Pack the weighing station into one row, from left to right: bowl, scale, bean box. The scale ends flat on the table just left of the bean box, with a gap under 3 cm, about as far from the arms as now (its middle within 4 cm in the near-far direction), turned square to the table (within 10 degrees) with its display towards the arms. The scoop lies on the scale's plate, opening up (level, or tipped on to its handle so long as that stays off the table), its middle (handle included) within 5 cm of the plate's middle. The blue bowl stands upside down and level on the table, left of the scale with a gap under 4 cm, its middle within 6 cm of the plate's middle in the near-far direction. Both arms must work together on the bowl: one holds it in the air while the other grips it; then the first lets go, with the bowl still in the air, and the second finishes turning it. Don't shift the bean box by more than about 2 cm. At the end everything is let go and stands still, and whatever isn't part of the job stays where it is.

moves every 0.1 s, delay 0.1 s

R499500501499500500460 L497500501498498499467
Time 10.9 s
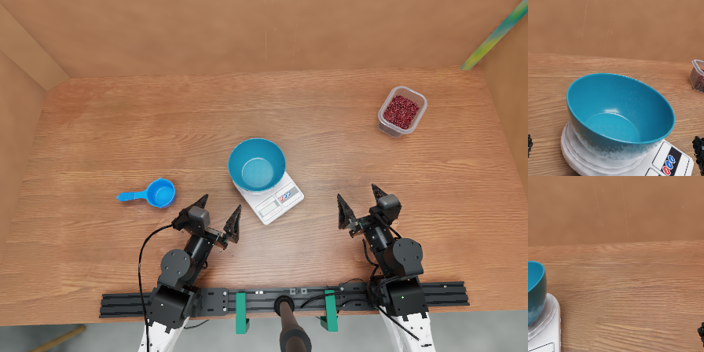C569 R559680306468509594594516531094 L476680296540507591590476463094

R498501501498500500460 L494501501497496498467
R495502503495500499479 L486500503494490496485
R492499505494500499500 L480496505492485494500
R489495507492501499500 L474491506491481492500
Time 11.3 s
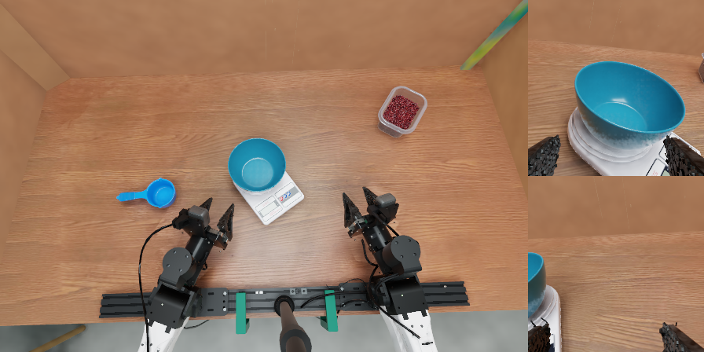C569 R558685306466518592594517531053 L473685297534517593592473471062

R489485509493502499500 L472483506492479491500
R488481511493503499500 L470480506493478490500
R488481513493504499500 L469480507493477489500
R488483514492504500500 L469481507492476489500
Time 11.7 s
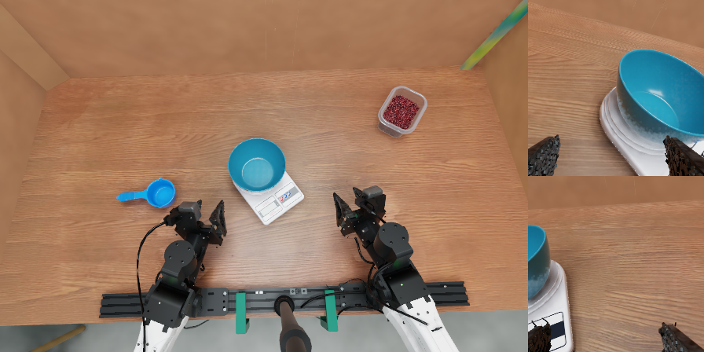C569 R552687308465532588594517530053 L466687298517529594594466494062

R488484514491504500500 L468482507492476489500
R487485514491503500500 L468482508493475490500
R485485514491503500500 L468482508493475490500
R484485514491503500500 L469482508493476490500
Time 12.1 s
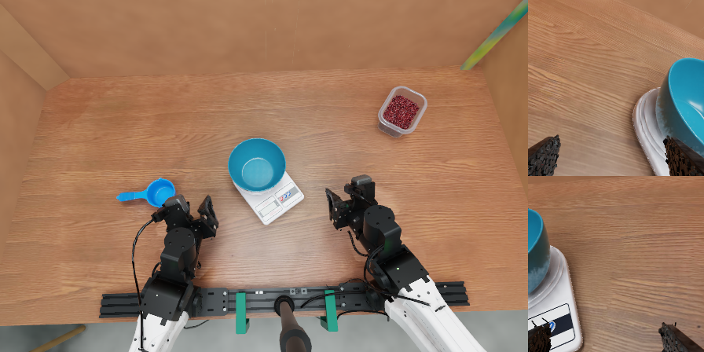C569 R548688310468547582595518527053 L457688299497544590590461522062

R483485515491503501500 L469482508494476490500
R482484516491502501500 L470482508494476490500
R481485515491502501500 L471483508494476490500
R480485515491502501500 L471483509494476491500
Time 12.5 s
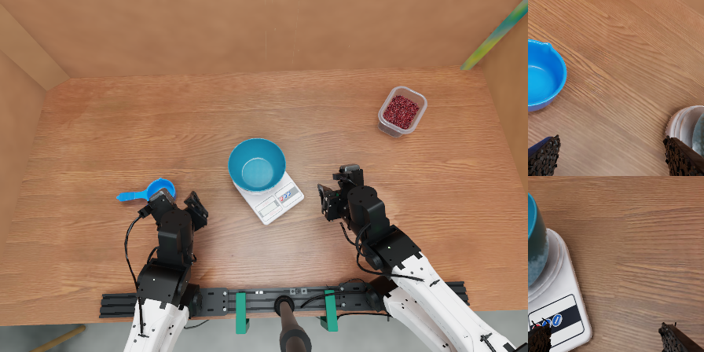C569 R543689313471562572596519522053 L448688300481558579578461548062

R479484515492501501500 L471484509495477491500
R479485516492501501500 L471486509495477492500
R478487516491501501500 L472487509495477492500
R476488515491501501500 L473488510495477493500
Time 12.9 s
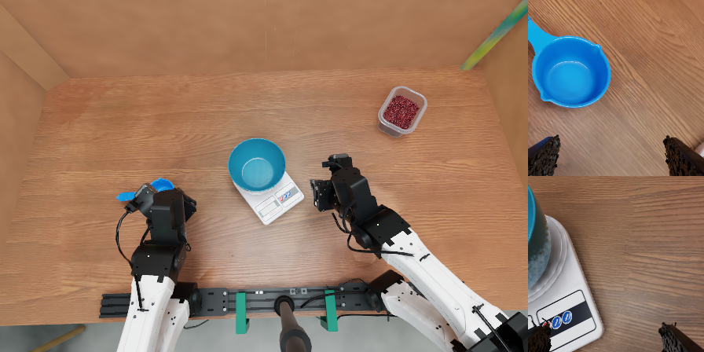C569 R539690316474574563597518518053 L440690301469571563562465570062

R475488515490500502500 L472489511495477493500
R474488514490500502500 L471491511494477494500
R473489515490499503500 L471492511494477494500
R472490514490499503500 L471495511494477494500
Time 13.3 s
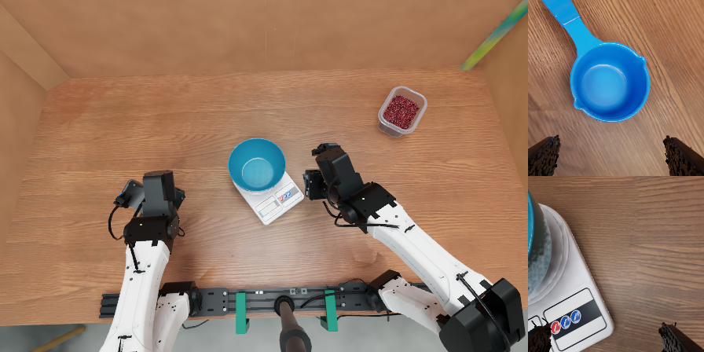C569 R534690319478583551597517514053 L432693303463582543542474587062

R472491514489499503500 L471496511495476495500
R471491513489499502500 L471499512494477495500
R470491514490499503500 L470501512494477496500
R471492513490499503500 L470502512494477496500
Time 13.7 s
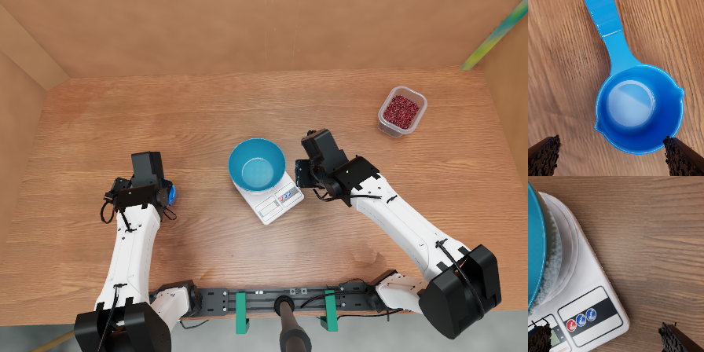C569 R529690322480591537598517511053 L424697304461590521520486597062

R474493512491499503500 L473501511495479497500
R477493510494499503500 L478498511498483498500
R480492508496499503500 L481496510499486499500
R482492507497499503500 L483495509499487500500
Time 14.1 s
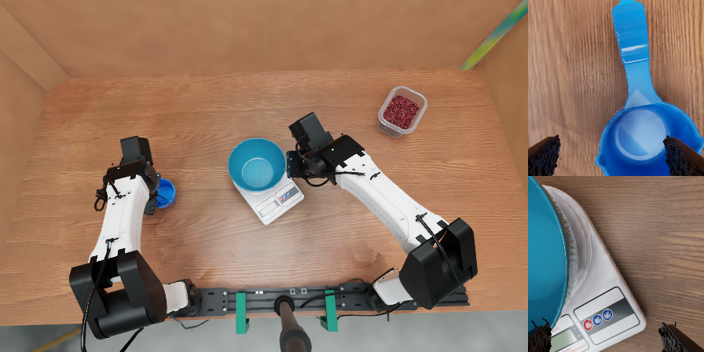C569 R525691325481594527598517509053 L418700305463593506503495600062

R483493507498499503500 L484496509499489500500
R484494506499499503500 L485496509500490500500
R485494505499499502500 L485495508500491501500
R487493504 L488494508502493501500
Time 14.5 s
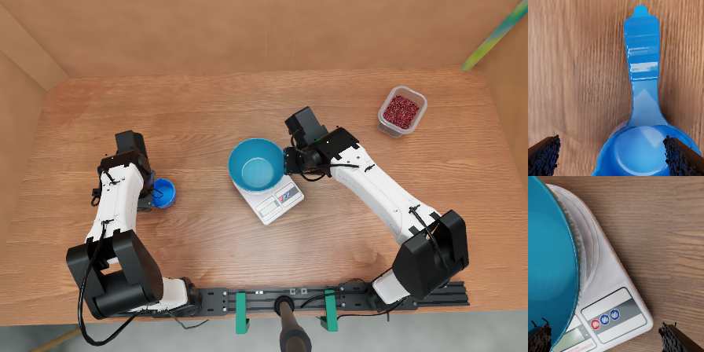C569 R523691325481595524598518508053 L415702306465594498494500600062

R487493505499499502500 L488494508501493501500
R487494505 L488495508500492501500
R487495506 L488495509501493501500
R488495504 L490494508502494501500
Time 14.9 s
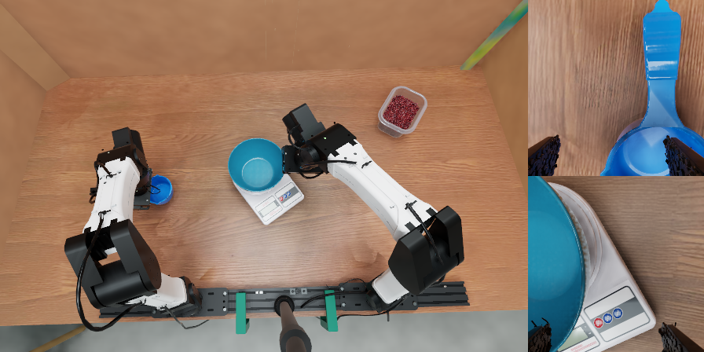C569 R522690326481596522598518508053 L413703306467594493489503599062

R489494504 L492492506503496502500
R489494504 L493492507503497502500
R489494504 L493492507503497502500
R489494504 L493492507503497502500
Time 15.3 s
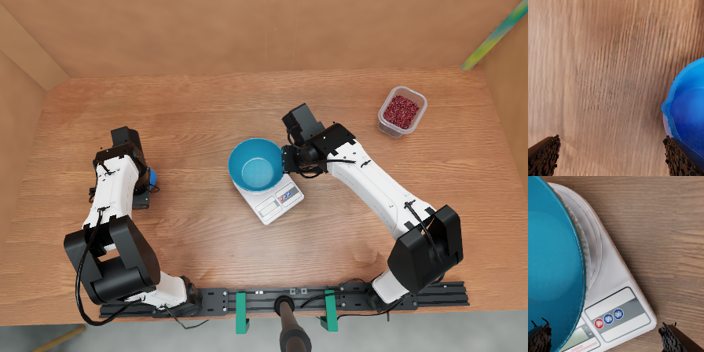C569 R522691326481596522598518507053 L413703306467594493488503599062

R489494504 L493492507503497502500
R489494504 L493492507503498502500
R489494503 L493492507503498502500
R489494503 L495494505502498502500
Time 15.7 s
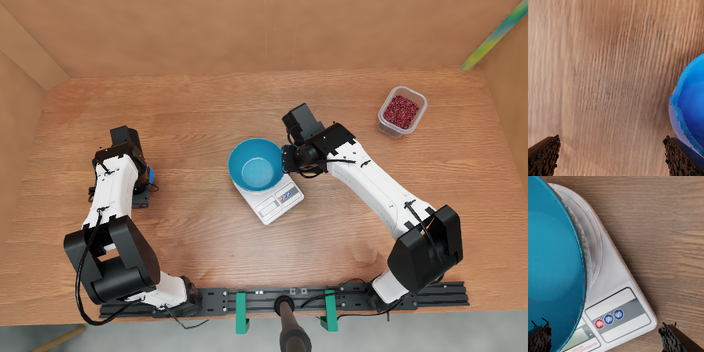C569 R522690326481596522598518508053 L412703307467594494487502599062

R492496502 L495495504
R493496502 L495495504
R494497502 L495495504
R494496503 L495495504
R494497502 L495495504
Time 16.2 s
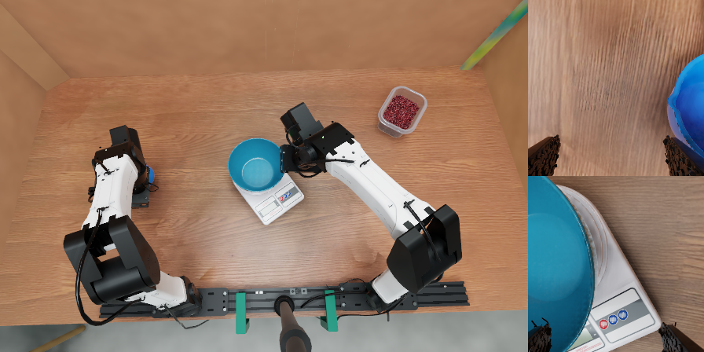C569 R521690326480595522598518508053 L412702307467594494487502599062

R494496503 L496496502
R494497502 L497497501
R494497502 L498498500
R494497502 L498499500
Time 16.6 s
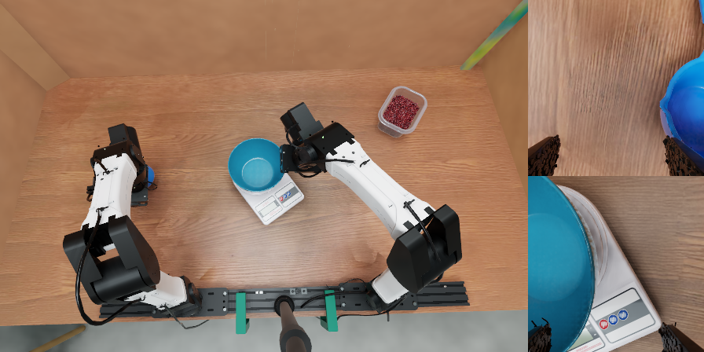C569 R521690326480595522598518508053 L412701308466594495486501599062

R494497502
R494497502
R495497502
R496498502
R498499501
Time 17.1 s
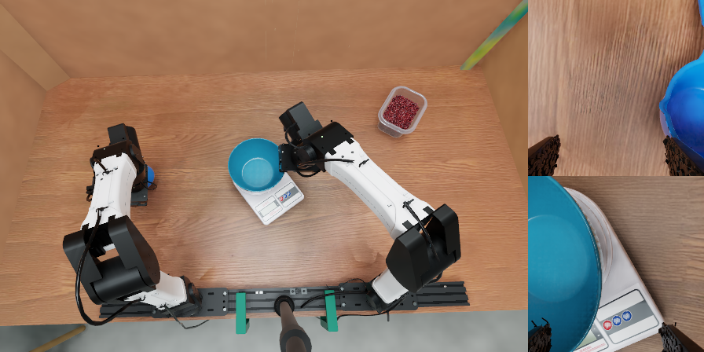C569 R520689327479595523598519508053 L411701308465594494486501599062

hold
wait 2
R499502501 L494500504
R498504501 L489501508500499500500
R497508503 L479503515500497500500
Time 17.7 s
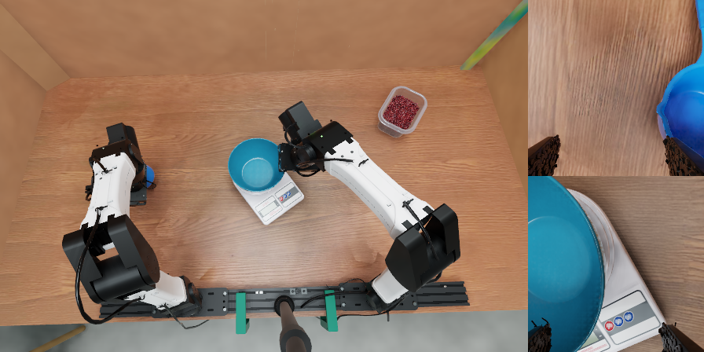C569 R519689327479595522598519508053 L409701309465594494484500599062

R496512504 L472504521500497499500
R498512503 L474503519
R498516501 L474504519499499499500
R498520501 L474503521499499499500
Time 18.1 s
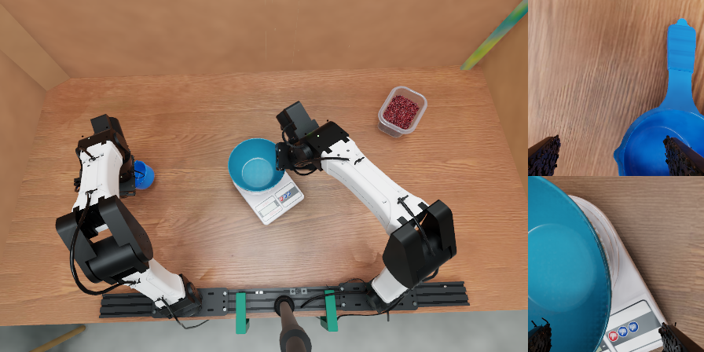C569 R517691329478594524597521509053 L400702316465593492478500598062

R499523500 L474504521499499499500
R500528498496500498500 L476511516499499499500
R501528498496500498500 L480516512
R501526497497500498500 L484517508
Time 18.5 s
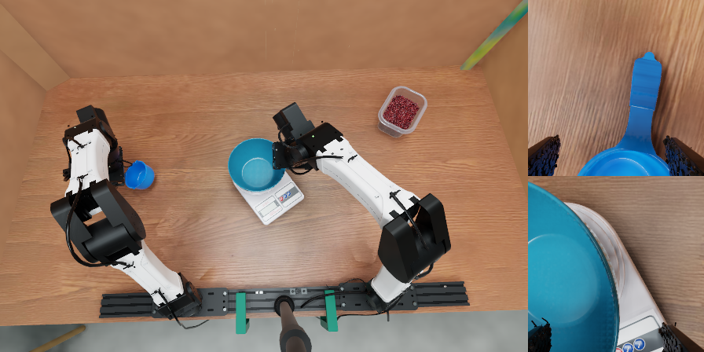C569 R515696331477594524597521509053 L390705321466594490474501597062

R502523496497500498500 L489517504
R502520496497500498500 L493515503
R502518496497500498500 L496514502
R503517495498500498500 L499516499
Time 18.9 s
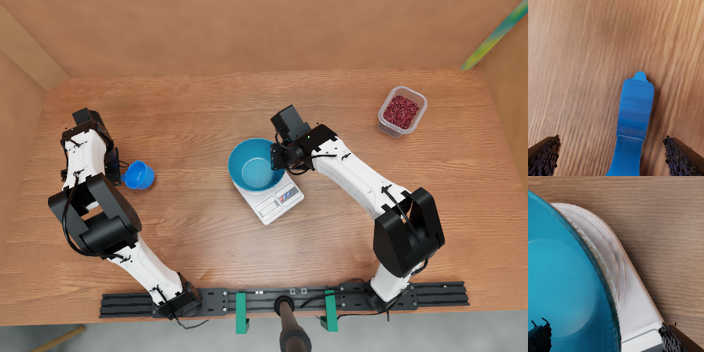C569 R515699332478595524597521509053 L386709323465593491474500597062

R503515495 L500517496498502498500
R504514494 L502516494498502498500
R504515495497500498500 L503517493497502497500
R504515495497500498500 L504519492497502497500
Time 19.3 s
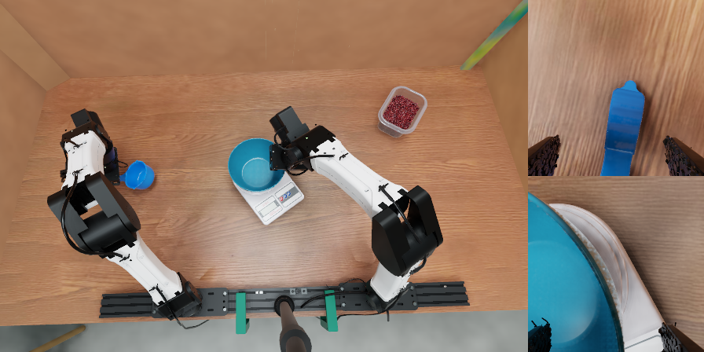C569 R514701332477594524597521509053 L385711324464593492474498597062

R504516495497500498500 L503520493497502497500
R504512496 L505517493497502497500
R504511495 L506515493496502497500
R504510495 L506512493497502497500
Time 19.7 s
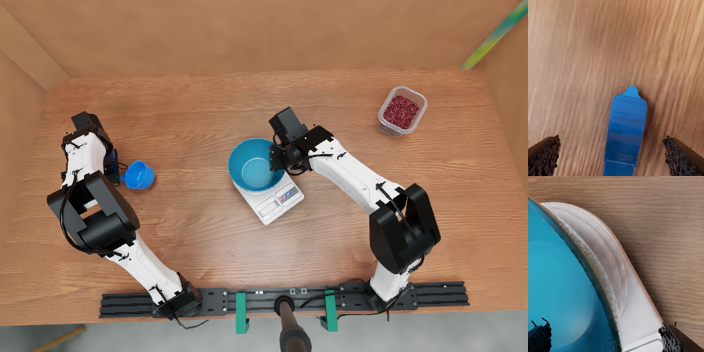C569 R514702333478595523597521509053 L384713323465593492474498596062

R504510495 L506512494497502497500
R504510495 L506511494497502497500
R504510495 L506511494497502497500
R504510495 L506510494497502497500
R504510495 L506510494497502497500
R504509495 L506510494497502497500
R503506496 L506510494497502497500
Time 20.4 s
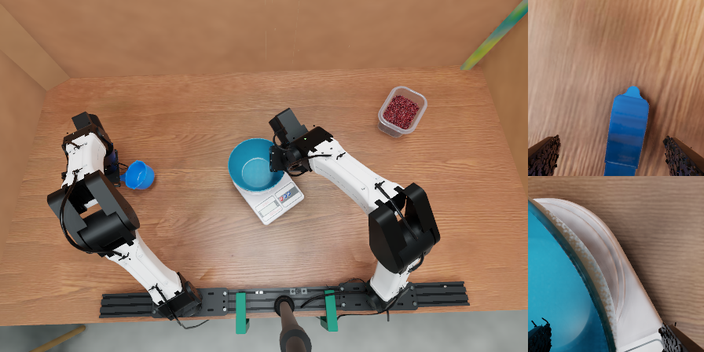C569 R514704332478595522598520509053 L384713323465593492474499596062

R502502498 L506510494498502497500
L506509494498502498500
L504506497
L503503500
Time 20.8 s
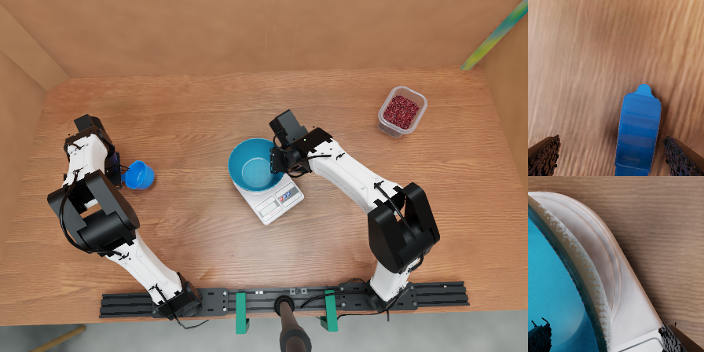C569 R515704331479595522598520509053 L385715322466593490475501597062

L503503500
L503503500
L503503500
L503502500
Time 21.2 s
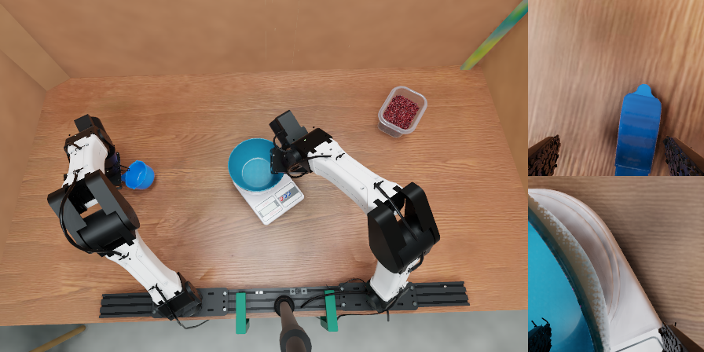C569 R515705331479595521598520509053 L385715322466593490475501597062

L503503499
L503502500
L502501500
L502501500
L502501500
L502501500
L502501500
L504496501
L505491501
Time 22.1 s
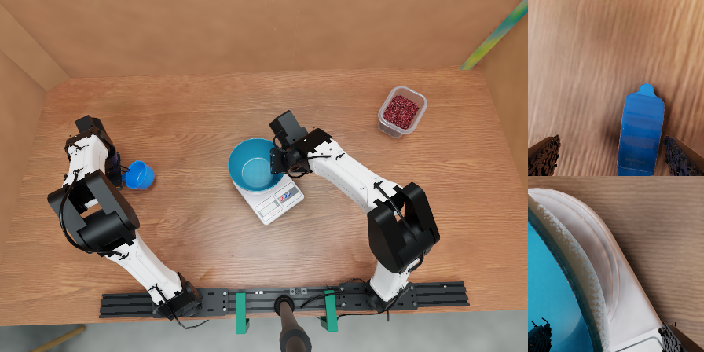C569 R515705331479595521598520509053 L385716322466594490475502597062

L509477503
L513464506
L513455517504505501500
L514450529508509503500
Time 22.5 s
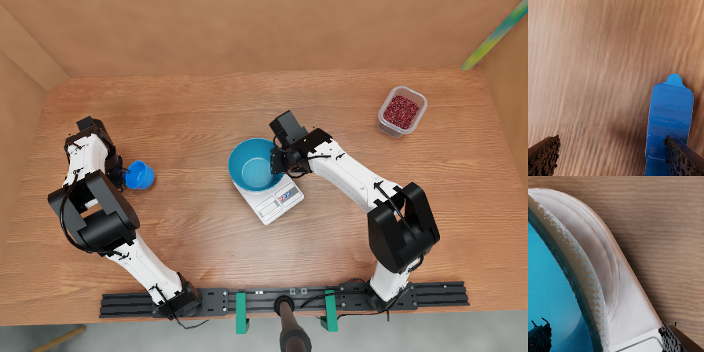C569 R515705331479595521598520509053 L388713319470594484477509597062

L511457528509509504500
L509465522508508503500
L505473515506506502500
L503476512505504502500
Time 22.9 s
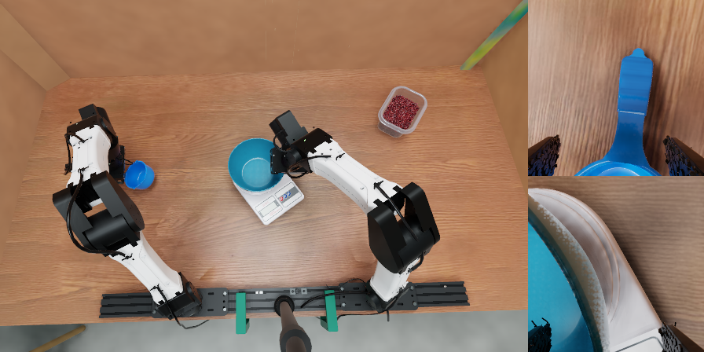C569 R515705331479595521598520509053 L391708324468594489483506598062

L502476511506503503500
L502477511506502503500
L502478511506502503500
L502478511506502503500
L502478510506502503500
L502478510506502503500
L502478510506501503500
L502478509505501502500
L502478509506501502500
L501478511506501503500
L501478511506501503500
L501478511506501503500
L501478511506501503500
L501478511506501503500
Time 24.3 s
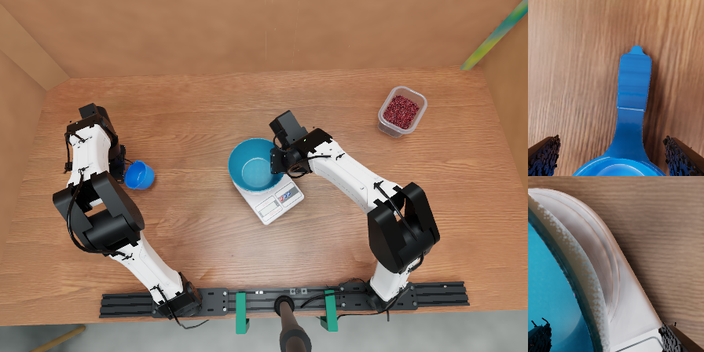C569 R515705331479595521598520509053 L391707324468594489485506599062

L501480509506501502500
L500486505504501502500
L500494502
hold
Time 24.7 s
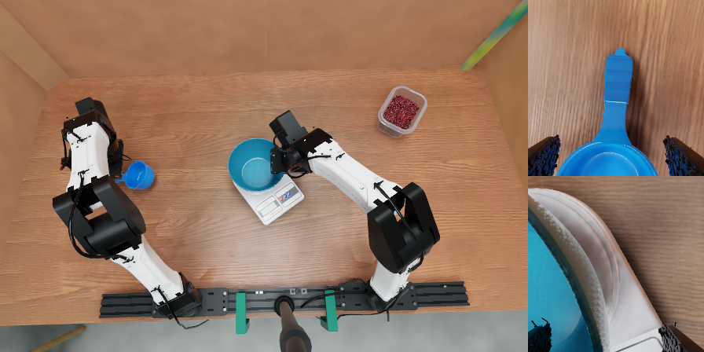C569 R515705331479595521598520509053 L391702326466594494486501599062

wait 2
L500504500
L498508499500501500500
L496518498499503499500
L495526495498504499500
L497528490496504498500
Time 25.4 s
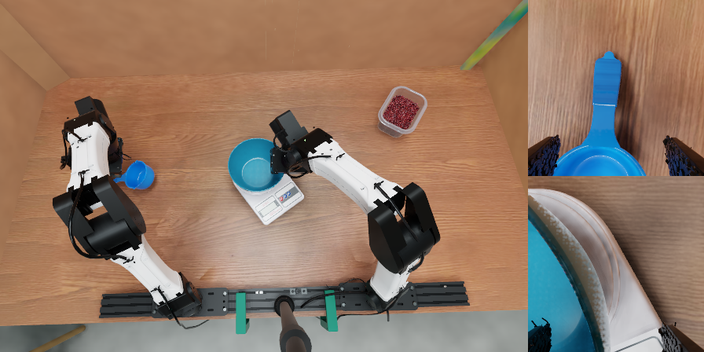C569 R515705331479595521598520509053 L390703329464593498488497599062

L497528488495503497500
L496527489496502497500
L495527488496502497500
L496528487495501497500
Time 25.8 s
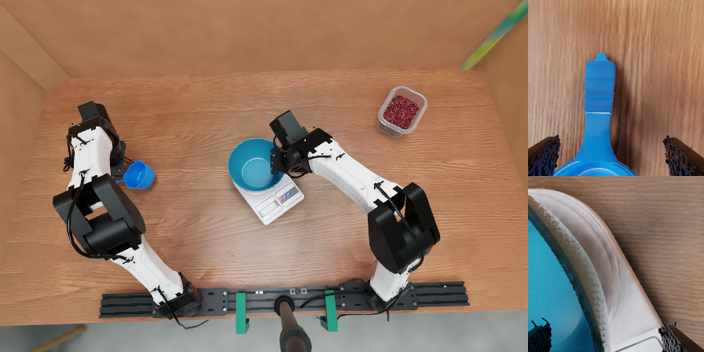C569 R515705331479595521598520509053 L390707329463593500492497600062

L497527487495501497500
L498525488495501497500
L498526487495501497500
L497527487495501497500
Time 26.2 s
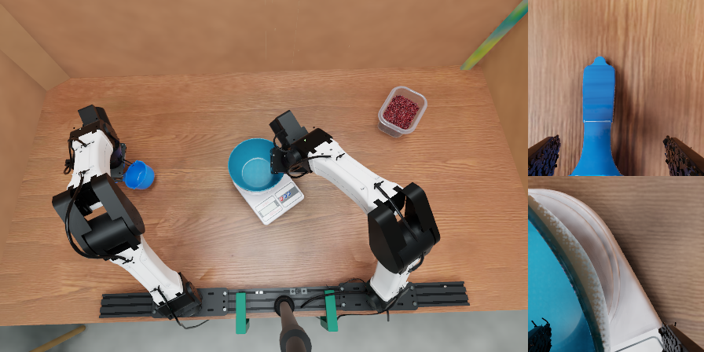C569 R515705331479595521598520509053 L389709329463593501494497600062

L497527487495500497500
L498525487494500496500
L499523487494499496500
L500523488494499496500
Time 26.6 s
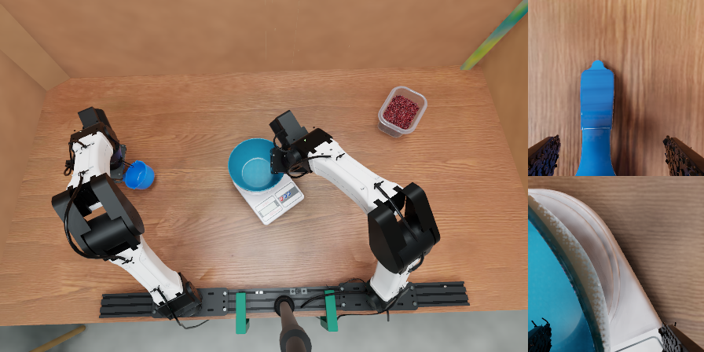C569 R515705331479595521598520509053 L388710329463593502495496600062

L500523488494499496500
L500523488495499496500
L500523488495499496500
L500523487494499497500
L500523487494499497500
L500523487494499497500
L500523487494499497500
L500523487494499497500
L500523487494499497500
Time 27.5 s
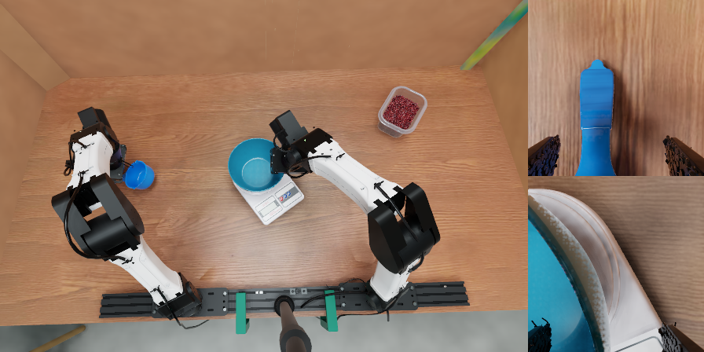C569 R515705331479595521598520509053 L389711328463593501496497600062

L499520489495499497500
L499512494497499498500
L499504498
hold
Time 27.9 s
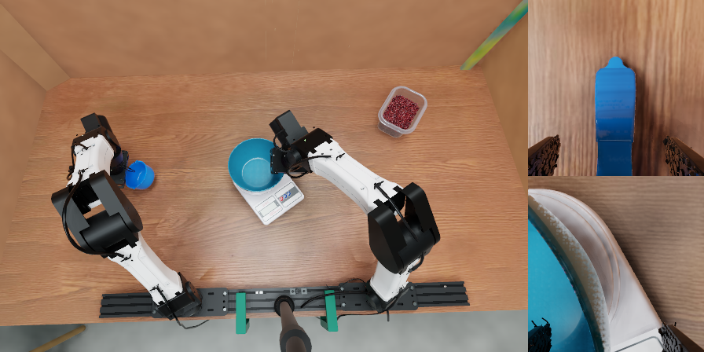C569 R515705331479595521598520509053 L388716325466594497495501600062

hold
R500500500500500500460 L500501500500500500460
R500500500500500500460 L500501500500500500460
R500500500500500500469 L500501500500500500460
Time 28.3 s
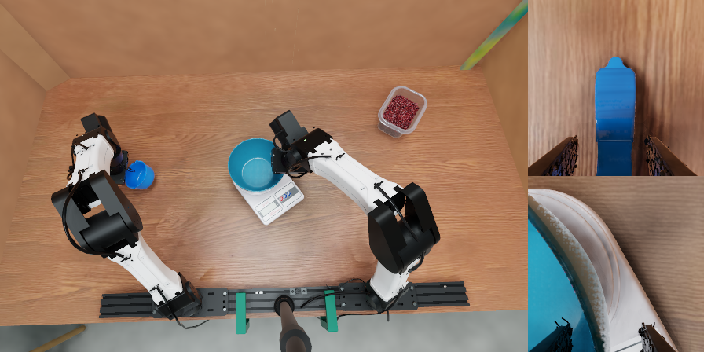C569 R515705331479595521598520509014 L388716325466594497495501600023

R500500500500500500487 L500501500500500500478
L500502499500500499494
L501502499
L501502499
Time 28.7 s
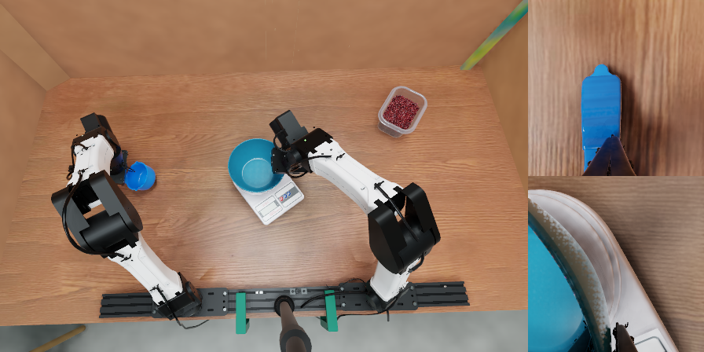C569 R515704331479595522598520509005 L388716326465594497495501600000

L501501499
hold
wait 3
R500493500 L500493499
R500485500 L500485499
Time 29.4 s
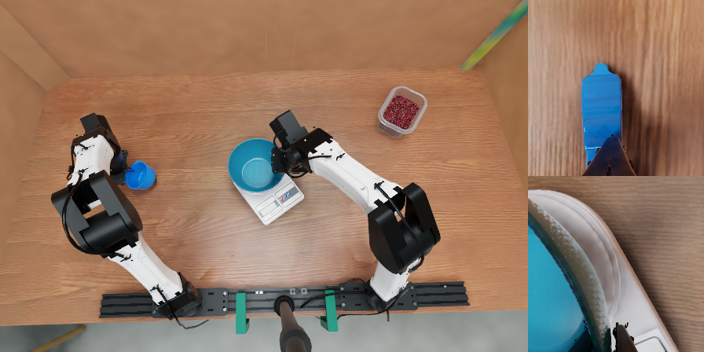C569 R515704331479595522598520509005 L389716325466594497495501600000

R507466503503500501496 L499463502
R511447508508499502496 L498442506503500502500
R519445515515497505496 L506439515507503504500
R528449522520497506496 L516444519509507505500
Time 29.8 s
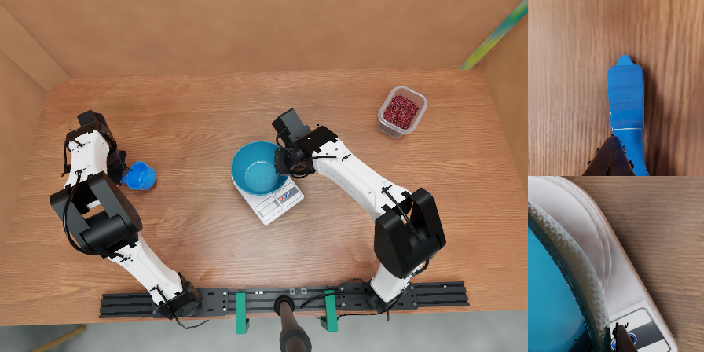C569 R519696329479595522598520509005 L390708323470595491495508600000

R537464519519496505496 L527450518508510504500
R529486508510496501496 L523460517508509504500
R527492506509495500496 L526468517508510504500
R527489507511494502496 L532475515507511503500
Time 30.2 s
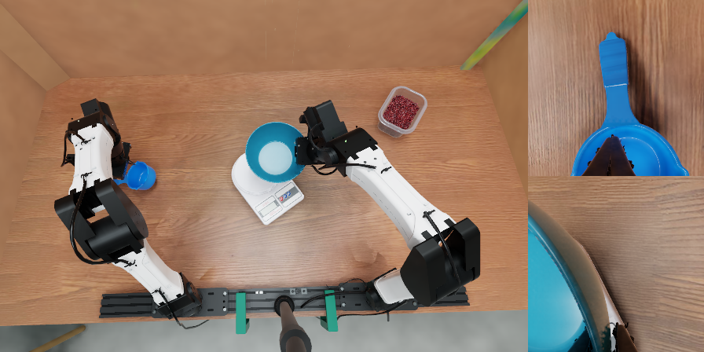C569 R529687335474589539597522513005 L397700325468595496503506600000

R534483508514494503496 L543480513505513502500
R525483506512495503496 L535484510504511502500
R521484505511494503496 L534485509505511502500
R522486506512493503496 L536485509505511502500
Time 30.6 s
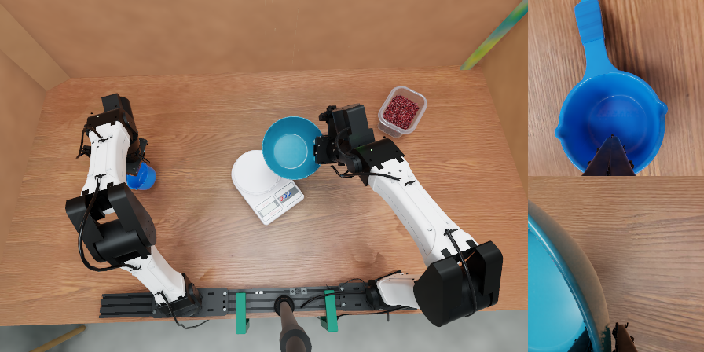C569 R540682337471581550596523518005 L409699328468595500515505599000

R529484508514493503496 L544485509505513502500
R520486505510494502496 L534484509505511502500
R515485504511493503496 L533485508505510501500
R513484506512492504496 L536485509505511501500
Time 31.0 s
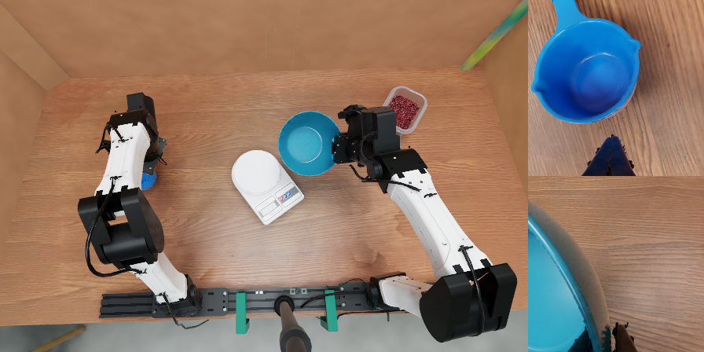C569 R549678340468573560595522523005 L420699330468595504527505596000

R519482507514493504496 L544486509505513501500
R512485505511493503496 L535485508506511501500
R509485504511493503496 L534485508506510501500
R508484505512492504496 L537485508505511501500
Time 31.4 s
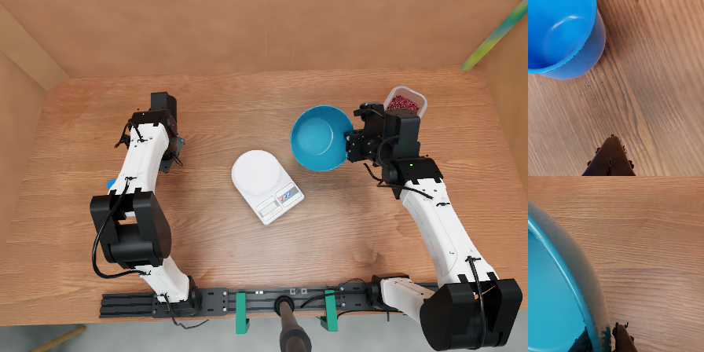C569 R556674342464564568593522528005 L432699332469595508539505592000

R513481507514493504496 L544486509505513501500
R508485504510494504496 L535486507505510500500
R505485503511493504496 L533486507505510500500
R505483505512493504496 L537486508505511500500
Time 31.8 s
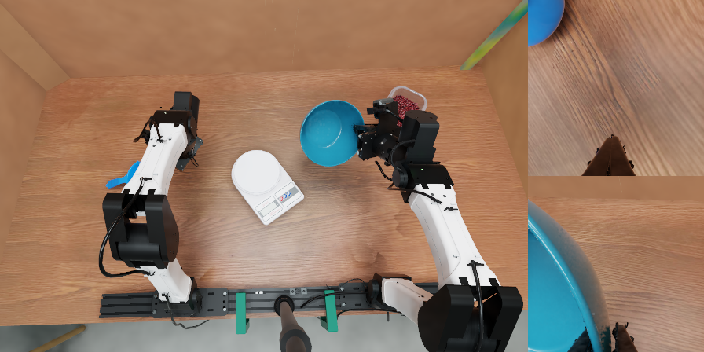C569 R561670345460553575592521534005 L443699334470595512549505587000

R509481506514493504496 L545486510505514500500
R505485503510494504496 L536486509505511500500
R503486502510494504496 L535486511505510500500
R503484504512493504496 L538486513505511499500
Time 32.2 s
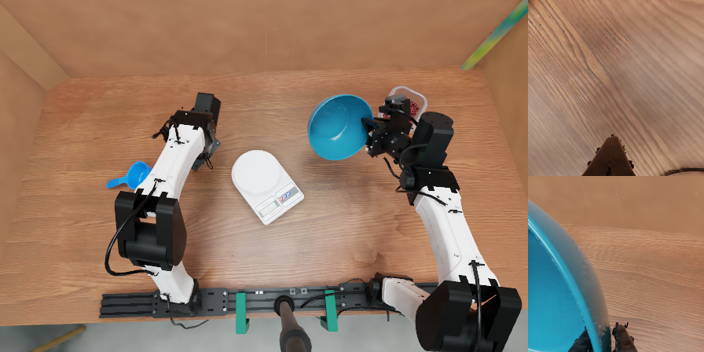C569 R565665348457541581590518539005 L454698334472595516560505580000

R507481506514494504496 L546486515505513499500
R504488503509495504496 L537490512504511500500
R503492503507494505496 L537491512503511500500
R505491506508494505496 L540491512503512499500
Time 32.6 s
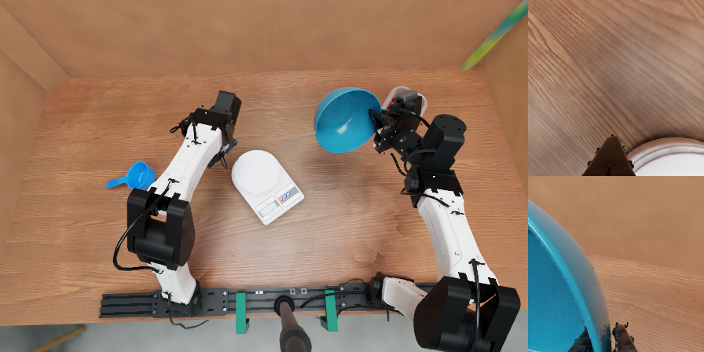C569 R567658350453526585588513545005 L466698337474594520569503572000

R508489508510495506496 L547490514504514499500
R505499506505496506496 L537490511504511499500
R506501507504495507496 L537494510503511499500
R508497509506495507496 L538497510503511499500
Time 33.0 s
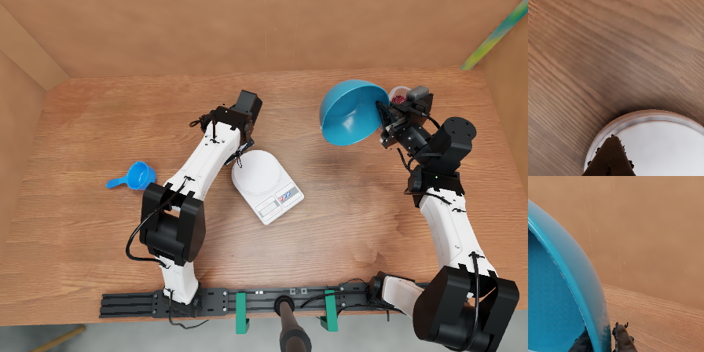C569 R570651352450511586587507549005 L477698339477594524577503564000

R510495510507495507496 L542499510503512499500
R506503506502496506496 L532497508502509499500
R506504506502496507496 L520501508503505498500
R507501508504496506496 L512504507504503498500
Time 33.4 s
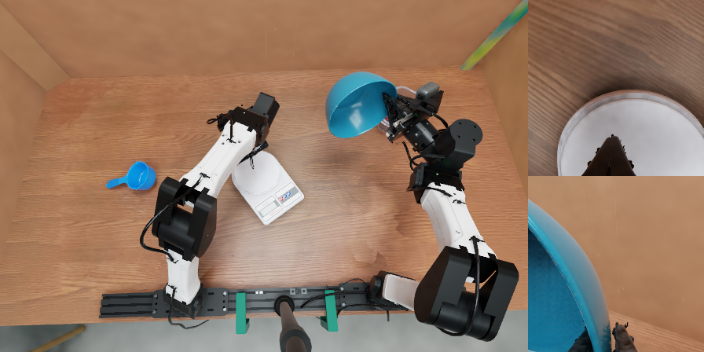C569 R572646354447498585585503553005 L486700340479595525583504556000

R509501509503497506496 L510508505503502499500
R509504509500497506496 L507513499
R508503508500498505496 L507512498
R507501508500498505496 L506510498
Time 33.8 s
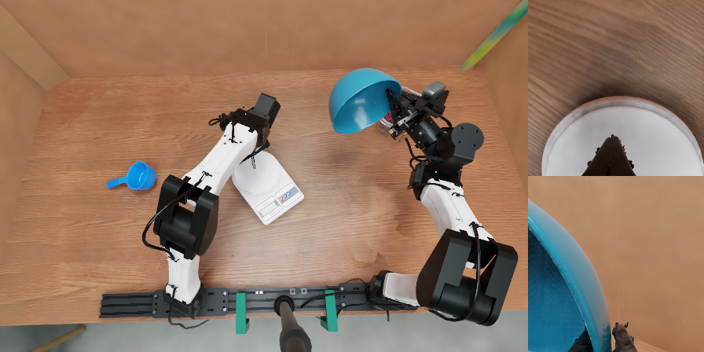C569 R573644355444490583583501556005 L486703342480594527583502556000

R507500508501499504496 L507509499
R508499509501499504496 L507509499
R508499509501500504496 L506508498
R507500508500500503496 L506507498
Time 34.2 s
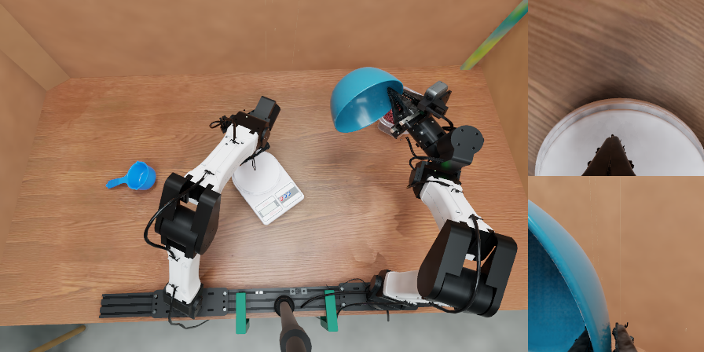C569 R574644356443486581582501557005 L486706342480594527583502556000

R507499508 L507506498
R507499507 L507505499
R506499507 L506504498
R506499507 L506502499
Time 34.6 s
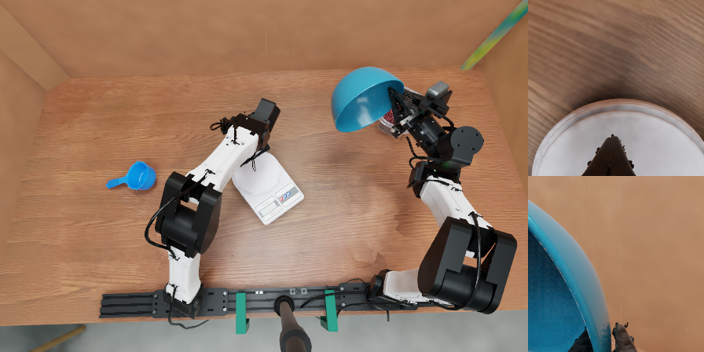C569 R574644356443486581582502557005 L486707342480594527583502556000

R506499507 L506501499
R506499507 L507500499
R506499507 L507500499
R505498506 L507501499
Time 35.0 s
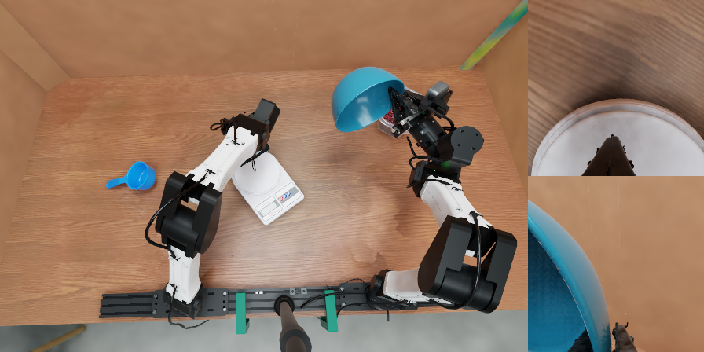C569 R575645357444486581582503557005 L486708342480594527583502556000

R503497504 L507500499
R501497502 L507500499
L507500499
L507500499
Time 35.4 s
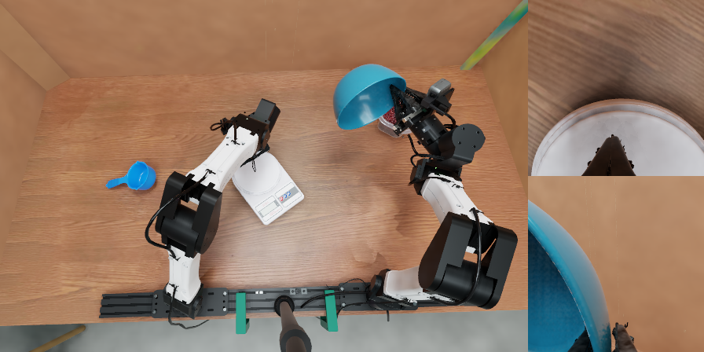C569 R576644357444486581582503557005 L486708342480594527583502556000

L507500499
L505500499
L502501500
hold
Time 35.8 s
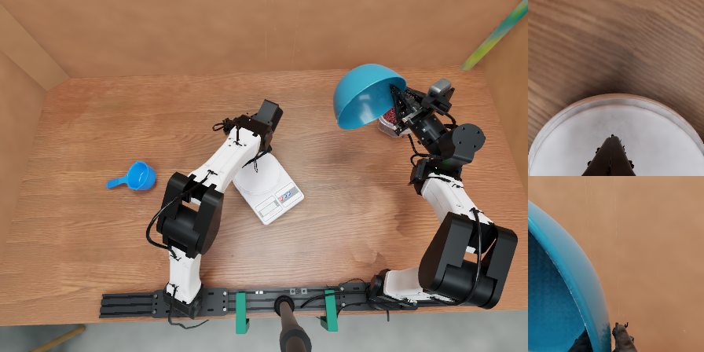C569 R576644357444485581582503557005 L488708342480594528584501555000

hold
hold
L496494499500500500540
L493487499501500500540
L481471497501499500540
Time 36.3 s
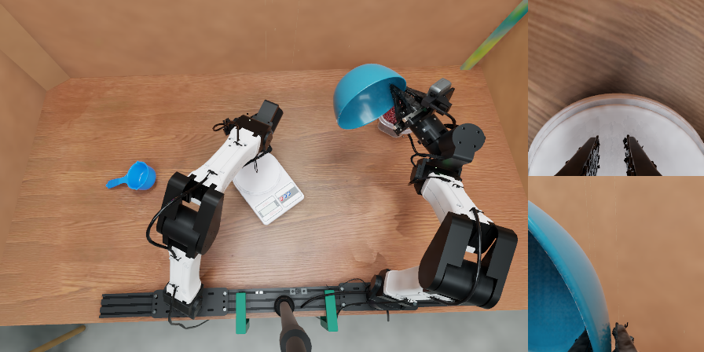C569 R576644358444485581582503557005 L488708342480594528584501554039

L472455495501498499519
L462451496503493497509
L459453500506488495500
L460462500506487495500
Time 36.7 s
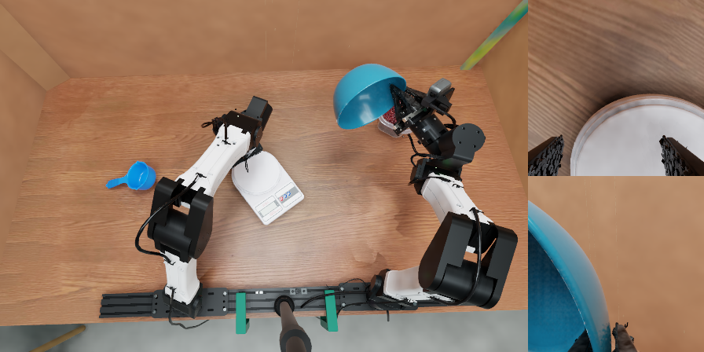C569 R576644358444485581582503557005 L478700339478595523581504559058

L459473495503485495500
L457480491502483494500
L461484490502483494500
L461484490502482494500
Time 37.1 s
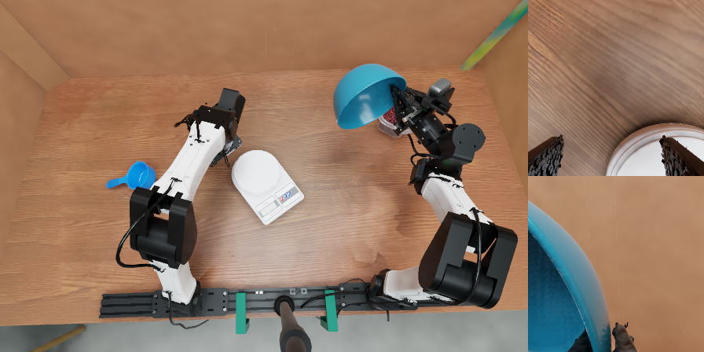C569 R576644358444485581582503557005 L464696337478595520571502571058

L460483490502481494500
L462484490503482495500
L461484490503482495500
L461483489503482495500
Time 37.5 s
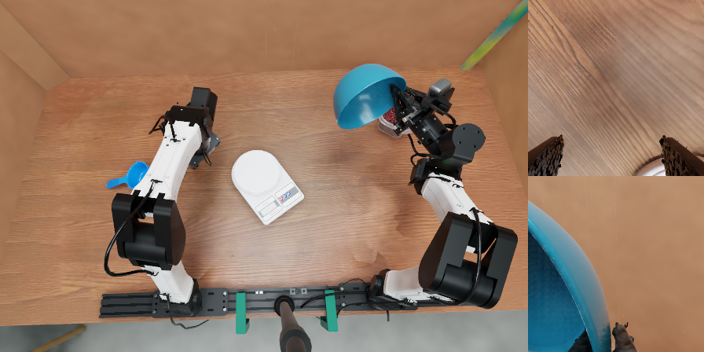C569 R576644358444485581582503557005 L452695335478596515558501582058

L463484490503483495500
L462484490503482495500
L461484489502482495500
L463484490503482496500
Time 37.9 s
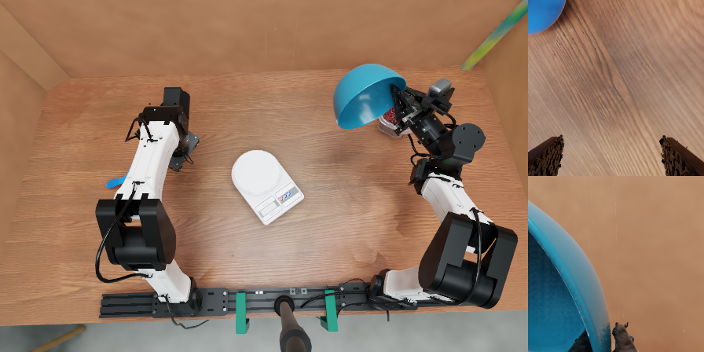C569 R576644358444485581582503557005 L439695331479597508542501591058

L462482494504482496500
L461481495505482496500
L463480498505483496500
L461481498505482497500
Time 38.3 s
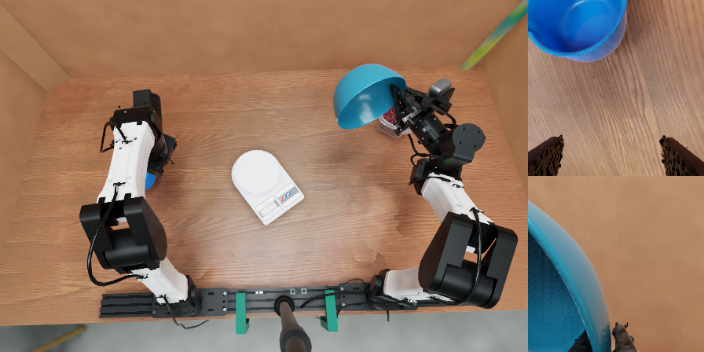C569 R576644358444485581582503557005 L426694327481598504525501597058

L460484498504482497500
L462488498503482497500
L461491497502482496500
L460491497503482496500
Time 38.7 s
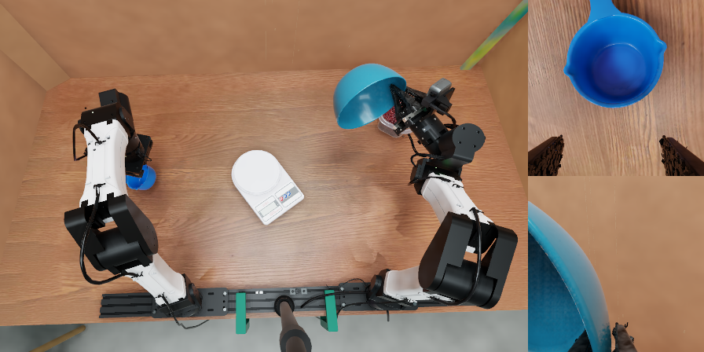C569 R576644358444485581582503557005 L414692325484599500508501600058

L460490498503482497500
L461498497503484497500
L463505498503486498500
L466509497503488498500
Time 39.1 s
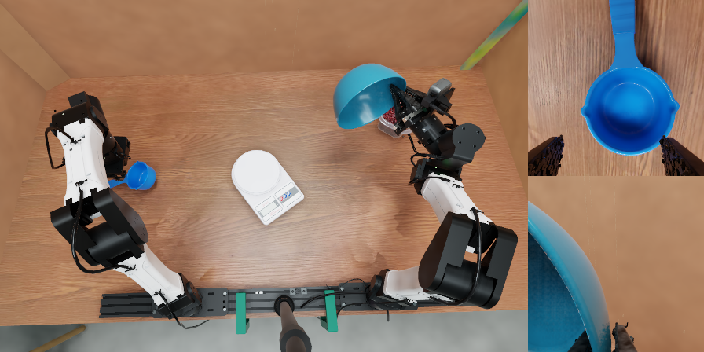C569 R576644358444485581582503557005 L402694322487599496492503600058

L473510500503492499500
L480509503504495500500
L486509503504497500500
L489510499502498499500
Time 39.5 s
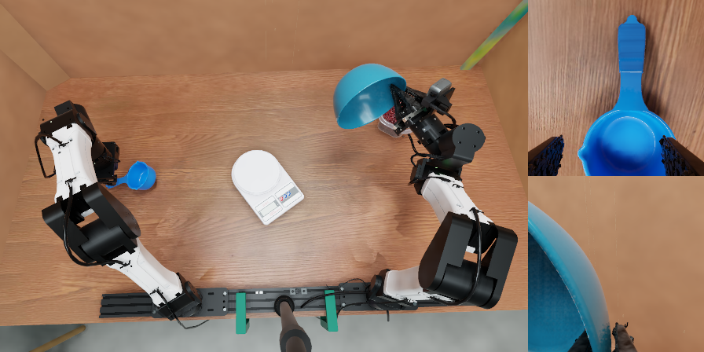C569 R576644358444485581582503557005 L395698323487599498486500599058

L492511495
L493510495
L494509496
L494508497
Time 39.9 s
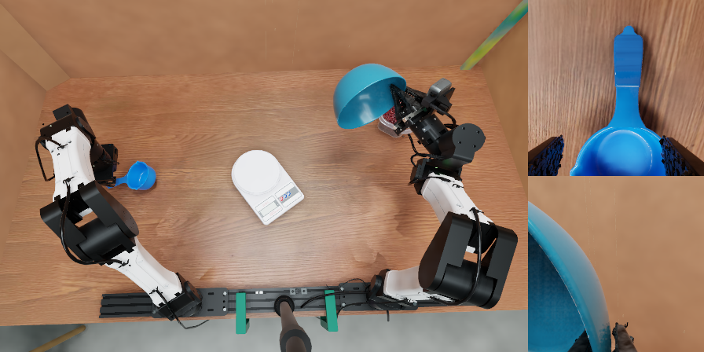C569 R576644358444485581582503557005 L393702322488599498485500599058

L493508497
L493508496
L495506496
L496503496
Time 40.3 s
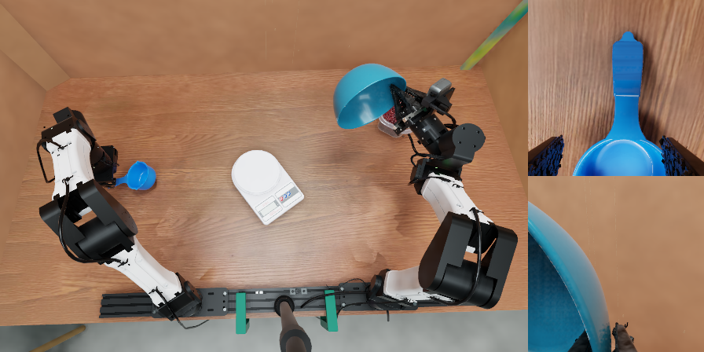C569 R576644358444485581582503557005 L392704322488599498485501599058

L497501497
L497501498
L497501498
L497501498
L497501498
L497501497
L497500498
L498500498
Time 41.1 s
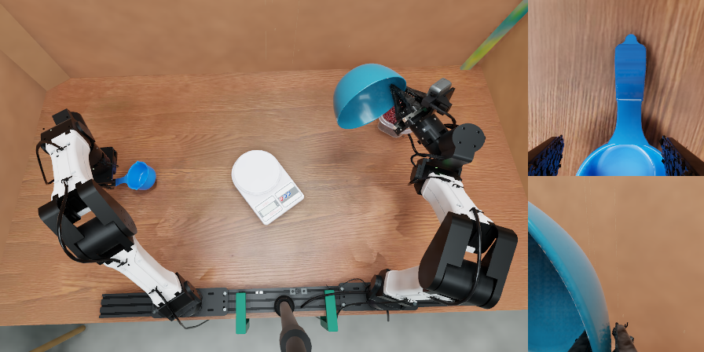C569 R576644358444485581582503557005 L391705321488599498485500599058

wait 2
L499502500
L498506500
L497514501
L496521501500500500500
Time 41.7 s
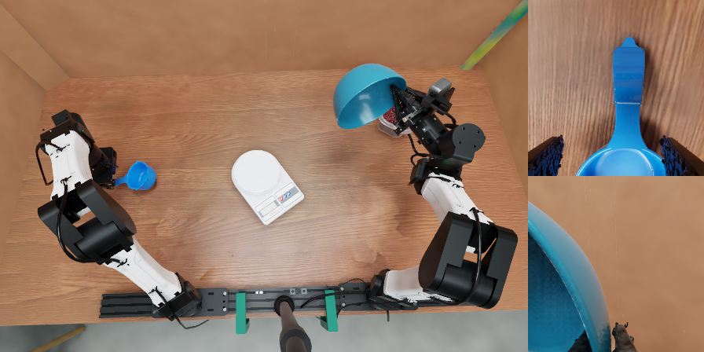C569 R576644358444485581582503557005 L391706322488599499485499599058

L496525502
L497524501499501500500
L498519500
L498515499
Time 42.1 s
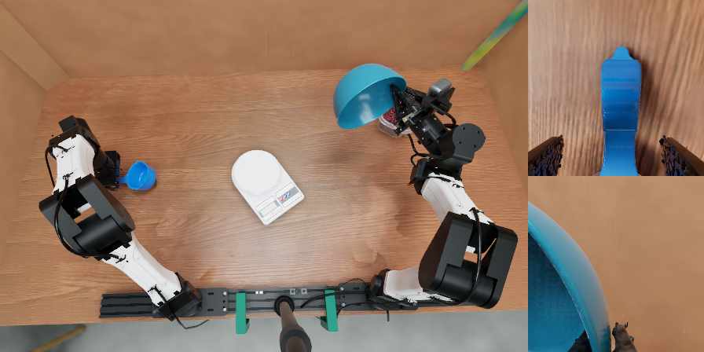C569 R576644358444485581582503557005 L390715323488599499485499599058

L497512500
L497510500
L497509499499501501500
L498508499
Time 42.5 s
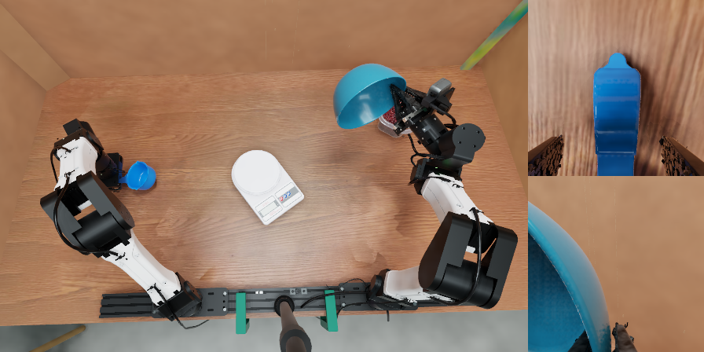C569 R576644358444485581582503557005 L389718323488599499486499599058

L497509499
L497509499
L498507499
L498503498
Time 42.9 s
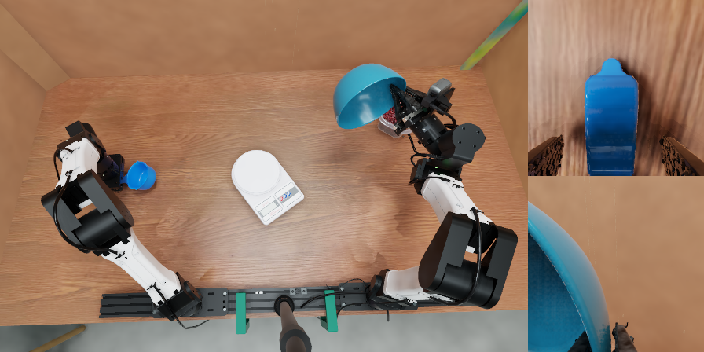C569 R576644358444485581582503557005 L389721324488599499487499599058

L498501498
L498500498
L498500498
L498500498
L498500498
L498499499
L498499499
L497499499
L497499499
L498499499
L498499499
L497499499
L497499499
L497499499
L498499499
L498499499
L498499499
L498499499
L498499499
L498499499
hold
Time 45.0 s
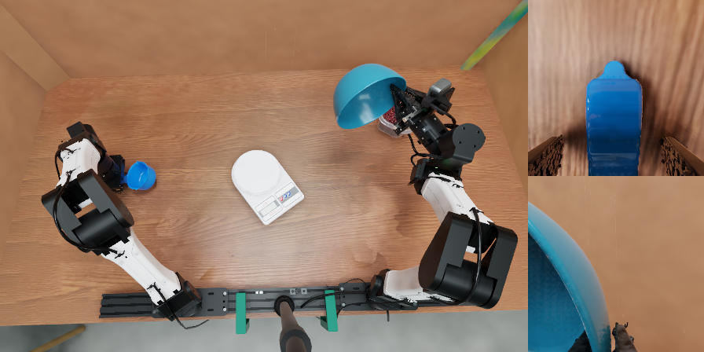C569 R576644358444485581582503557005 L389721323487599499487500599058

hold
hold
hold
hold
L500499501500500500460
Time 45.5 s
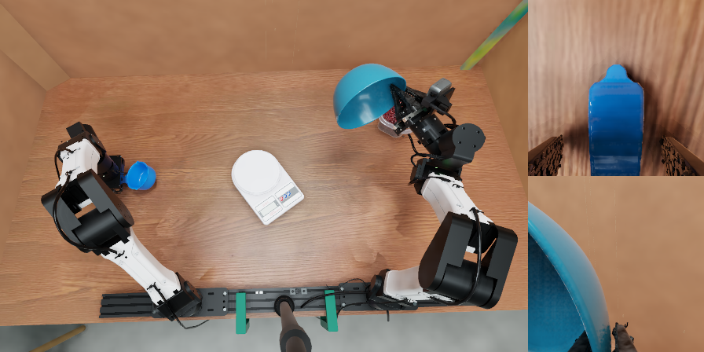C569 R576644358444485581582503557005 L389721323487599498486500599058

L500499501500500500460
L500499501500500500463
L500499501500500500477
L500499501500500500477
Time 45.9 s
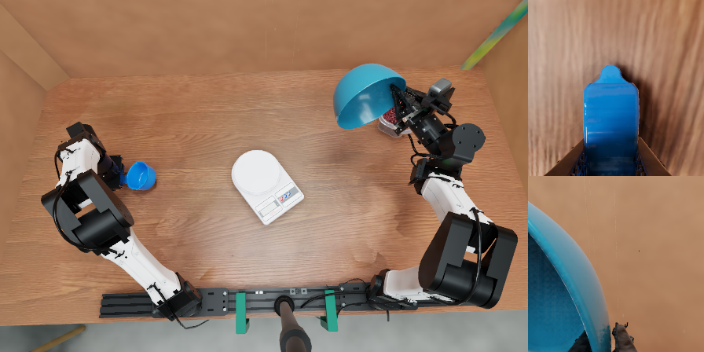C569 R576644358444485581582503557005 L389721323487599498486500599024

L499499502500500500477
L499499502
L499499502
L499499502
L499499502
L500491502
L501483502
L501461505
L501441509504500502490
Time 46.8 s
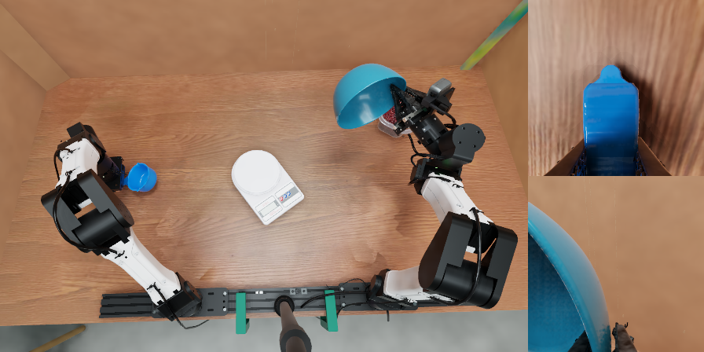C569 R576644358444485581582503557005 L390719321490599493487505599024

L511429515507504505490
L522424518509507507490
L534439520510511509490
L541458522510514509490
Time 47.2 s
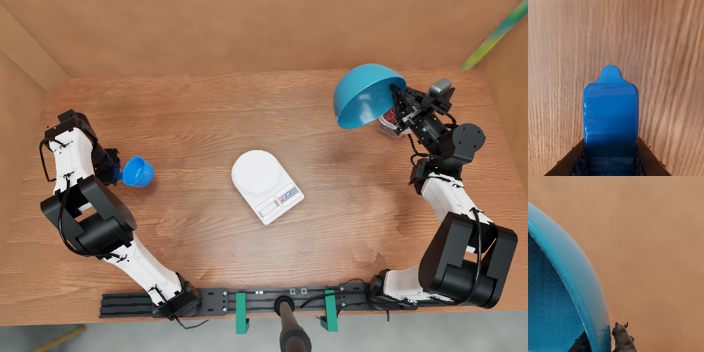C569 R576644358444485581582503557005 L395702323487599496492503600024

L545475515507514507490
L534487506504510504490
L533490505504510504490
L536488507505512506490
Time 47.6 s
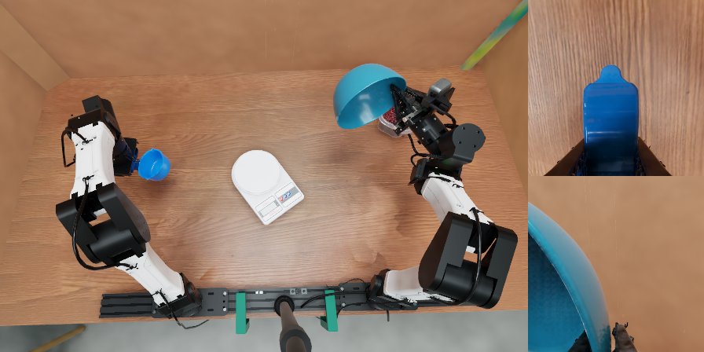C569 R576644358444485581582503557005 L407699327482598501505500600024

L544486509505515507490
L536486508505512505490
L534487506505511505490
L536488506505512505490
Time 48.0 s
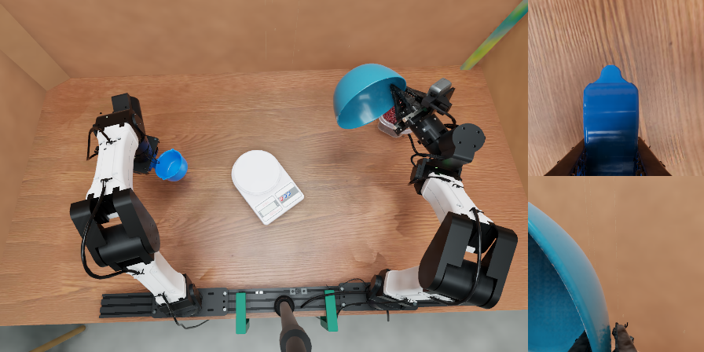C569 R576644358444485581582503557005 L419699330478597506519498598024

L542488507505514506490
L535487507505512505490
L533488506505511505490
L535488506506512505490
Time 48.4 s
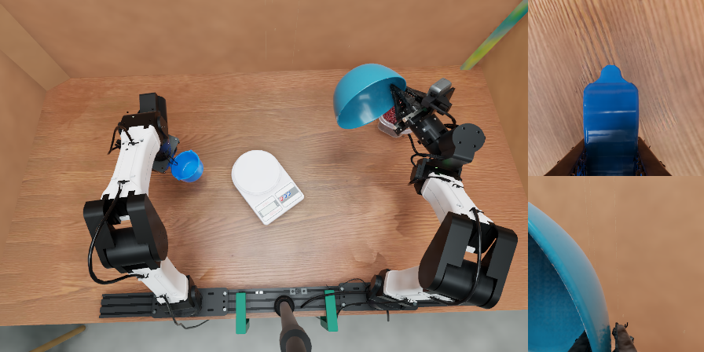C569 R576644358444485581582503557005 L430699332475596511532498595024

L543488507506514506490
L534487505505512504490
L533488505505511504490
L536488506506512505490
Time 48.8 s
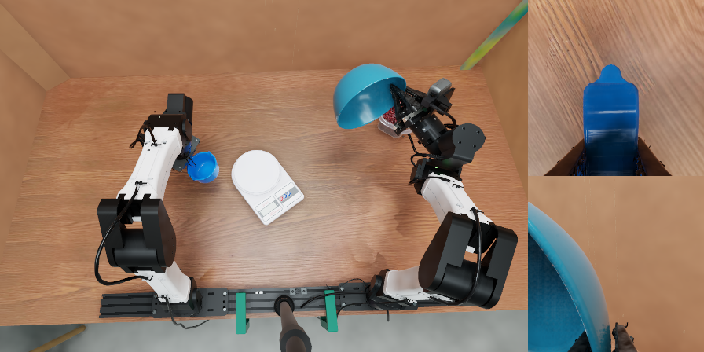C569 R576644358444485581582503557005 L442699334473595516545498589024

L543488507506514506490
L534488504505512504490
L532489505505511504490
L535489507505512504490
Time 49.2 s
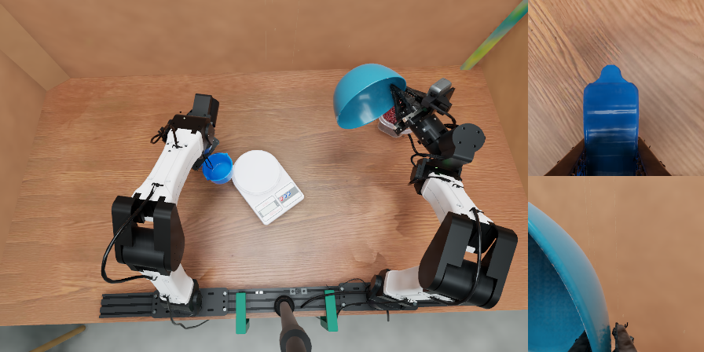C569 R576644358444485581582503557005 L454698336471593522557498582024

L543489509506515505490
L535490509505512504490
L534491511505512504490
L537492513505512505490
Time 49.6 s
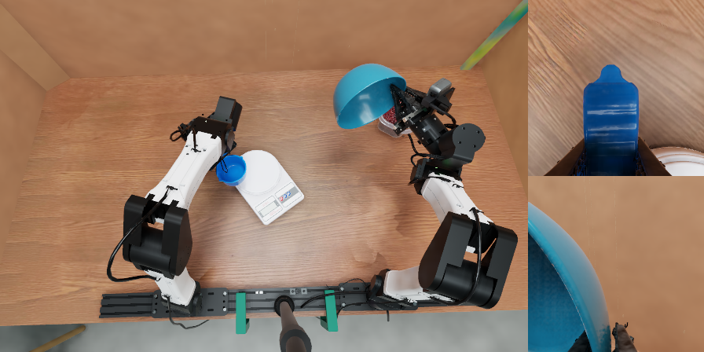C569 R576644358444485581582503557005 L465697337471591528567499574024

L545491515505515505490
L537491513505512503490
L536493513506512503490
L537496513506512504490
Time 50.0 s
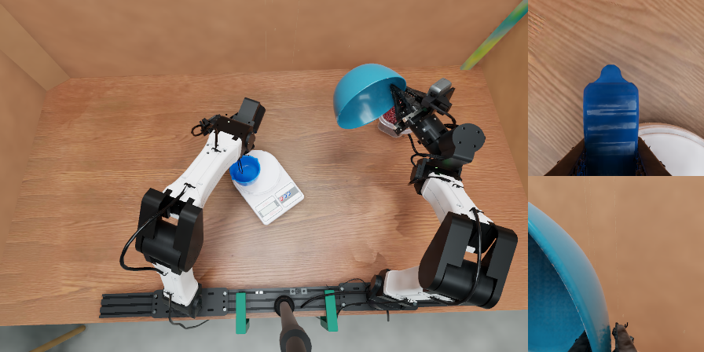C569 R576644358444485581582503557005 L476698340471590534577501564024

L541497513505513504490
L532496510504510503490
L519501509504506501490
L511505508504503500490
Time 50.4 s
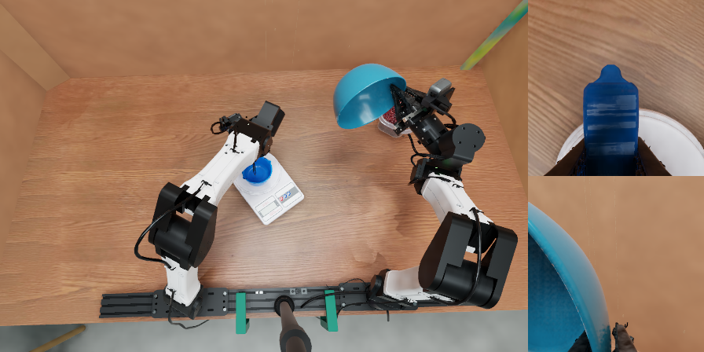C569 R576644358444485581582503557005 L485700342472588538583502556024

L508510505503503501490
L506514500
L505514496
L505513495
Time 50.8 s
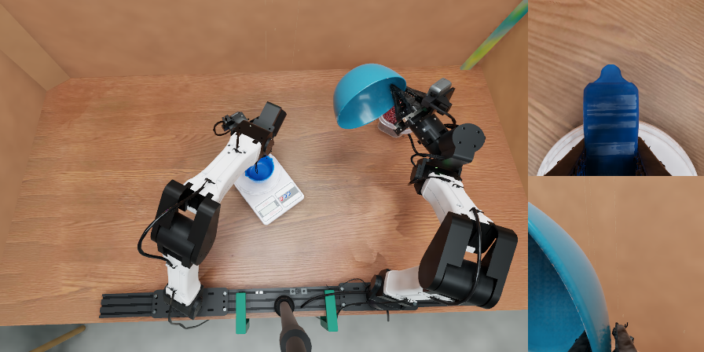C569 R576644358444485581582503557005 L486703344472587541584501555024

L505511496
L505511496
L504511496
L505510496
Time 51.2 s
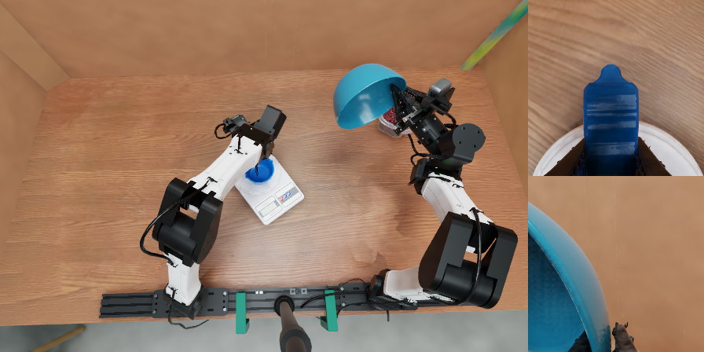C569 R576644358444485581582503557005 L486706344472587541584501555024

L505509496
L505507496
L505505496
L505504496
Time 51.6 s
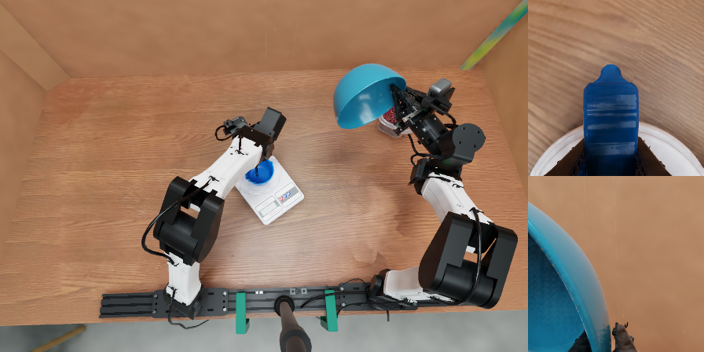C569 R576644358444485581582503557005 L486707344472587541584501555024

L505503497
L505503497
L505503497
L505503497
L505503497
L504503497
L503502497
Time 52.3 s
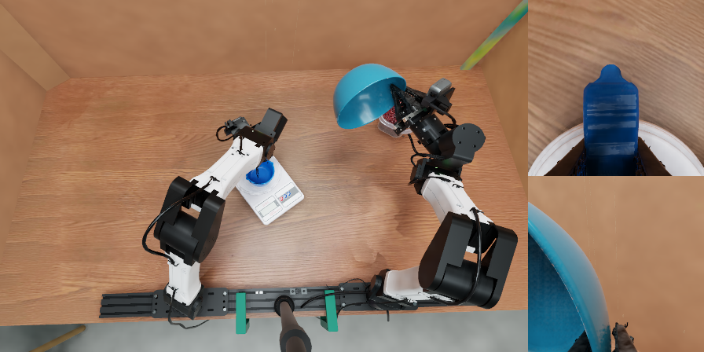C569 R576644358444485581582503557005 L487707344472587541584501554024

L502502497
L502502498
L501501498
L502501498
L502501498
L501501498
L501501498
L501501498
L502501498
L501501498
L501501498
L501501498
L501501498
L501501498
L501501498
L501501498500500500540
L501502498500500499540
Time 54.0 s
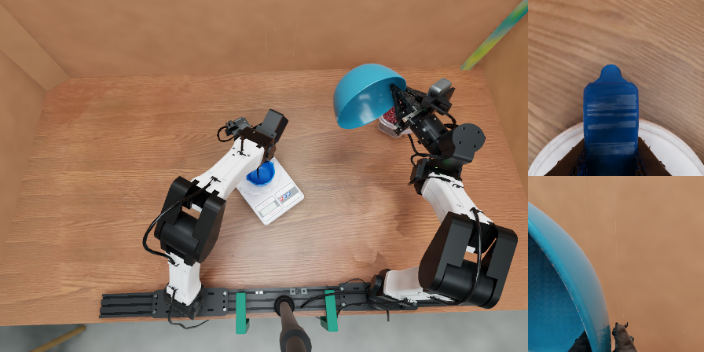C569 R576644358444485581582503557005 L487708344472586542584502554034

L501500499500500499540
L501497502501500499533
L501496502501500499526
L501496502501500499510
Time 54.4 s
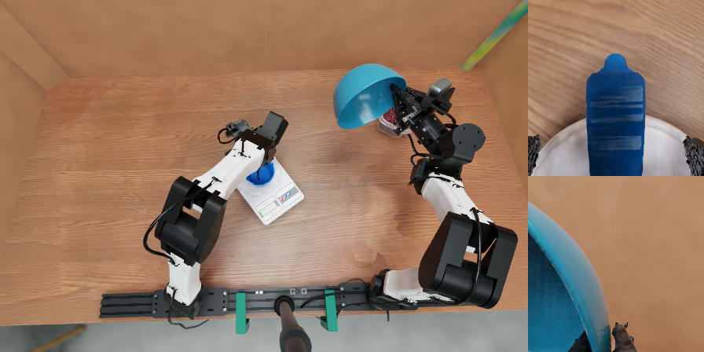C569 R576644358444485581582503557005 L487709343471587541585503553094

L501496502
L502496502
L502496502
L501496502
L502496502
L501488502
L501480502
L502459503
L504437507503501497500
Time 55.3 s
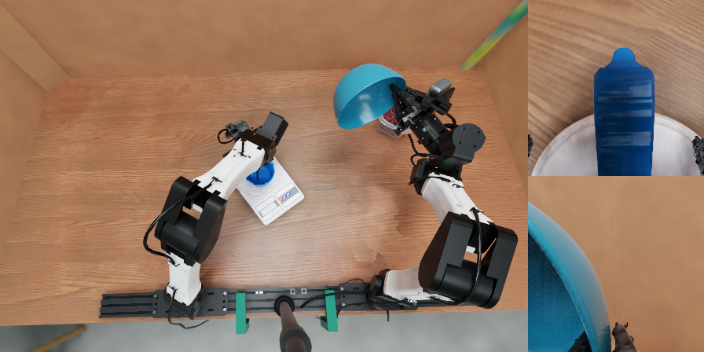C569 R576644358444485581582503557005 L485708340469588536584508553094

L505438507506509495500
L504449501507517494500
L500468491503523496500
L497486484499526498500
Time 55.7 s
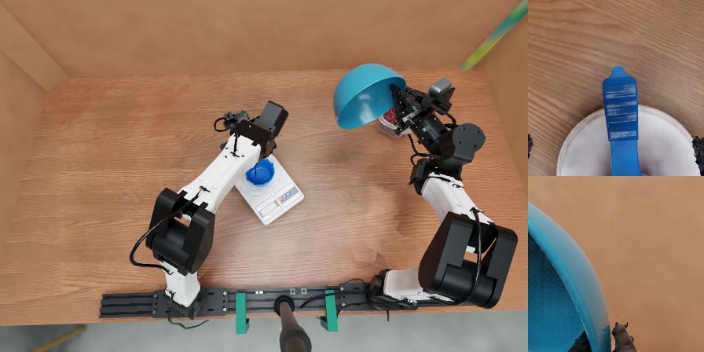C569 R576644358444485581582503557005 L487694340477586545591502542094

L494497482497527499500
L493498483497527499500
L494495483498528499500
L496494484499528498500
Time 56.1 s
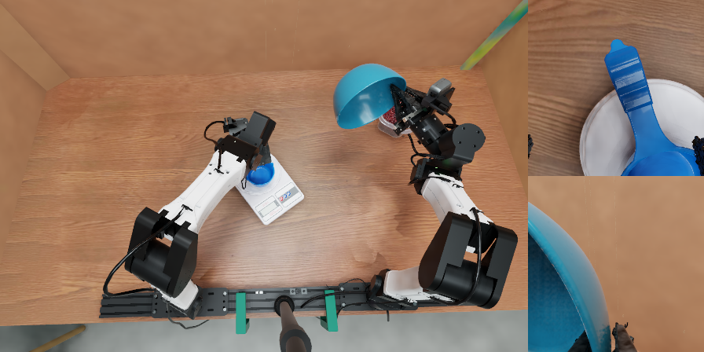C569 R576644358444485581582503557005 L485696334489588546598504517094

L496494484499529498500
L497495484498529498500
L498495483499529498500
L499495484499529497500
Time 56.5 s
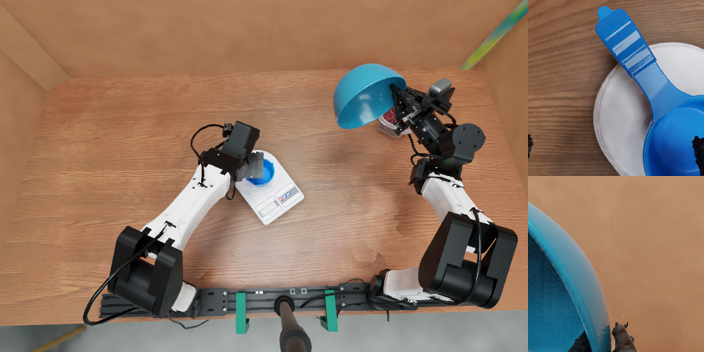C569 R576644358444485581582503557005 L482697328501590544599504490094

L499495484500529497500
L499495484500529497500
L500495483500530497500
L500494484500530496500
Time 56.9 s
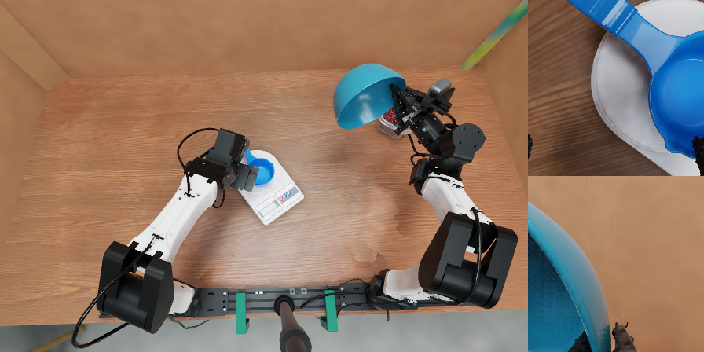C569 R576644358444485581582503557005 L480699322512591540593504463094

L500494483500530496500
L500495481500530496500
L501497481500530496500
L501498481500530496500
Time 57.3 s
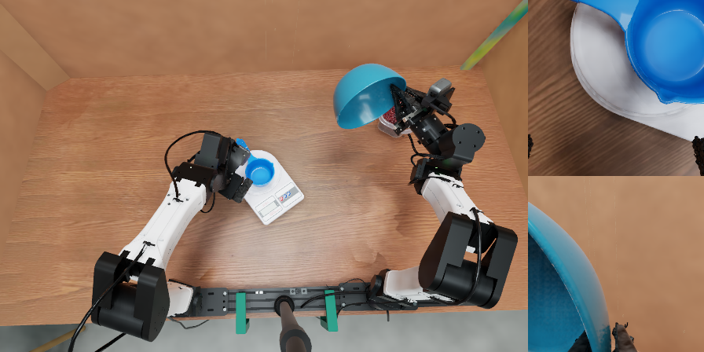C569 R576644358444485581582503557005 L478700317523592531579501439094

L501508482501529496500
L501517483501528495500
L503525489502521495500
L504526495502514495500
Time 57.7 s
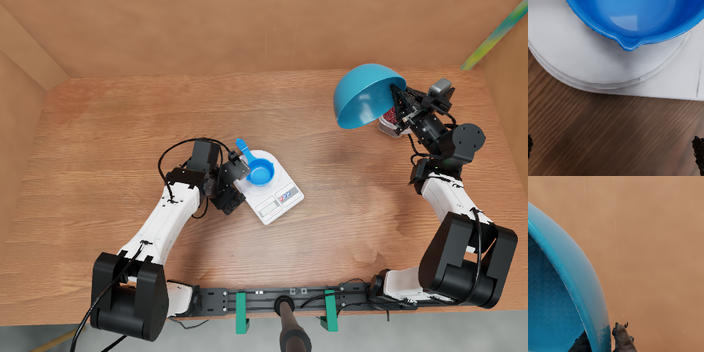C569 R576644358444485581582503557005 L477706312530592524561501421094

L504524495499508495500
L503521496498504496500
L503517499499502496500
L503515499499501496500
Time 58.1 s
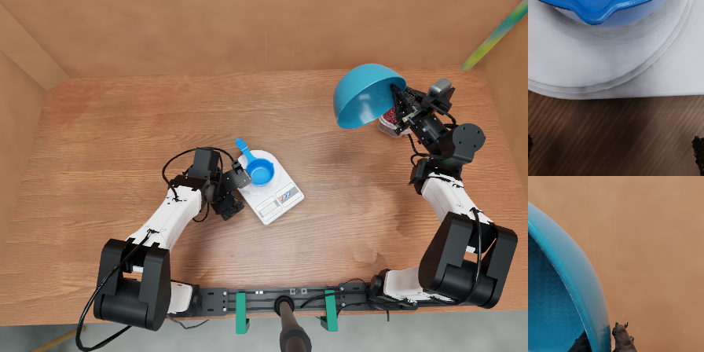C569 R576644358444485581582503557005 L477715311532592523556501417094

L502512498498500496500
L502510499499500496500
L503507500499500495500
L502506499499500495500
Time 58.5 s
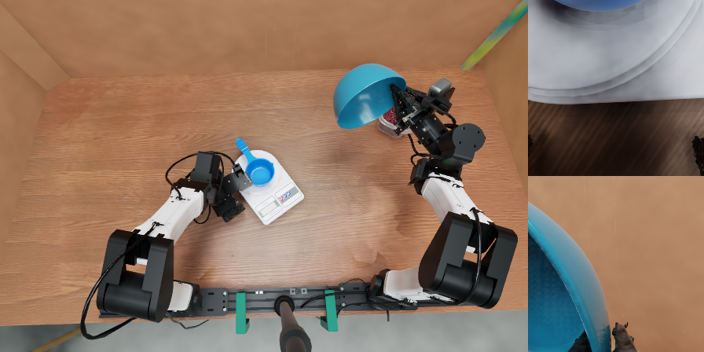C569 R576644358444485581582503557005 L477719311532592522555501417094

L502506499499500496500
L502507500499500496500
L502506500498500496500
L502503500498499496500
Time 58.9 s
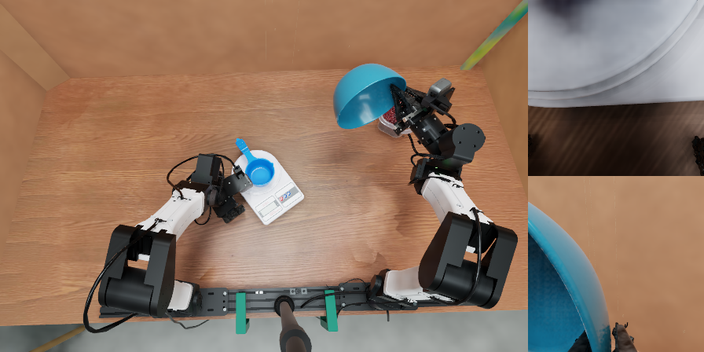C569 R576644358444485581582503557005 L477722310532592522555501416094

L502500500499499496500
L502499500499499496500
L502499500499499496500
L502499500499499496500
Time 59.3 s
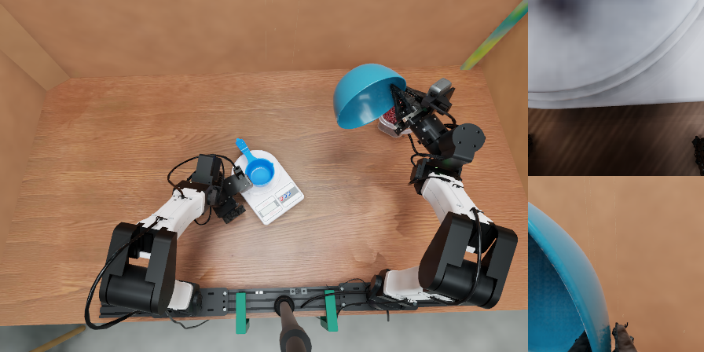C569 R576644358444485581582503557005 L477722310533592522555500416094

L502499500499499496500
L502499500499499496500
L502499500499499496500
L502499500499499496500
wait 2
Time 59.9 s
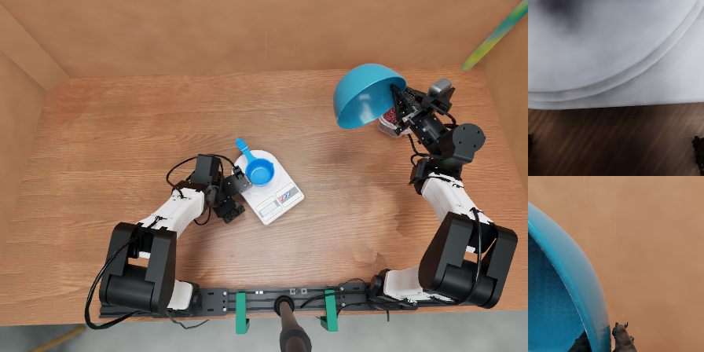C569 R576644358444485581582503557005 L477722310535591522555499417094

hold
hold
hold
hold
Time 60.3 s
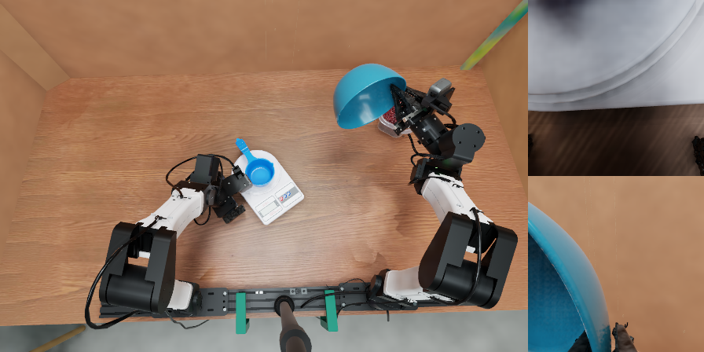C569 R576644358444485581582503557005 L478722310536591521555498417094

hold
L502500502
L505500504
L512499510500502500500
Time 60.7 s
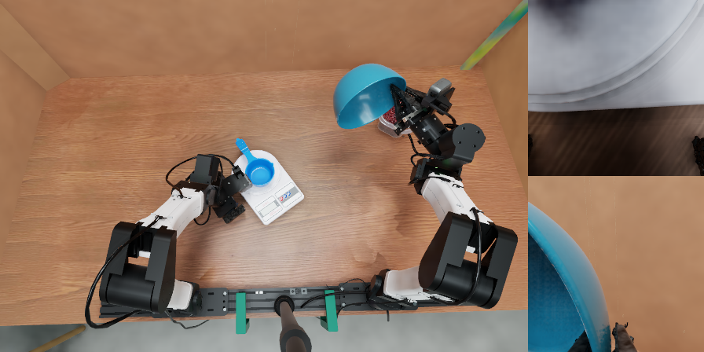C569 R576644358444485581582503557005 L478722311536591522556498417094

L519499515
L529499521500507501500
L535500522500510501500
L539500523500512501500
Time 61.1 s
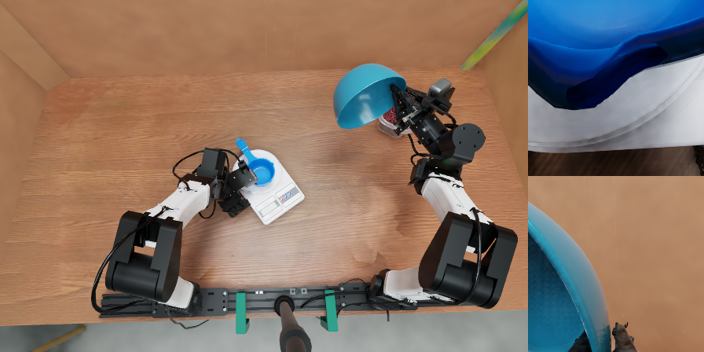C569 R576644358444485581582503557005 L484722317537591520552498415094

L542500522500513500500
L500500500500500500500
L500500500500500500500
L499499497
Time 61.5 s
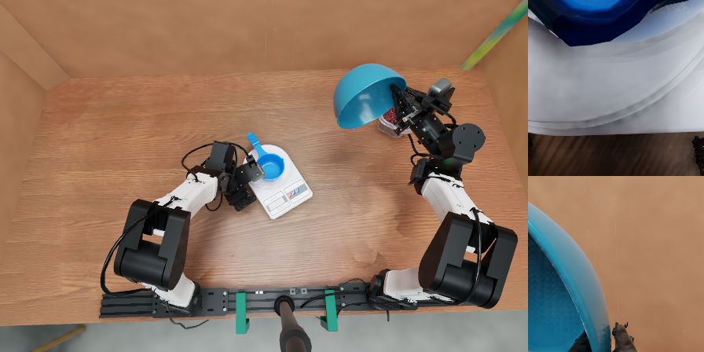C569 R576644358444485581582503557005 L486722319538590520550498414094

L500499498
L500500498
L501498498
L501497498
L504494499
L506491499
L516492503499505502500
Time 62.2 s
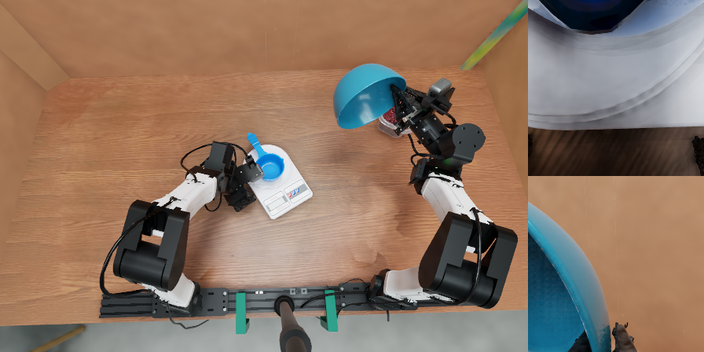C569 R576644358444485581582503557005 L486722318538591519550497414094

L524493508500507502500
L534494517502512501500
L537495522502515501500
L541495524502517500500
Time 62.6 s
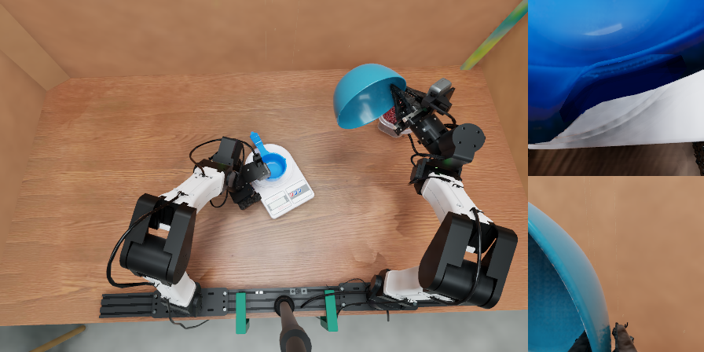C569 R576644358444485581582503557005 L492722321537592513544495410094

L544496523503519499500
L546496519503520498500
L548496516502520498500
L550496509502519498500
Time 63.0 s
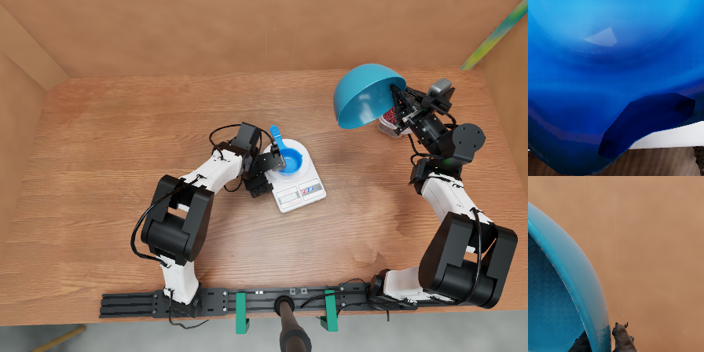C569 R576644358444485581582503557005 L503722329538592508530496405094

L552497505502519498500
L551497495501517498500
L551497489501515498500
L550497482500512498500
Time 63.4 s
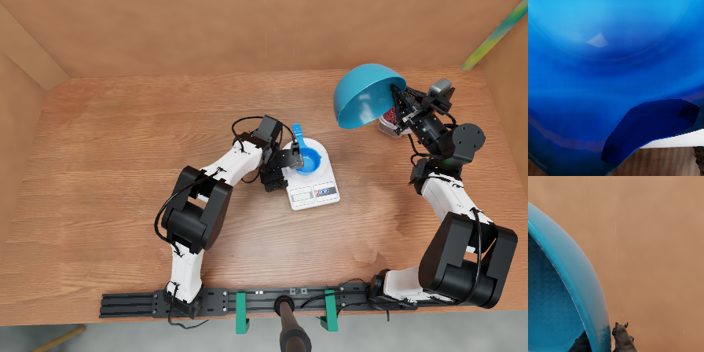C569 R576644358444485581582503557005 L516722330539592504516497401094

L549498479500511498500
L548498480500508498500
L544498483500506498500
L537498488499504499500
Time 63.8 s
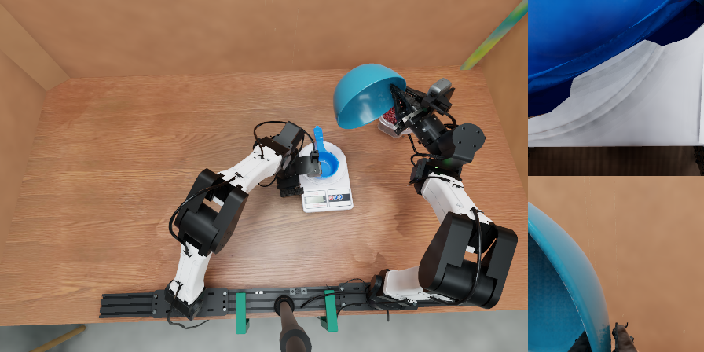C569 R576644358444485581582503557005 L528722325540592501508497400094

L533498492499503499500
L529498494
L527498494
L525498494
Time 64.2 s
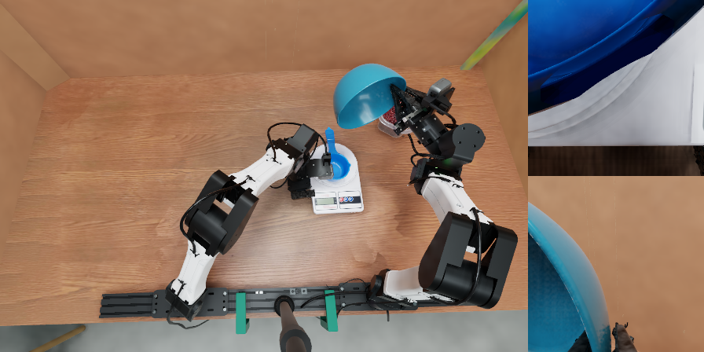C569 R576644358444485582582503557005 L535722324540592500507497400094

L523499495
L520499495
L519499495
L519499495
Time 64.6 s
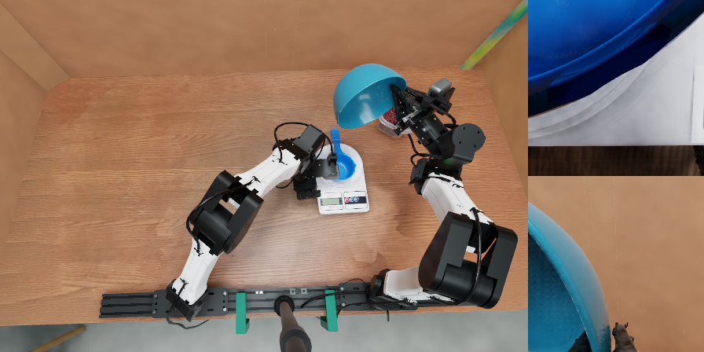C569 R576644358444485582582503557005 L538722324540592500507497400094

L520499495
L518499495
L515499495
L513499495
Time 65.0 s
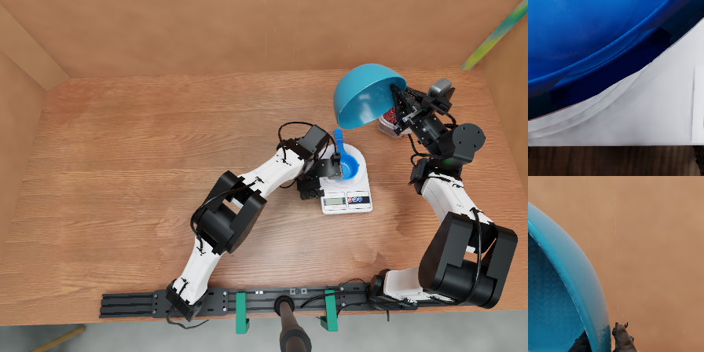C569 R576644358444485582582503557005 L540722324540592500507497400094

L512499495
L512499495
L512499495
L512499495
L510499495
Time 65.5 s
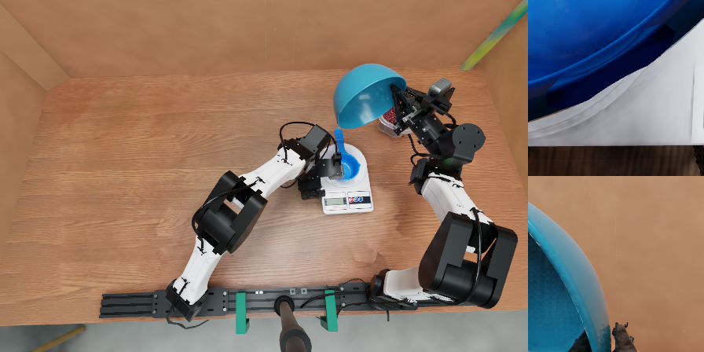C569 R576644358444485582582503557005 L542722323540592500507497400094

L506499496
L504499498
L504499498
L504499498
L504499498
L504499498
L503499498
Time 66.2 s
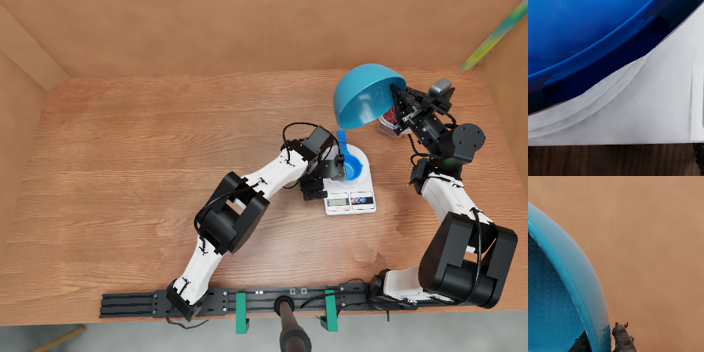C569 R576644358444485582582503557005 L542722323540592499506497400094

L502499498
hold
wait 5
L503499499
L506499498
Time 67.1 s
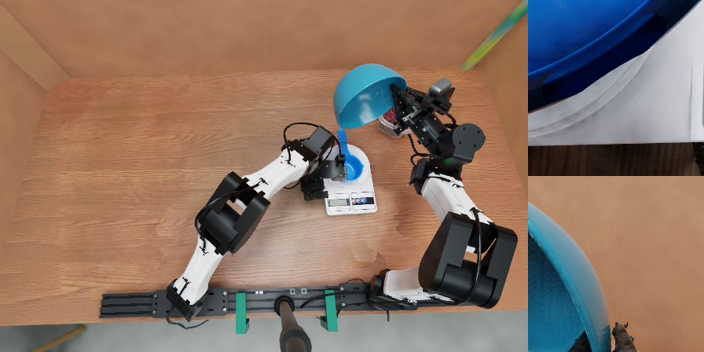C569 R576644358444485582582503557005 L543722323540592499506497400094

L509499498
L511499499
L509499500
L507499501
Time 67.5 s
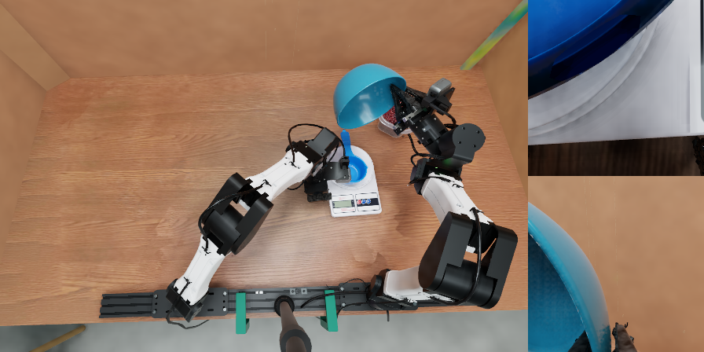C569 R576644358444485582582503557005 L546722321540591498504496400094

L503499502
L501499503
L497492504
L495485504
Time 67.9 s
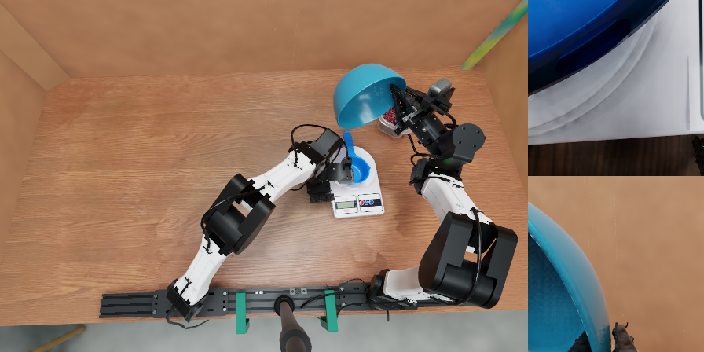C569 R576644358444485582582503557005 L547721321540592498504496400094

L487467506501498497500
L481450511503498495500
L472431516504496489500
L466419525506494483500
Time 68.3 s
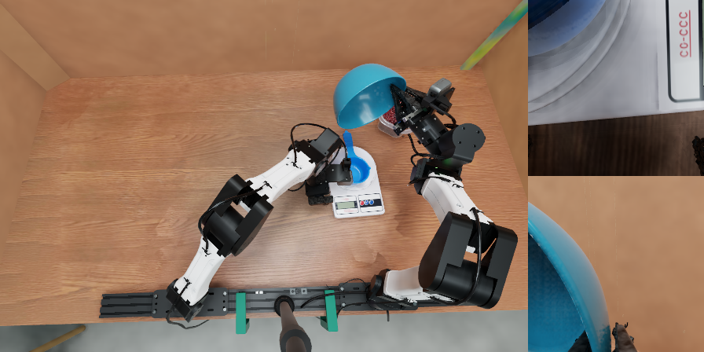C569 R576644358444485582582503557005 L545715318542591493503491400094

L470438521505495487500
L467447514502496488500
L464452510500496488500
L461441511500496485500
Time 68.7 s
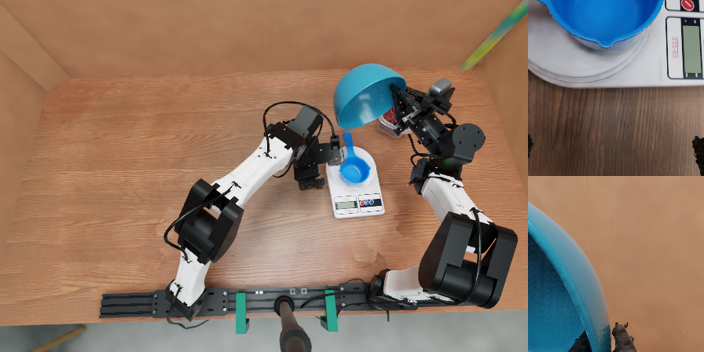C569 R576644358444485582582503557005 L537698324555584496507491401094

L457429516502494483500
L462424516503495481500
L469420518504495479500
L478415520505495476500
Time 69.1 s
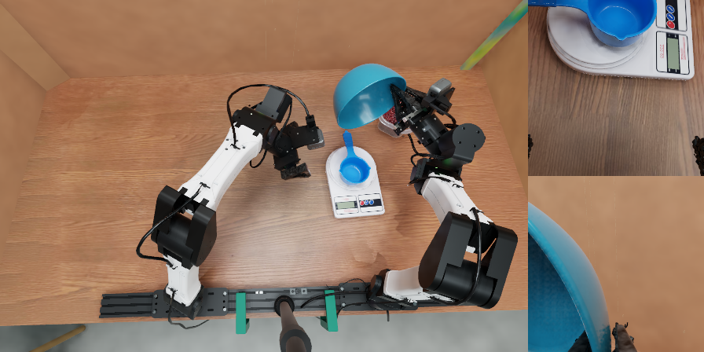C569 R576644358444485582582503557005 L526680328568573497512485402094

L483412519505494475500
L495413518504493474500
L503414517502493474500
L510419516500492475500
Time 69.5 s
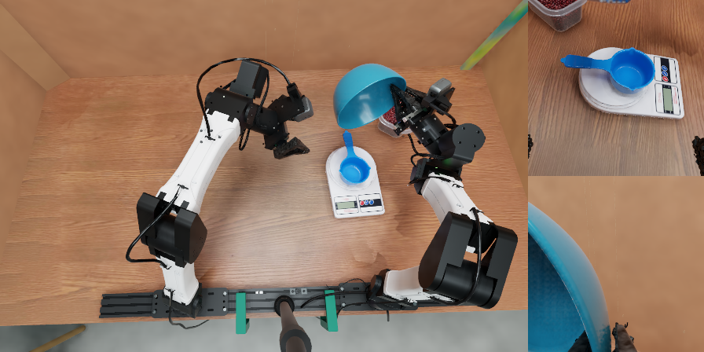C569 R576644358444485582582503557005 L526658336584554503513486402094

L511424516498492476500
L506444512495492482500
L502458507493493487500
L497475504494494493500
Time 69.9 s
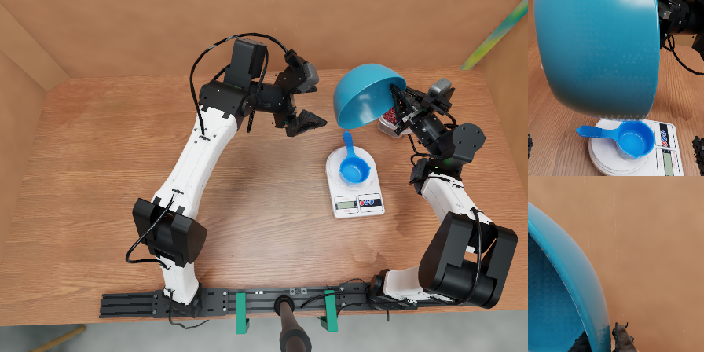C569 R576644358444485582582503557005 L532641341594534508515484402094

L494482503496495496500
L492485503499496498500
L492486503501496499500
L492486504503496499500
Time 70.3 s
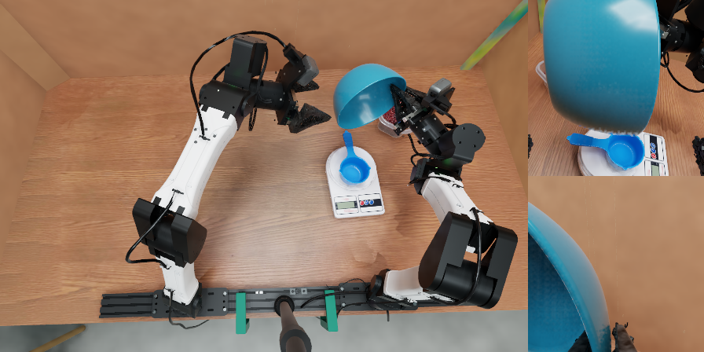C569 R576644358444485582582503557005 L533639341594532508515478404094

L492488504503496499500
L492488504503496499500
L492489503503496500500
L491489503502497500500
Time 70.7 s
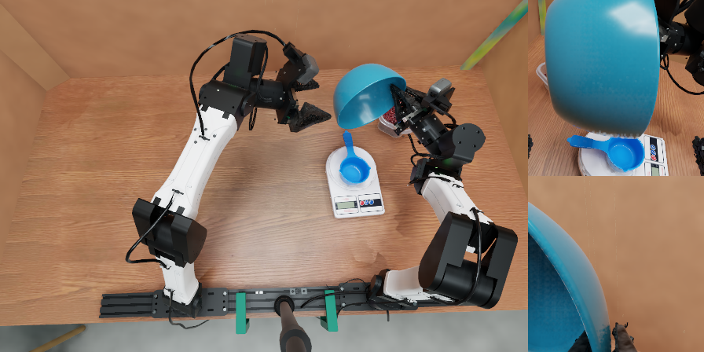C569 R576644358444485582582503557005 L533639341595532508516478404094

L491489503503497500500
L492489504503497500500
L492490504503496500500
L492490504503496500500
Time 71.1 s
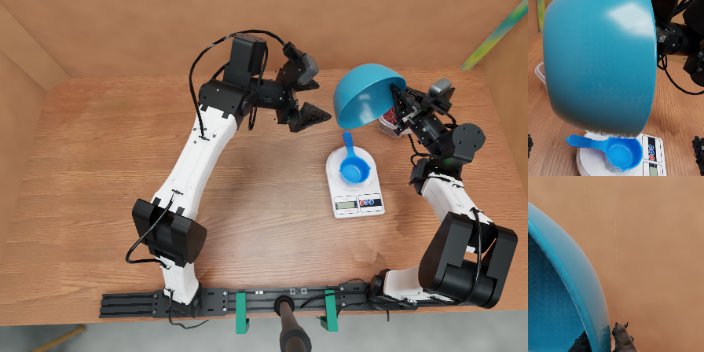C569 R576644358444485582582503557005 L533638341595532508515477404094

L492491504503496500500
L492491505503496500500
L492491505503496500500
L492491504503496500500
L492491504503496500500
L492491504503496500500
L492491505503496500500
L492491504503496500500
L492492504503497500500
L492492504503497500500
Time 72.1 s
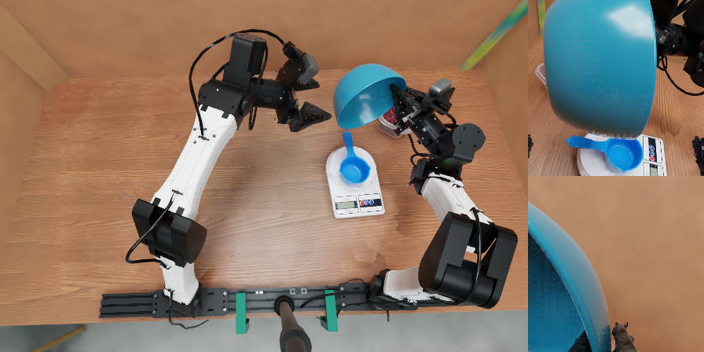C569 R576644358444485582582503557005 L533638341595531508515478404094

L492492504503497500500
L492492503503497500500
L495492504503497500500
L499493503503498500500
L507493504504498501500
L513494506505498501500
L520498509504499501500
L523508512
L521514515500497502500
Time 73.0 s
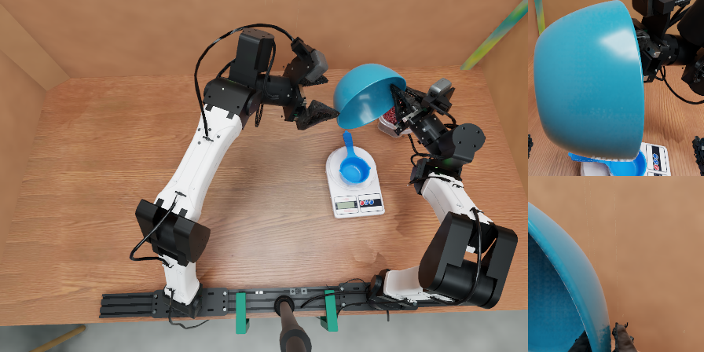C569 R576644358444485582582503557005 L538635341595530507513483402094

L518514515500496502500
L513509513500496502500
L510507511500496502500
L509506511500497501500
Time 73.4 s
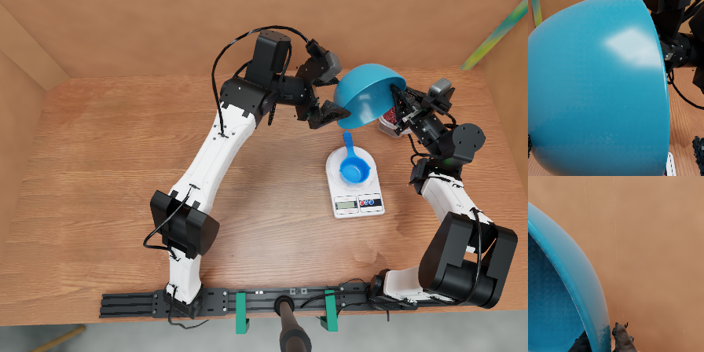C569 R576644358444485582582503557005 L544639343595531508514483402094

L508506511500497501500
L509507510500497501500
L509507508499497501500
L509507508
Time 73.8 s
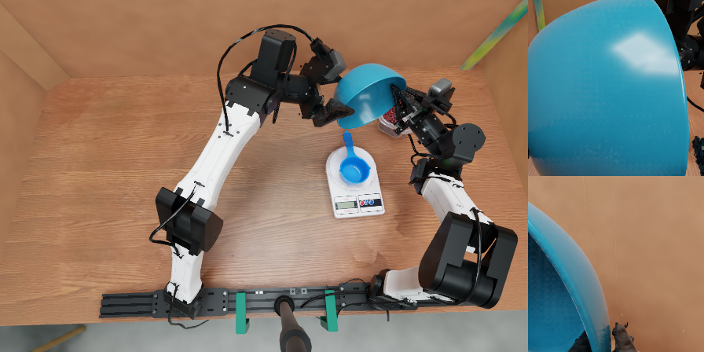C569 R576644358444485582582503557005 L546639345595531509515484402094

L509507507
L507506506
L504505506
L503503505
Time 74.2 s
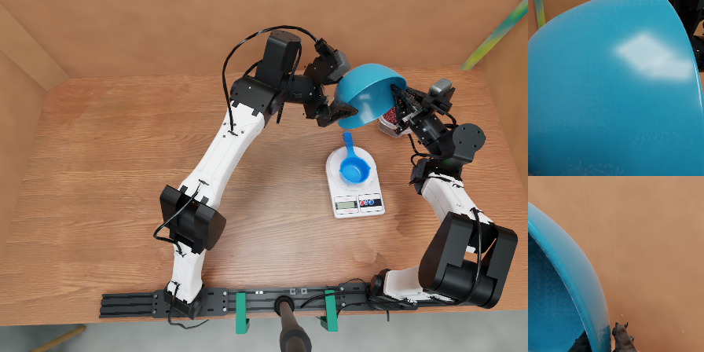C569 R576644358444485582582503557005 L548640345595531509515483403094

L502503505
L502503505
L502503505
L502503505
L501503505
L501503505
L501503504
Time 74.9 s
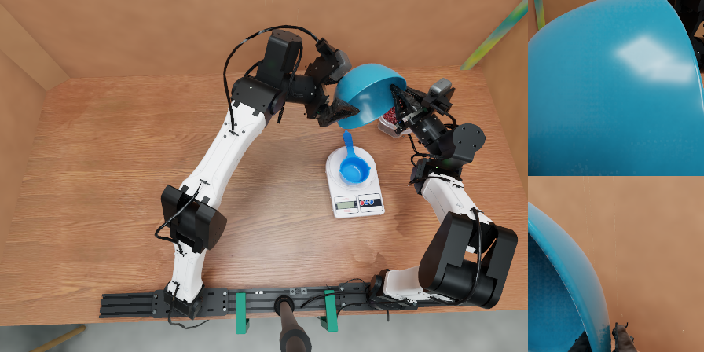C569 R576644358444485582582503557005 L548640346595531509515483403094

L500503504
L500503504
L500503504
L500503504
L500503504
L500503504
L500503503
L500502503
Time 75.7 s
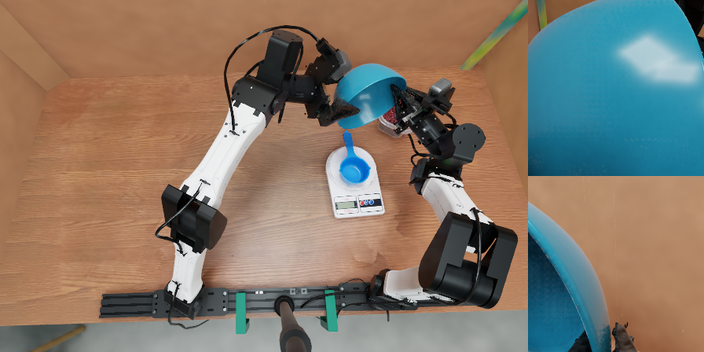C569 R576644358444485582582503557005 L548641346594532510516483403094

hold
hold
hold
hold
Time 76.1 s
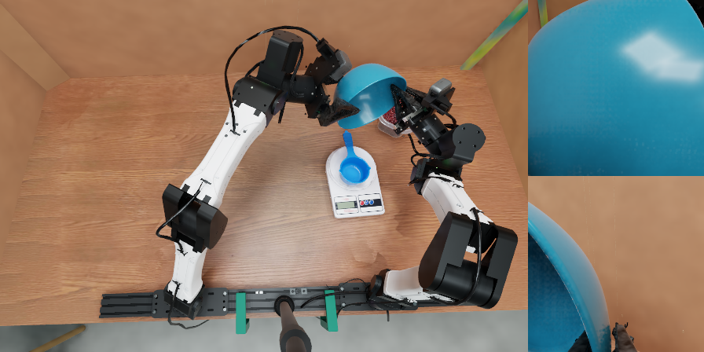C569 R576644358444485582582503557005 L549641346594532510516483403094

hold
hold
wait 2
L499501500500500500495
L499501500500500500495
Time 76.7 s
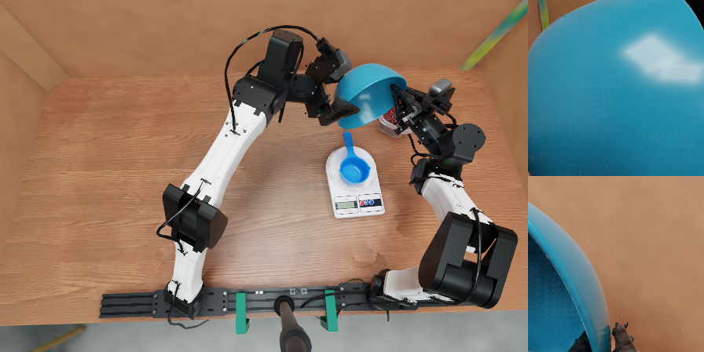C569 R576644358444485582582503557005 L549641347594532510516483403092

L499501500500500500490
L499501500500500500490
L499501500500500500490
L500500499500501500490
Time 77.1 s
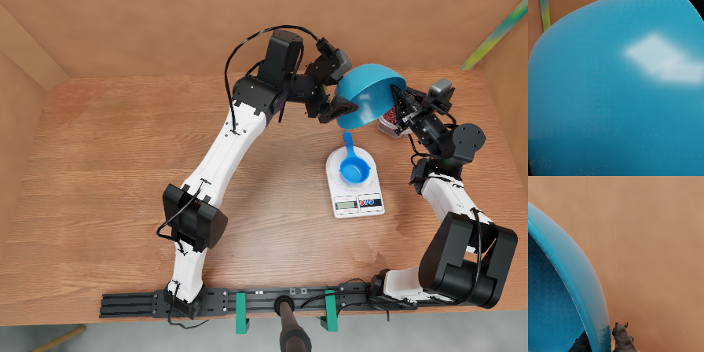C569 R576644358444485582582503557005 L549641347594532511517483403082

L500500499500501500495
L500500499500501500495
L500500499500501500495
L500500499500501500505
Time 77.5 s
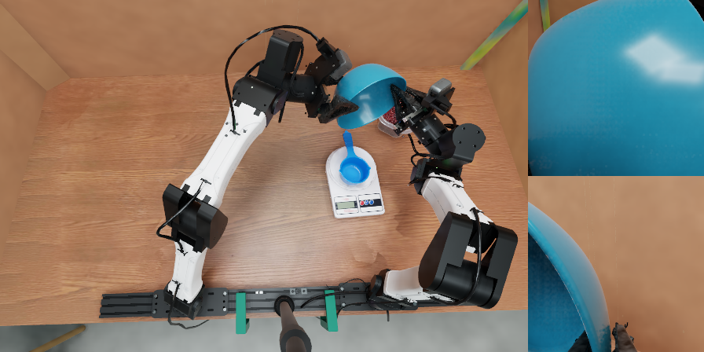C569 R576644358444485582582503557005 L549641347594532511517483403082

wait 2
R501500500500500500540
R500500500500500500540
R500500500500500500527
L500495499
L499494498
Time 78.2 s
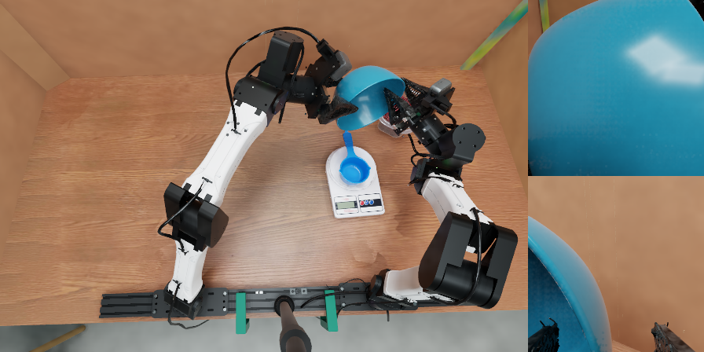C569 R576644358444485582582503557046 L549643347594533510517482403082

L499494498
L499495498
L499495498
L499495499
L499495499
R502499495 L499495498
R504499489 L500495498
R510497476 L499495499
R515496463 L499495499
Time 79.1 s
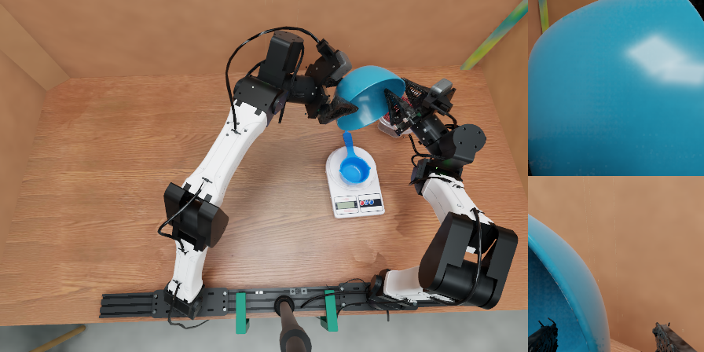C569 R577644356445486582583504556046 L549643347594533510517482403082

R511494466 L499495499
R514495468499501500500 L498497497504500500500
R521497470498504501500 L496500497506501501500
R525497471499506501500 L495502496506500502500
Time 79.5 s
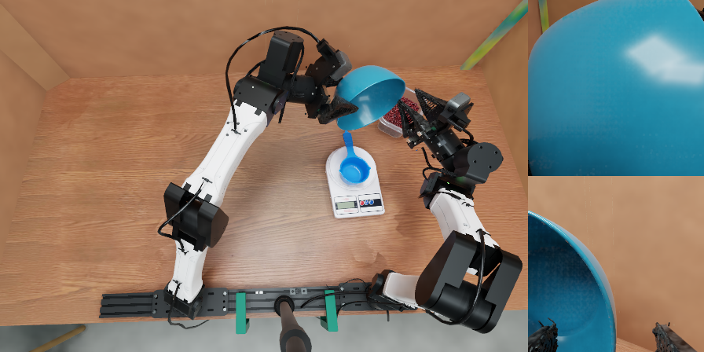C569 R584641346448484584585502553046 L549643347594533510516483403082

R527497474499508501500 L490508493510500504500
R530498476498510501500 L486511490516500506500
R525498481498509501500 L485503490516500506500
R518498485499507500500 L482501489521500507500
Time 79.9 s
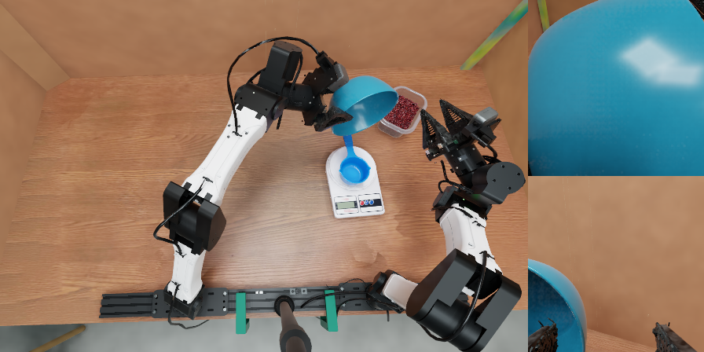C569 R595638338458484589590502543046 L547651346592537511515491402082

R514501488499505500500 L480504487525501508500
R510504491498503501500 L477512486527501510500
R504505494 L477515487529501511500
R500505496 L476518488529500511500
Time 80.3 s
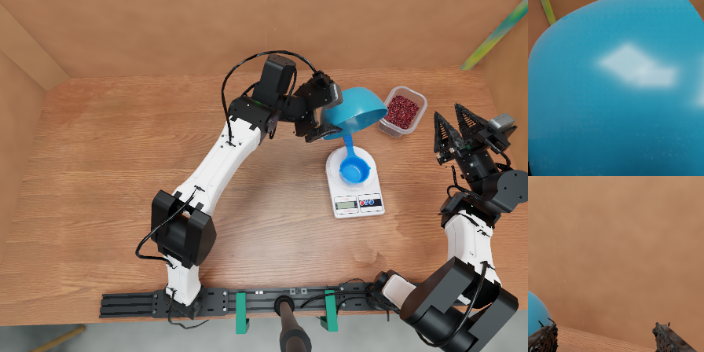C569 R598637336462484591592502539046 L542656342589542517512514402082

R499505496 L476519489529500512500
R500505496 L476519488528500512500
R500505496 L476520489528500512500
R500505496 L475521489528500513500
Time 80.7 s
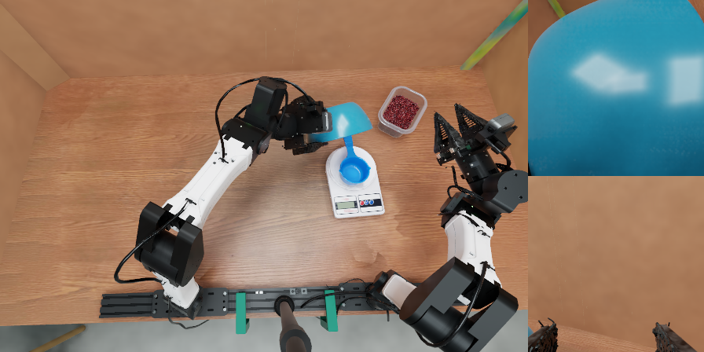C569 R598637336462484591592502539046 L536665339585545527507541409082

R500505497 L476523488528500513500
R500505497 L476524488528500513500
R500503497 L476526488527500513500
R500503497 L477527487526500513500
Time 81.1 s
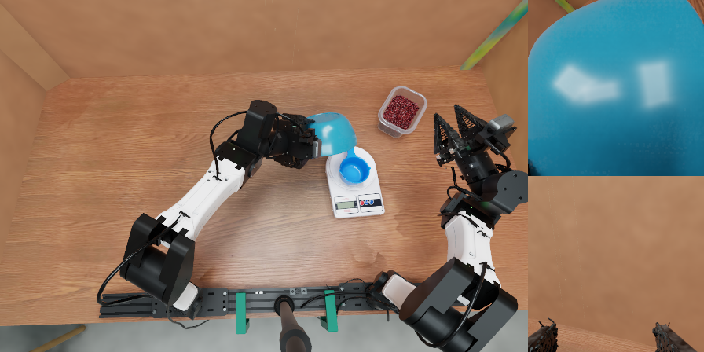C569 R598638336462485591592503539046 L530674336581546537499565424082

R500503498 L478529487526499514500
R500503498 L480531486526499514500
R500503498 L481533486526499514500
R500503498 L481535486525499514500
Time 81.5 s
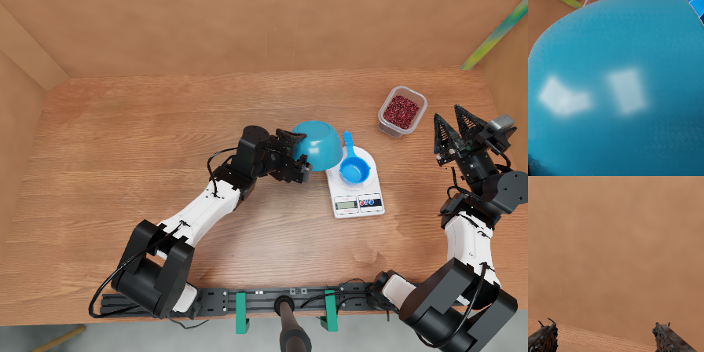C569 R598638336462485591592503539046 L525684332576543548489582444082

R500503498 L480536485524499514500
R500503498 L481538486522499514500
R500502498 L482540487519499513500
L485539490512498512500
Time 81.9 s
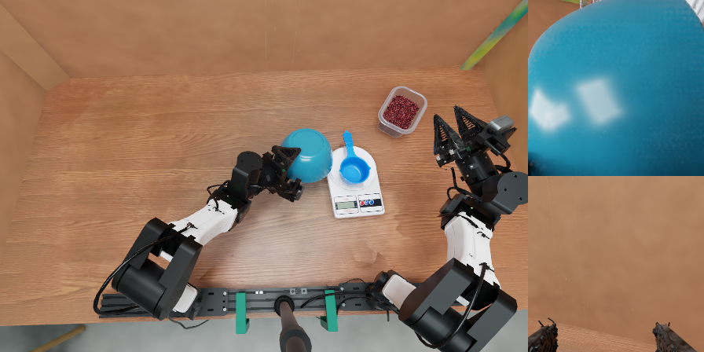C569 R598638336462485591592503539046 L521692329574535558480593469082

L488540491505498510500
L491532493503498506500
L492527494501498504500
L493526493499497503500
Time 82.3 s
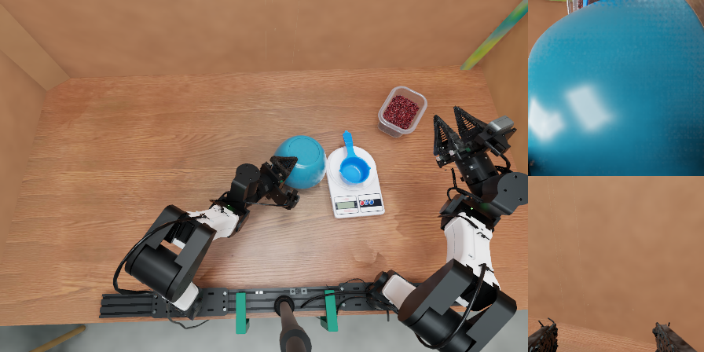C569 R598638335462485591592504539046 L519701328572536560474593475082

L493522494499497503500
L493517494499497503500
L493516494498497502500
L494515494498498502500
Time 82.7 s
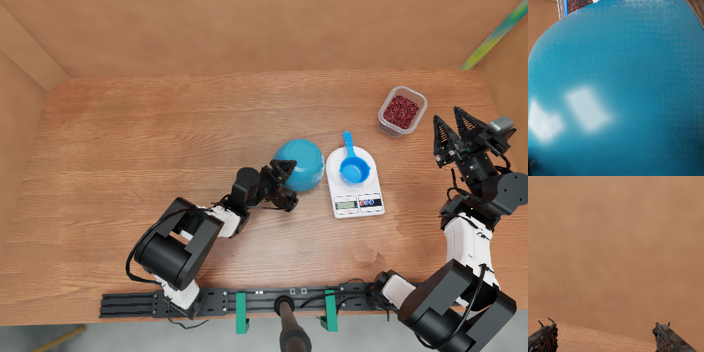C569 R598638335462485591592504539046 L519704329571536560473593476082

L494517493498498502500
L494515493498498502500
L494514493498498501500
L494513493498498501500
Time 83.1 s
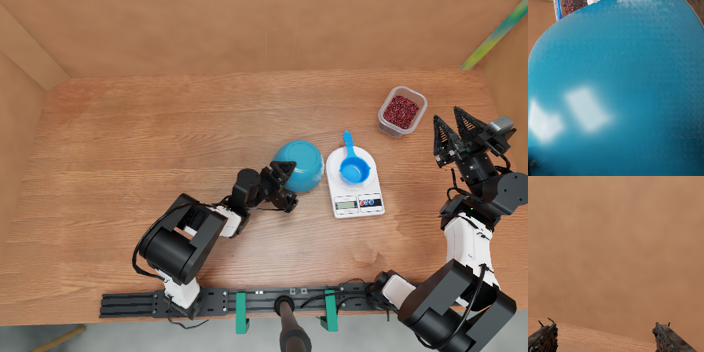C569 R598638335462485591592504539046 L519707329571536560473593476082

L494512493498498501500
L493510493497498502500
L494508493498498501500
L494508493498498501500
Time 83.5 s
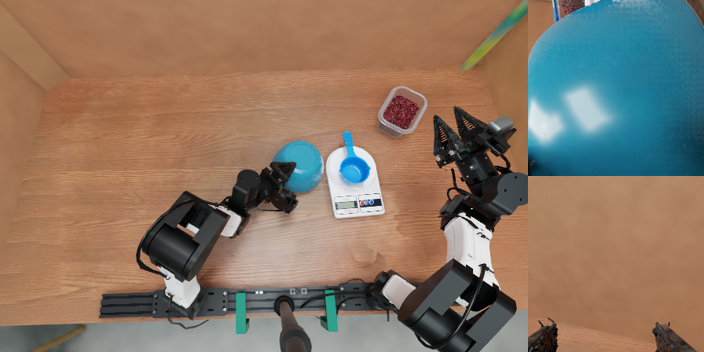C569 R598638335462485591592504539046 L519708328571536560473593476082

L494507493498498501500
L494508493498497501500
L494508493498498501500
L494508493498498502500
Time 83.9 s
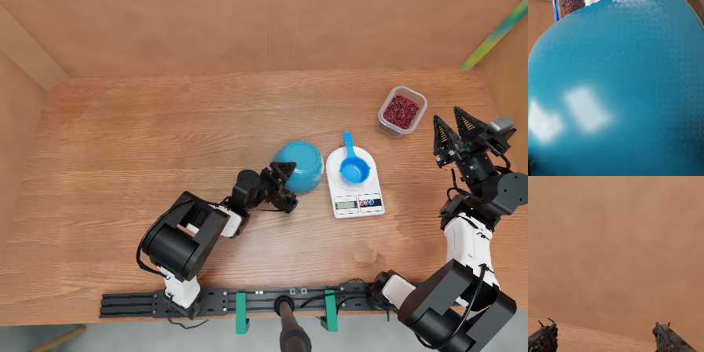C569 R598638335462485591592504539046 L519707329571536561473593477082

L494508493497498502500
L494508493497498501500
L494507494498498501500
L494506494498497501500
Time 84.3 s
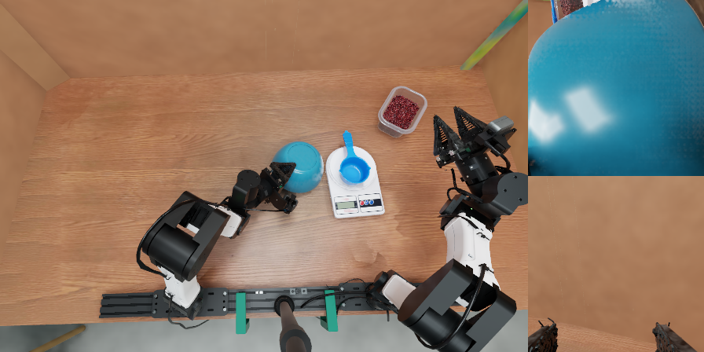C569 R598638335462485591592504539046 L519708328571536560473593476082

L494506494498498501500
L494506494498498501500
L494506494498498501500
L494506494498498501500
L494506494498498501500
L495505495
L497501498
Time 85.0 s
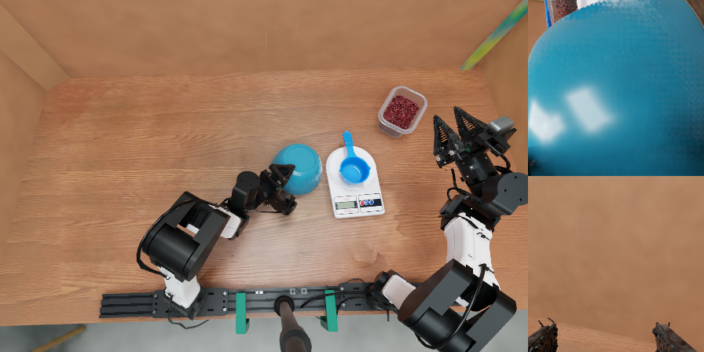C569 R598638335462485591592504539046 L518709327571538560472593475082

L498501499
L498501499
L498501499
L498501499
L498501499
L498501499
L498500499
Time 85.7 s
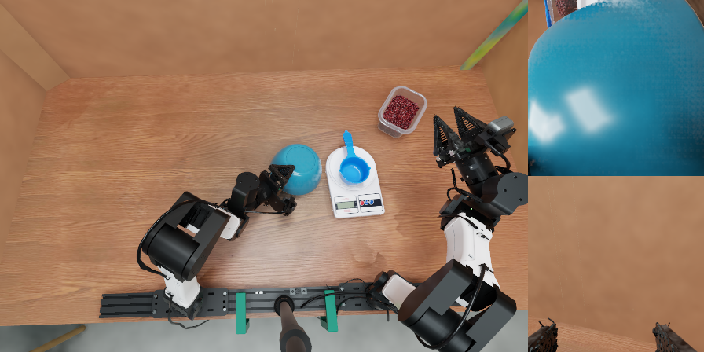C569 R598638335462485591592504539046 L518709327570537560472593475082

L499500499
L499500499
L499500499500499500514
L499500499500499500513
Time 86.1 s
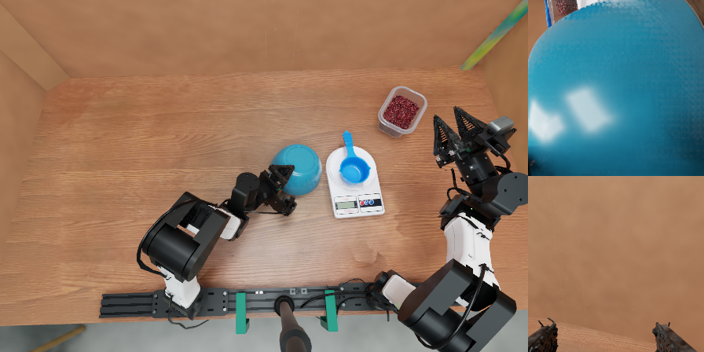C569 R598638335462485591592504539046 L517710327570538561472593474086

L499499500500499500508
L501497500
L502497500
L502497500
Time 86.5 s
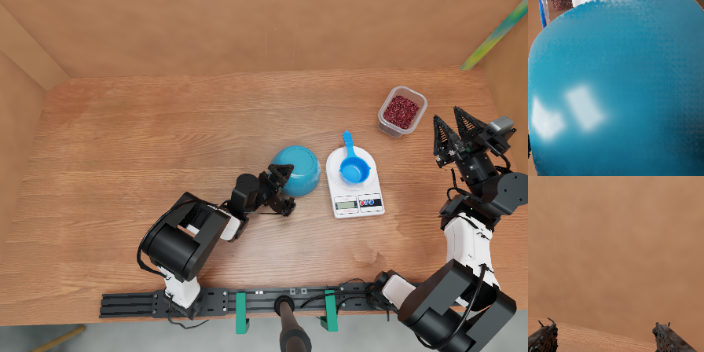C569 R598638335462485591592504539046 L517710327569539562472592474094

L503497501499501501500
L503497502497501503500
L506495504494501507500
L509495508491501511500
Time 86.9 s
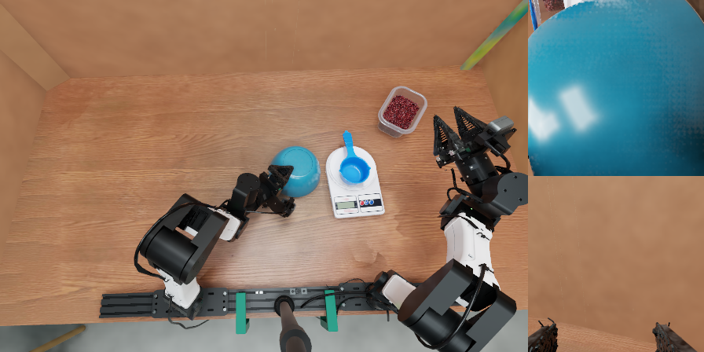C569 R598638335462485591592504539046 L516712326566546559468589467094

L498490498494501509500
L486486488499502505500
L477476480502502502500
L472467476502502501500
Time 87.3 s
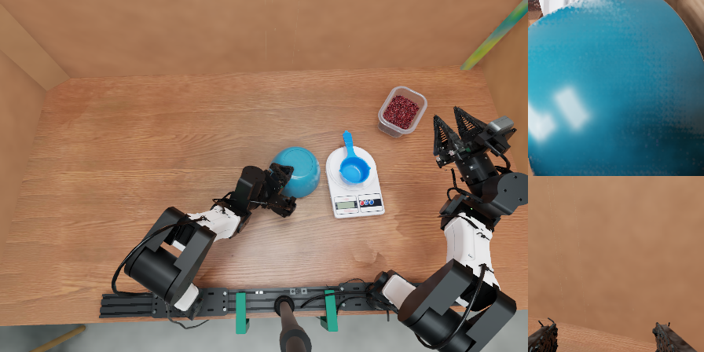C569 R598638335462485591592504539046 L513710321562557554460582460095

L475451482500499496500
L481442486497497492500
L490446491493494488500
L497448499491492485500
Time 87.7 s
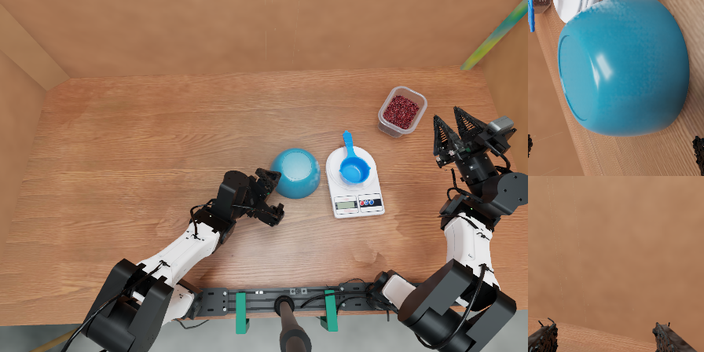C569 R598638335462485591592504539046 L504698313560560554462580453095

L502454506493492485500
L502461507495493487500
L502473506498496490500
L503479506500498493500
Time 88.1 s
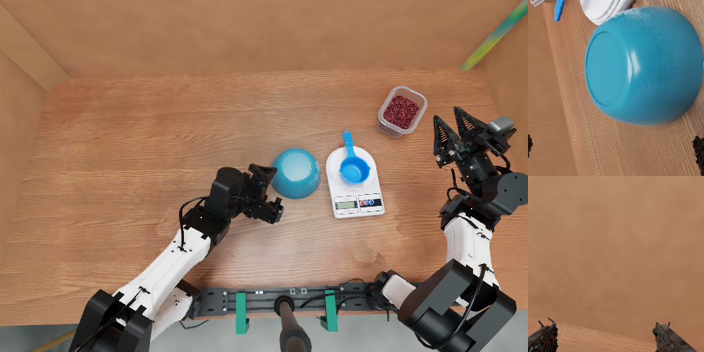C569 R598638335462485591592504539046 L504690313561558554475579444095

L503482506501500495500
L503483506502501496500
L503482506502501496500
L503483506502501496500
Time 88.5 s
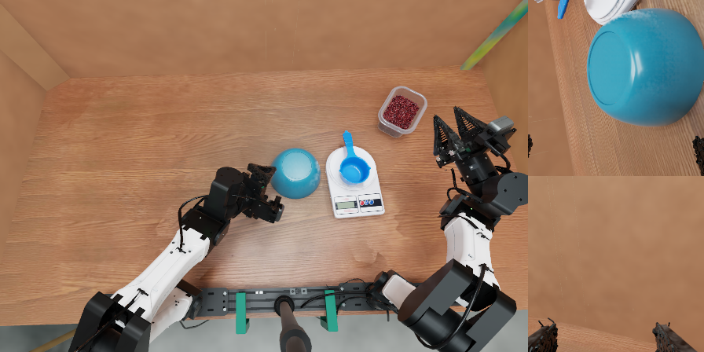C569 R598638335462485591592504539046 L504689313561557554476579443095

L503483506502501496500
L503482507502501496500
L503482507502501496500
L503482507503501496500
L503483506502501496500
L503483506502501497500
L503483506502501497500
L503483507503501496500
L503482507503501496500
L503483507503501496500
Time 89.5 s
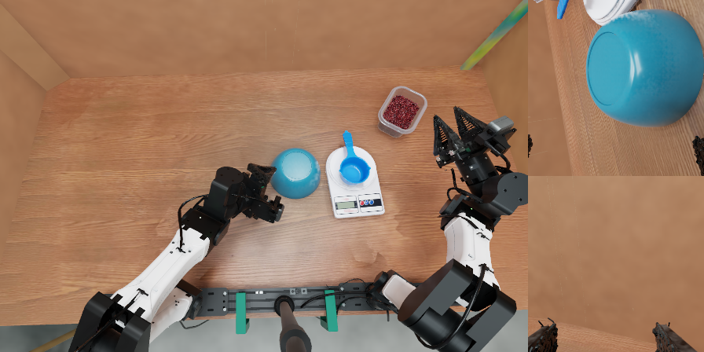C569 R598638335462485591592504539046 L504689313561558554476579443095

L503483507503501496500
L503483507503501496500
L503483506503501496500
L503483506503501497500
L503485506503501497500
L503485505502501497500
L503487505502501497500
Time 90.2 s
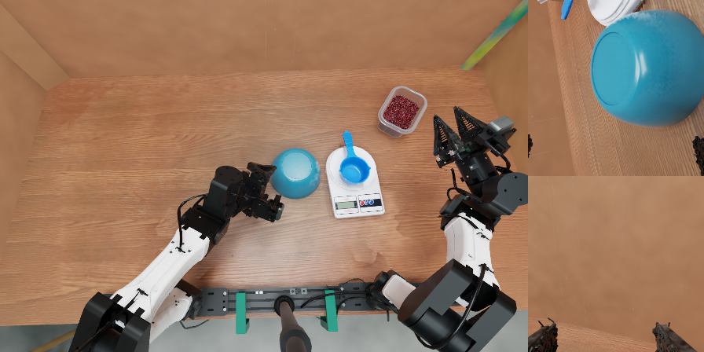C569 R598638335462485591592504539046 L504689313562557554477579443095

L503487505502501498500
L502488504502501498500
L502488505502501498500
L502488504
L502488504
L502488504
L502489504
L502489504
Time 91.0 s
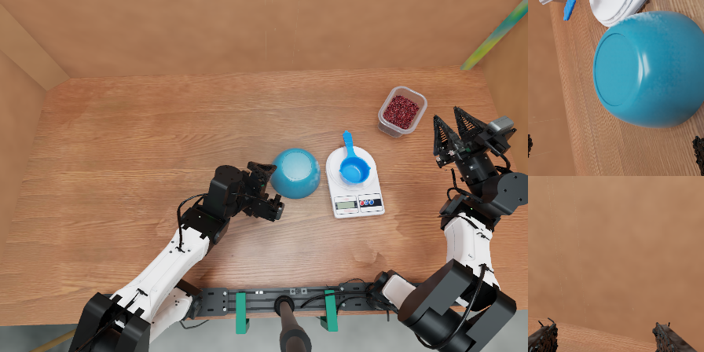C569 R598638335462485591592504539046 L504687314562556554478580444095

L501491503
L501493502
L501493502
L501493502
L501493502
L501493502
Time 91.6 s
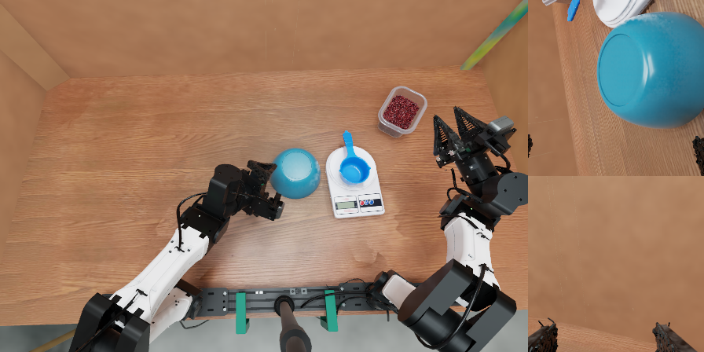C569 R598638335462485591592504539046 L504687314563556554478580444095

L501494502
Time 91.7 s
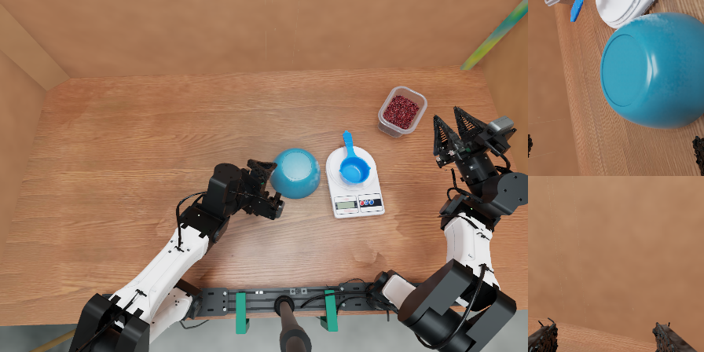C569 R598638335462485591592504539046 L505686314563555555478580444095

done
